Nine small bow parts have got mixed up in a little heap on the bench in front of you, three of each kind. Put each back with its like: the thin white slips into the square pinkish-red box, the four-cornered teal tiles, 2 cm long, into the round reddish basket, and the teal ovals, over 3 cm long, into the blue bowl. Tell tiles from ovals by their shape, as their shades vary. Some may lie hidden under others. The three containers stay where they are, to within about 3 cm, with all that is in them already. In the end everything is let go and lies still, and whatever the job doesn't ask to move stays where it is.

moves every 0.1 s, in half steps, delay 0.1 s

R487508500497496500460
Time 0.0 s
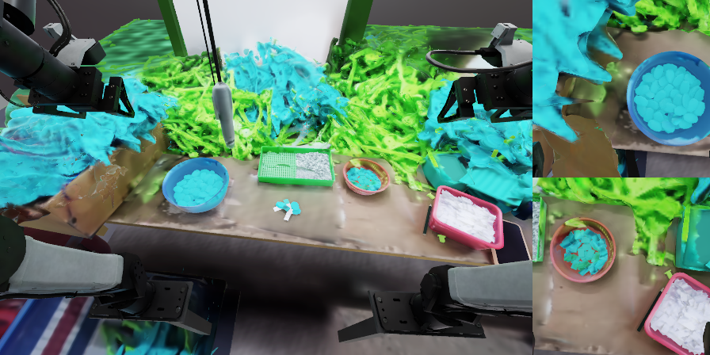C550 R597565340502589546600499497098 L418563346500589546600501498098

R472516499494492499460
R450528498490484500461
R436536496487480500481
R431540495486480498491
R431540495486480498500
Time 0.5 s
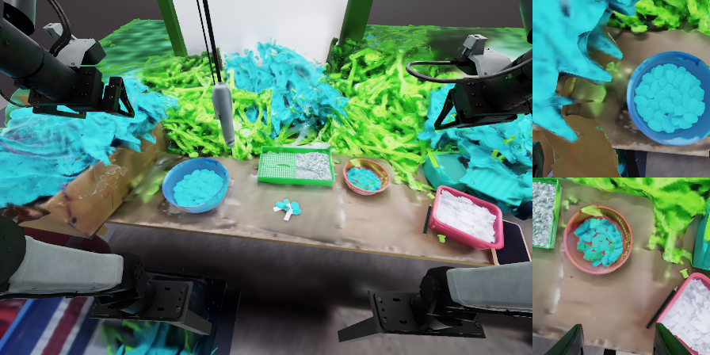C550 R587571339497592540600499510041 L418563346500589546600501498098

R432540496486482498500
R433542498485482497500
R434546500485482497500
R434550500484482495500
R436550498485482494500
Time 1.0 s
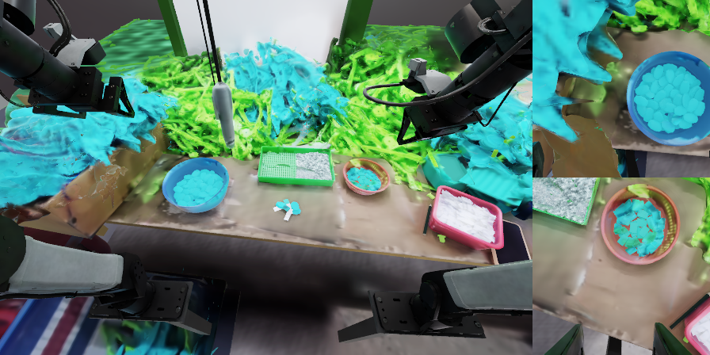C550 R571579338492595529596500527041 L418563346500589546600501498098

R434550500485482494500
R437552500487482492500
R437554500487482492500
R439554499487482492500
R439554499487480492500
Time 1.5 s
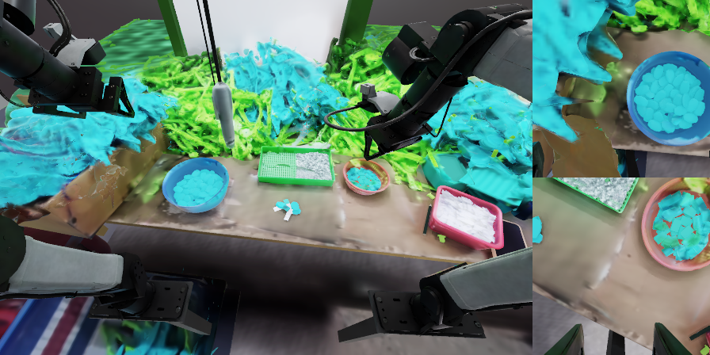C550 R557589338492598518591500542041 L418563346500589546600501498098

R439554499487480492500
R439556499486480491500
R438556497487480490500
R438556497487478490500
R438552497487478490500
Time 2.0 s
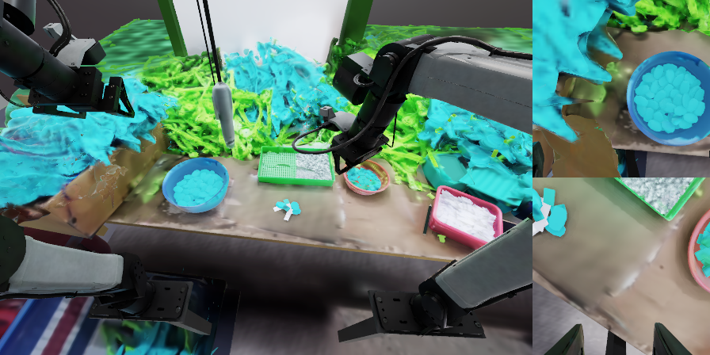C550 R543600338495600508583500557041 L418563346500589546600501498098

R439550499489478488500
R436546501490478490500
R434544502492478489500
R438540502494484492500
R448536502498490494500
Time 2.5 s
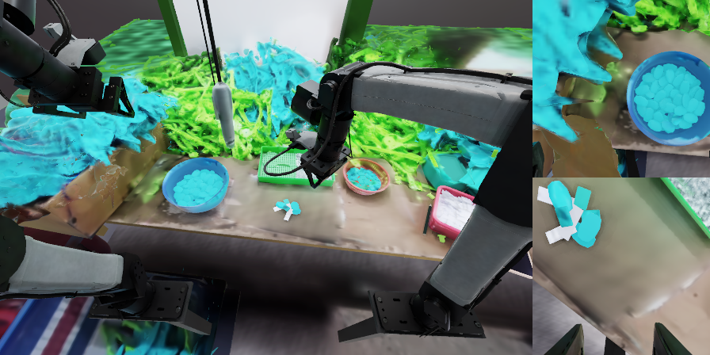C550 R529611338500600499574500568041 L418563346500589546600501498098

R462528499
R476514501
R480512503
R480512503
R478514501
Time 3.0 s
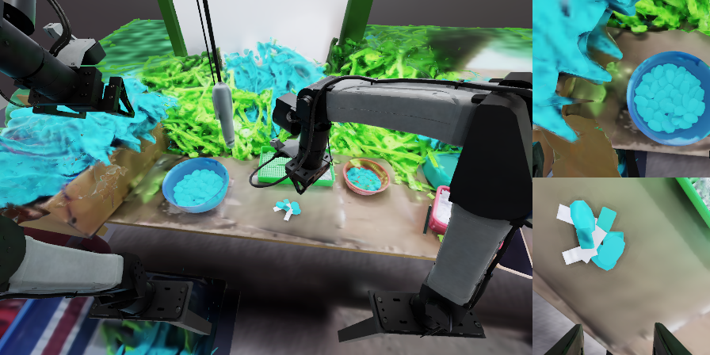C550 R523616337501600500572500570041 L418563346500589546600501498098

R480514500
R483512501
R484510502
R486510501
R486510501
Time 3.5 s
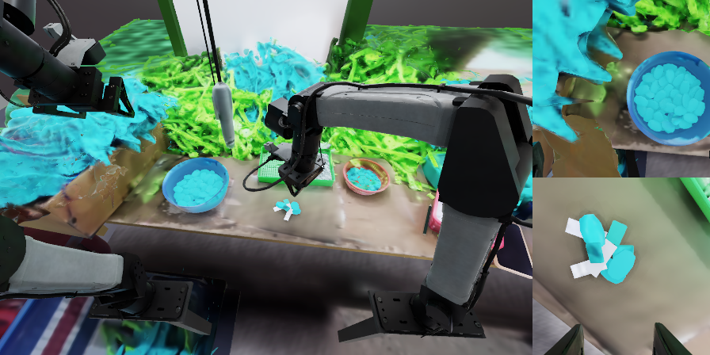C550 R520618338501600500572500569041 L418563346500589546600501498098

R492508499
R494504499
hold
hold
hold
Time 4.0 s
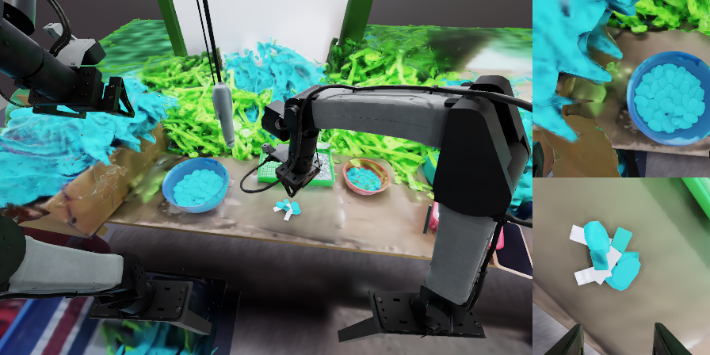C550 R519619338500600500572500569041 L418563346500589546600501498098

R517502499498502497500 L513508498497506500460
R534502499498504497500 L529516495496510501460
R562504498498508497500 L550528490491518502470
R586502497499510498500 L569534488490524500490
R598492500501512502500 L572534485491526502495
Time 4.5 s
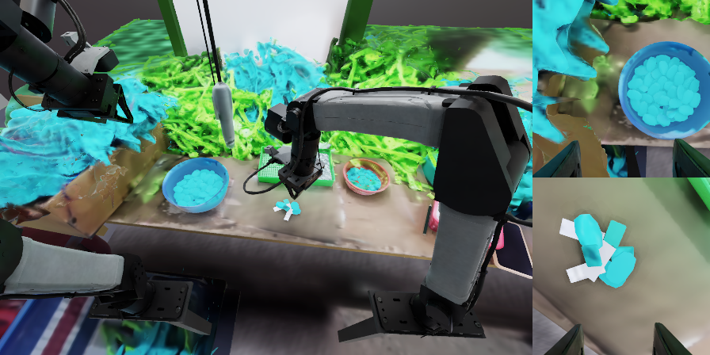C550 R525622337503600497575500566041 L425568345504591541599501489050

R595482506505510504500 L572532485491524502500
R589484505505508504500 L570534487492524503500
R588492503504506502500 L572534488492524503500
R591496501503504500500 L569540488492524503500
R593496500503504500500 L568540491492524503500
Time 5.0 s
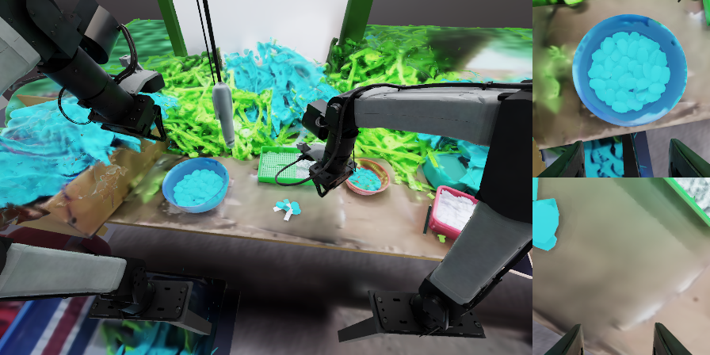C550 R543621338502600498581500558041 L441577342511595531595500468050

R593494500503504500500 L565546493494522505500
R592492498503504500500 L565550496492524506500
R592494498503504500500 L563558497492524506500
R590496497503504500500 L562560498492524506500
R589496495501502502500 L560560497492524506500
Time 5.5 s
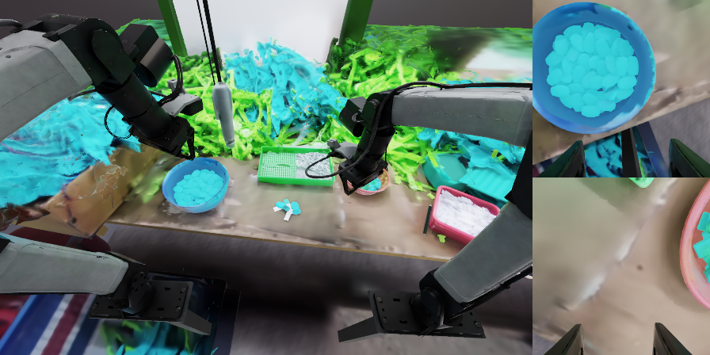C550 R561621340501600498586500551041 L454588339512597521587500450050

R589498495501500502500 L562558498492524506500
R589498495 L563558500492526506500
R590498492501494502500 L564560499492528509500
R558496491501490502500 L567556499492528509500
R527494489500490500500 L569554498493530508500
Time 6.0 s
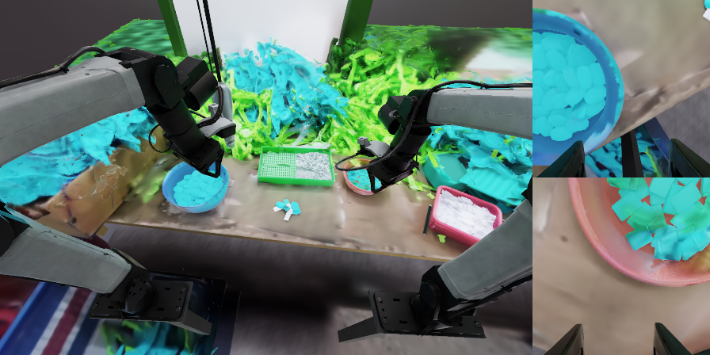C550 R580622341501600498589500546041 L467600337510599511576500435050

R506494488500490500500 L570550499494530509500
R499494488501492502500 L574546501494530509500
R499494488501494502500 L576542505493532510500
R499494488 L581532511496532508500
R499496488 L582526513496532508500
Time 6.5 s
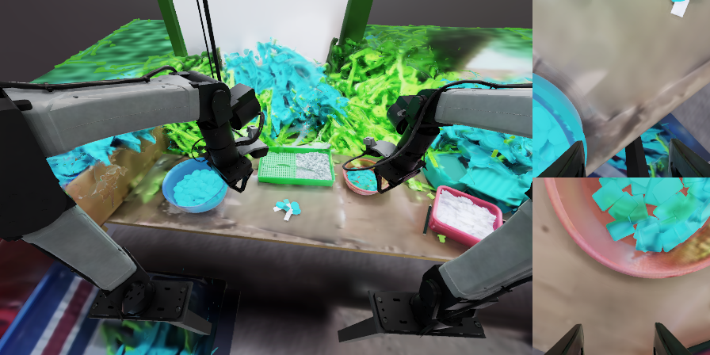C550 R581621340501600499587499549041 L482611336505600503562499422050

R498498491 L582526508497532510500
R498500494 L579530505496532511500
R499502496 L576532500495532514500
L573532500494528512500
L572532498494524512500
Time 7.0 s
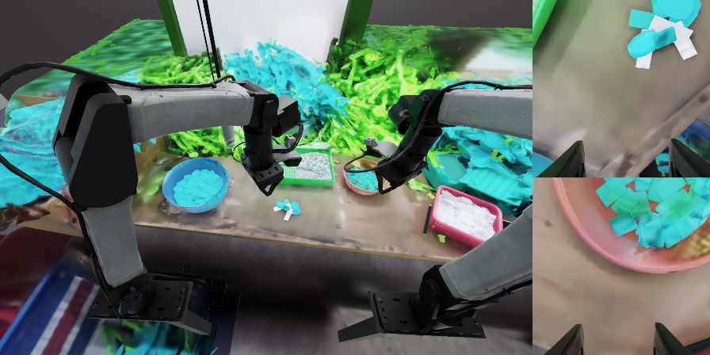C550 R581621339501600499587499550041 L500618339501600500546500411050

L542522496496516511500
L536520495496508508500
L531518494498504507500
L540518497
L528516494496502505500
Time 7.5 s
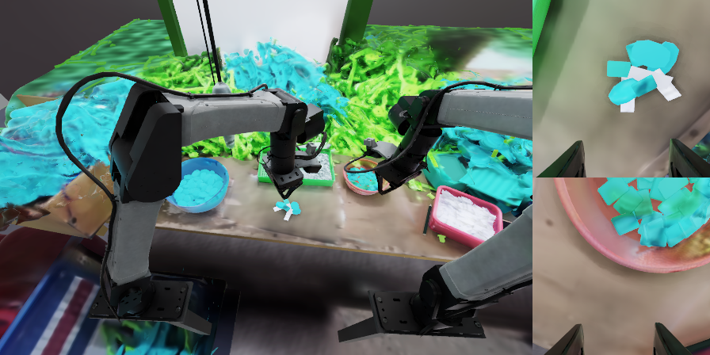C550 R581621339501600499587500550041 L510623340499600500539500408050

L522514493496500505500
L518512494496498505500
L519512495
L520514493496498505500
L516512491498498507500
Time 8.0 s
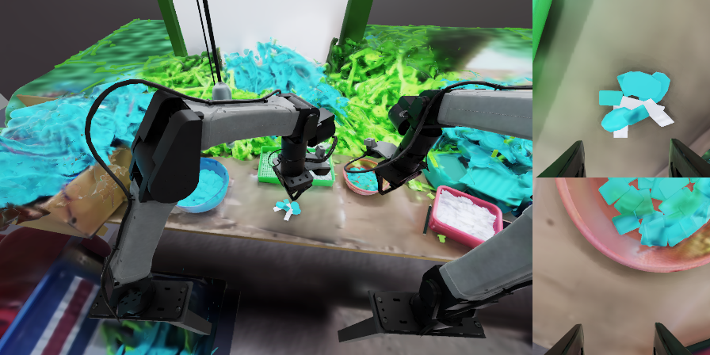C550 R581621339501600499587500550041 L515625340499600500539500408050

L514512492498498507500
L512510493496498505500
L512512493496498505500
L505510494496498505500
L501508492496500505500
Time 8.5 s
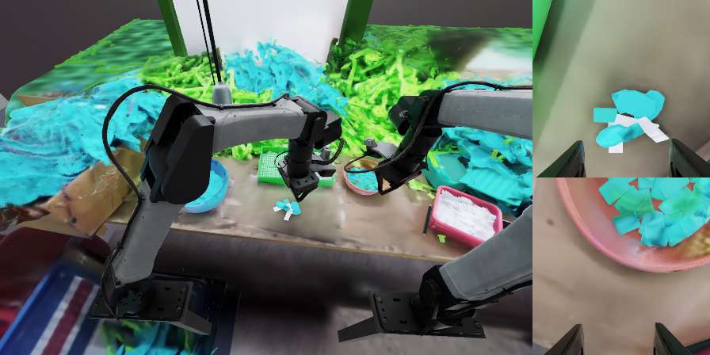C550 R581621339501600499587500550041 L518627340499600500539501408050

L497504490496500505500
L498504491496500505500
L498504491496500505500
L498504491496500505500
L497504492
L498504494
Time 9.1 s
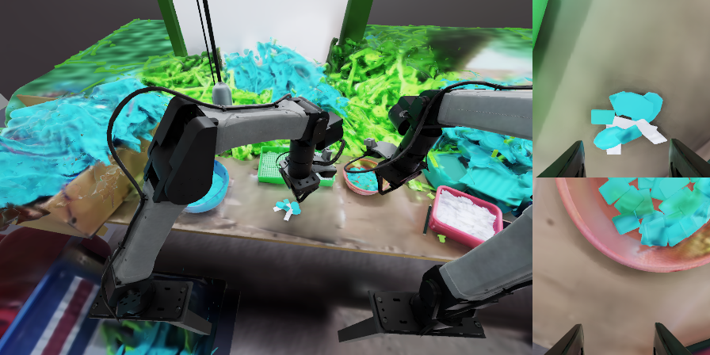C550 R581621339501600499587500550041 L519627339497600499539500408050

L498502497
hold
hold
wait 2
L504512495502500499492
L509526488502500499492
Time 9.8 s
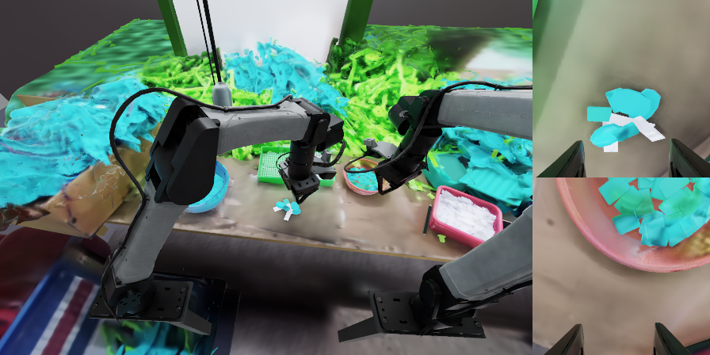C550 R581621339501600499587500550041 L518627339496600498539500408047

L507542490
L505548494
L503546500
L501538504
L501536504
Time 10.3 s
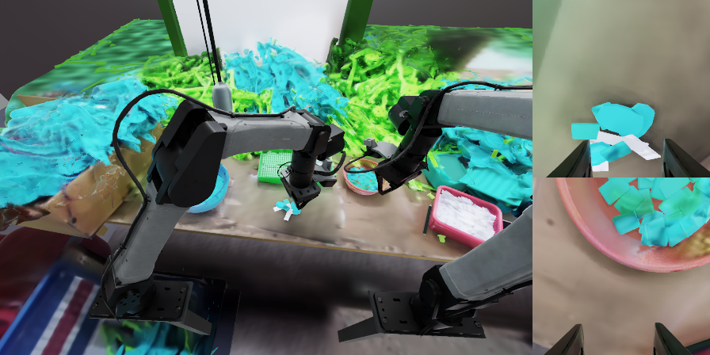C550 R581621339501600499587500550041 L519634337496600498539500408043

L500530503
L498530504
L496530501
L496530501
L496530501
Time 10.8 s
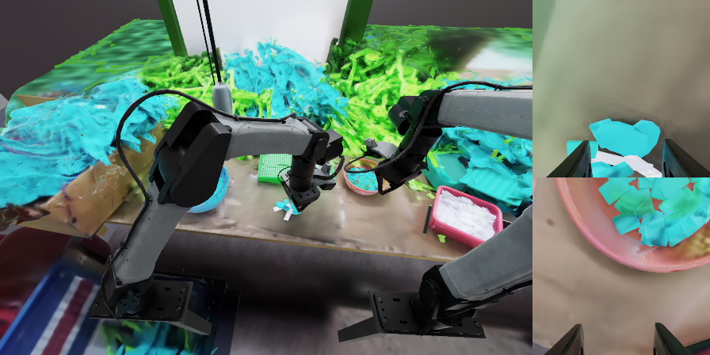C550 R581621339501600499587500550041 L520637337497600499539500408043

L496524501
L496520501
L496514501
L494514499
L493514500
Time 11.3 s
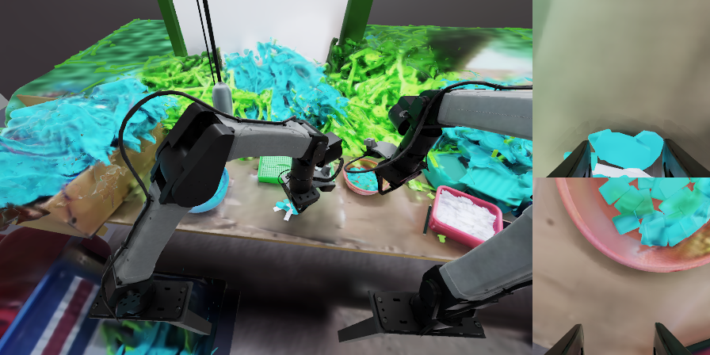C550 R581621339501600499587500550041 L520639338498600499539500408043

L493514500
L494510499
L496506501
L497502502
L497502502
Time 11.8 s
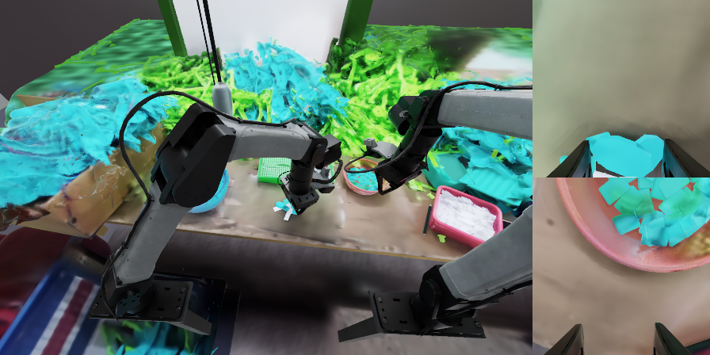C550 R581621339501600499587500550041 L519640337497600499539500408043

hold
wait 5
L499502498500502503486
L499504498500502503486
L497502502501502502488
L497502502501502502495
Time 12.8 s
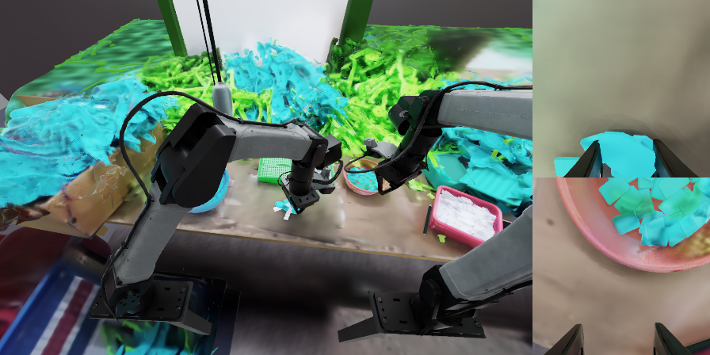C550 R581621339501600499587500550041 L520640336497600498539499408030

L497496502501502502493
L495490504501500502493
L497460502501500502504
L497430502
L498430504
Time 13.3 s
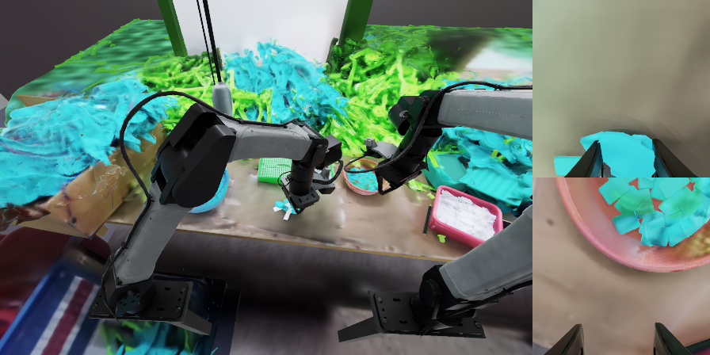C550 R581621339501600499587500550041 L519639336496600498539499408029

L502440506
L500458503
L500466503
L504466505
L506466505504502495500
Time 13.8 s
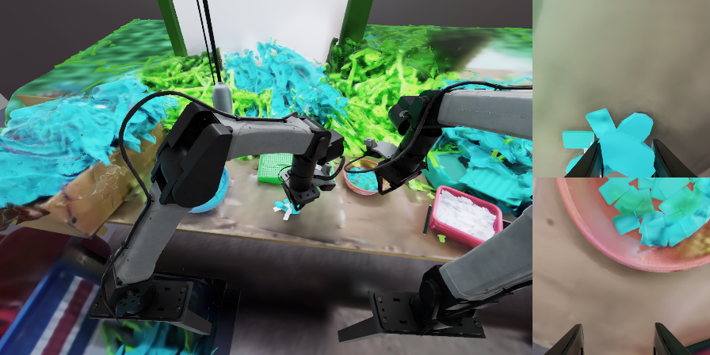C550 R581621339501600499587500550041 L519636336494600497539500408029

L508466507504502495500
L508470507504500495500
L505476504
L501484502
L501492502
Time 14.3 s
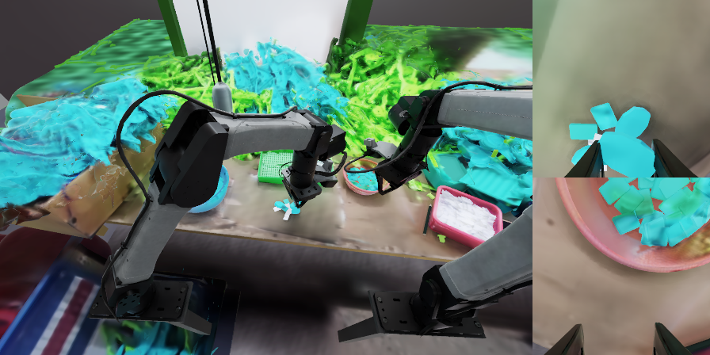C550 R581621339501600499587500550041 L519632337496600498539500408029

hold
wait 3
L486498498500494500500
L472492493500486500500
L446482488500472500500
L431476485500460500500
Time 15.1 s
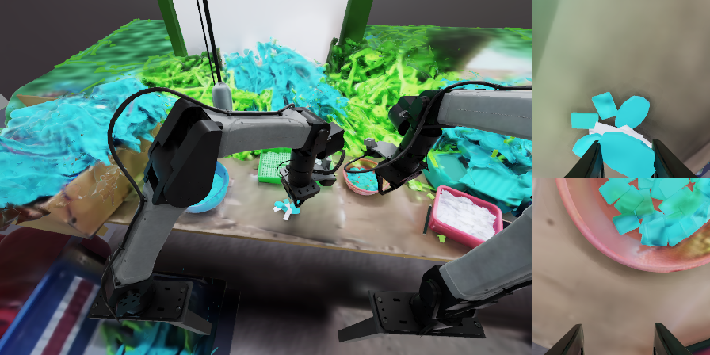C550 R581621339501600499587500550041 L516630336496600498542500409029

R484500499500496497490 L422476484502452499500
R469502499500494497490 L422480484502450499500
R443504498502490496495 L423488481502448499500
R429506499504488495500 L424492483502448499500
R422508499504488495500 L423496481500448500500
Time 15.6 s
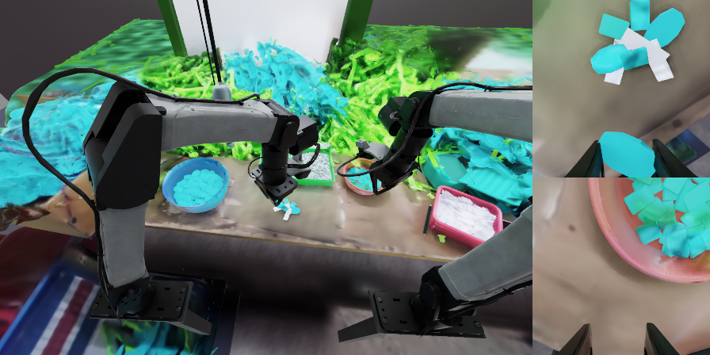C550 R573621338502600499583499556032 L499623332497600498566501424029

R420508503505490494500 L421496482500448500500
R421510505505492494500 L421498482500448500500
R422514509505492494500 L420498481500448500500
R420514513507494492500 L419498479498448501500
R417510520508494494500 L419498479498448501500
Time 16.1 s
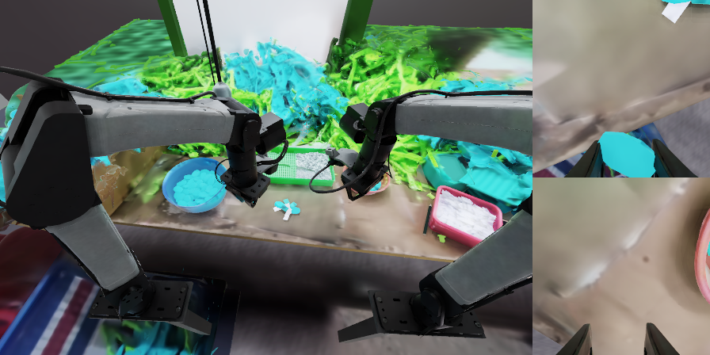C550 R555623336504600500576497565032 L483619328498600498585501448029

R415508520511492494500 L417500483497448502500
R415508520509492496500 L415502487497450502500
R415508517509492496500 L413506501495450504500
R413510518509492496500 L414508510494450505500
R414510515508490494500 L422512527494452505500
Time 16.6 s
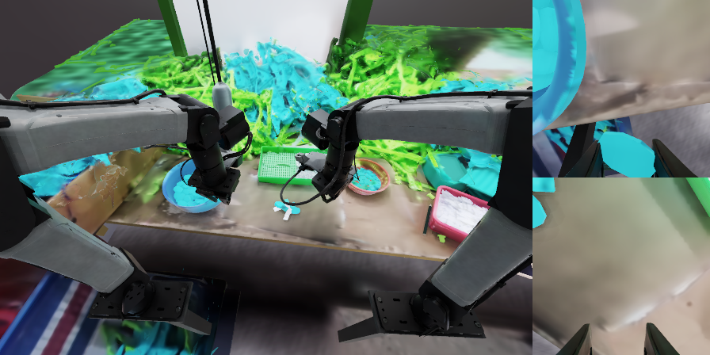C550 R538624336506600504569493572032 L466616329500600500597500477029

R414512515508490494500 L429514536494454505500
R414512513508492494500 L437520546492454503500
R417512510508494494500 L443526551492454503500
R446510508505498494500 L466524538492468503500
R452510509504502495500 L477532535494482502500
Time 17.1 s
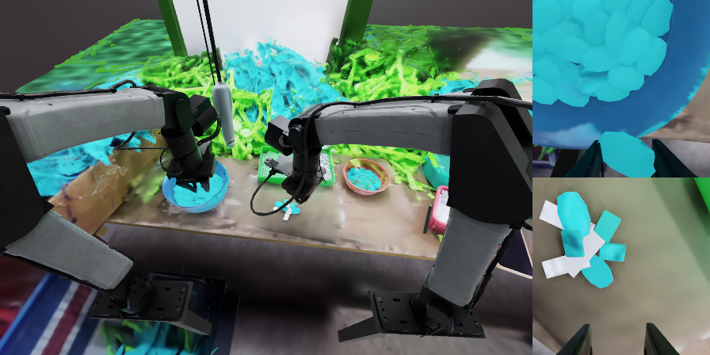C550 R520625336507599508562490578032 L453617338500600498600500507029

R456510508501504494500 L481536535497492502500
R452512509502504496500 L476540538497494502500
R465512507502504496500 L483534531
R481510502501504494500 L489532526
R494508505501504494500 L494532522
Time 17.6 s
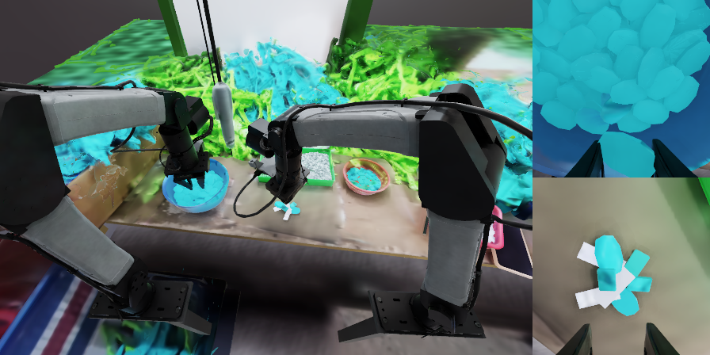C550 R513626336507599508563489577032 L449621343500600497599501512029

R496508508 L493534520
R497510510 L491536517
R497510510 L491536514
R497510510 L491536512
R498510507 L492538509
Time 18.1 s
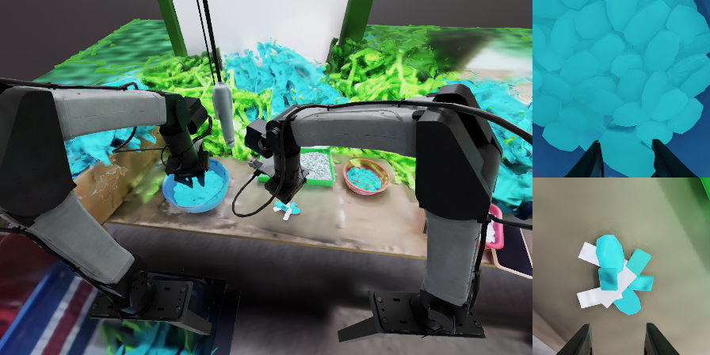C550 R513626337509599508563489577032 L448623346500600499599500512029

R498506504 L492538506
R497500502 L491534502494500502500
R497498502 L493530498494500502500
L495528494494500502500
L497528492492502503500
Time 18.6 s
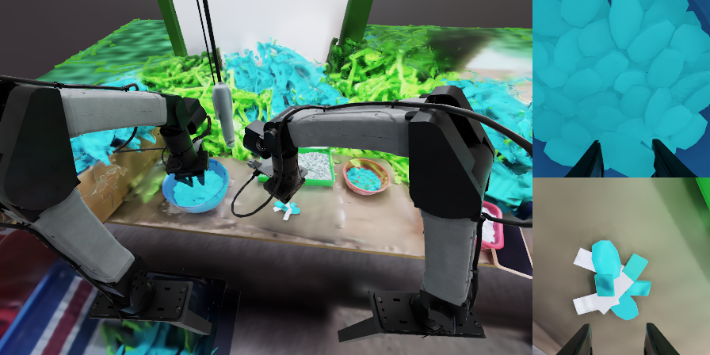C550 R513627337510599509563487576032 L447625348500600500599500512029

L496528491492502503500
L494528489491502502500
L496526491492500503500
L498516494
L499506498
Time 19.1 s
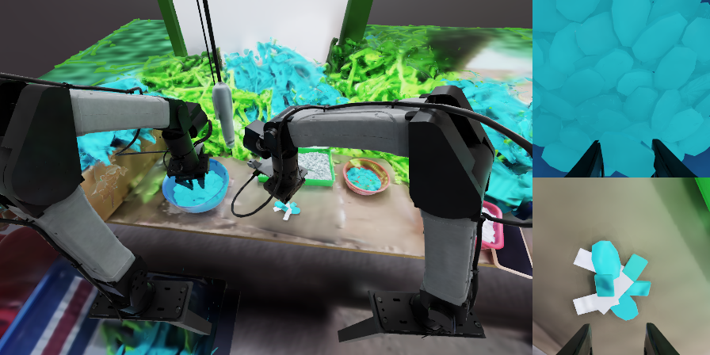C550 R513627337510599509563487576032 L447628347499600496599501511029

hold
hold
hold
R500514493500496500493 L500498500500500500514
R501528484500494500493 L502498499500500500511
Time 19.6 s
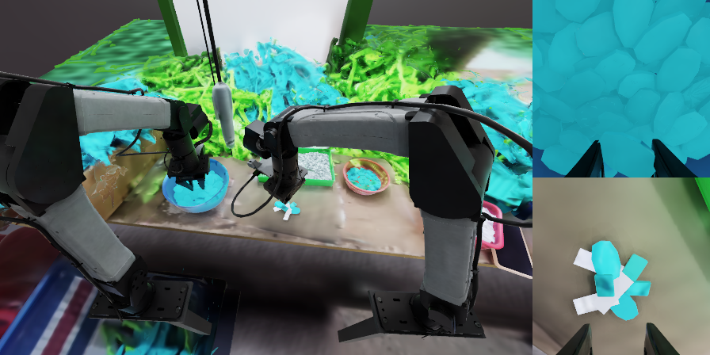C550 R513627337509599509563487576029 L447628347499600496599501511033

R502548486500494500500 L502494499500500500507
R503560490500494500500 L502488499
R498542501 L502488499
R496538505 L500474500
R495536504 L501460502
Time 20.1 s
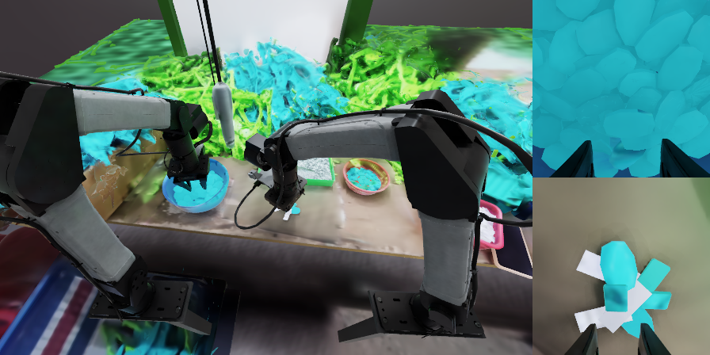C550 R513635335510599508562487577025 L446628347499600495599502511040

R498528501 L502460503
R502524499 L502454506
R502516499 L501454502
R502512499 L502452503
R503514498 L502452503
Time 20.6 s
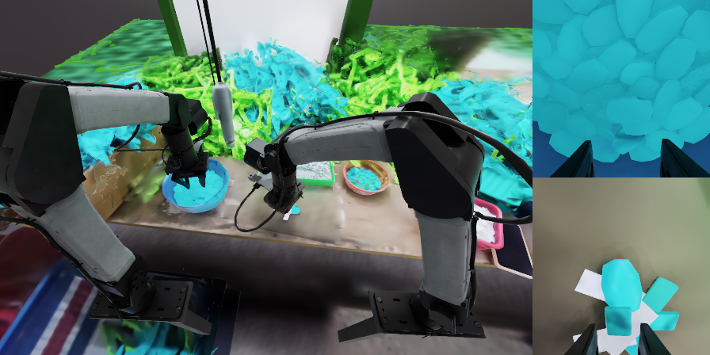C550 R513638336509599509562487577025 L447624347498600494599502511040

R505514496 L502456503
R506514495 L502456503
R506514495 L502456503
R506514495 L502458503
R506512495 L502464503
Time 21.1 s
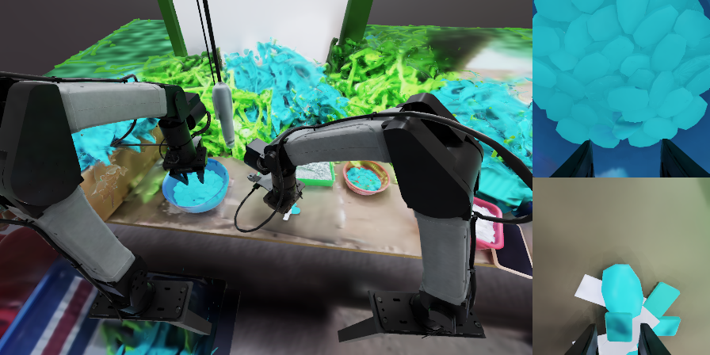C550 R512639336508599510562487577025 L447620347498600494599502511040

R506512495 L502470503
R508510494 L502474503
R508510494 L502474506506500498500
R506508495 L502474506506500498500
R503504498 L502478506506500498500
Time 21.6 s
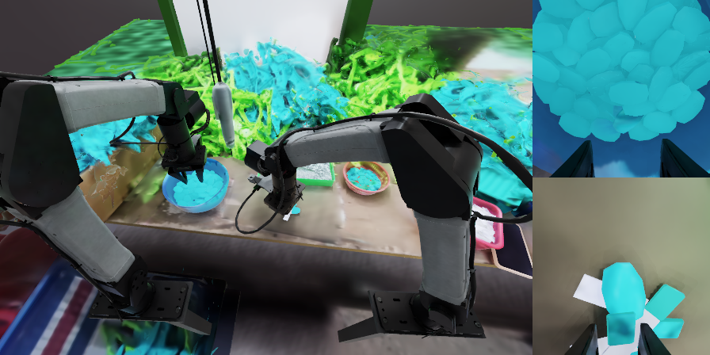C550 R513640336509599509561487578025 L447618347498600495599502511040

R503504498 L501488502
R503502498
R503502498
R503502498
R503502498
R503502498
R503502498
R503502498
R503504498499500498488
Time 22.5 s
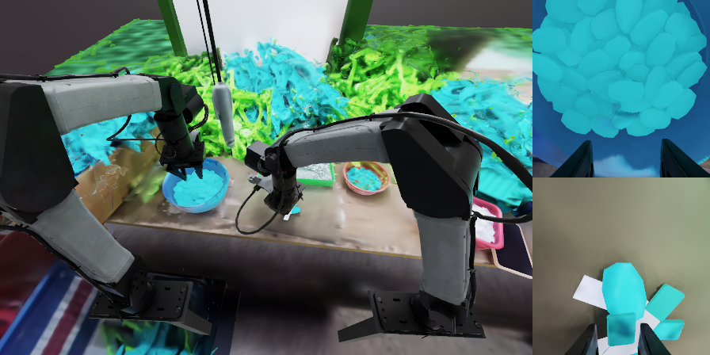C550 R513640336509599510561487578025 L447616347499600496599501511040

R503504498499500498488
R502504496497500500490
R501504494497500500494
R502498496497500500495
R502494496
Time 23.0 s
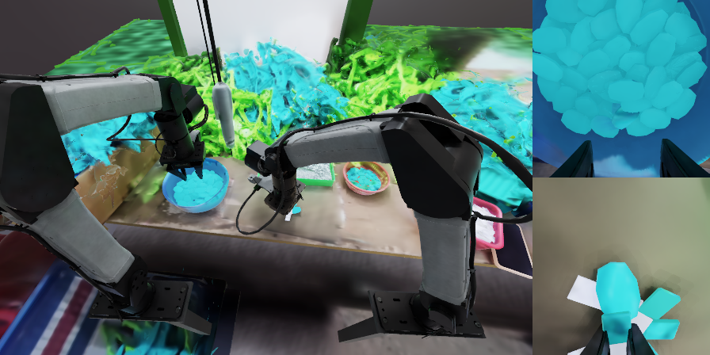C550 R513640336509599511561486578013 L447616347499600496599501511040

R501464494
R501432494497500500504
R499434496
R492440503
R489452506503500508500
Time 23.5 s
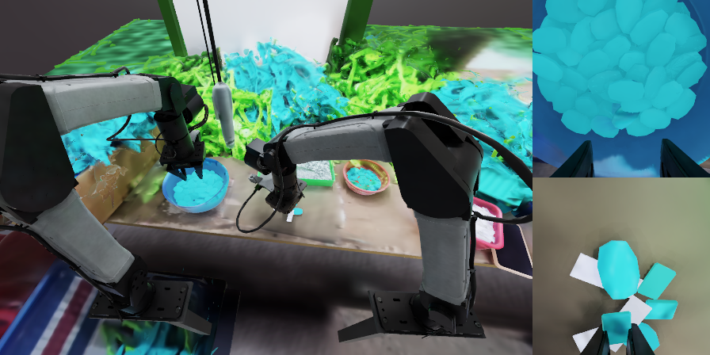C550 R515637335513599507560487579013 L447616347499600496599501511040

R489458506504500509500
R484458509506500511500
R483458511506500511500
R486462511507500510500
R489474508505500506500
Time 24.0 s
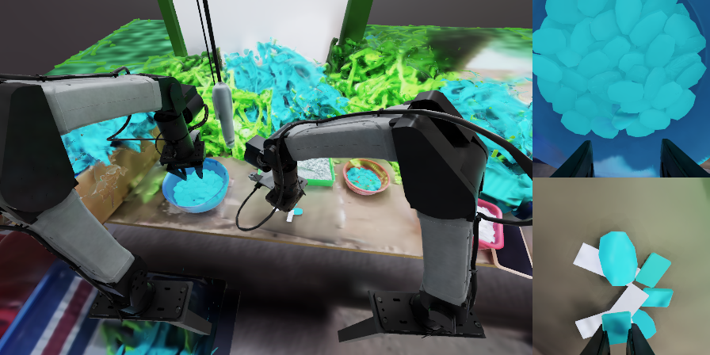C550 R514633335511599508560487579013 L447616347499600497599501511040

R495490504
hold
R500506500
R502506499
R500506500
R500506500
R500506500
R500506500
R500506500
R500506500
R500506500
R500506500
R500504500
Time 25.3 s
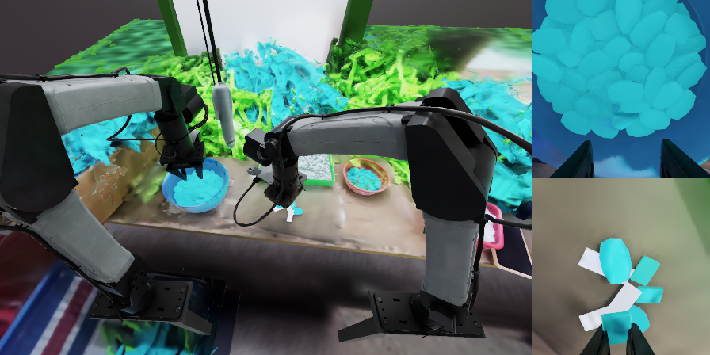C550 R513631336509599509561487579013 L447616347499600496599501511040

hold
hold
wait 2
R514496505498502501500 L506500491
R528490511498504501500 L513500480
R551484517497506502500 L521500464500518500500
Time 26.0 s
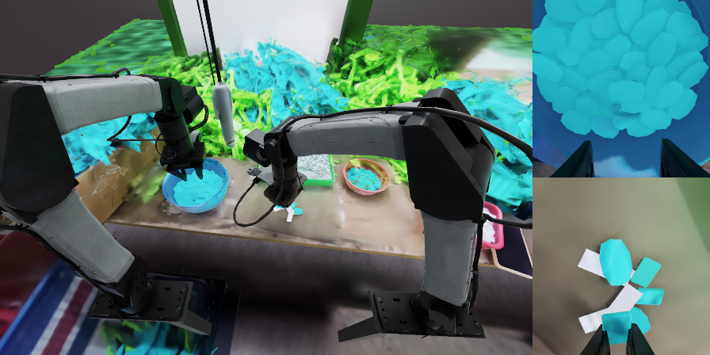C550 R513631336509599508560488579013 L447617346499600495599502511040

R572476525497510502500 L530494454503534498500
R586470527498510504500 L534486449508546497500
R585464526499510506500 L535482451509554496500
R581468524499506506500 L534484452508556497500
R580476522498506507500 L534490452505558496500
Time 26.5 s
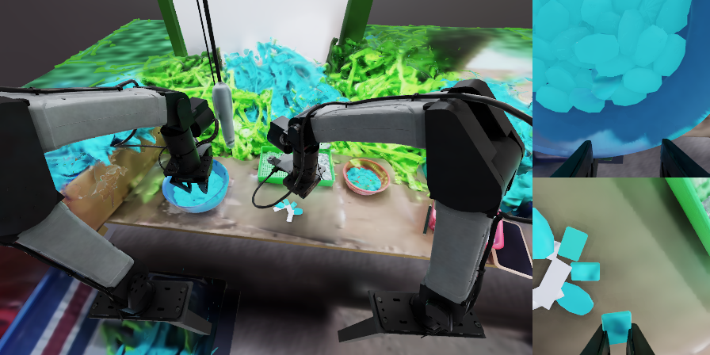C550 R528628343509599506567490573013 L453618335497600494599502486040

R581484521496506505500 L532492450505558496500
R583488520496506505500 L534492449505558496500
R581486521499504506500 L534488449506558495500
R579486521499504506500 L534488449506558495500
R578486523500504507500 L535490453506558495500
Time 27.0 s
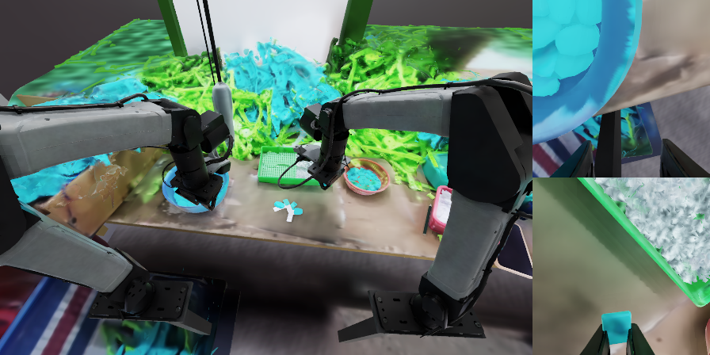C550 R545628349507600502573493568013 L459619324496600495588501452040

R577486525500504507500 L540490457505558496500
R578486523500504507500 L550494480505558496500
R577486522500504507500 L556498498505556496500
R575488523500504507500 L560500520505556496500
R572490525500504507500 L568500533505558494500
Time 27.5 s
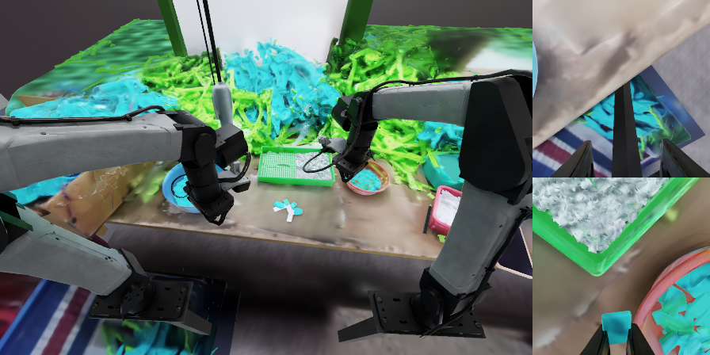C550 R562628355504600499578497563013 L468621318494600495565500424040

R568504526500502507500 L570496542507560492500
R563522527499502506500 L570496542507562492500
R554548522 L569496541507562492500
R547562522 L569496541505562494500
R528544517502496503500 L567496539505562494500
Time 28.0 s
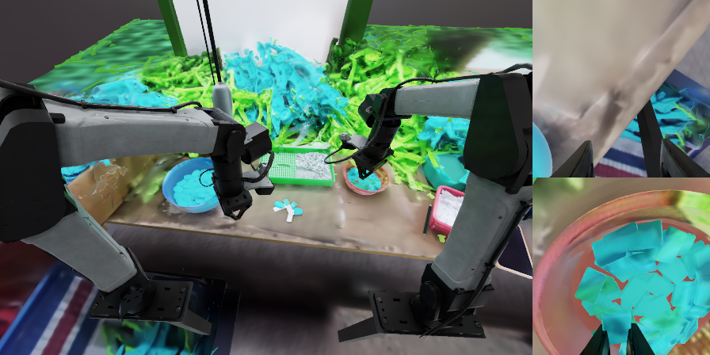C550 R575633360502600498580499559013 L480623325494600497536499407040

R512526509502496503500 L567496539505564494500
R501512502 L566498538504564495500
R499508498 L566498538504564495500
R499508496 L566498538504564495500
R500508493 L564498534502564496500
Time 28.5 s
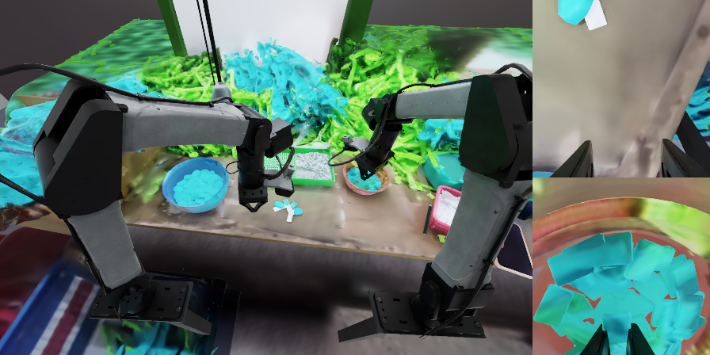C550 R577635362502600500579499561013 L492625332495600499501499400040

R500508493 L560498530503560498500
R501506494 L551496524502556499500
L541496517502548499500
L526492511500534500500
L522492509500528500500
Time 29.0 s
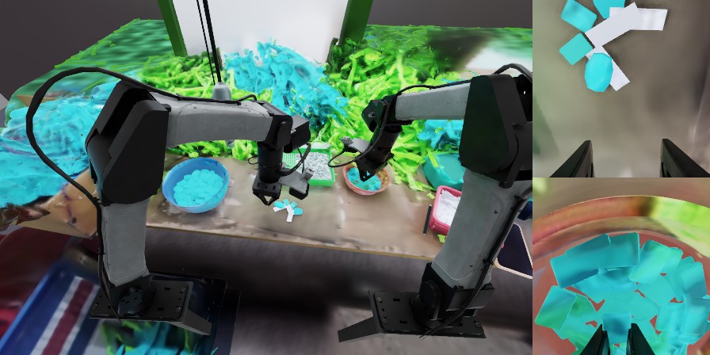C550 R577636361501600499579500561013 L501627337497600500472500404040

L520492507500526500500
L523494507500524500500
L520494507500524500500
L520494507500522500500
L520494507500522500500
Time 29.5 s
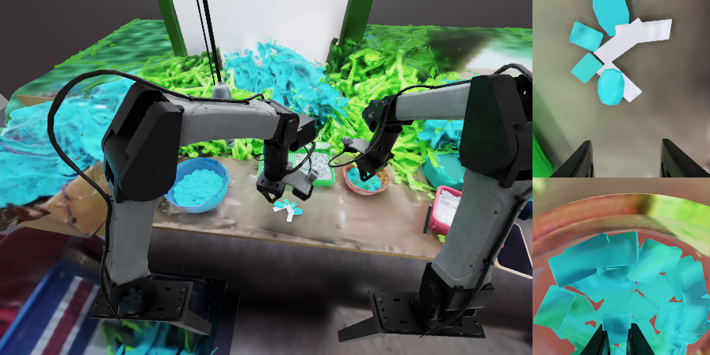C550 R577636361501600499579500561013 L504628339497600500461499408040

L519492505500520500500
L514492502500516500500
L509492498500512500500
L506492498500508500500
L506492498502506499500
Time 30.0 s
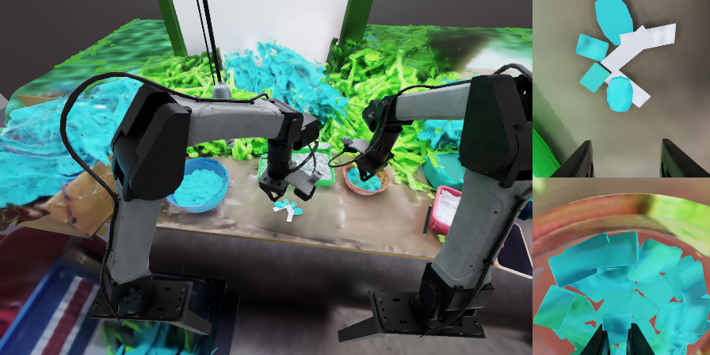C550 R577636361501600499579500561013 L506628340497600501455499411040

L507492500
L507492500
L506492501
L503496500
hold
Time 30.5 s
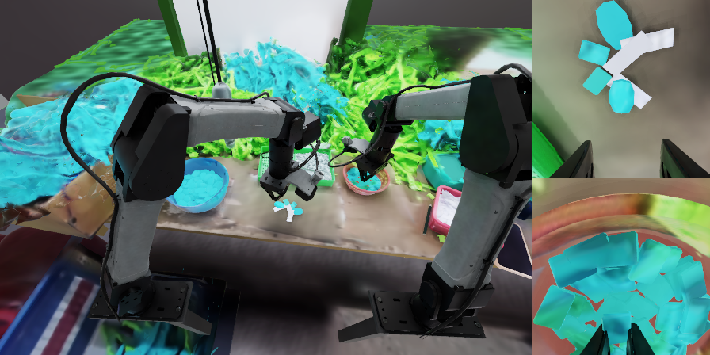C550 R577636361501600499579500561013 L507627340497600501453500412040

hold
hold
R502500499500500500514 L498516501500500500491
R502498499500500500512 L498532501500502500491
R502492499500500500507 L498556501500502500495
R500486500 L496578501
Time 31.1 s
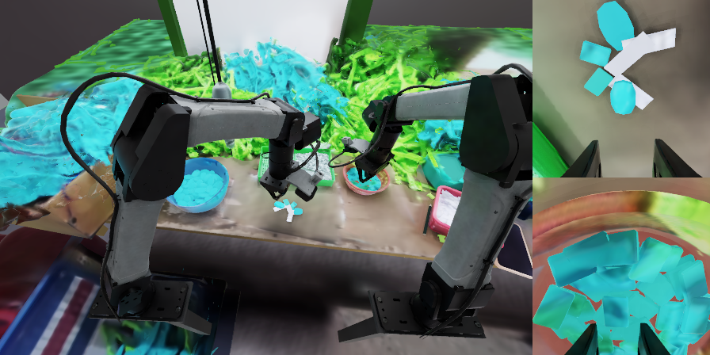C550 R577636361501600499579500561025 L507629340497600501452500412032

R500476500 L498578501
R498464501 L501566504
R499448506 L506542508
R498436511 L505528506
R498434511507498500500 L502522506
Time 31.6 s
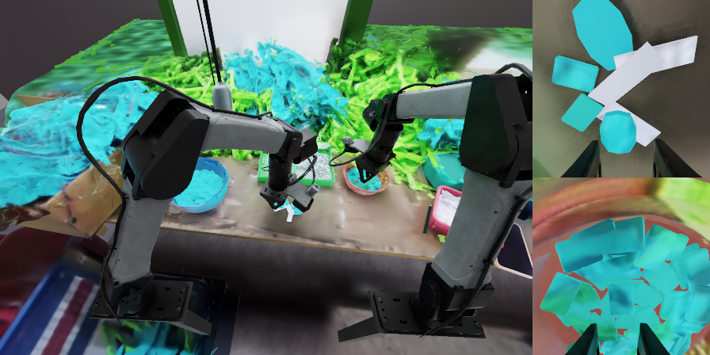C550 R577634360501600496579501561025 L507639340497600501452499412032

R499444506507498500500 L498520501
R498446504507498500500 L494518499
R499446506507500500500 L493518498
R498444511508500501500 L493516498
R498444511510500500500 L493514498
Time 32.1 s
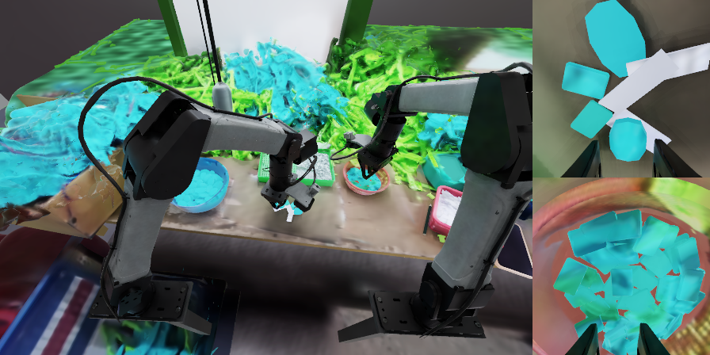C550 R577630360501600495579502561025 L507640340498600502452500412032

R499444508510498500500 L494512499
R498444507510498500500 L496508501
R499446508510500500500 L497506500
R500452510510500500500 L497506500
R499458508510500500500 L499504498
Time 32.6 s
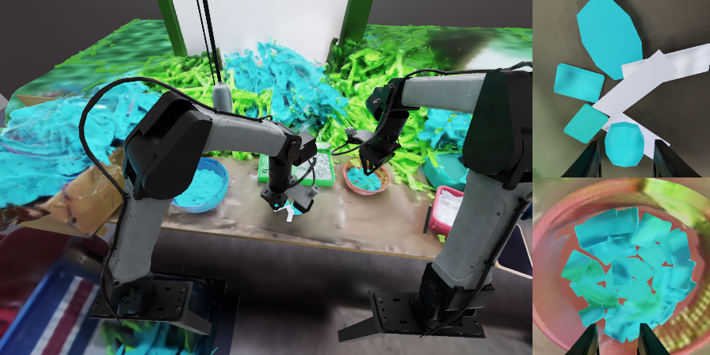C550 R577626360501600495579502561025 L507641340497600502452500412032

R499462508510500500500 L497504500
R499464508510500500500 L499504498
R498464511510500500500 L499504498
R498464511510500500500 L499504498
R498468511510500500500 L499504498
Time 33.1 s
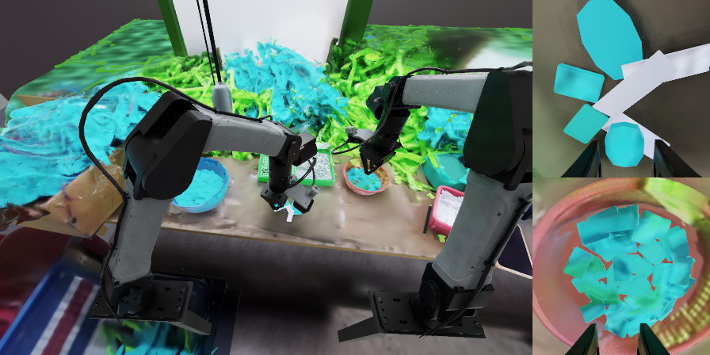C550 R577624360501600496579502561025 L507641340497600502452500412032

R499478506507500500500 L499504498
R498492501 L499504498
L497504500
R500506500 L497504500
R501504502 L499504498
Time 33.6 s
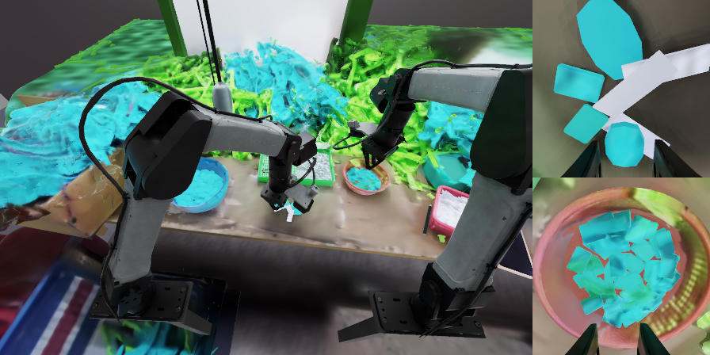C550 R577621361501600499579499561025 L507641340497600502452500412032

R501504502 L499504498
R501504502 L499504498
R501504502 L499504498
R501504502 L499504498
R501504502 L499504498
R501504502 L497504500
R498504501 L499504498
R498504501 L499504498
R498504501 L499504498
R501504502 L497504500
R501504502 L499504498
L499504498
L499504498
L499504498
L499504498
L499504498
L497504500
L497506500498500501486
L499506498498500501486
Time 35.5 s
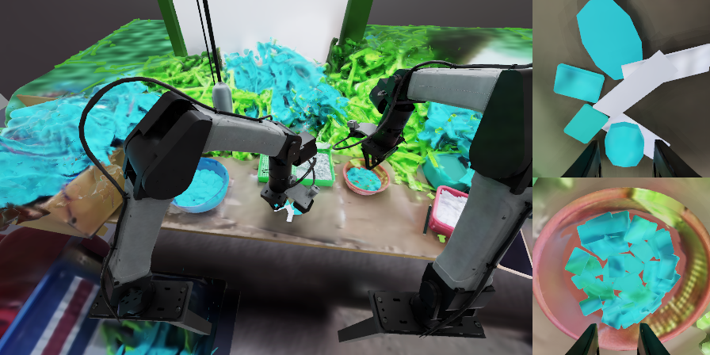C550 R577621361501600499579499561025 L506641339497600500452499412026

L500506500500500500488
L504504505503500500494
L502498506503500500493
L502492506503500500493
L500460507
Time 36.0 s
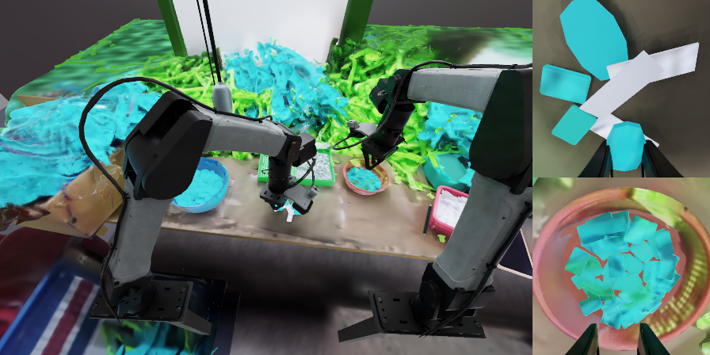C550 R577621361501600499579499561025 L506641339497600499452498412020

L503428508
L504432509
L505442506
L498458501
L500462500
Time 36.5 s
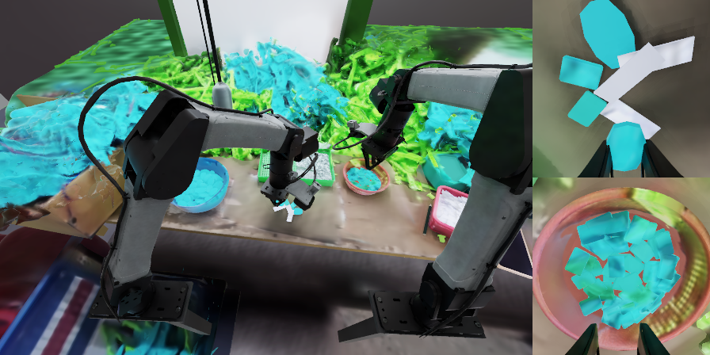C550 R577621361501600499579499561025 L506637339495600499452497413020

L502462503
L506462505505500494490
L508466507505500494490
L506478505
L502494503
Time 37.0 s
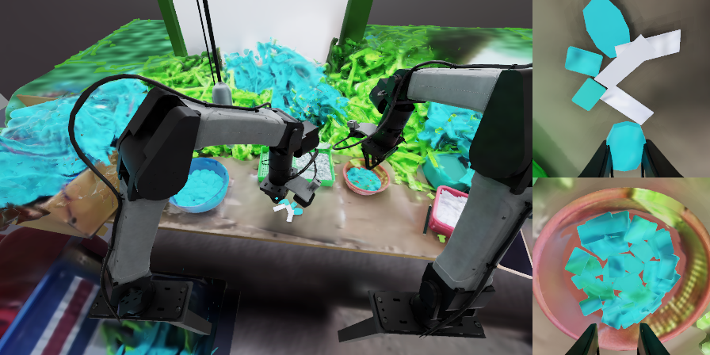C550 R577621361501600499579499561025 L507632340497600501452500412019

L499506498
L499508498
L499508498
L499508498
L499506498
L499506498
L499506498
L499506498
L497506500
L497506500
L499506498
L499506498
L500504500
L500504500
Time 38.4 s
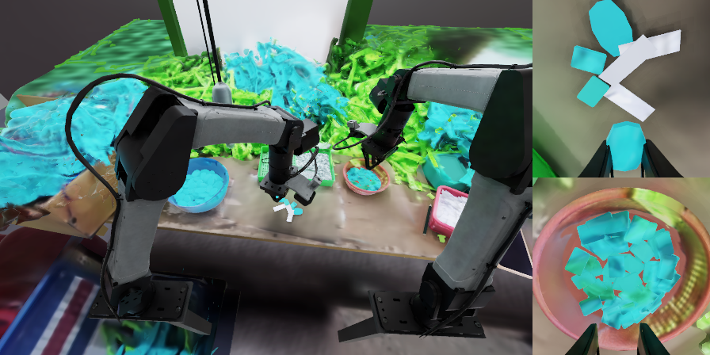C550 R577621361501600499579499561024 L507632340497600501452500413019

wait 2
R484502495500490500508 L486498498
R470502490500480500508 L472490496
R450508480500466500505 L450476493
R431514472500454500500 L433454498502498496490
R423518465498448501500 L427438503505496494490
R425516467501444502500 L427436503507496492490
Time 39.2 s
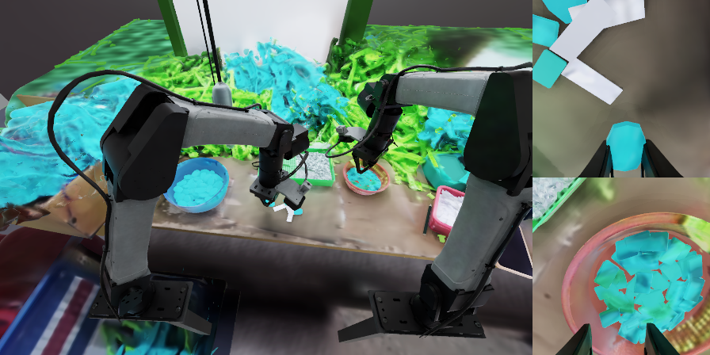C550 R567624358502600497566501575032 L496631337494600499453496412019

R427508473504444502500 L425444497505498494490
R425506471504444502500 L421454492
R423500471504444502500 L418456495
R424498470504444502500 L418458495502500499490
R427498467504444502500 L416460499
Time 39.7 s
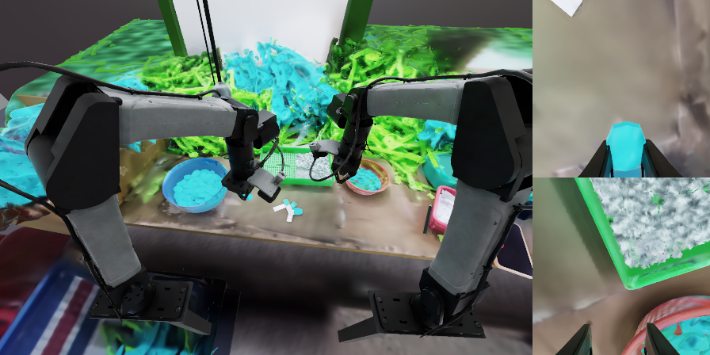C550 R551627354502600499536501593032 L481623337497600501455499411019

R429498466501444502500 L414464503
R428498465501444502500 L414470513500502500504
R426496466501444502500 L415476520500502500490
R424498470500442500500 L419486526500502500493
R422498474500442500500 L423496531500504500494
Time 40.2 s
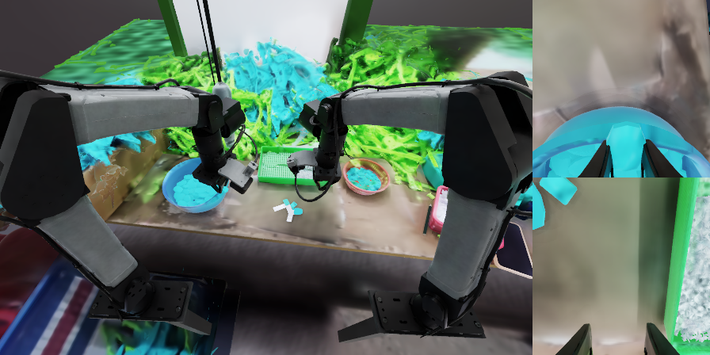C550 R534627348501600500501500600032 L464620341497600500458499409019

R424500473500444500500 L430514531500504500493
R429502466497444500500 L437528533
R458502474496460498500 L463524523502506499490
R462502476496470498500 L473534521502506499490
R465502477496480498500 L480538520502506499504
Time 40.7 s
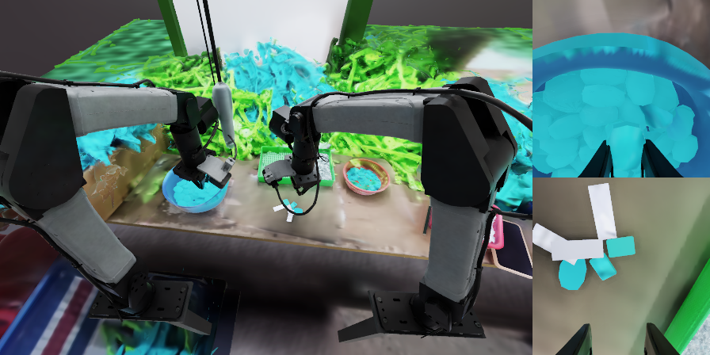C550 R520627344499600502471498596032 L453624346497600500458499409019

R462502476496482498500 L478544517
R471502479496486498500 L482532516502502499490
R476502478495490496500 L491516512
R483502481495496496500 L497504510502502499504
R484500482 L499500506
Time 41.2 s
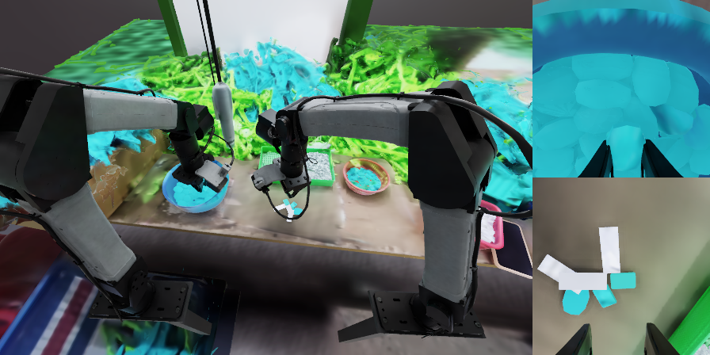C550 R513627343499600502465498594032 L450629348497600500457499410019

R484502479 L497500502500500500490
R485502481
R487502482 L497500502500500500504
R488502484
R489502486 L498500501500500500490
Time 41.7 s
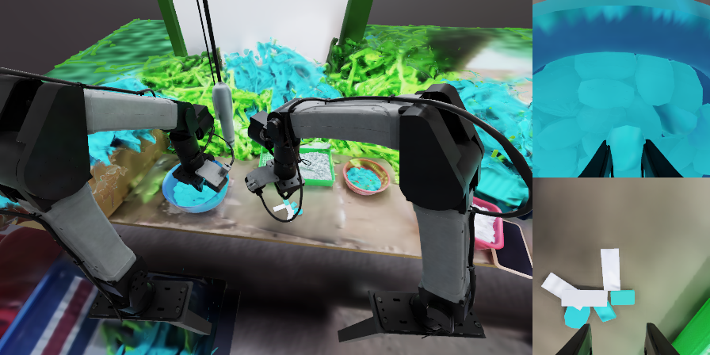C550 R509627341499600502464498593032 L450630348497600500457499410019

R495502486
R499502488 L501500502500500500504
R503502488
R503502488 L501500502500500500490
R504502489
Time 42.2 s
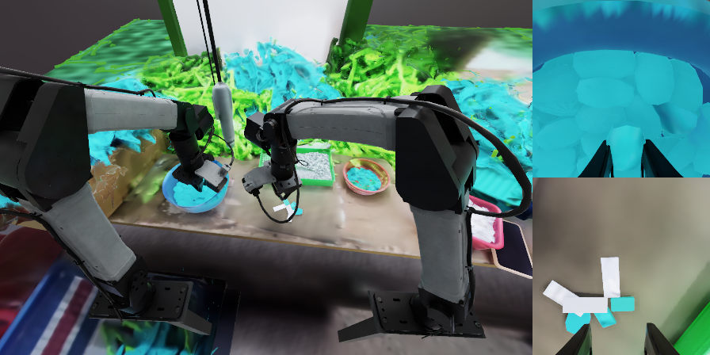C550 R508627341500600501464498593032 L450630348497600500457499410019

R503502490 L501498502500500500504
R503502490
R501502492 L501498502500500500490
R501500494
L501496502502500499504
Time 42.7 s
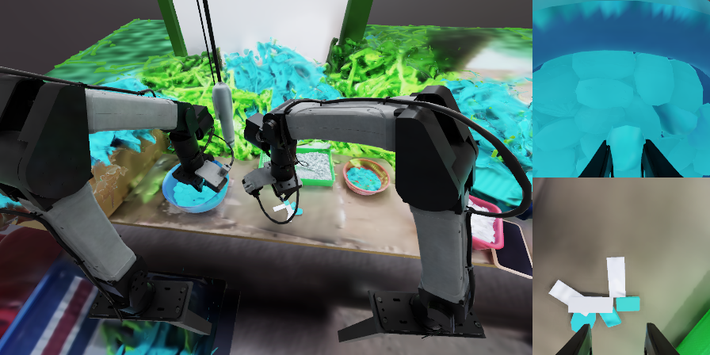C550 R508627340501600500464500593032 L450630348497600500457499410019

hold
L500498500500500500490
hold
R499518498500498500494 L500498500500500500514
R498534497500498500494 L500498500500500500511
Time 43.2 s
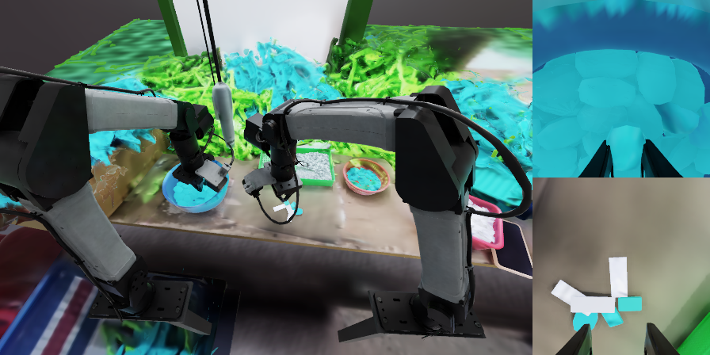C550 R508627340501600500464500593030 L450630349497600500457499410021

R498560497 L499492498500500500508
R498578497 L499486498
R496572501 L497476500
R492556506504498505500 L494468499
R489536508505498506500 L489456498
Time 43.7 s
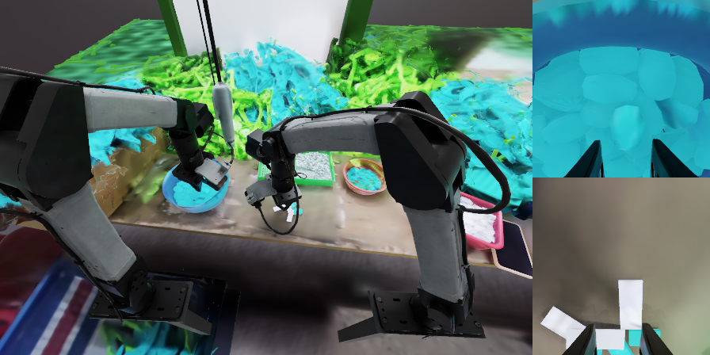C550 R509639338503600498464503593027 L450628349497600500457499410030

R489522508505498506500 L482452496
R492518506 L481450495
R497514502 L487460492
R500512500 L487468492
R502512499 L485476494
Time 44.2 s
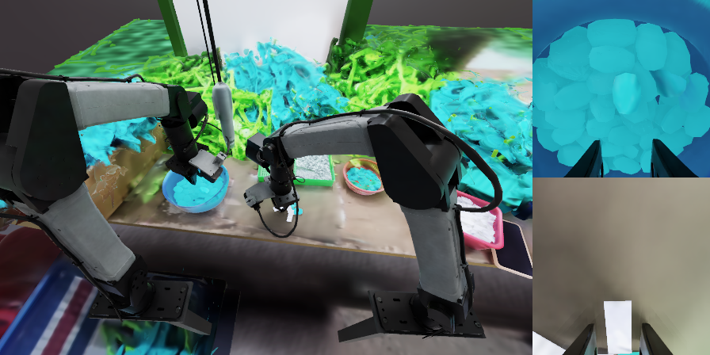C550 R508641339501600500464500593027 L448621350497600500457499410030

R502510499 L482476496
R502510499 L483474498
R502508499 L484472499
R502508499 L486472498
R502508499 L486474498
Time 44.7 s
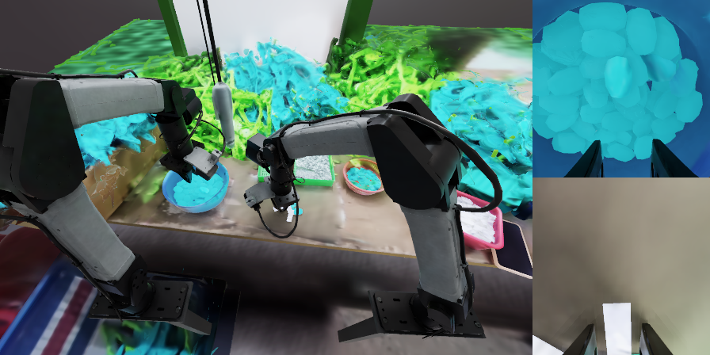C550 R508641339500600500464500593027 L445619350497600499457498410030

R502508499 L492480496
R502508499 L495484496
R502508499 L498486497
R502508499 L498486497
R502508499 L498486497
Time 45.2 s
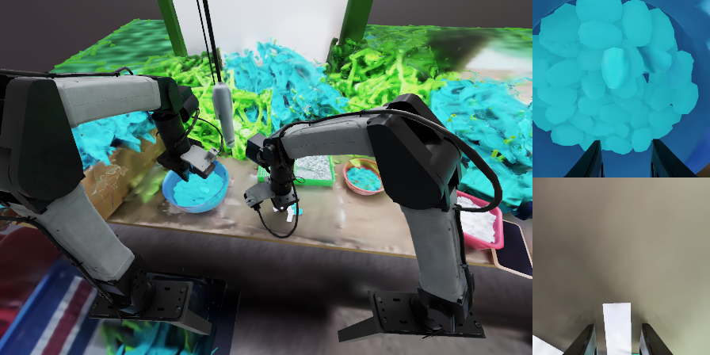C550 R508641339500600500464500593027 L444618350497600499457497410030

R502508499 L498486497
R502508499 L498488497
R502508499 L499494498
R502508499
R502508499
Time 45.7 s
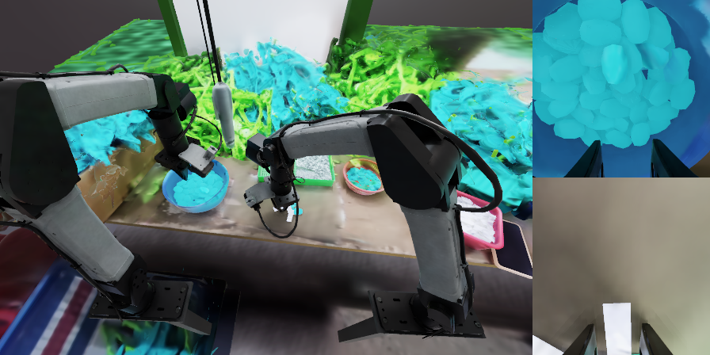C550 R508641339500600500464500593027 L443616350497600500456499410030

R502508499
R502508499500498500486
R502510499500498500486
R504508495499498498489
R505508496
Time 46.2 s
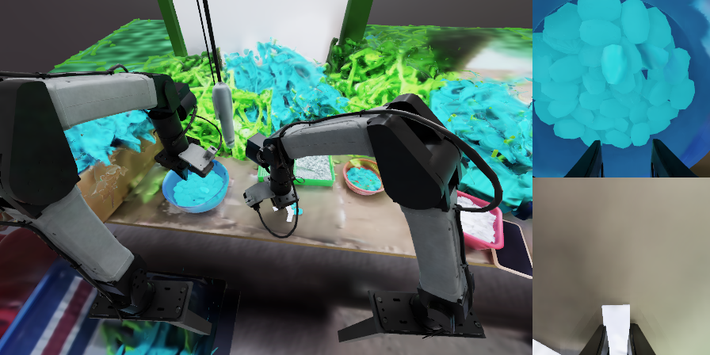C550 R508641340500600501464499593013 L443616350497600500456499410030

R505500496
R505492496
R505462496
R505432496499498498504
R503432498
R497440502
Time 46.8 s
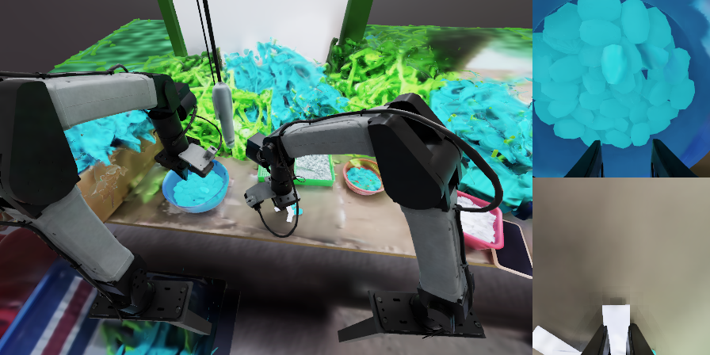C550 R509639339502600499464502593013 L443616350497600500456499410030

R497452502
R497458502
R495458506506498505500
R493458508506498505500
R492462509506498505500
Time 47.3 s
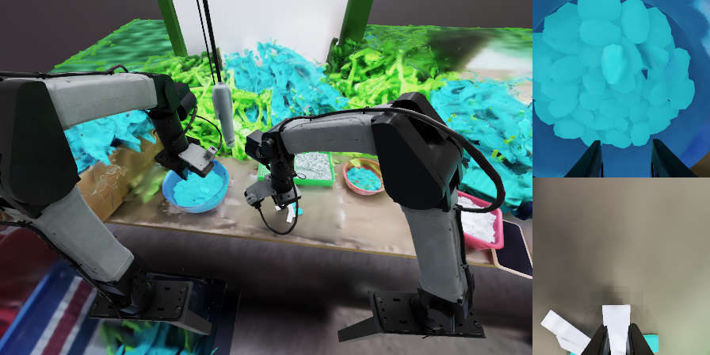C550 R509636338503600498464503593012 L443616350497600500456499410030

R492472509505498504500
R497488502
hold
R503506498
R503506500
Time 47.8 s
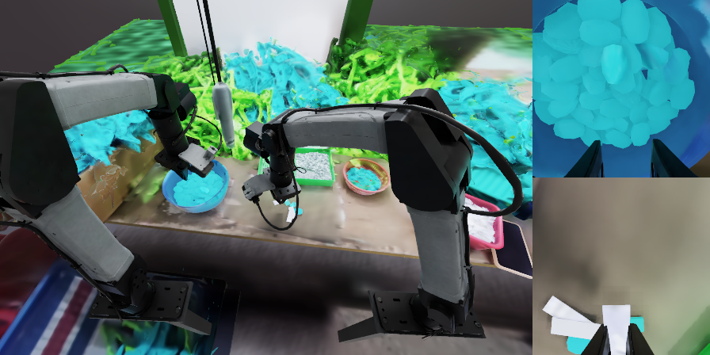C550 R508632339501600500463500593012 L443616350497600500456499410030

R503504500
R503504500
R503506500
R503504500
R503504500
R502504499
R502504499
R502504499
R502504499
R502504499
R502504499
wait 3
R513496500498506501500
R527488499498510501500
R549476495501518502500
R564460499504526505500
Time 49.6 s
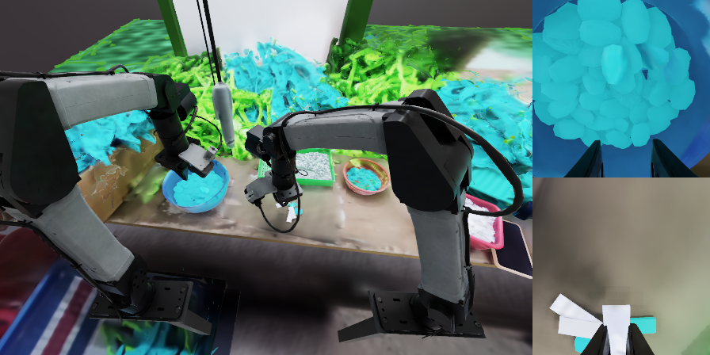C550 R512634337504600498464503593013 L443617350497600500456499410030

R574452501505530506500
R575456506505532506500
R577468502504532505500
R579478498502532503500
R579482498504532505500
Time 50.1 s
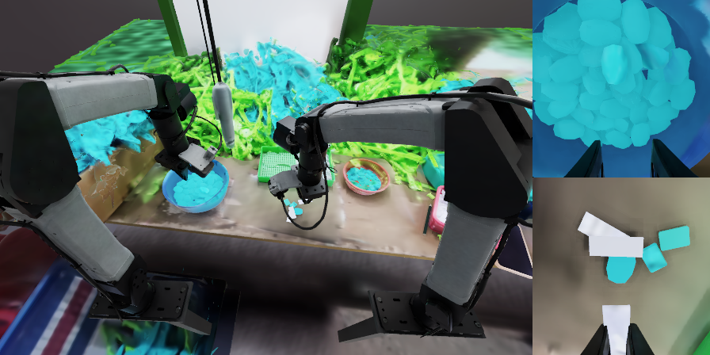C550 R529628336503600498481502598013 L443617350497600500456499410030

R577484499504532505500
R576484500505532504500
R576486500505532504500
R577488499505530504500
R580488499505530504500
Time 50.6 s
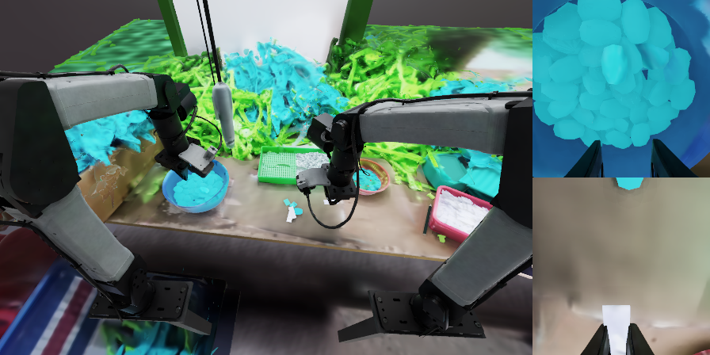C550 R546626333502600498501502600013 L443617350497600500456499410030

R580488499505530504500
R580488499505530504500
R580490499504528502500
R579490498504526502500
R579490498504524502500
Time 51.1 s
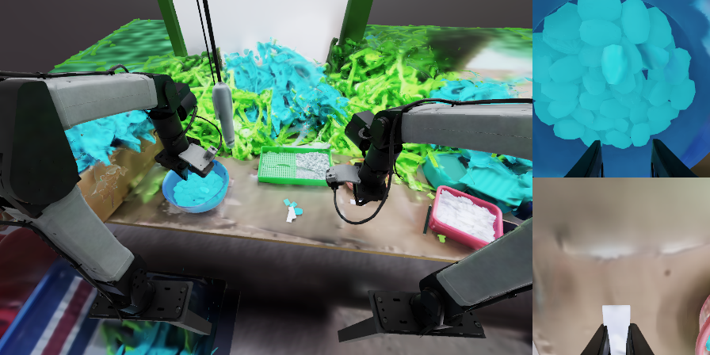C550 R564625332502600499522501598013 L443617350497600500456499410030

R581490494503524500500
R582490495501524502500
R582492493501524502500
R583492490501522502500
R582492485500522500500
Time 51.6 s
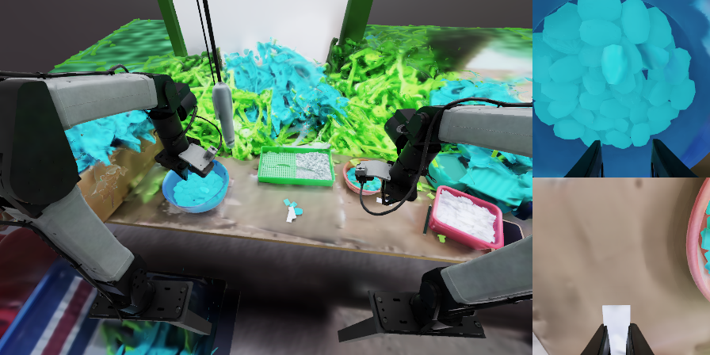C550 R581624331501600500541500591013 L443617350497600500456499410030

R580492487500520500500
R580492487500522500500
R580492487500522500500
R580492487500522500500
R582492488500520500500
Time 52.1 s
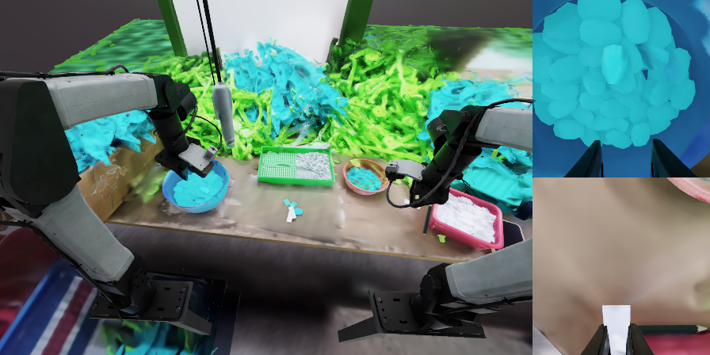C550 R599624329501600500557500582013 L443617350497600500456499410030

R584490494500520500500
R586492497500516500500
R587494499500510500500
R557496499
R551502501
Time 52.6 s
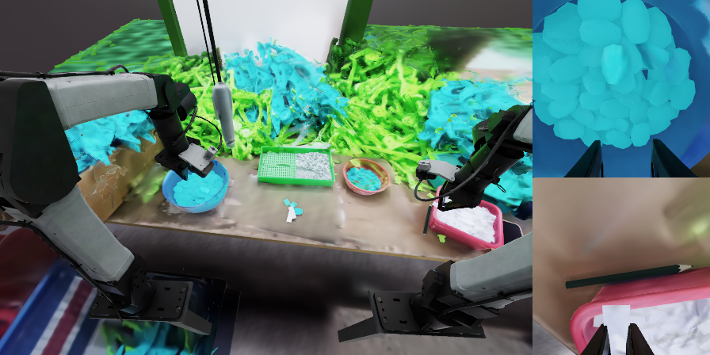C550 R615623326501600499568500573013 L443617350497600500456499410030

R547506502
R554510504
R543506507
R536506511
R528508511
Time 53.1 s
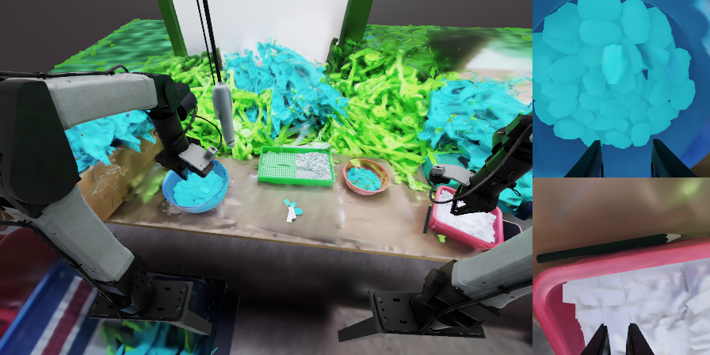C550 R621626325500600498567502574013 L443617350497600500456499410030

R530510510
R530512510
R527510509
R526510508
R526510508
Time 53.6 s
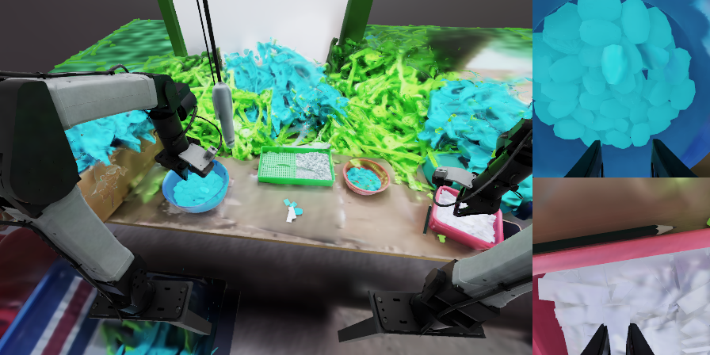C550 R625628325500600499566501575013 L443617350497600500456499410030

R525510506
R519506505
R515502506
R510500507
R509500506
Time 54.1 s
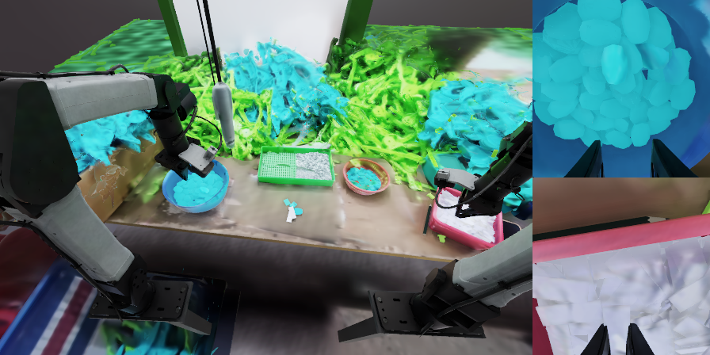C550 R627629325500600499566500575013 L443617350497600500456499410030

R509500506
R509500506
R509500506
R506498505
R504498505
R501498502
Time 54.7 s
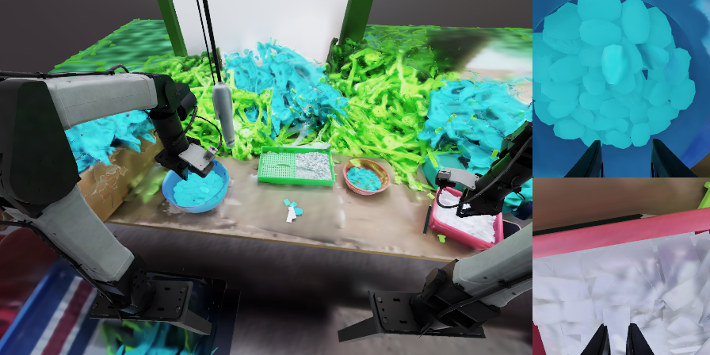C550 R628630325501600499566500575013 L443617350497600500456499410030

hold
hold
hold
R499500498501500502514
R500500500501500502511
R498494501501500502507
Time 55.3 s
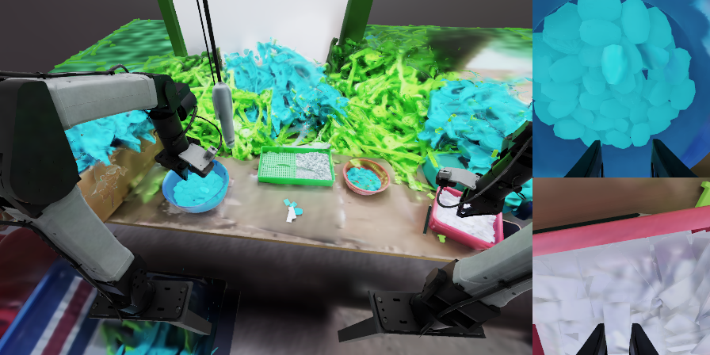C550 R628630325501600500566500575024 L443617350497600500456499410030

R496488501
R484480502501502502500
R471472502500504503500
R445464504500508503509
R426456509501510502509
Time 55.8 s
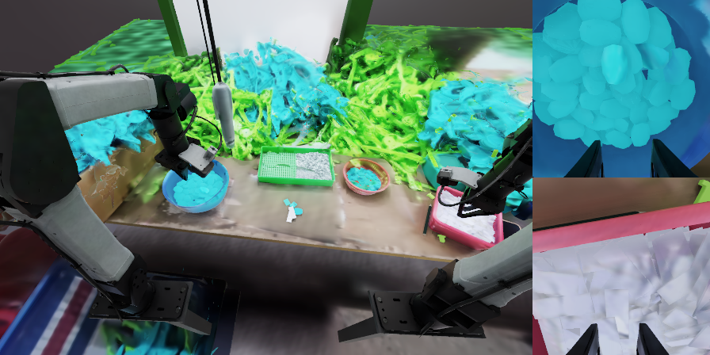C550 R627628326500600499567501574027 L443617350497600500456499410030

R410460511503514500506
R406474506501516502500
R404490500498520504500
R404500496495522504500
R404502496495522504500
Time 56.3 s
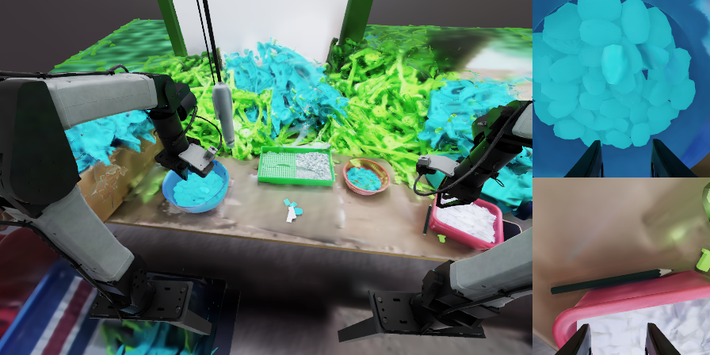C550 R610623330501600500569499573033 L443617350497600500456499410030

R406500499497524502500
R408500497498524501500
R410502498498524501500
R412502497500524500500
R413502498501524502500
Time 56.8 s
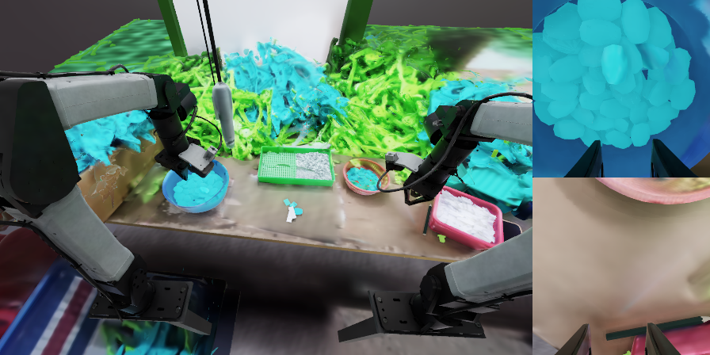C550 R591623333501600499573500568033 L443617350497600500456499410030

R414502500501526502500
R416504501501526502500
R415504504501524502500
R414506510501524502500
R414504515501524502500
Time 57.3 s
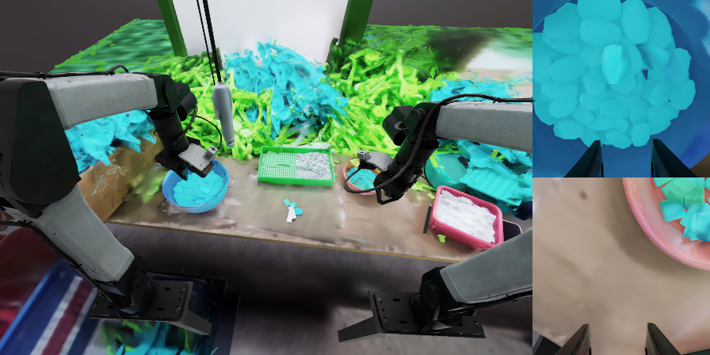C550 R574624333502600498578500563033 L443617350497600500456499410030

R413502521504524502500
R413500521504524502500
R413502518504524502500
R412502517503524500500
R412502517503522500500
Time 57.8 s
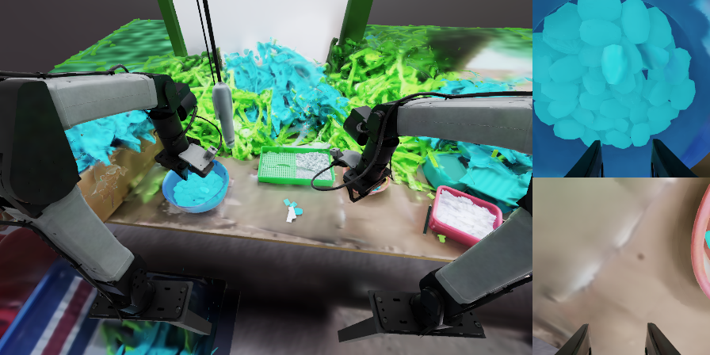C550 R557625336502600498583499556033 L443617350497600500456499410030

R412502517503522500500
R414502515503522500500
R415502514501522502500
R416502511501522502500
R416502509500520500500
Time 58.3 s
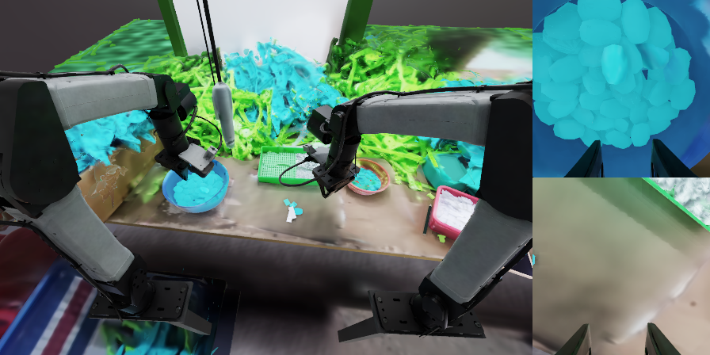C550 R539626340502600500587499550033 L443617350497600500456499410030

R416504506500518500500
R446502501499514498500
R453502501499512498500
R457502500498508497500
R451502502499506498500
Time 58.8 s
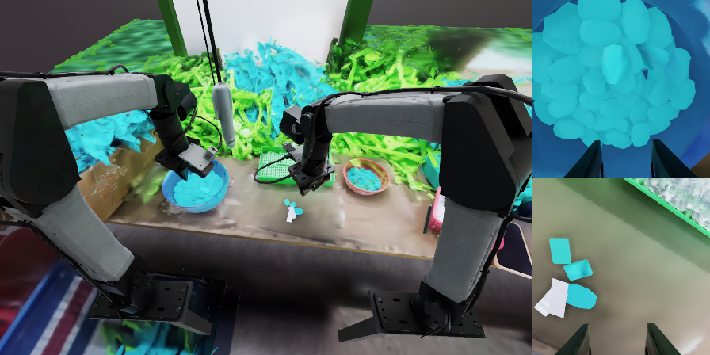C550 R526626343501600500589499545033 L443617350497600500456499410030

R463504498
R471504495
R476502495
R474502499
R475502497
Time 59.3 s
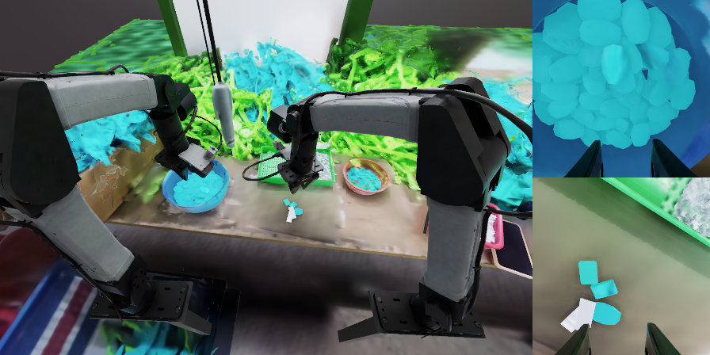C550 R520626344501600500590499544033 L443617350497600500456499410030

R476504495
R479504496
R479504496
R480502497
R485502497
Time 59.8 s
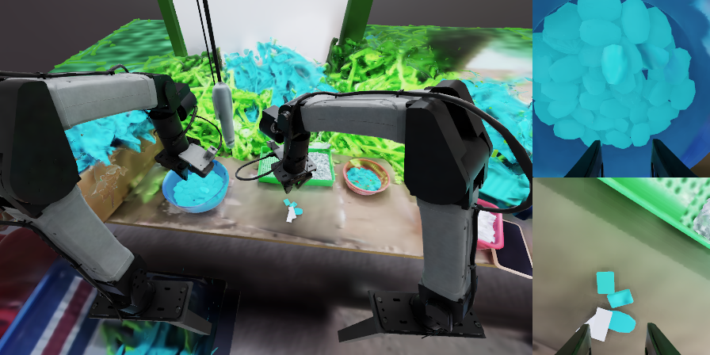C550 R516627344501600500590499544033 L443617350497600500456499410030

R491502494
R495504494
R497504492
R495504494
R495504494
R496504495
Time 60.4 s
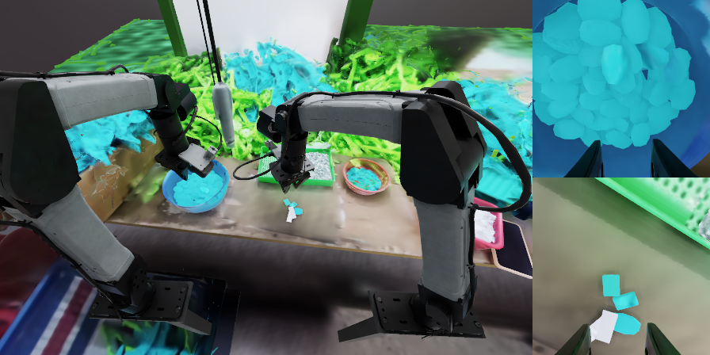C550 R515627344501600499590499544033 L443617350497600500456499410030

R498502497
hold
hold
hold
hold
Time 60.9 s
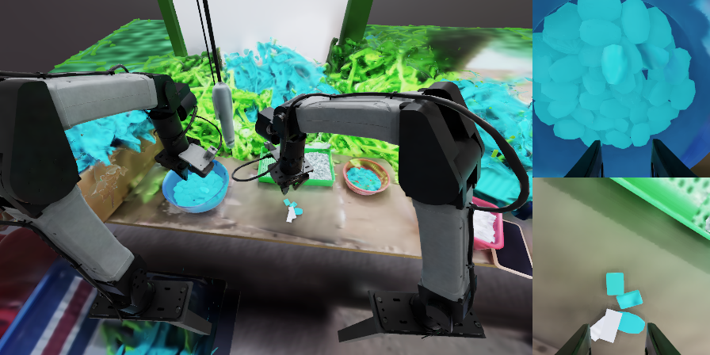C550 R515627343502600499590499543033 L443617350497600500456499410030

R497516500500500500493
R496532498500500500493
R497546500
R499556498
R500552500
R498544501
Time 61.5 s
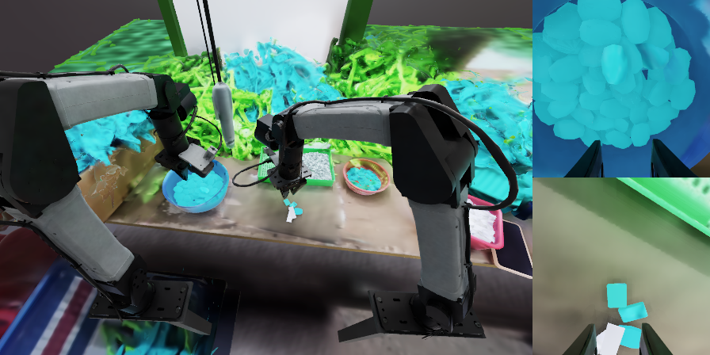C550 R514634343503600498590498543027 L443617350497600500456499410030

R498530501
R498526501
R500526500
R502530499
R504532495
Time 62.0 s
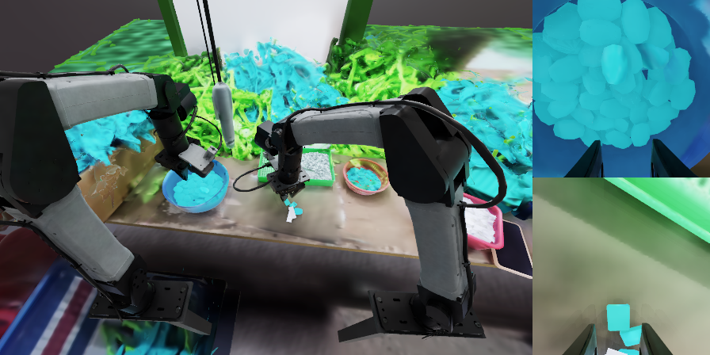C550 R514637344502600499590499543027 L443617350497600500456499410030

R505528496
R503526498
R502518499
R503516498
R504512495
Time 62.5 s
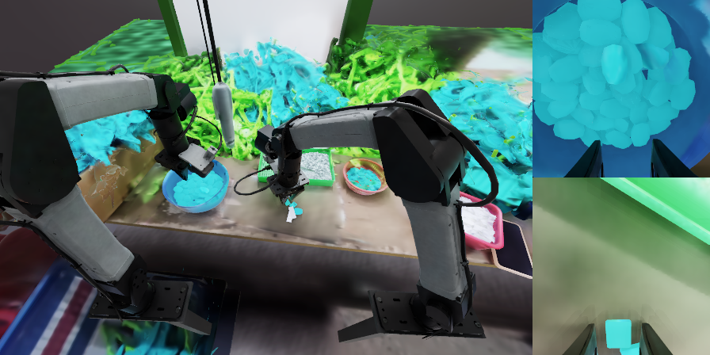C550 R514640344502600499590499543027 L443617350497600500456499410030

R505512494
R505512494
R505512494
R505508496
hold
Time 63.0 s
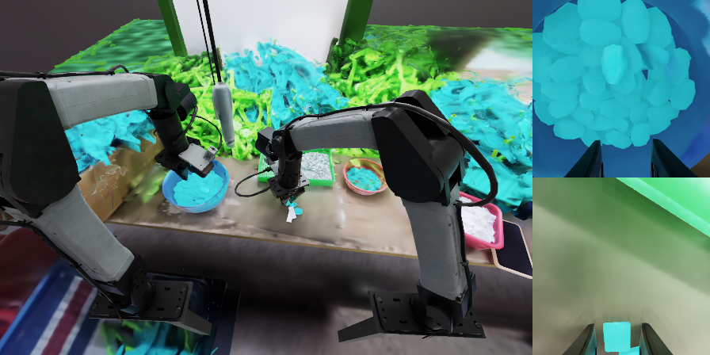C550 R514641343502600499590499543027 L443617350497600500456499410030

hold
hold
R502504499500500500487
R502504499500500500487
R502504499500500500489
R502502499500500500495
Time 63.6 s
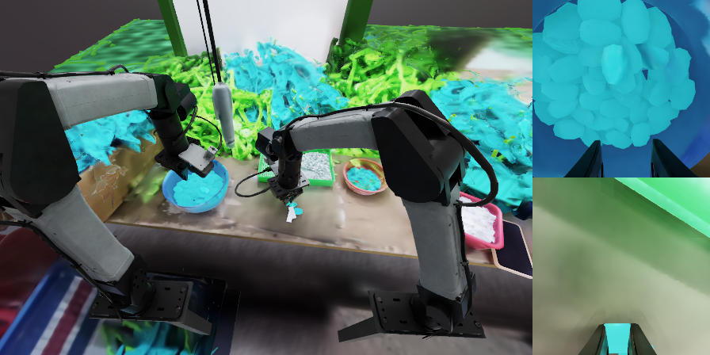C550 R514641343502600499590499543014 L443617350497600500456499410030

R503498498499500498495
R503492498
R513480500500496500500
R522468503500490500504
R540450507500482500500
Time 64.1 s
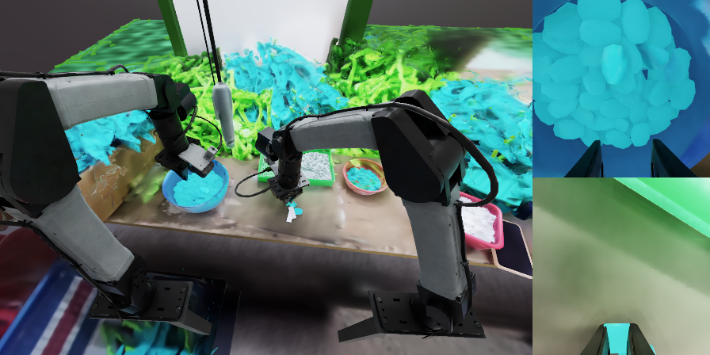C550 R514641343502600499590499544013 L443617350497600500456499410030

R554430509500474500500
R571418517501472502500
R576414520502470503500
R582426518501466502500
R587440515500464500500
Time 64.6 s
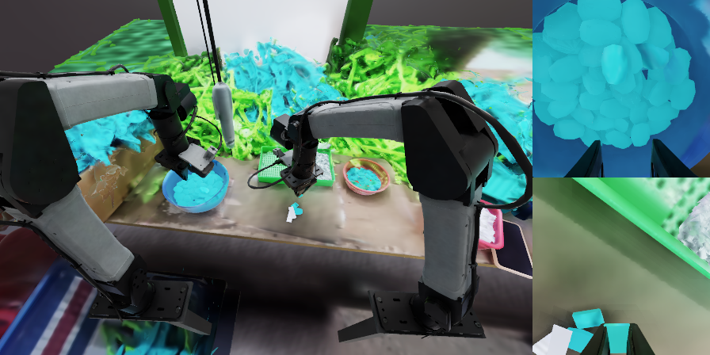C550 R526632347502600499583499555013 L443617350497600500456499410030

R588456513500462500500
R591464514501462502500
R588468516503462500500
R587470519504460502500
R584472521505460504500
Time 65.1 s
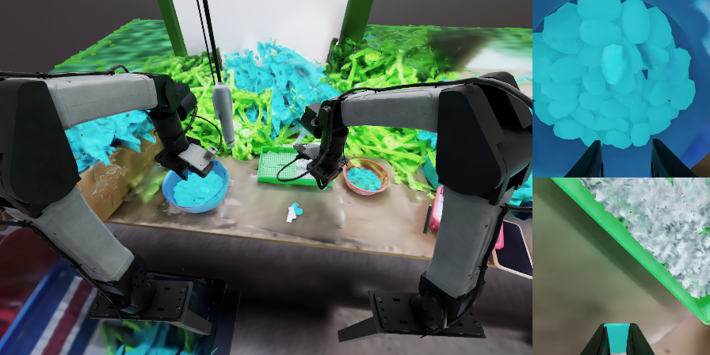C550 R543630350502600497572501569013 L443617350497600500456499410030

R587474522505460504500
R585472526507460502500
R583472527507460502500
R582474525507460502500
R584476524508460501500
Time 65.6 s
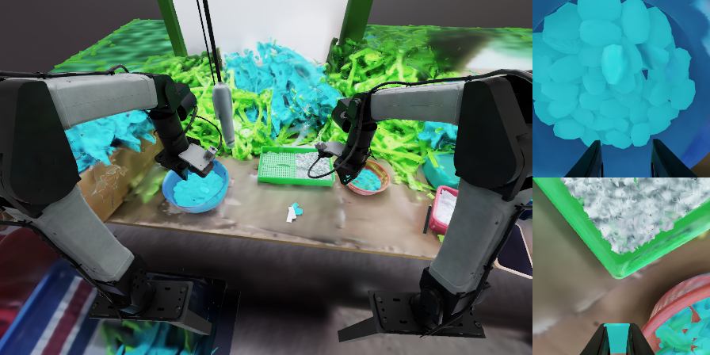C550 R561630354502600496559502581013 L443617350497600500456499410030

R558476516508468501500
R549486515508474501500
R544494514508478501500
R544500514508482501500
R535494513506488501500
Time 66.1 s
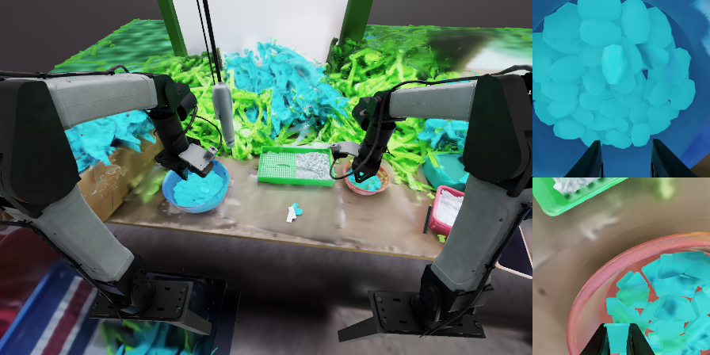C550 R571632356501600497548502588013 L443617350497600500456499410030

R527498512506492501500
R518502511506492501500
R519508508504494499500
R520510507
R520510507
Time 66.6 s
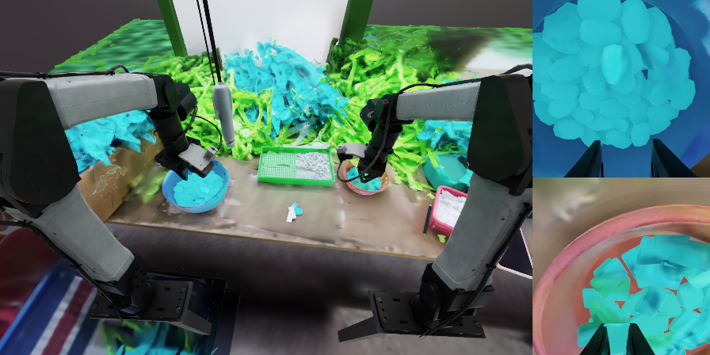C550 R574633358501600499545500589013 L443617350497600500456499410030

R520510507
R521512504
R520512503
R514506502
R511502502
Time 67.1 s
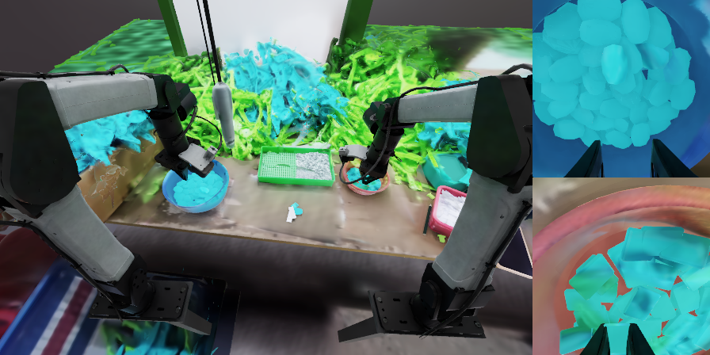C550 R576636359501600500545500589013 L443617350497600500456499410030

R508498501
R508498501
R510498500
R509498498
R509498498
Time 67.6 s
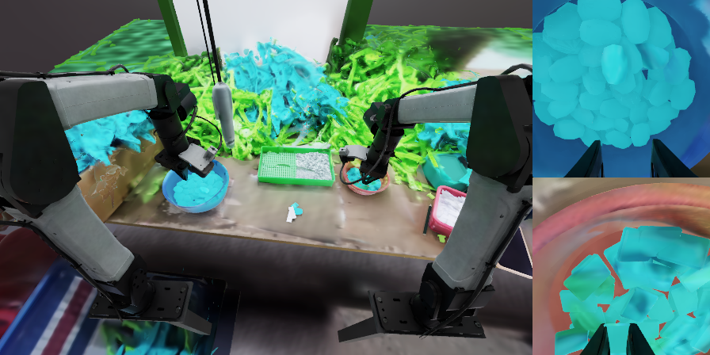C550 R577636359501600500545499590013 L443617350497600500456499410030

R504498499
hold
hold
hold
hold
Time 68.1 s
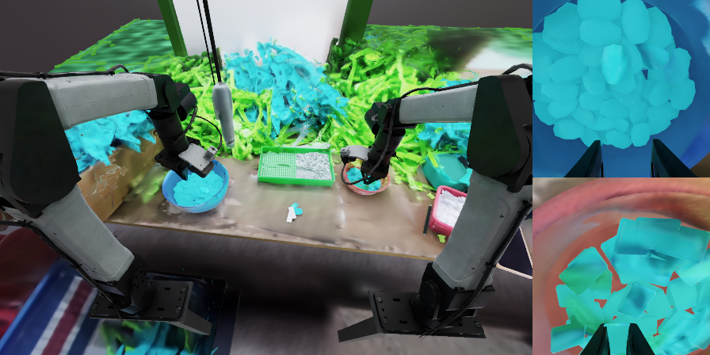C550 R578636359501600500544500590013 L443617350497600500456499410030

hold
hold
R500496503
R500496503
R501496504
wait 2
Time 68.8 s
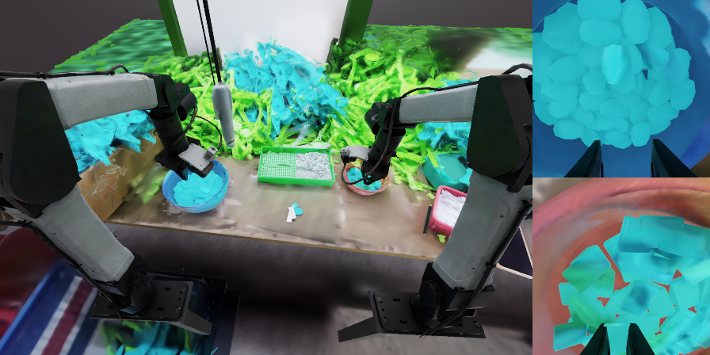C550 R578636359501600499544500590013 L443617350497600500456499410030

R500500500501500502514
R500500500500500500512
R500494500500500500507
R500488500
R489476496500494500500
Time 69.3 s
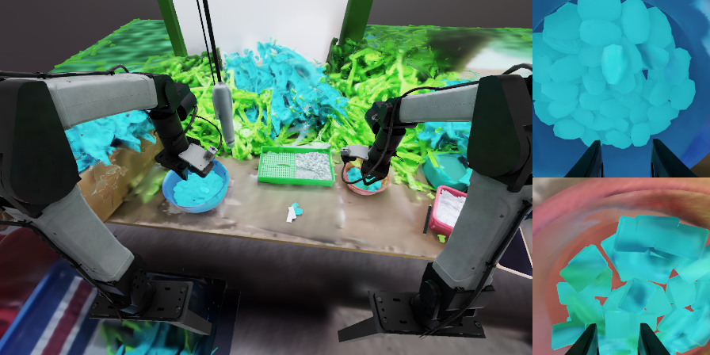C550 R578635359501600499544500590025 L443617350497600500456499410030

R481466492501490502500
R462454483501480502532
R445440477501474502532
R424440473504468502517
R417448467504468502500
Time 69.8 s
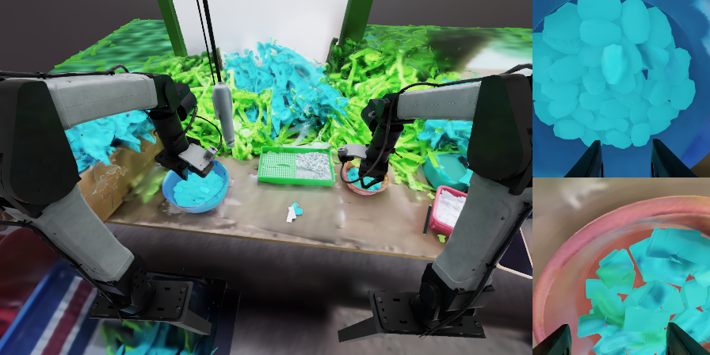C550 R571630356501600498534502594056 L443617350497600500456499410030

R417466460504468502500
R418480459501470502500
R420488455501470502500
R420492455501470502500
R422492454501472502500
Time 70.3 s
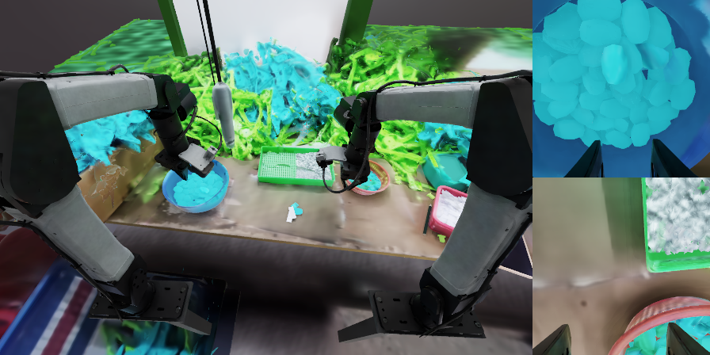C550 R554628350502600498514501599056 L443617350497600500456499410030

R420490458502472503500
R420490458502472503500
R420490458502472503500
R420490458502472503500
R420490461502472503500
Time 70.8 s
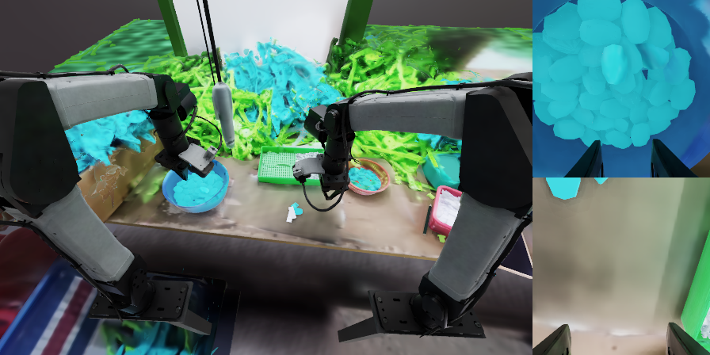C550 R538628342502600499492501600056 L443617350497600500456499410030

R423490465502478503500
R431492472502484503500
R443498475500490503500
R467502483
R472502483
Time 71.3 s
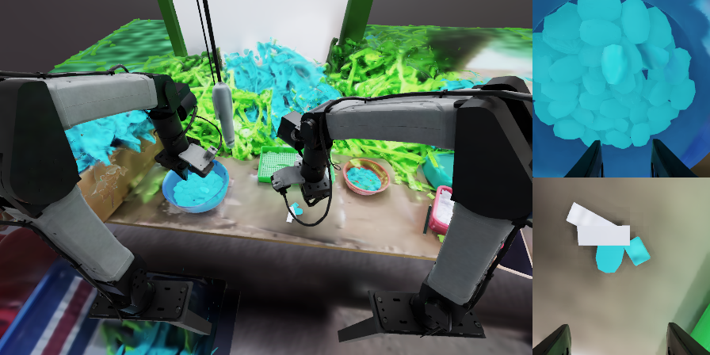C550 R525626338501600501479499598056 L443617350497600500456499410030

R473500485
R469500483
R469500483
R473502485
R476502485
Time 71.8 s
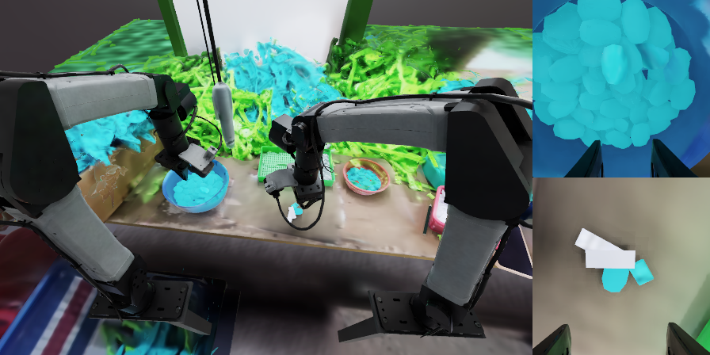C550 R521626336501600501479499598056 L443617350497600500456499410030

R476500485
R476500485
R480500487
R487500490
R491502492
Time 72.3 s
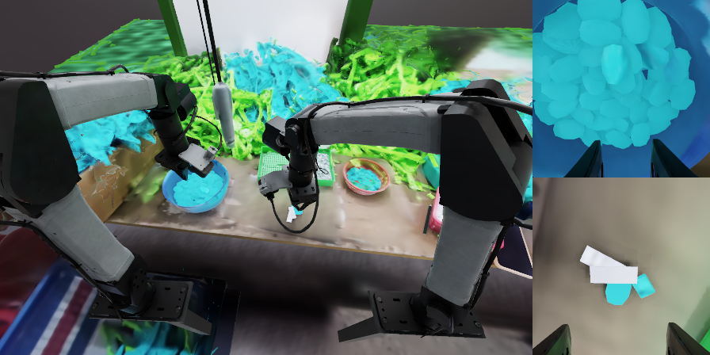C550 R519626335501600501479499598056 L443617350497600500456499410030

R492500493
R492500493
R492500493
R492500493
R492502493
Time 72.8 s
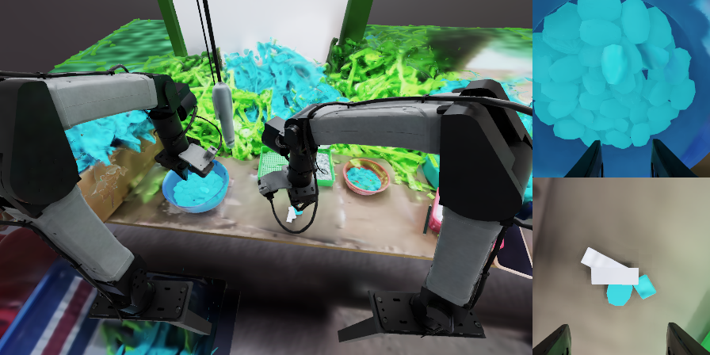C550 R518626334501600501480499598056 L443617350497600500456499410030

R495500496
hold
hold
hold
hold
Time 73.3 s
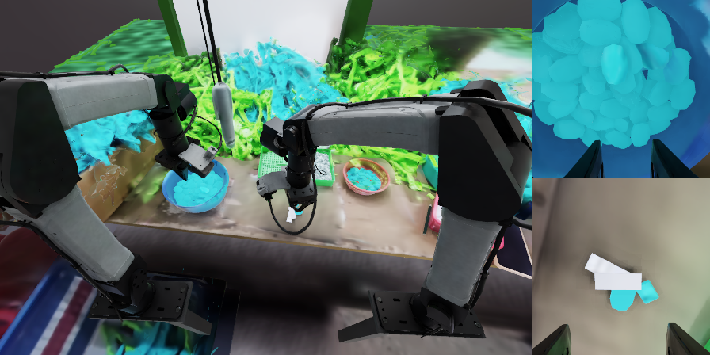C550 R518626334500600500480500598056 L443617350497600500456499410030

hold
R500516500502500499494
R500530500502500499494
R500544500
R503554498
R503550500
R501542502
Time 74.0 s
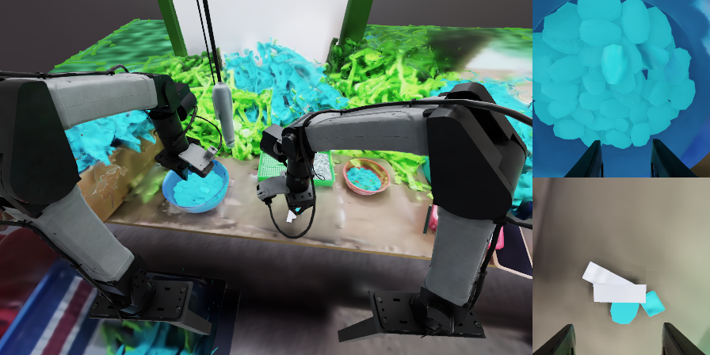C550 R518633333501600499480501598051 L443617350497600500456499410030

R498530504
R500526503
R501526502
R503528498
R505530496
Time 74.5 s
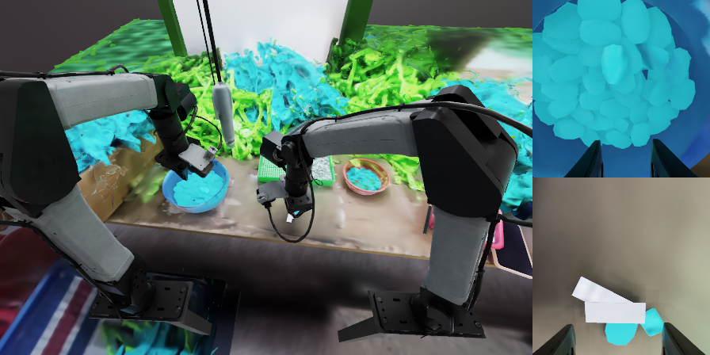C550 R517636334500600500480500598051 L443617350497600500456499410030

R504526499
R504524499
R504518499
R505514496
R505512496
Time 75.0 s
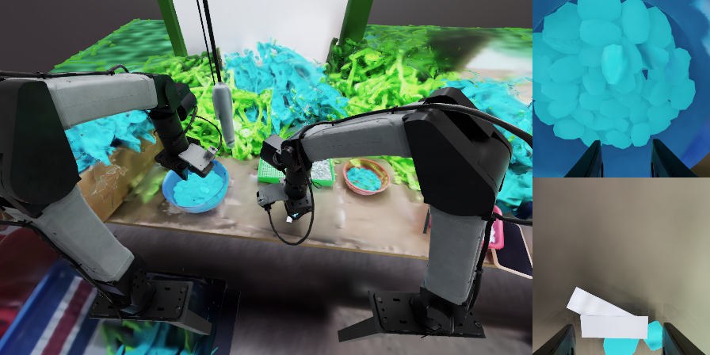C550 R517638334500600500480500598051 L443617350497600500456499410030

R506512498
R506512495
R506512495
R506510498
R503506500
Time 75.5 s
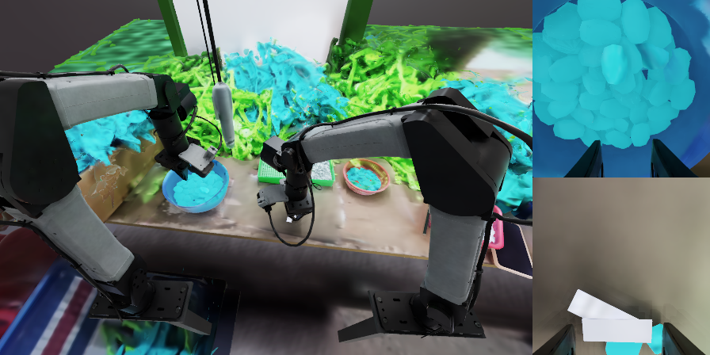C550 R517640334500600500480500598051 L443617350497600500456499410030

hold
hold
hold
hold
hold
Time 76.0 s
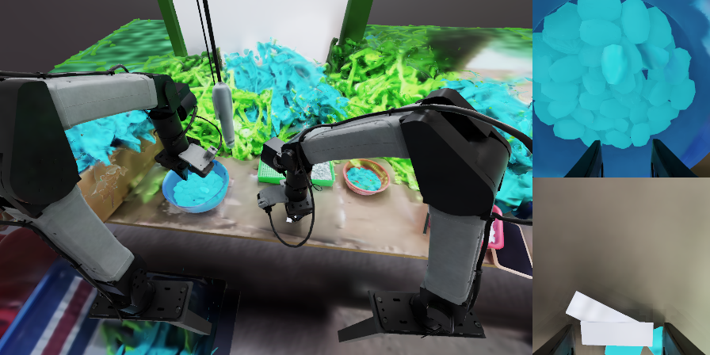C550 R518640334501600501480499598051 L443617350497600500456499410030

R502500499499502498486
R502500499499502498486
R502500499497500500488
R500498500498500501495
R500494500500500500494
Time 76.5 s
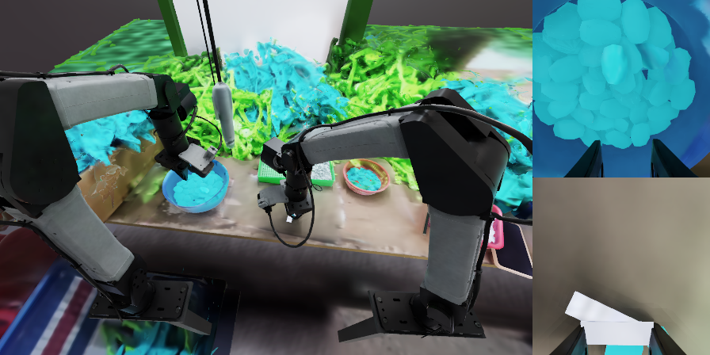C550 R518640334501600501481499598037 L443617350497600500456499410030

R500490500500500500494
R500460500500500500494
R500428500498500501504
R497432502
R495444504
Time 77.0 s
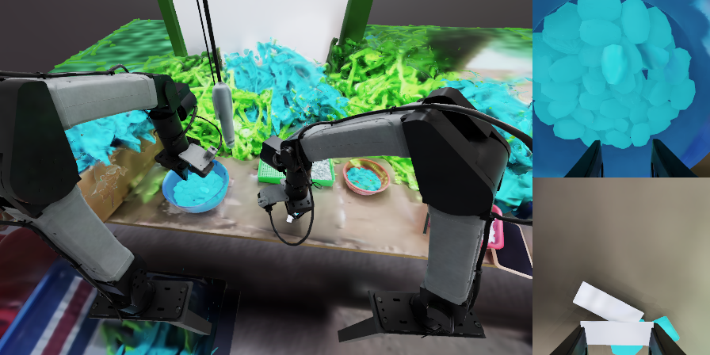C550 R518636334502600499481501598037 L443617350497600500456499410030

R500462500
R500470500
R497470502504500505500
R494472505505500506500
R492480506504500505500
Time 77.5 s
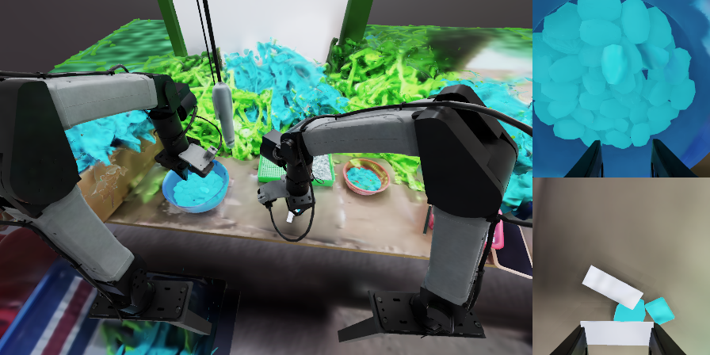C550 R518633333502600499481501598037 L443617350497600500456499410030

R494490505
hold
hold
R502504499
R500504500
hold
R500504500
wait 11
R516498498500504500500
R530492497500510500500
R556482490500518500500
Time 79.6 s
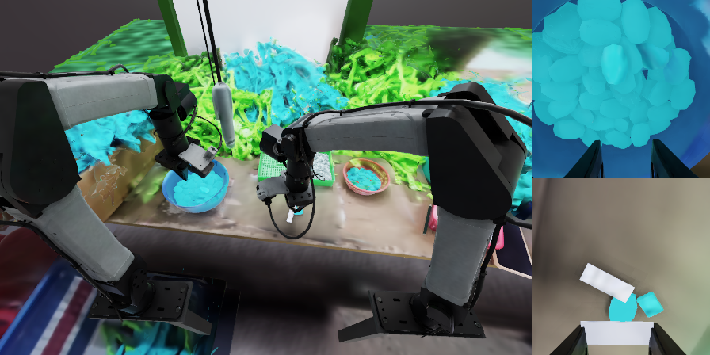C550 R518632333502600500481501598037 L443617350497600500456499410030

R577470492501524502500
R586460495504530502500
R588462493504530502500
R592474488501530502500
R595482483500530500500
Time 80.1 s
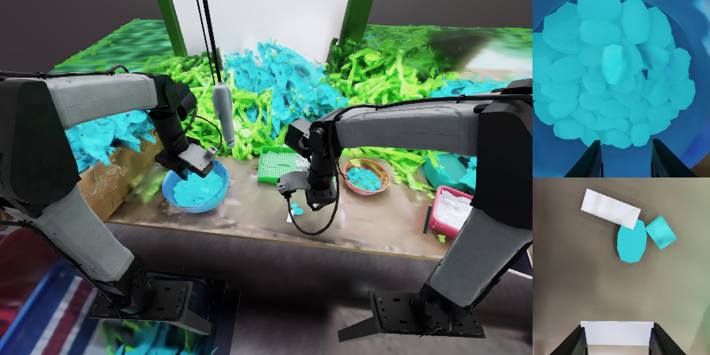C550 R534627333501600500498500600037 L443617350497600500456499410030

R595486483500530500500
R591486484500528500500
R589488485500528500500
R591490484500528500500
R591492481500528500500
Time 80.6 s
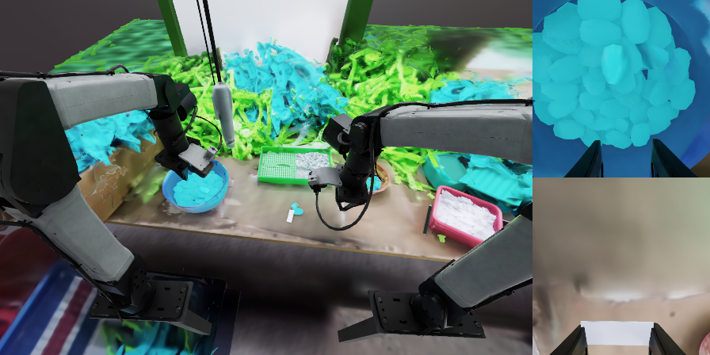C550 R553625331501600500520500598037 L443617350497600500456499410030

R591492481500526500500
R588492481500524500500
R588492481499522498500
R589492478499522498500
R589494478499520498500
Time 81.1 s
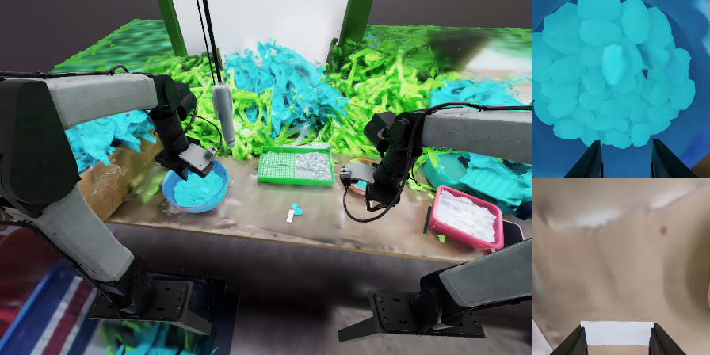C550 R572624330500600500541499591037 L443617350497600500456499410030

R589494478499520498500
R587494476499520498500
R586494477497520500500
R585496476497520500500
R585496476497518500500
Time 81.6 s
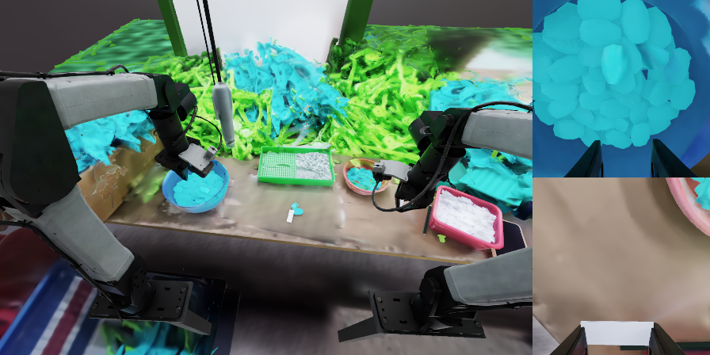C550 R590623328500600500558500581037 L443617350497600500456499410030

R583494480499518498500
R584494481499518498500
R585492486500518500500
R586494490500516500500
R586496490499514498500
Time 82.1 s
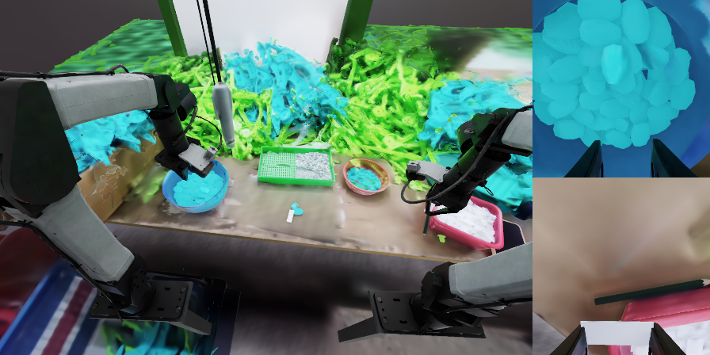C550 R609623325500600500573500569037 L443617350497600500456499410030

R554496492
R548504494
R546508495
R552512496500494500500
R542506498
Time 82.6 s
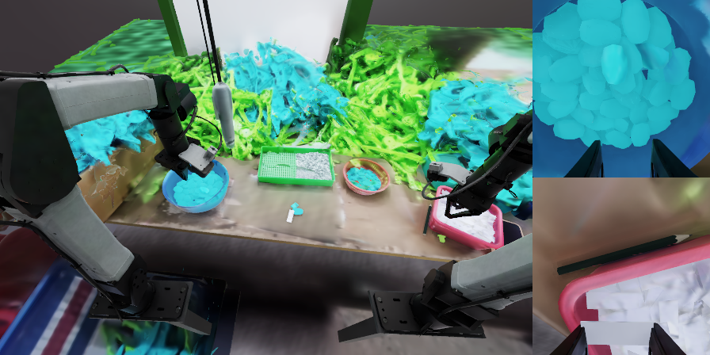C550 R619625323499600499576502565037 L443617350497600500456499410030

R531508501503494498500
R522510503503492498500
R524514502502494499500
R523514500
R520512500
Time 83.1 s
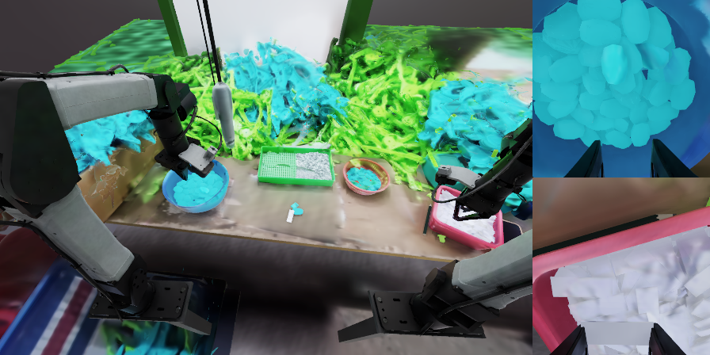C550 R624627323499600499575501566037 L443617350497600500456499410030

R518510501
R518510501
R518510501
R514506499
R510504500
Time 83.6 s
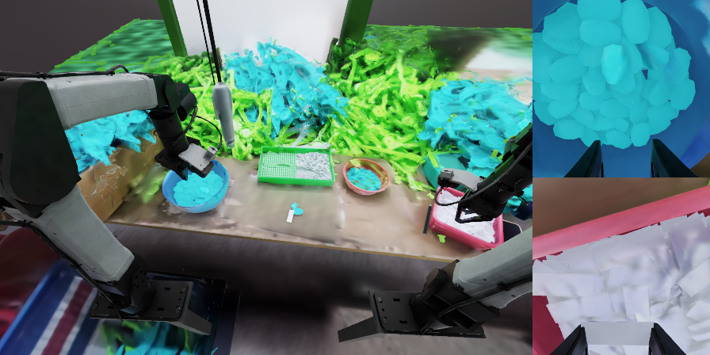C550 R627629322499600499575501567037 L443617350497600500456499410030

R506500501
hold
hold
hold
hold
R502500499500500497514
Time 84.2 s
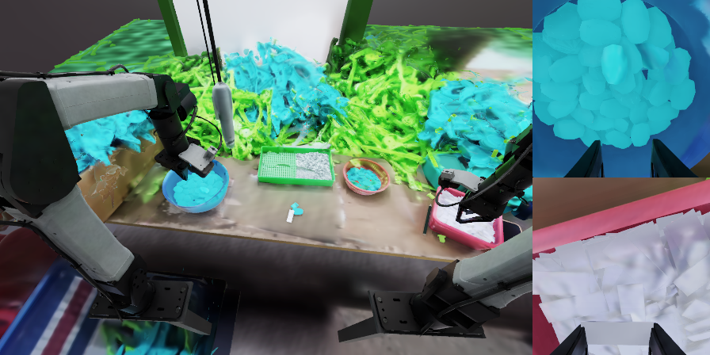C550 R627630323500600500574501567037 L443617350497600500457499410030

R502498499502500499511
R502494499500500500507
R500488497
R486478498500506500500
R472470499500510500500
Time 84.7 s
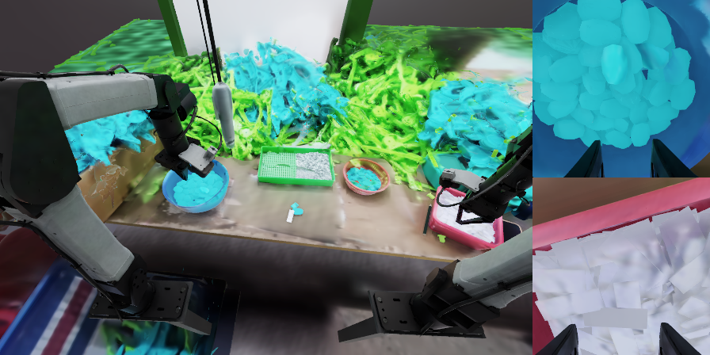C550 R628629323500600500574500567048 L443617350497600500457499410030

R446462498500518500485
R426456501500526500485
R409466499498532501492
R401482492497538502500
R399496486494540505500
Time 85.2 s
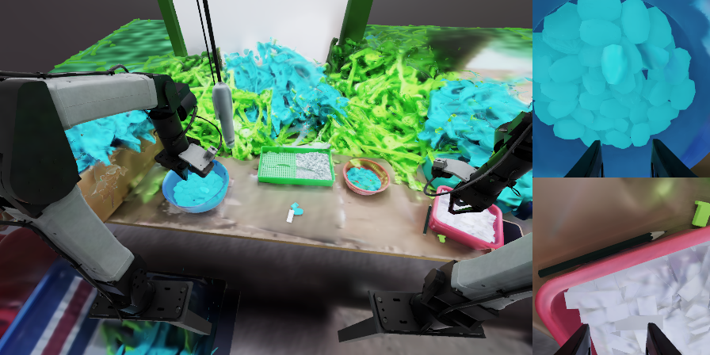C550 R616623325501600502580498560033 L443617350497600500457499410030

R400500488494542502500
R406500491496544501500
R407500490497546500500
R410500491497546500500
R411502492499546498500
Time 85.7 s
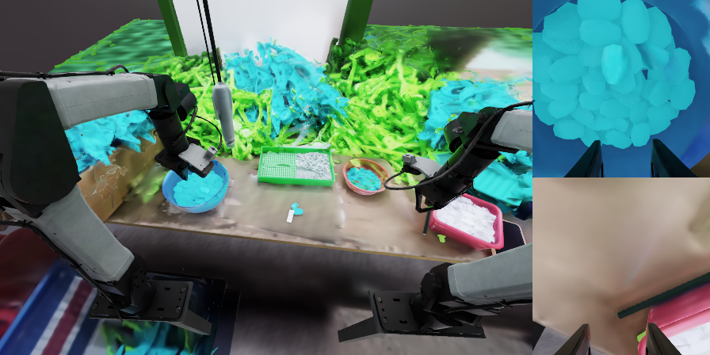C550 R596623326501600500589500545033 L443617350497600500457499410030

R414502493499546498500
R414504493500548500500
R416502496500548500500
R416502496502548499500
R414504500502548499500
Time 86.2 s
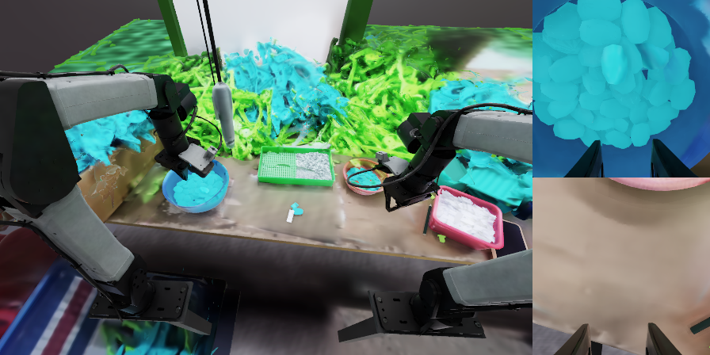C550 R578623326501600498596500527033 L443617350497600500457499410030

R414504503502548499500
R415504507502548499500
R414502513504548499500
R412498517506546501500
R412500517506546501500
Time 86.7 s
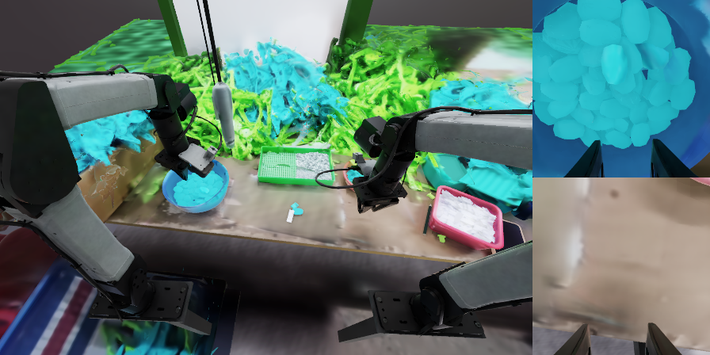C550 R560625325502600496600498507033 L443617350497600500457499410030

R412500517506546501500
R411500515504546499500
R411500515504544499500
R411500515504544499500
R411500512504542499500
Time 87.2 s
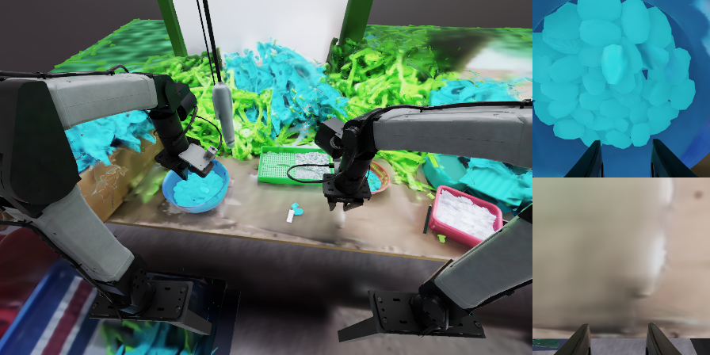C550 R542626327501600496599498487033 L443617350497600500457499410030

R413502511504538499500
R419502509504528499500
R430502508504520499500
R444500505503514498500
R465498504503512498500
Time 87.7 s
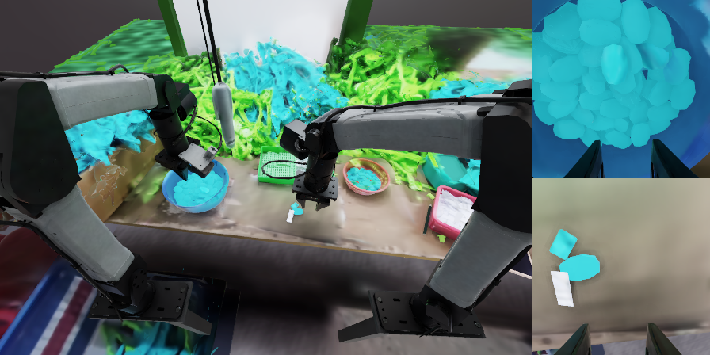C550 R526626329500600497597499474033 L443617350497600500457499410030

R471498502502510496500
R477500500502508496500
R474500499502506496500
R479502499
R482500499
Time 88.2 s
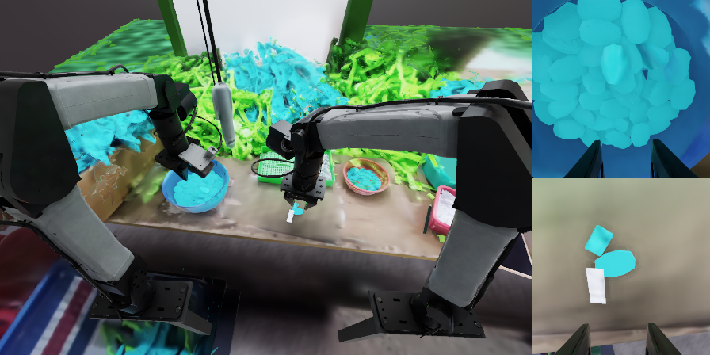C550 R520627329500600498596499472033 L443617350497600500457499410030

R484500499
R484500499
R483502498
R489502498
R495500496
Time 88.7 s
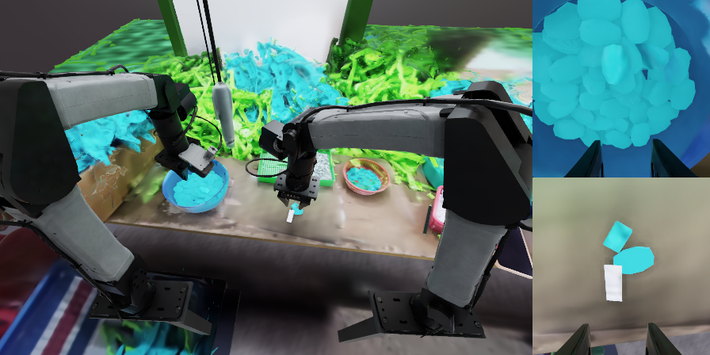C550 R516627330500600498596500471033 L443617350497600500457499410030

hold
hold
hold
hold
hold
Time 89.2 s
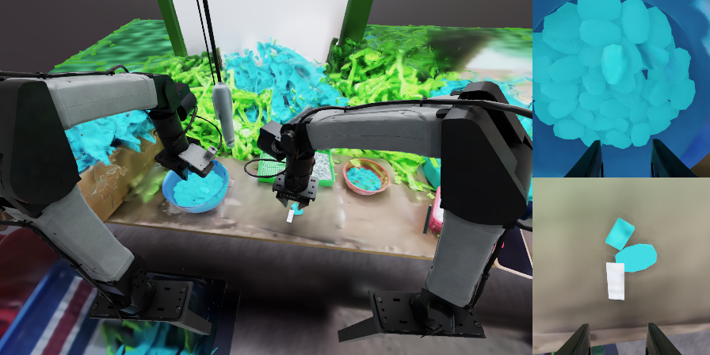C550 R516627329500600497596499471033 L443617350497600500457499410030

hold
R504502505
R504502505
hold
hold
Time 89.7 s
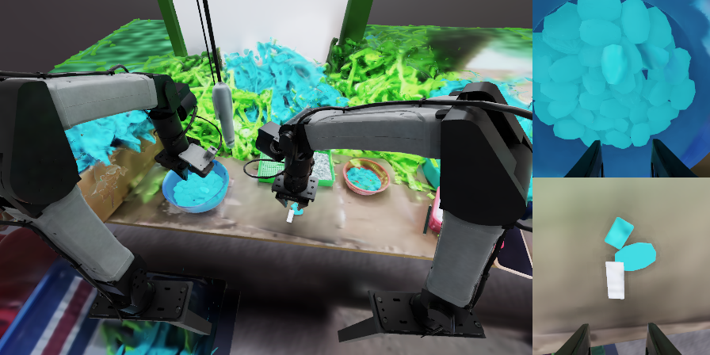C550 R516627329502600498595498470033 L443617350497600500457499410030

hold
hold
R496516495498498501492
R493532490498498501492
R494548492
R497556490
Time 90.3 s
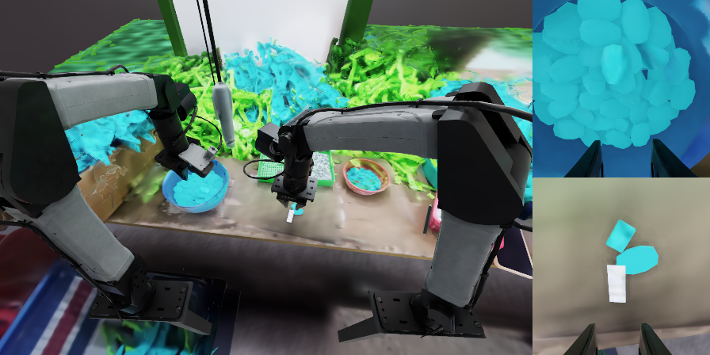C550 R516629329502600498596498471026 L443617350497600500457499410030

R498554494
R495544496
R493530498
R495526496
R498526494
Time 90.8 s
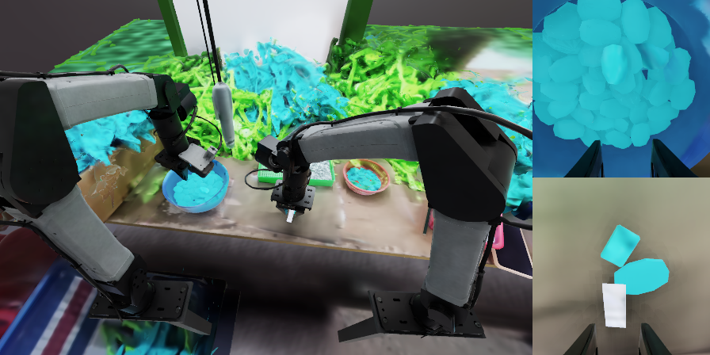C550 R516636329502600498596498471026 L443617350497600500457499410030

R500528493
R501530492
R500528493
R500526493
R500520493
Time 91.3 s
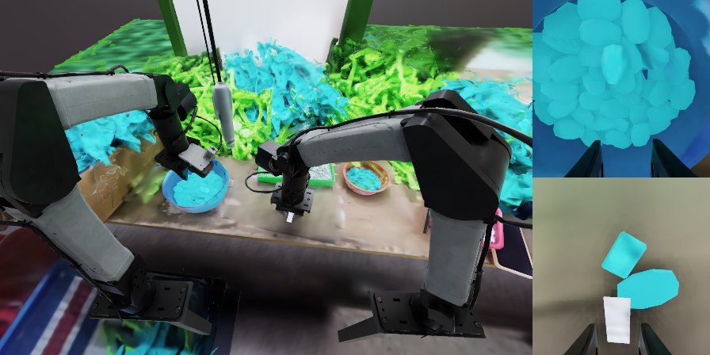C550 R515639329502600499596498471026 L443617350497600500457499410030

R501514492
R501512492
R503512490
R502508493
R499504496
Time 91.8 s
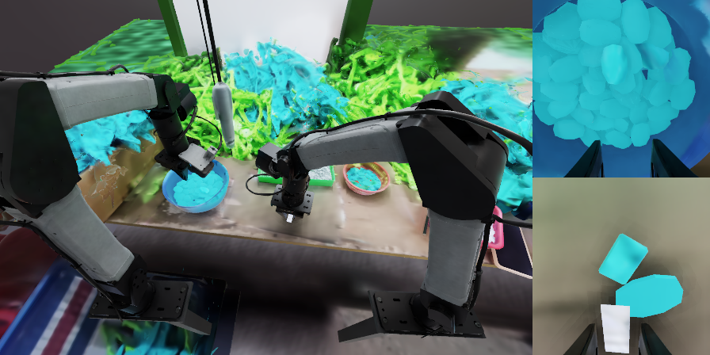C550 R516641328502600498596498471026 L443617350497600500457499410030

hold
hold
R499502498498500501487
R499502498498500501487
R502502496499500498490
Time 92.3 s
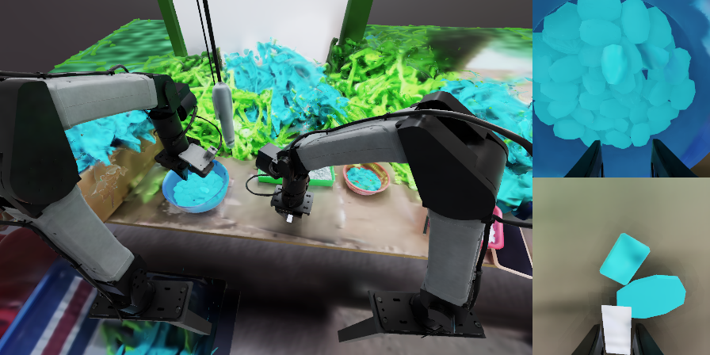C550 R515641328501600499596499471014 L443617350497600500457499410030

R502502496
R502496496
R502492496
R502460496
R503430498
R502432499
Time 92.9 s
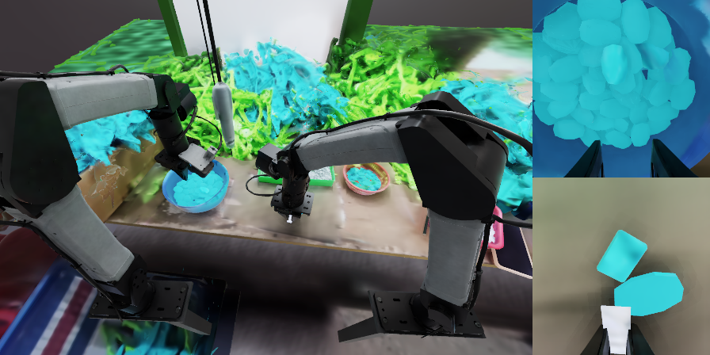C550 R516640327503600497596496471013 L443617350497600500457499410030

R496442505
R500458503
R500466503
R496466505504500505500
R493466508505500506500
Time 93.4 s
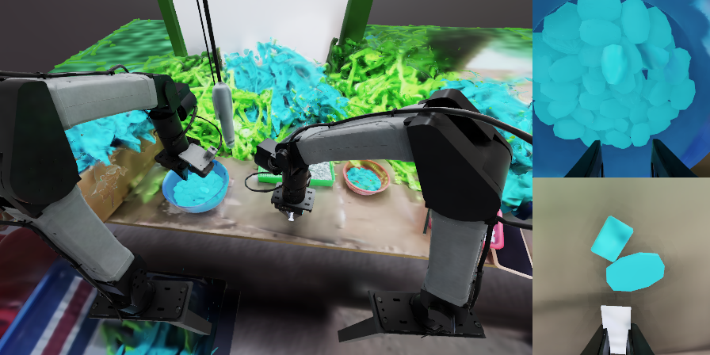C550 R517636327505600495596494471013 L443617350497600500457499410030

R493470508505500506500
R493478508504500505500
R498490504
hold
R502504499
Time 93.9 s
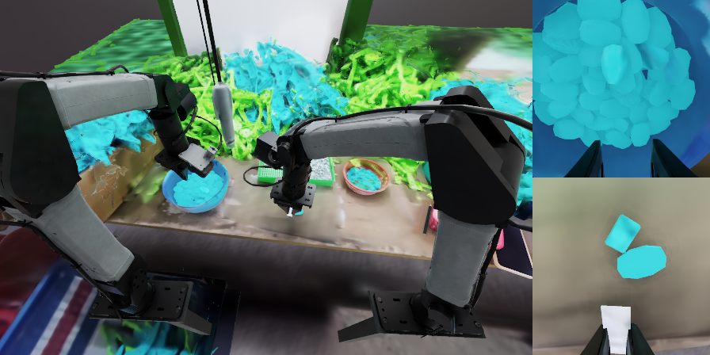C550 R515632328502600498596498471013 L443617350497600500457499410030

hold
hold
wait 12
R517496499 L510500493500490500521
R530490500500496500500 L521500484500482500521
R553478497500490500500 L538500474500466500511
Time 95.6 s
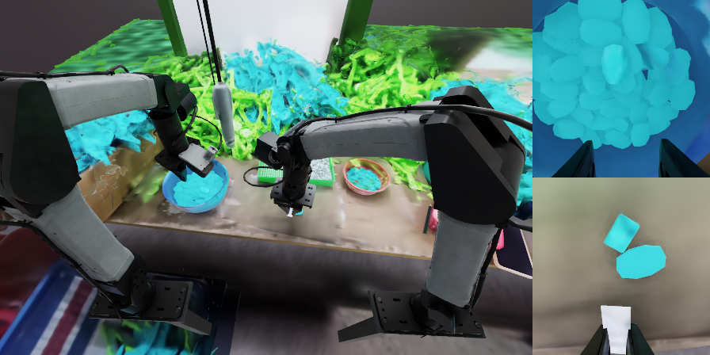C550 R517633327503600497596496471013 L444617350497600500460499409050

R568462504502486503500 L551500464500456500500
R578454506505484504500 L558496461503446500500
R581458504504482502500 L558496461504440499500
R584472499500480500500 L557496462504436499500
R588480496499478498500 L558498464506434498500
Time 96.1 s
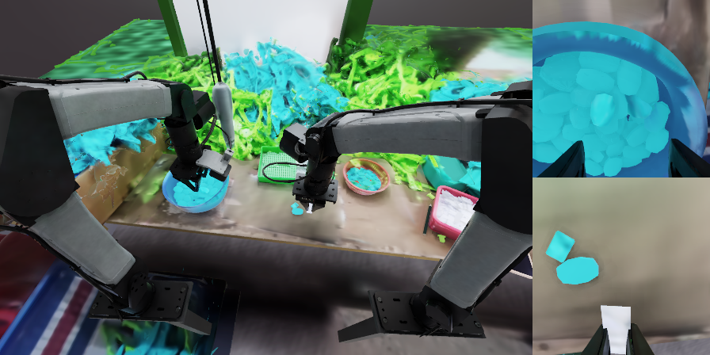C550 R531627328501600499597499476013 L454618342496600498485497401050

R589486495499476498500 L560500470506432498500
R588486493499476498500 L563500474506432498500
R585486496502476499500 L567500482506432498500
R586486497502476499500 L569504485506432498500
R586488497502474499500 L572506493503432498500
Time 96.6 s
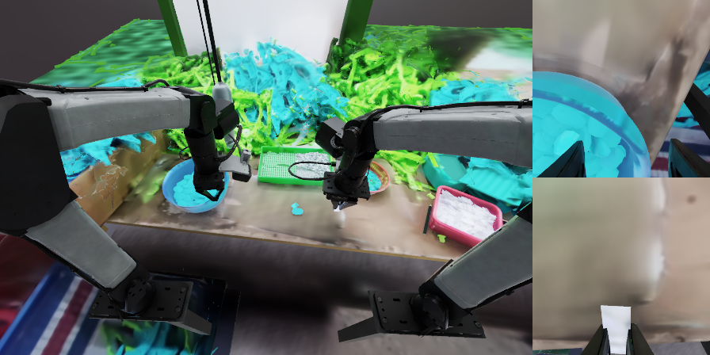C550 R549626328501600498599499485013 L466619335495600498520499402050

R586488497500474500500 L574508501503432498500
R588490496500474500500 L577506509505432496500
R586490495500472500500 L579506508505432496500
R585490493500472500500 L580506507505434496500
R584490494500472500500 L580506507505434496500
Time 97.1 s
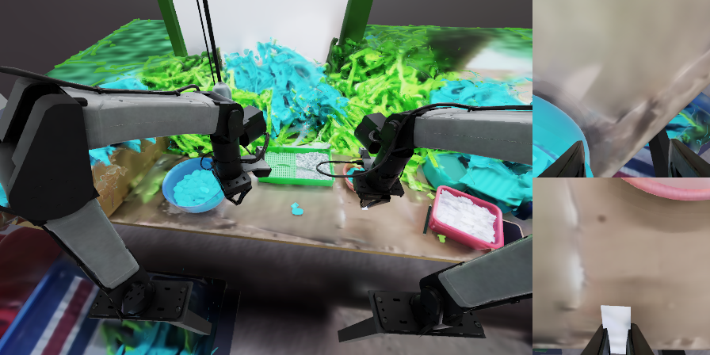C550 R567625328500600498600500493013 L479621334495600497554500416050

R582490493499472498500 L580506507505434496500
R582490493499472498500 L580506507505434496500
R582490493499470498500 L579508505505434496500
R584492491500470500500 L578510503503434498500
R584492491500470500500 L578510503503434498500
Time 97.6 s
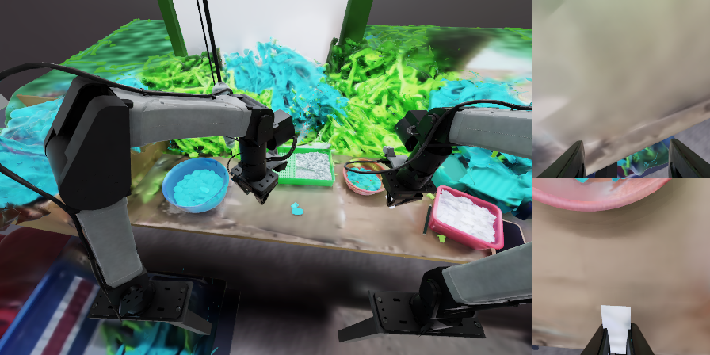C550 R585624329500600498600500503013 L493623334496600497581501441050

R582490493502470499500 L578508503503434498500
R580490497502470499500 L573508500502436499500
R582488498502470499500 L572510498501436502500
R584488504502472499500 L570512497500436503500
R585490506499472498500 L569512495500436503500
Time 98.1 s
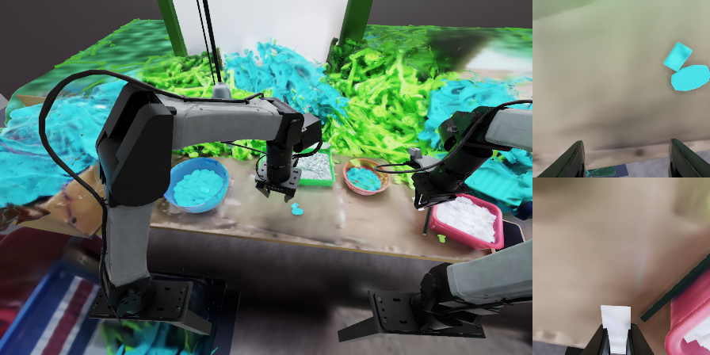C550 R602623327500600500599500513013 L508625335498600497597501474050

R585492506499474498500 L565512493500450503500
R584494504499476498500 L564512494500464503500
R557494502500480500500 L544510494500478503500
R550502502500484500500 L521508494501486504500
R545508503498488501500 L501506494499492506500
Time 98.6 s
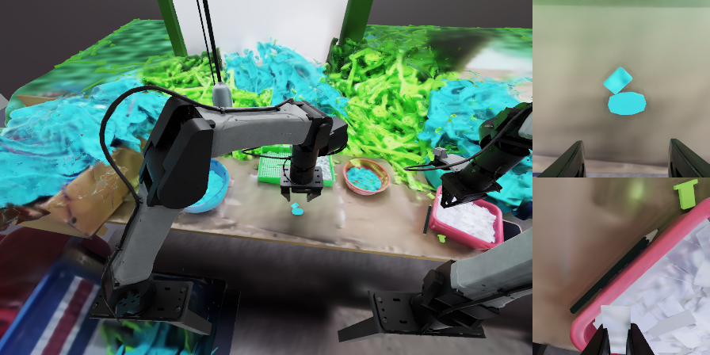C550 R617623327501600499598500521013 L519626334500600497600500495050

R550510507500490500500 L500502497501496504500
R542506508502494499500
R533506510503494498500 L504502499
R527508512503494498500 L503504500
R528510511 L500506500
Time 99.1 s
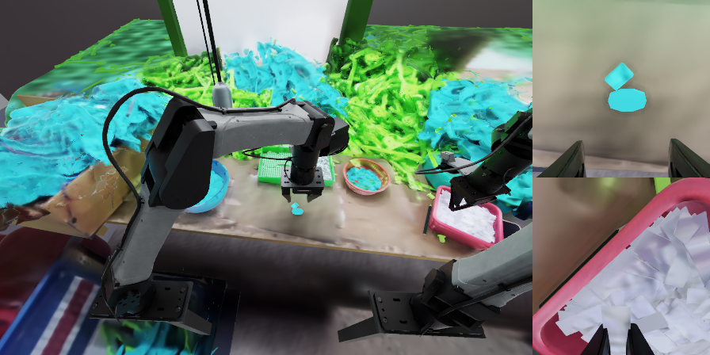C550 R623626327500600498597501523013 L519626334499600496600501497050

R527510509 L498504501
R526508511
R524508509
R524508509
R523508507
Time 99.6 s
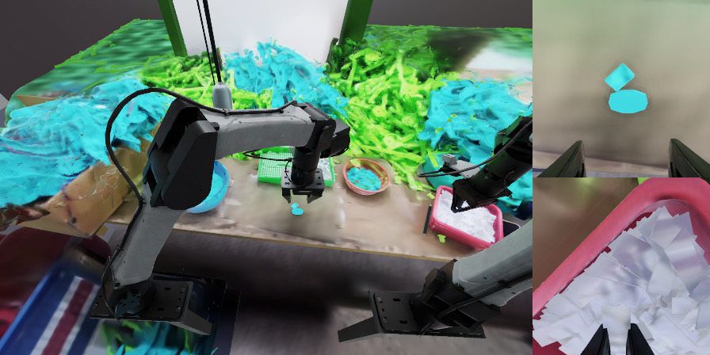C550 R626629327500600498597500524013 L519627334498600497600502497050

R519504508
R514500509
R510498507
R510496507
R509498506
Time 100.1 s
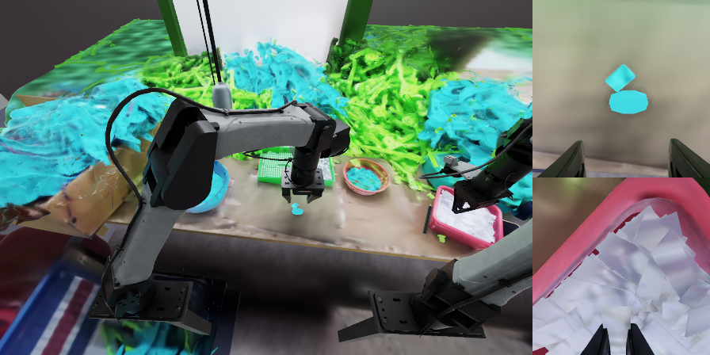C550 R627630327500600499597500524013 L519627334498600497600502497050

R506498505
R504498502
hold
hold
hold
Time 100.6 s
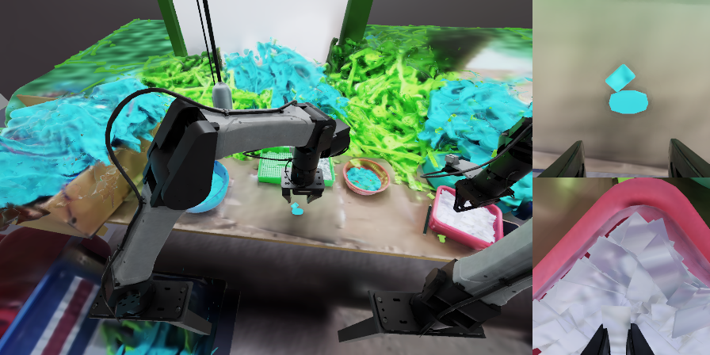C550 R628629328501600500597499525013 L519627334498600497600502497050

hold
hold
R499500498498500501511 L503516498500500500494
R499500498498500501511 L506532495500502500494
R499494498498500501507 L506558495
R499488498 L505580496
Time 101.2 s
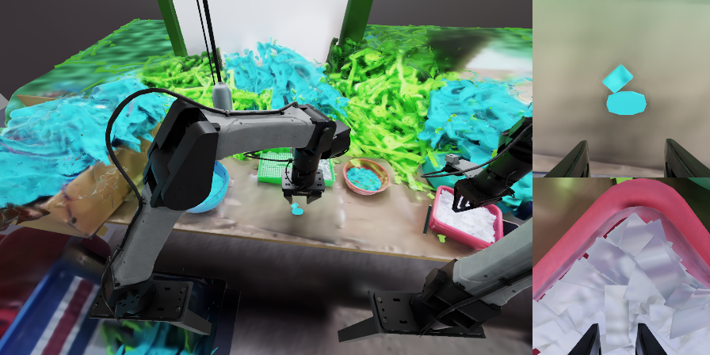C550 R628629328501600499597499525023 L520629333498600497600502496045

R487480500500496500500 L503578500
R474474499500494500500 L505568504
R450468500500488500500 L508546507
R432460504502484499500 L508534507
R416462506503482500500 L504526505
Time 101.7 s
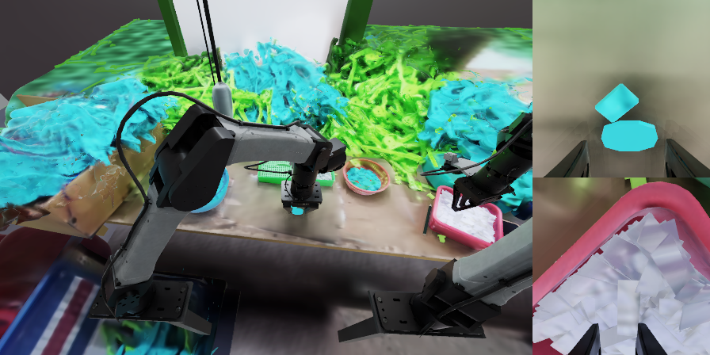C550 R624625329501600499595500530023 L520639333498600497600502496045

R410472498501484502500 L498522501
R407486490497488502500 L497518500
R407494490497488502500 L496518498
R407496493498490501500 L494516499
R411496495498490501500 L494518499
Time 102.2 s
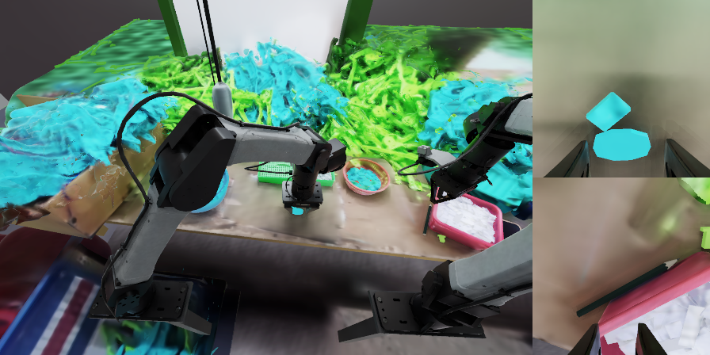C550 R607622331501600499590499544023 L521640334499600498600501496045

R440496493 L494516499
R448496492501498502500 L496510498
R450496490501498502500 L497506500
R446496491501496502500 L497506500
R457496493 L497506500
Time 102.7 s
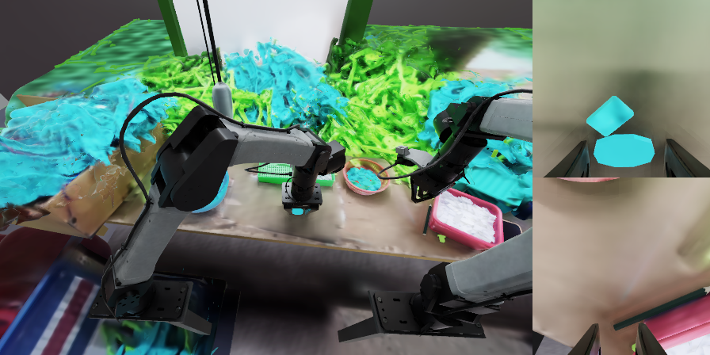C550 R596621332501600499586499551023 L520641333498600497600502496045

R464498489 L497506500
R469498489 L497506500
R467498490 L497506500
R467498490 L497506500
R472498489 L497506500
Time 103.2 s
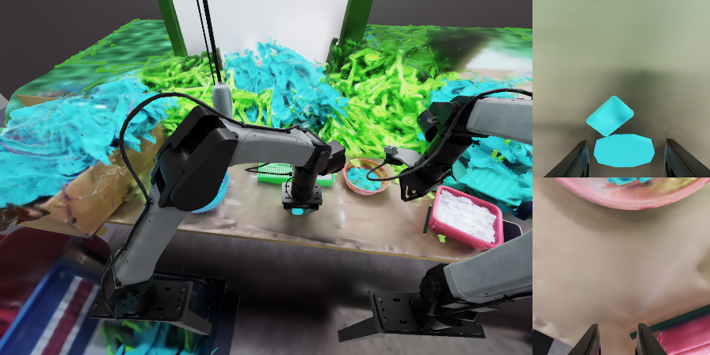C550 R591621333501600499586499552023 L520641333498600497600502496045

R473498491 L497506500
R473496491 L497506500
R474496489 L497506500
R482496489 L497506500
R487496490 L497506500
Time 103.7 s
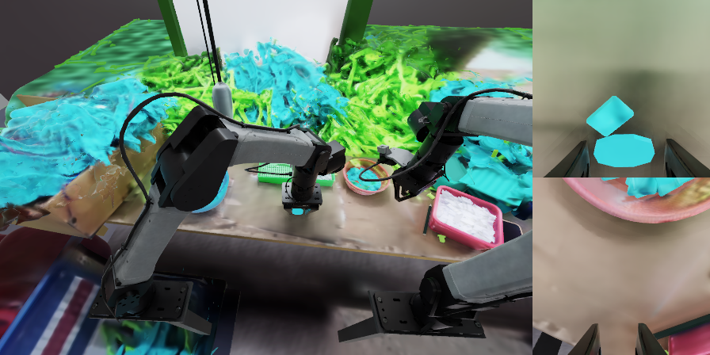C550 R587621333501600498586500551023 L520641333498600497600502496045

R491496492 L497506500
R491498492 L497506500
R493498490 L497506500
R494500492 L497506500
R495502496 L497506500
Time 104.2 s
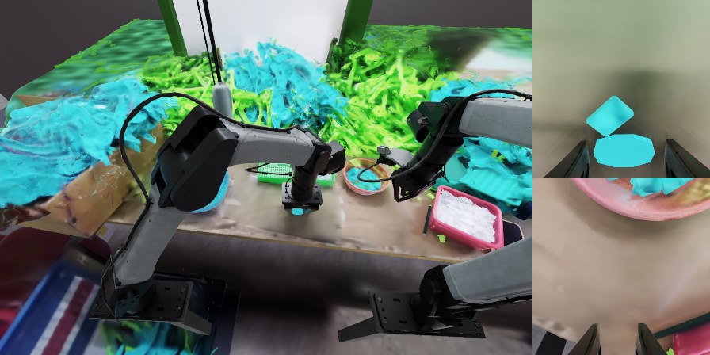C550 R587620332501600499587499550023 L520641333498600497600502496045

L497506500
L497506500
L497506500
L497506500
L497506500
L497506500498500501486
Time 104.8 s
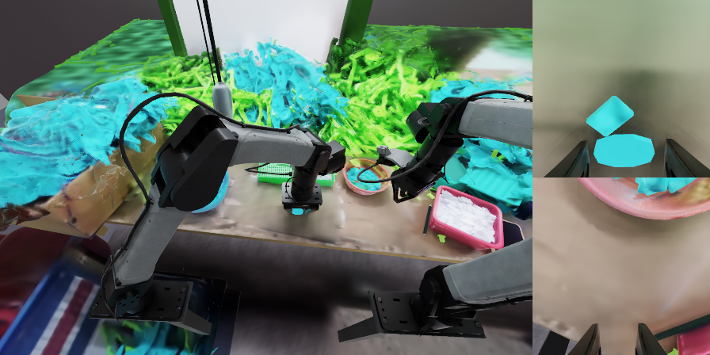C550 R586621331501600499587500550023 L520641333498600497600502496045

L497508500498500501486
L494506499498500501488
L493506498498500504494
L493498498498500504493
L493492498498500504493
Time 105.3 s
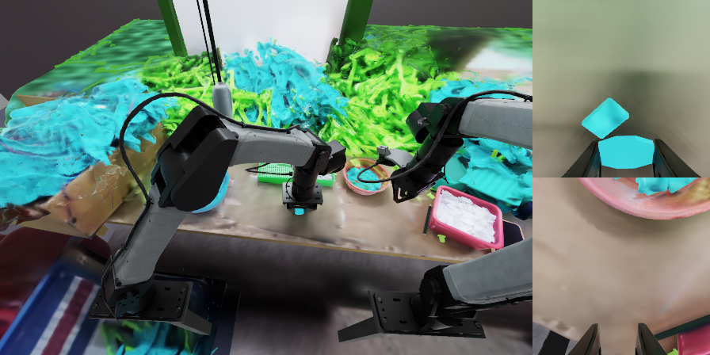C550 R586621331501600499587500550023 L521641334499600498600501496031

R488502504500508500510 L482480496
R474502505500518500510 L472468493
R452504506500532500506 L453448488
R439506509500546500500 L435428481
R431508512500558500500 L427412480
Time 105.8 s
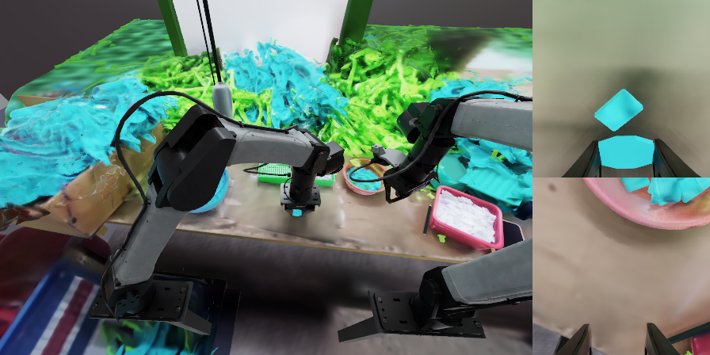C550 R579621332501600499591499542032 L516640330495600495600505495031

R430510513499564498500 L430400491504500495490
R429508516500568500500 L427404493506500491490
R429504522502570499500 L422418489504500492504
R428500527504570499500 L418434487504500495500
R426500529504570499500 L419444486504502495500
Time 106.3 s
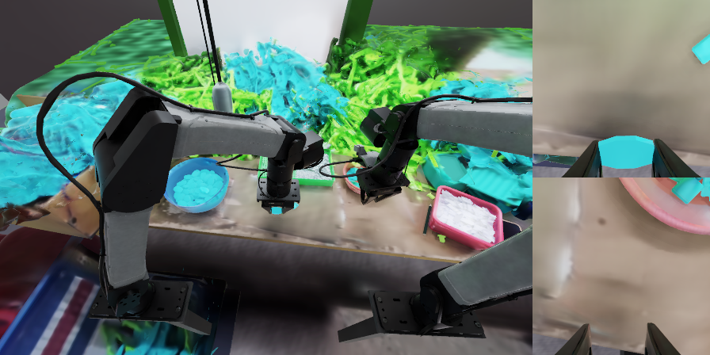C550 R564623331502600497599499510032 L501628327496600495600504497031

R428502527504570499500 L418450485504502495490
R428502527504570499500 L418452485504502495490
R427502526504570499500 L419452486505502494504
R427502526504570499500 L418454487505504494500
R427502526504570499500 L416456489505504494500
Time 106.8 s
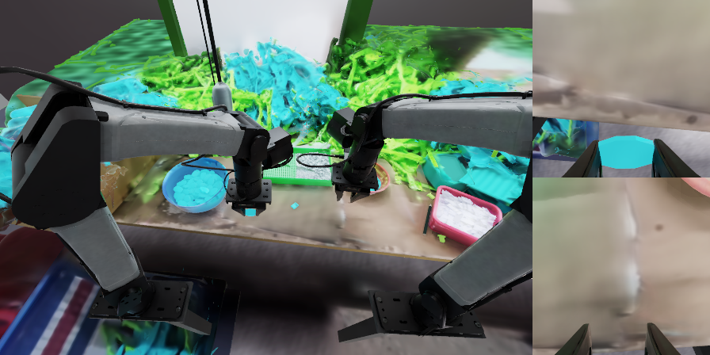C550 R548624333501600496597498474032 L484624323496600495600504498031

R427502526503570498500 L414458493504504495490
R425504524503568498500 L415462507504504495490
R427504523503568498500 L417468520504504495504
R429506519500568497500 L423474538503506498500
R431506518500568497500 L431480548503508498500
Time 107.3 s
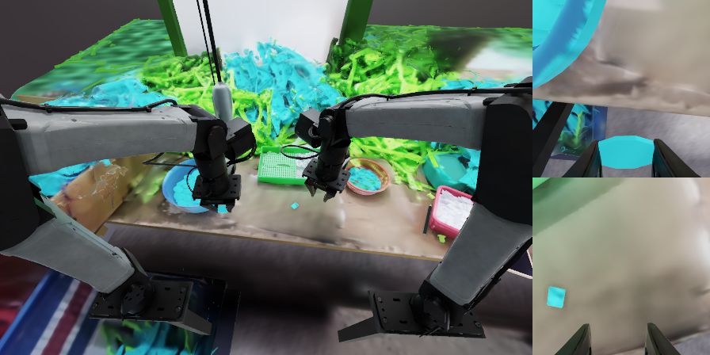C550 R532625336500600497581499441032 L467620325497600495600503501031

R431506518500552497500 L436482554503510498490
R432506514499534496500 L436482558505510496490
R457504510499522496500 L440486563505510496504
R483504508498514494500 L442490566505510496500
R505504504500510493500 L464486552506512495500
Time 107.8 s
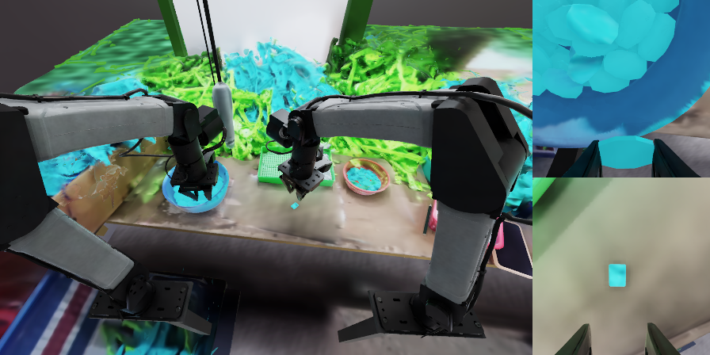C550 R518626337498600498568500426032 L453621335497600493600503502031

R508502504500506493500 L474496548509512496490
R508504507500504493500 L480502546509510496490
R509504508500504493500 L476508548509508496504
R509504508501502494500 L480502540509504496500
R506502505 L488500534512506496500
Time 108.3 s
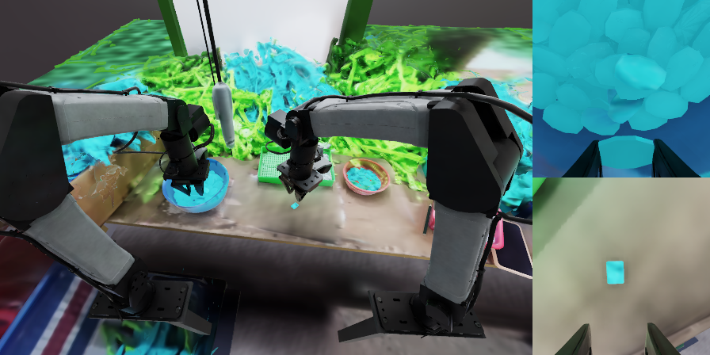C550 R518626337500600497566498425033 L447625341497600492600503499031

R505500504 L493500530510506497490
R504500502 L492506526508504497490
L489508521506502498504
L489506518506502498500
L491504517508502497500
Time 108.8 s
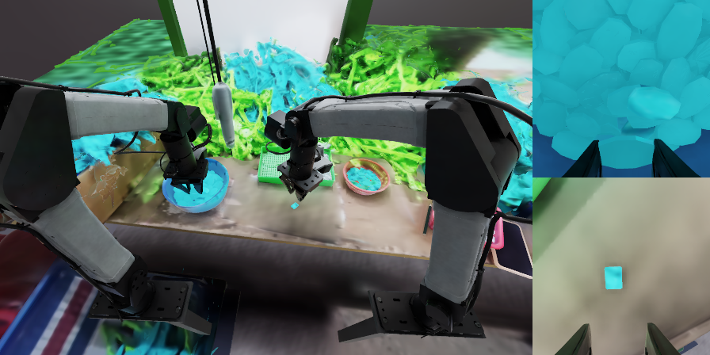C550 R519626338501600497566497425033 L445628343498600494600502497031

L491506517506502498490
L491506517506502498490
L494502515506502498504
L497496512506502498500
L497490512506500498500
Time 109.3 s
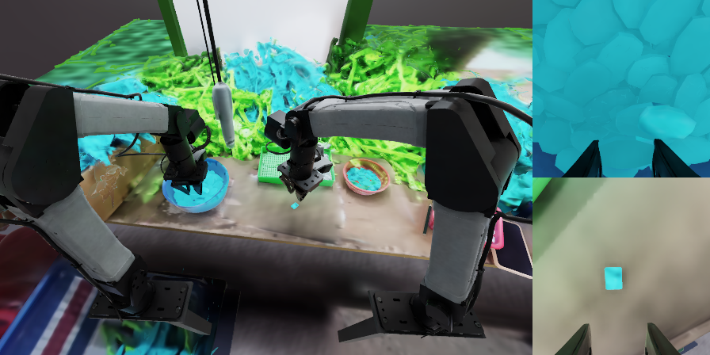C550 R519626338501600497566497425033 L444631345498600494600502497031

L497490510506500498490
L497490510
L497490510505500496504
L498490507
L499490506
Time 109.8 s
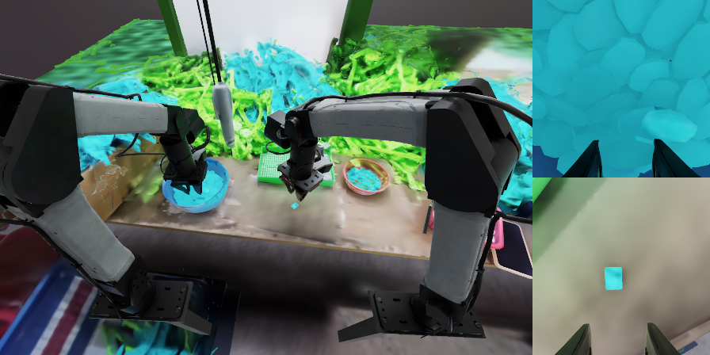C550 R519626338501600497566497425033 L444631345498600495600502497031

L502490506503502498490
L504490505
L504490505503500498504
L504490505
L504492505
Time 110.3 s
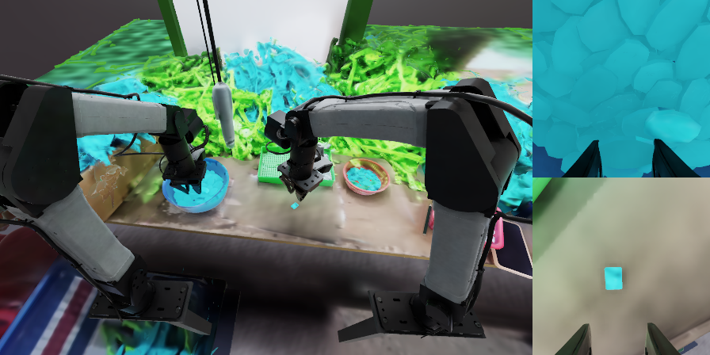C550 R519626338501600497566497425033 L444630345498600495600502496031

L502494503502500499490
L502496503
L502496503500500500504
hold
hold
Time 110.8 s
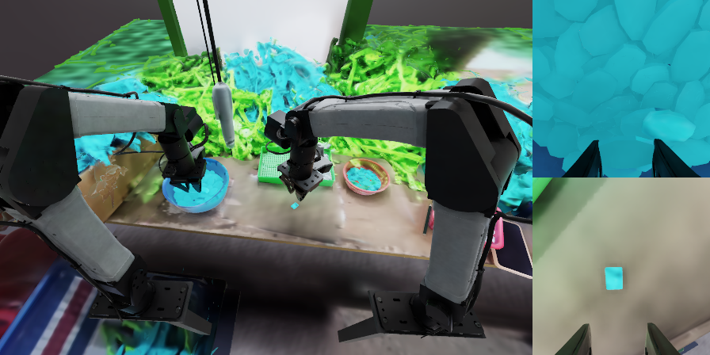C550 R519626338501600498566497425033 L444629347499600497600501496031

L499502496498500501490
L499504496
L499504496498500501504
L499502496
L499502496
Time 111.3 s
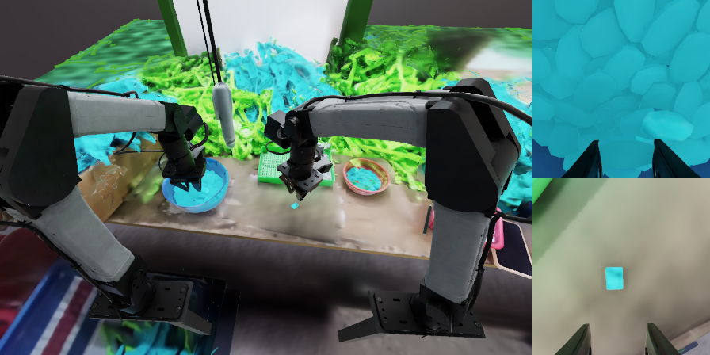C550 R519626338501600498566497425033 L444629346499600497600501496031

L500502497500500500490
hold
L499502498500500500504
R500518503500500500494 L499502498500500500514
R499536506500500500494 L499502498500500500511
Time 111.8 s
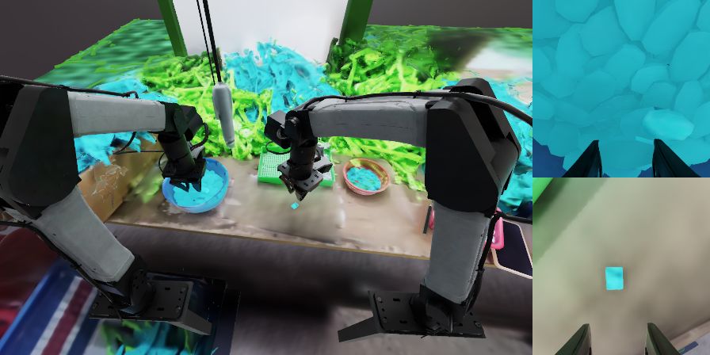C550 R519626338501600498566498425031 L444629346499600497600501496035

R501560504 L500496497500500500507
R502580503 L500490497
R501572504 L499474498
R498558507 L499460498
R494534512 L501444502
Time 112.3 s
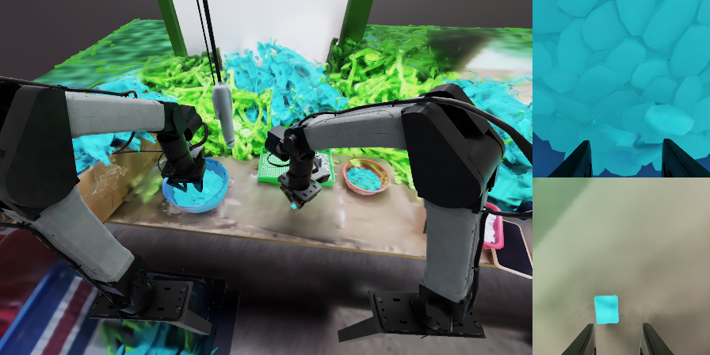C550 R520638337502600496566496425027 L444627345498600496600502496042

R496522508 L502438506
R499516506 L501444502
R501514502 L498462497
R503512500 L498470494
R504510499 L498472497
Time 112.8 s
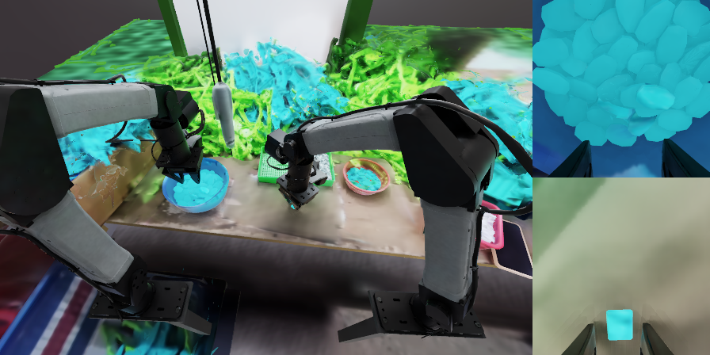C550 R519640338500600499566499425027 L444619346499600496600501496042

R506510498 L501468502
R506510498 L501468504
R506508498 L501470504
R503506498 L500470503
L500470503
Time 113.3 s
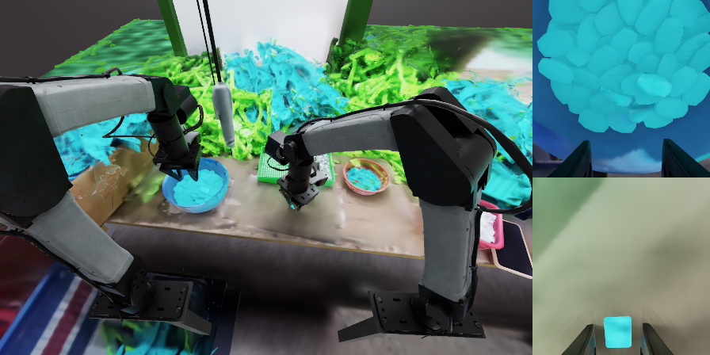C550 R519641338501600498565498424027 L444615346498600496600501496042

L501476502
L502482503
L501488504
L502488506
L500488507
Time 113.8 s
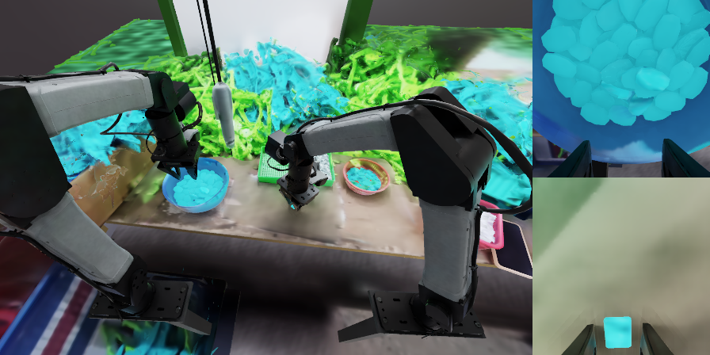C550 R519641338501600498565498424027 L444614345498600495600502496042

L500488507
L500492507
L501496502
hold
hold
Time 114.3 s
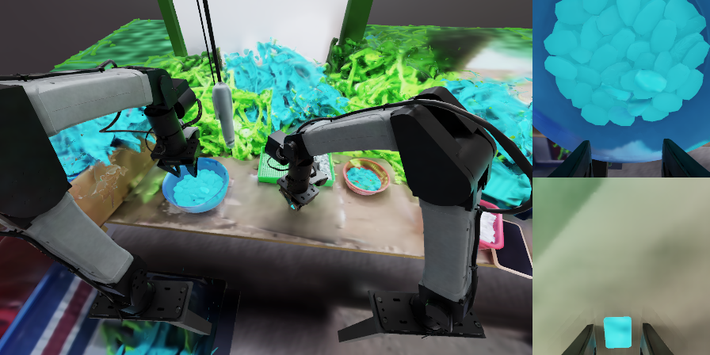C550 R519641338501600498565498424027 L444612346498600496600501496042

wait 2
R502502499500498500486
R502502499500498500486
R503502498499498498489
R503502498499500498495
R503496498499500498495
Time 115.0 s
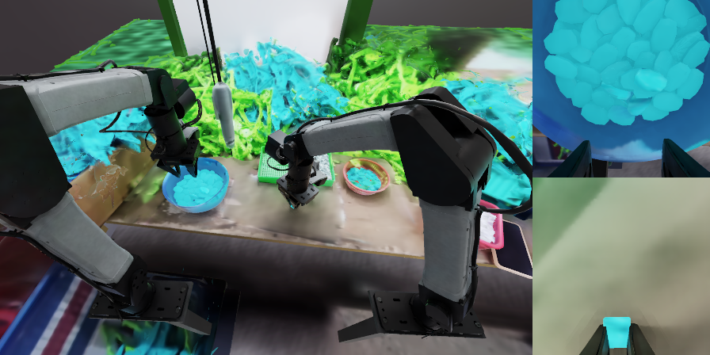C550 R519641339501600498566498425013 L444612346498600496600501496042

R503492498
R513480500499494498500
R522468506499486498504
R541448514499474498500
R554428522500466500500
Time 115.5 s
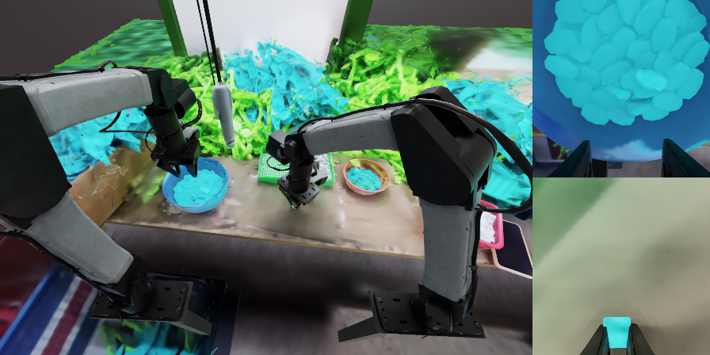C550 R522641339502600496570496429013 L444612346498600496600501496042

R560414530502458503500
R558404536508454507500
R560412540508450507500
R565426539508448507500
R570442539506448505500
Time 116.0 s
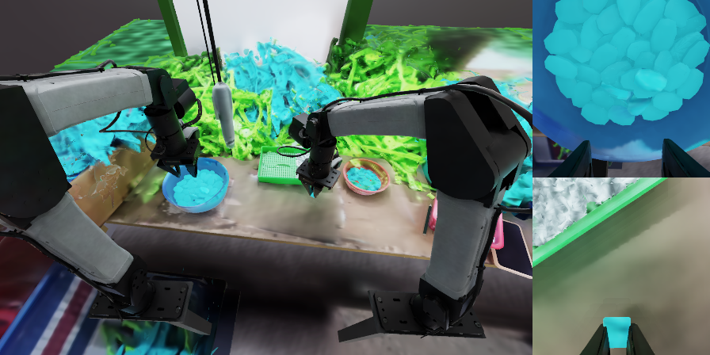C550 R536632345503600494584494447013 L444612346499600496600501496042

R572452541506446505500
R570456542509446506500
R570456545510446507500
R571456547512446506500
R572456548512446506500
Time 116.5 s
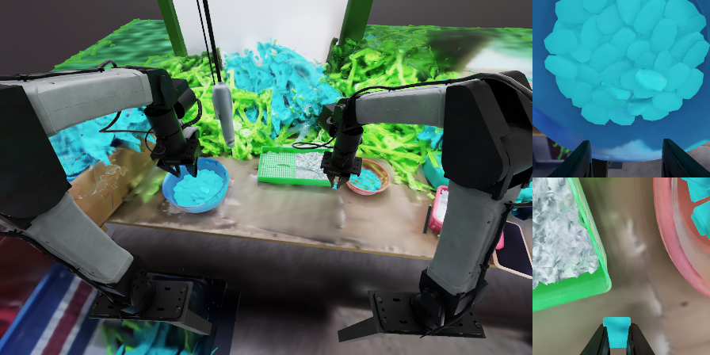C550 R553631351503600492596495471013 L444612346499600496600501496042

R570458549512446506500
R569462551512444506500
R545468539511458504500
R538484534510464503500
R532500529508472501500
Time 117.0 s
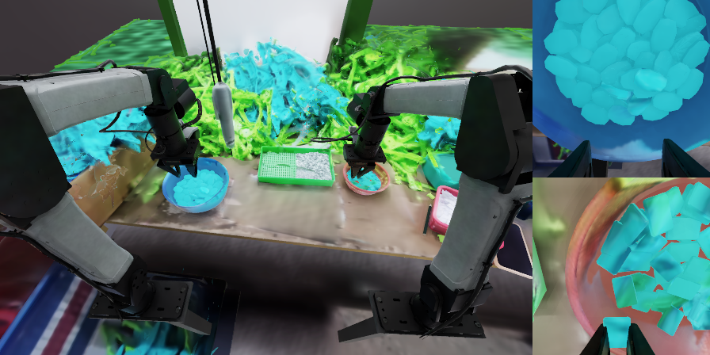C550 R568629358501600495600498495013 L444612346499600496600501496042

R531506531508476501500
R523502530508482501500
R519504528508488501500
R512506526508492501500
R511506524510496503500
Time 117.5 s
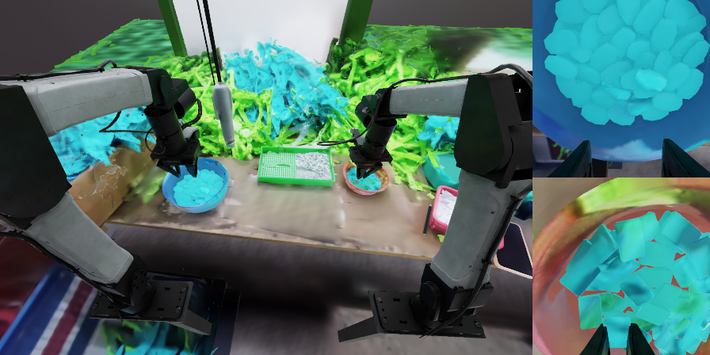C550 R572633360501600494600499506013 L444612346499600496600501496042

R511506524510498503500
R510506520508498501500
R507506520508498501500
R508506517507500502500
R508506517506500501500
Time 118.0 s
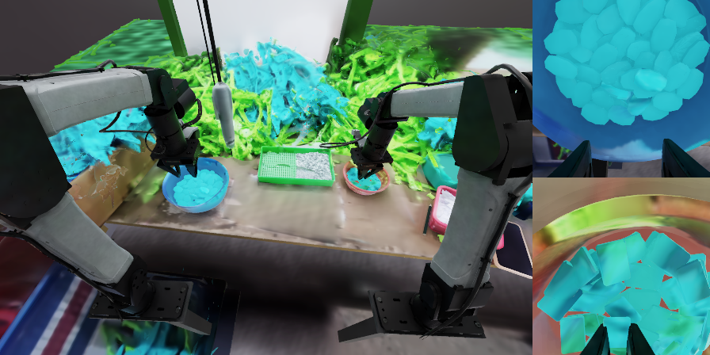C550 R575636361501600496600499507013 L444612346499600496600501496042

R507502515506500501500
R501498514506500501500
R500492513508500501500
R500490513508500501500
R498490511507500502500
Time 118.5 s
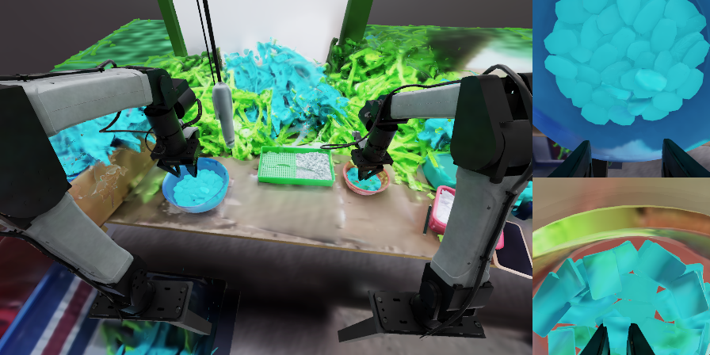C550 R575637362501600495600499507013 L444612346499600496600501496042

R500488513507500502500
R500488513506500501500
R498488511506500501500
R497488510
R497488510
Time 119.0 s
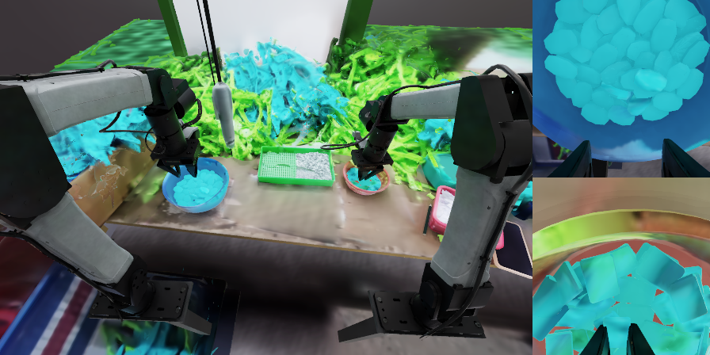C550 R576637362501600496600499507013 L444612346499600496600501496042

R497488510
R498488507
R498490504
R498494501
R498494501
R498494501
R498496501
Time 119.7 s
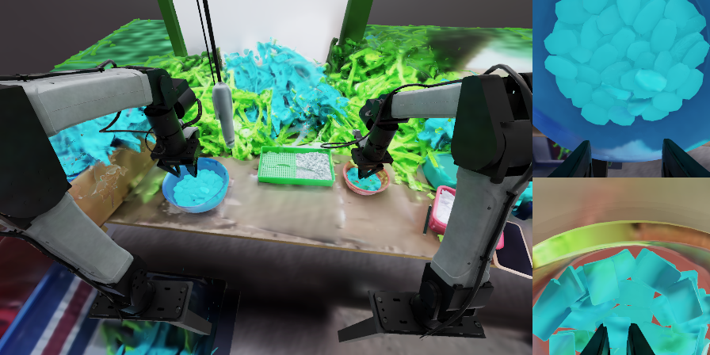C550 R576637363501600498600499507013 L444612346499600496600501496042

hold
hold
hold
hold
R500500500500500500514
R502500499500500500512
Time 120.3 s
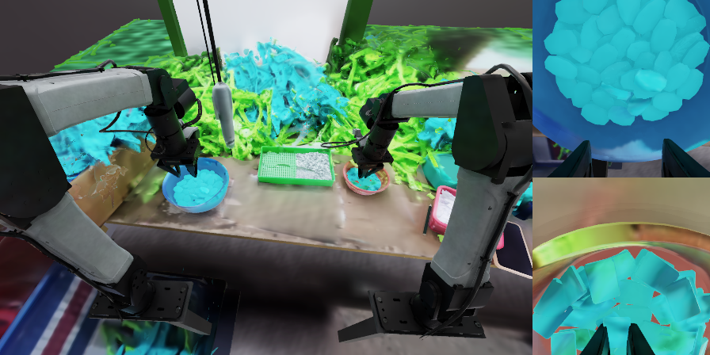C550 R576636363501600498600499507017 L444612346499600497600501496042

R502494499500500500507
R500488500
R499474498
R500462497
R501450494
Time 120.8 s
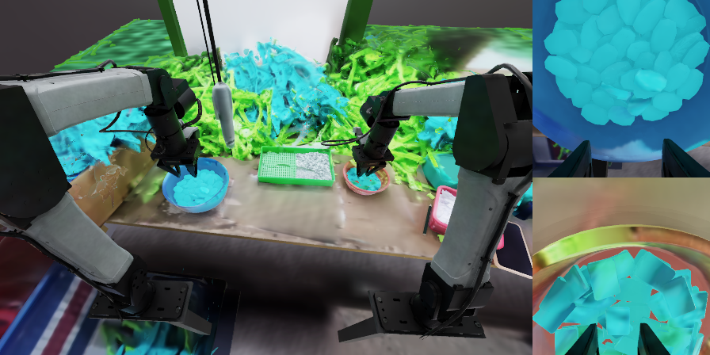C550 R576633364501600499600499507025 L444612346499600497600501496042

R501442492
R500440490
R502440486494500499500
R502462483493500500500
R501482482492500499500
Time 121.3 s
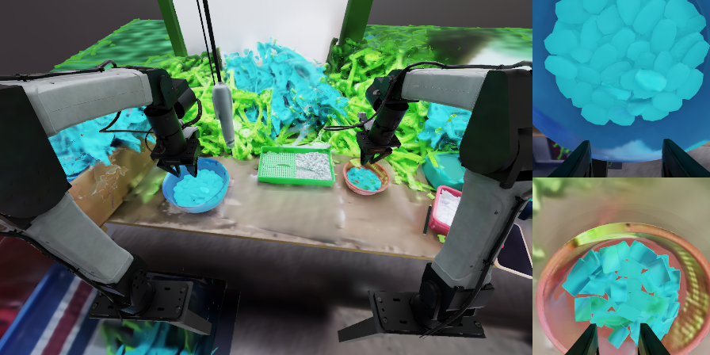C550 R575621366501600502600499507025 L444612346499600497600501496042

R501500482492500499500
R501506484493500500500
R501506492
R500506493
R501506494
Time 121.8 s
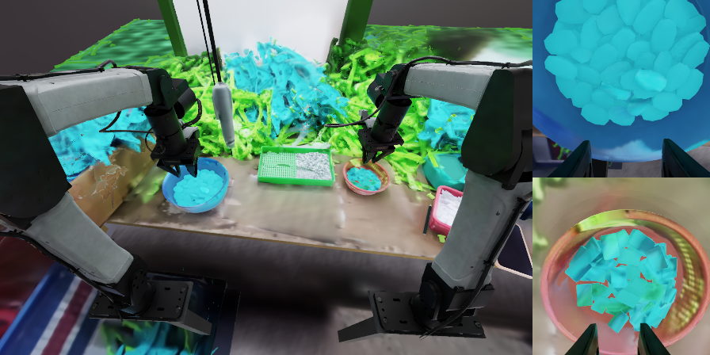C550 R576620364501600500600499507025 L444612346499600497600501496042

R501506494
R500506497
R500506497
R500506497
R500504497
R500506497
R500504497
R500504497
R500504497
R500504497
R500504497
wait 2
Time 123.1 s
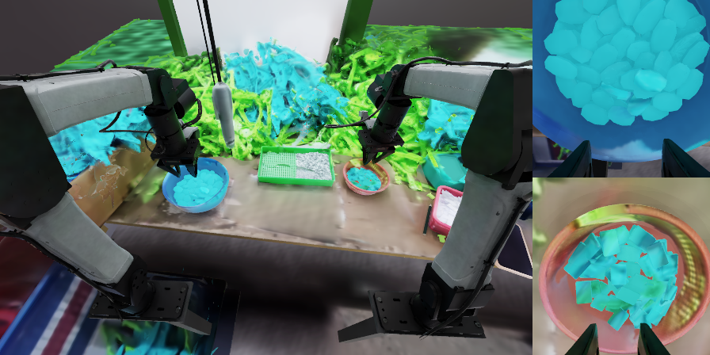C550 R576620363501600498600499507025 L444612346499600497600501497042

hold
hold
hold
hold
hold
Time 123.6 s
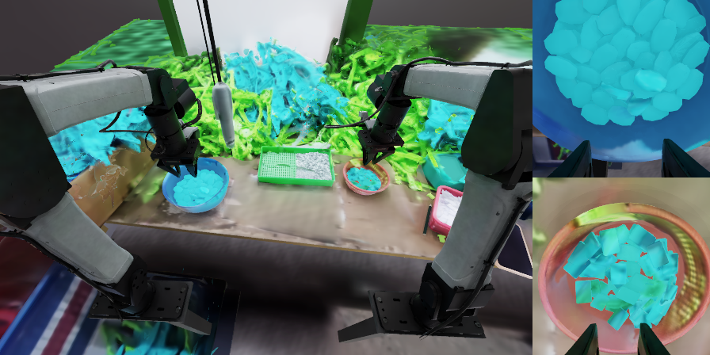C550 R576620363501600498600499507025 L444612346499600497600501497042

hold
hold
hold
hold
hold
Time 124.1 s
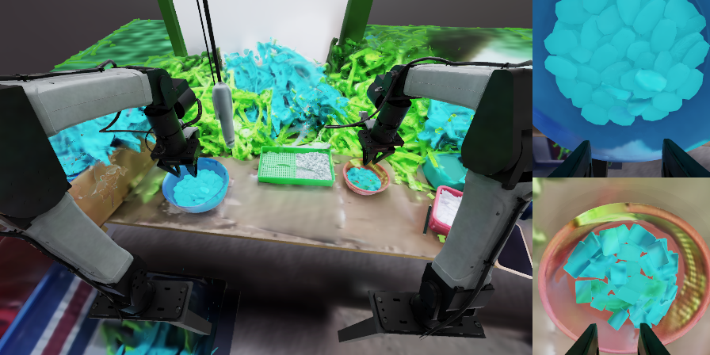C550 R576620363501600498600499507025 L444612346499600497600501497042

hold
hold
hold
hold
hold
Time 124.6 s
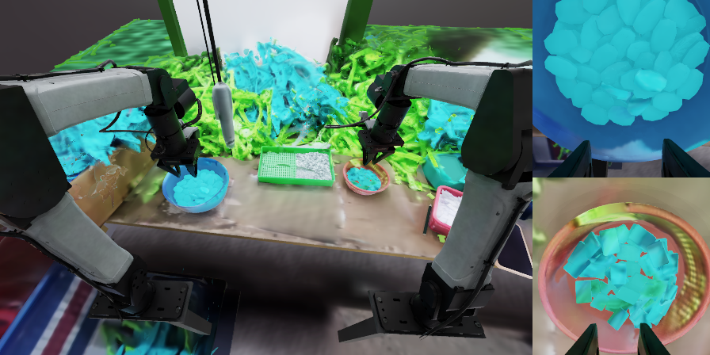C550 R576620363501600498600499507025 L444612346499600497600501497042

done
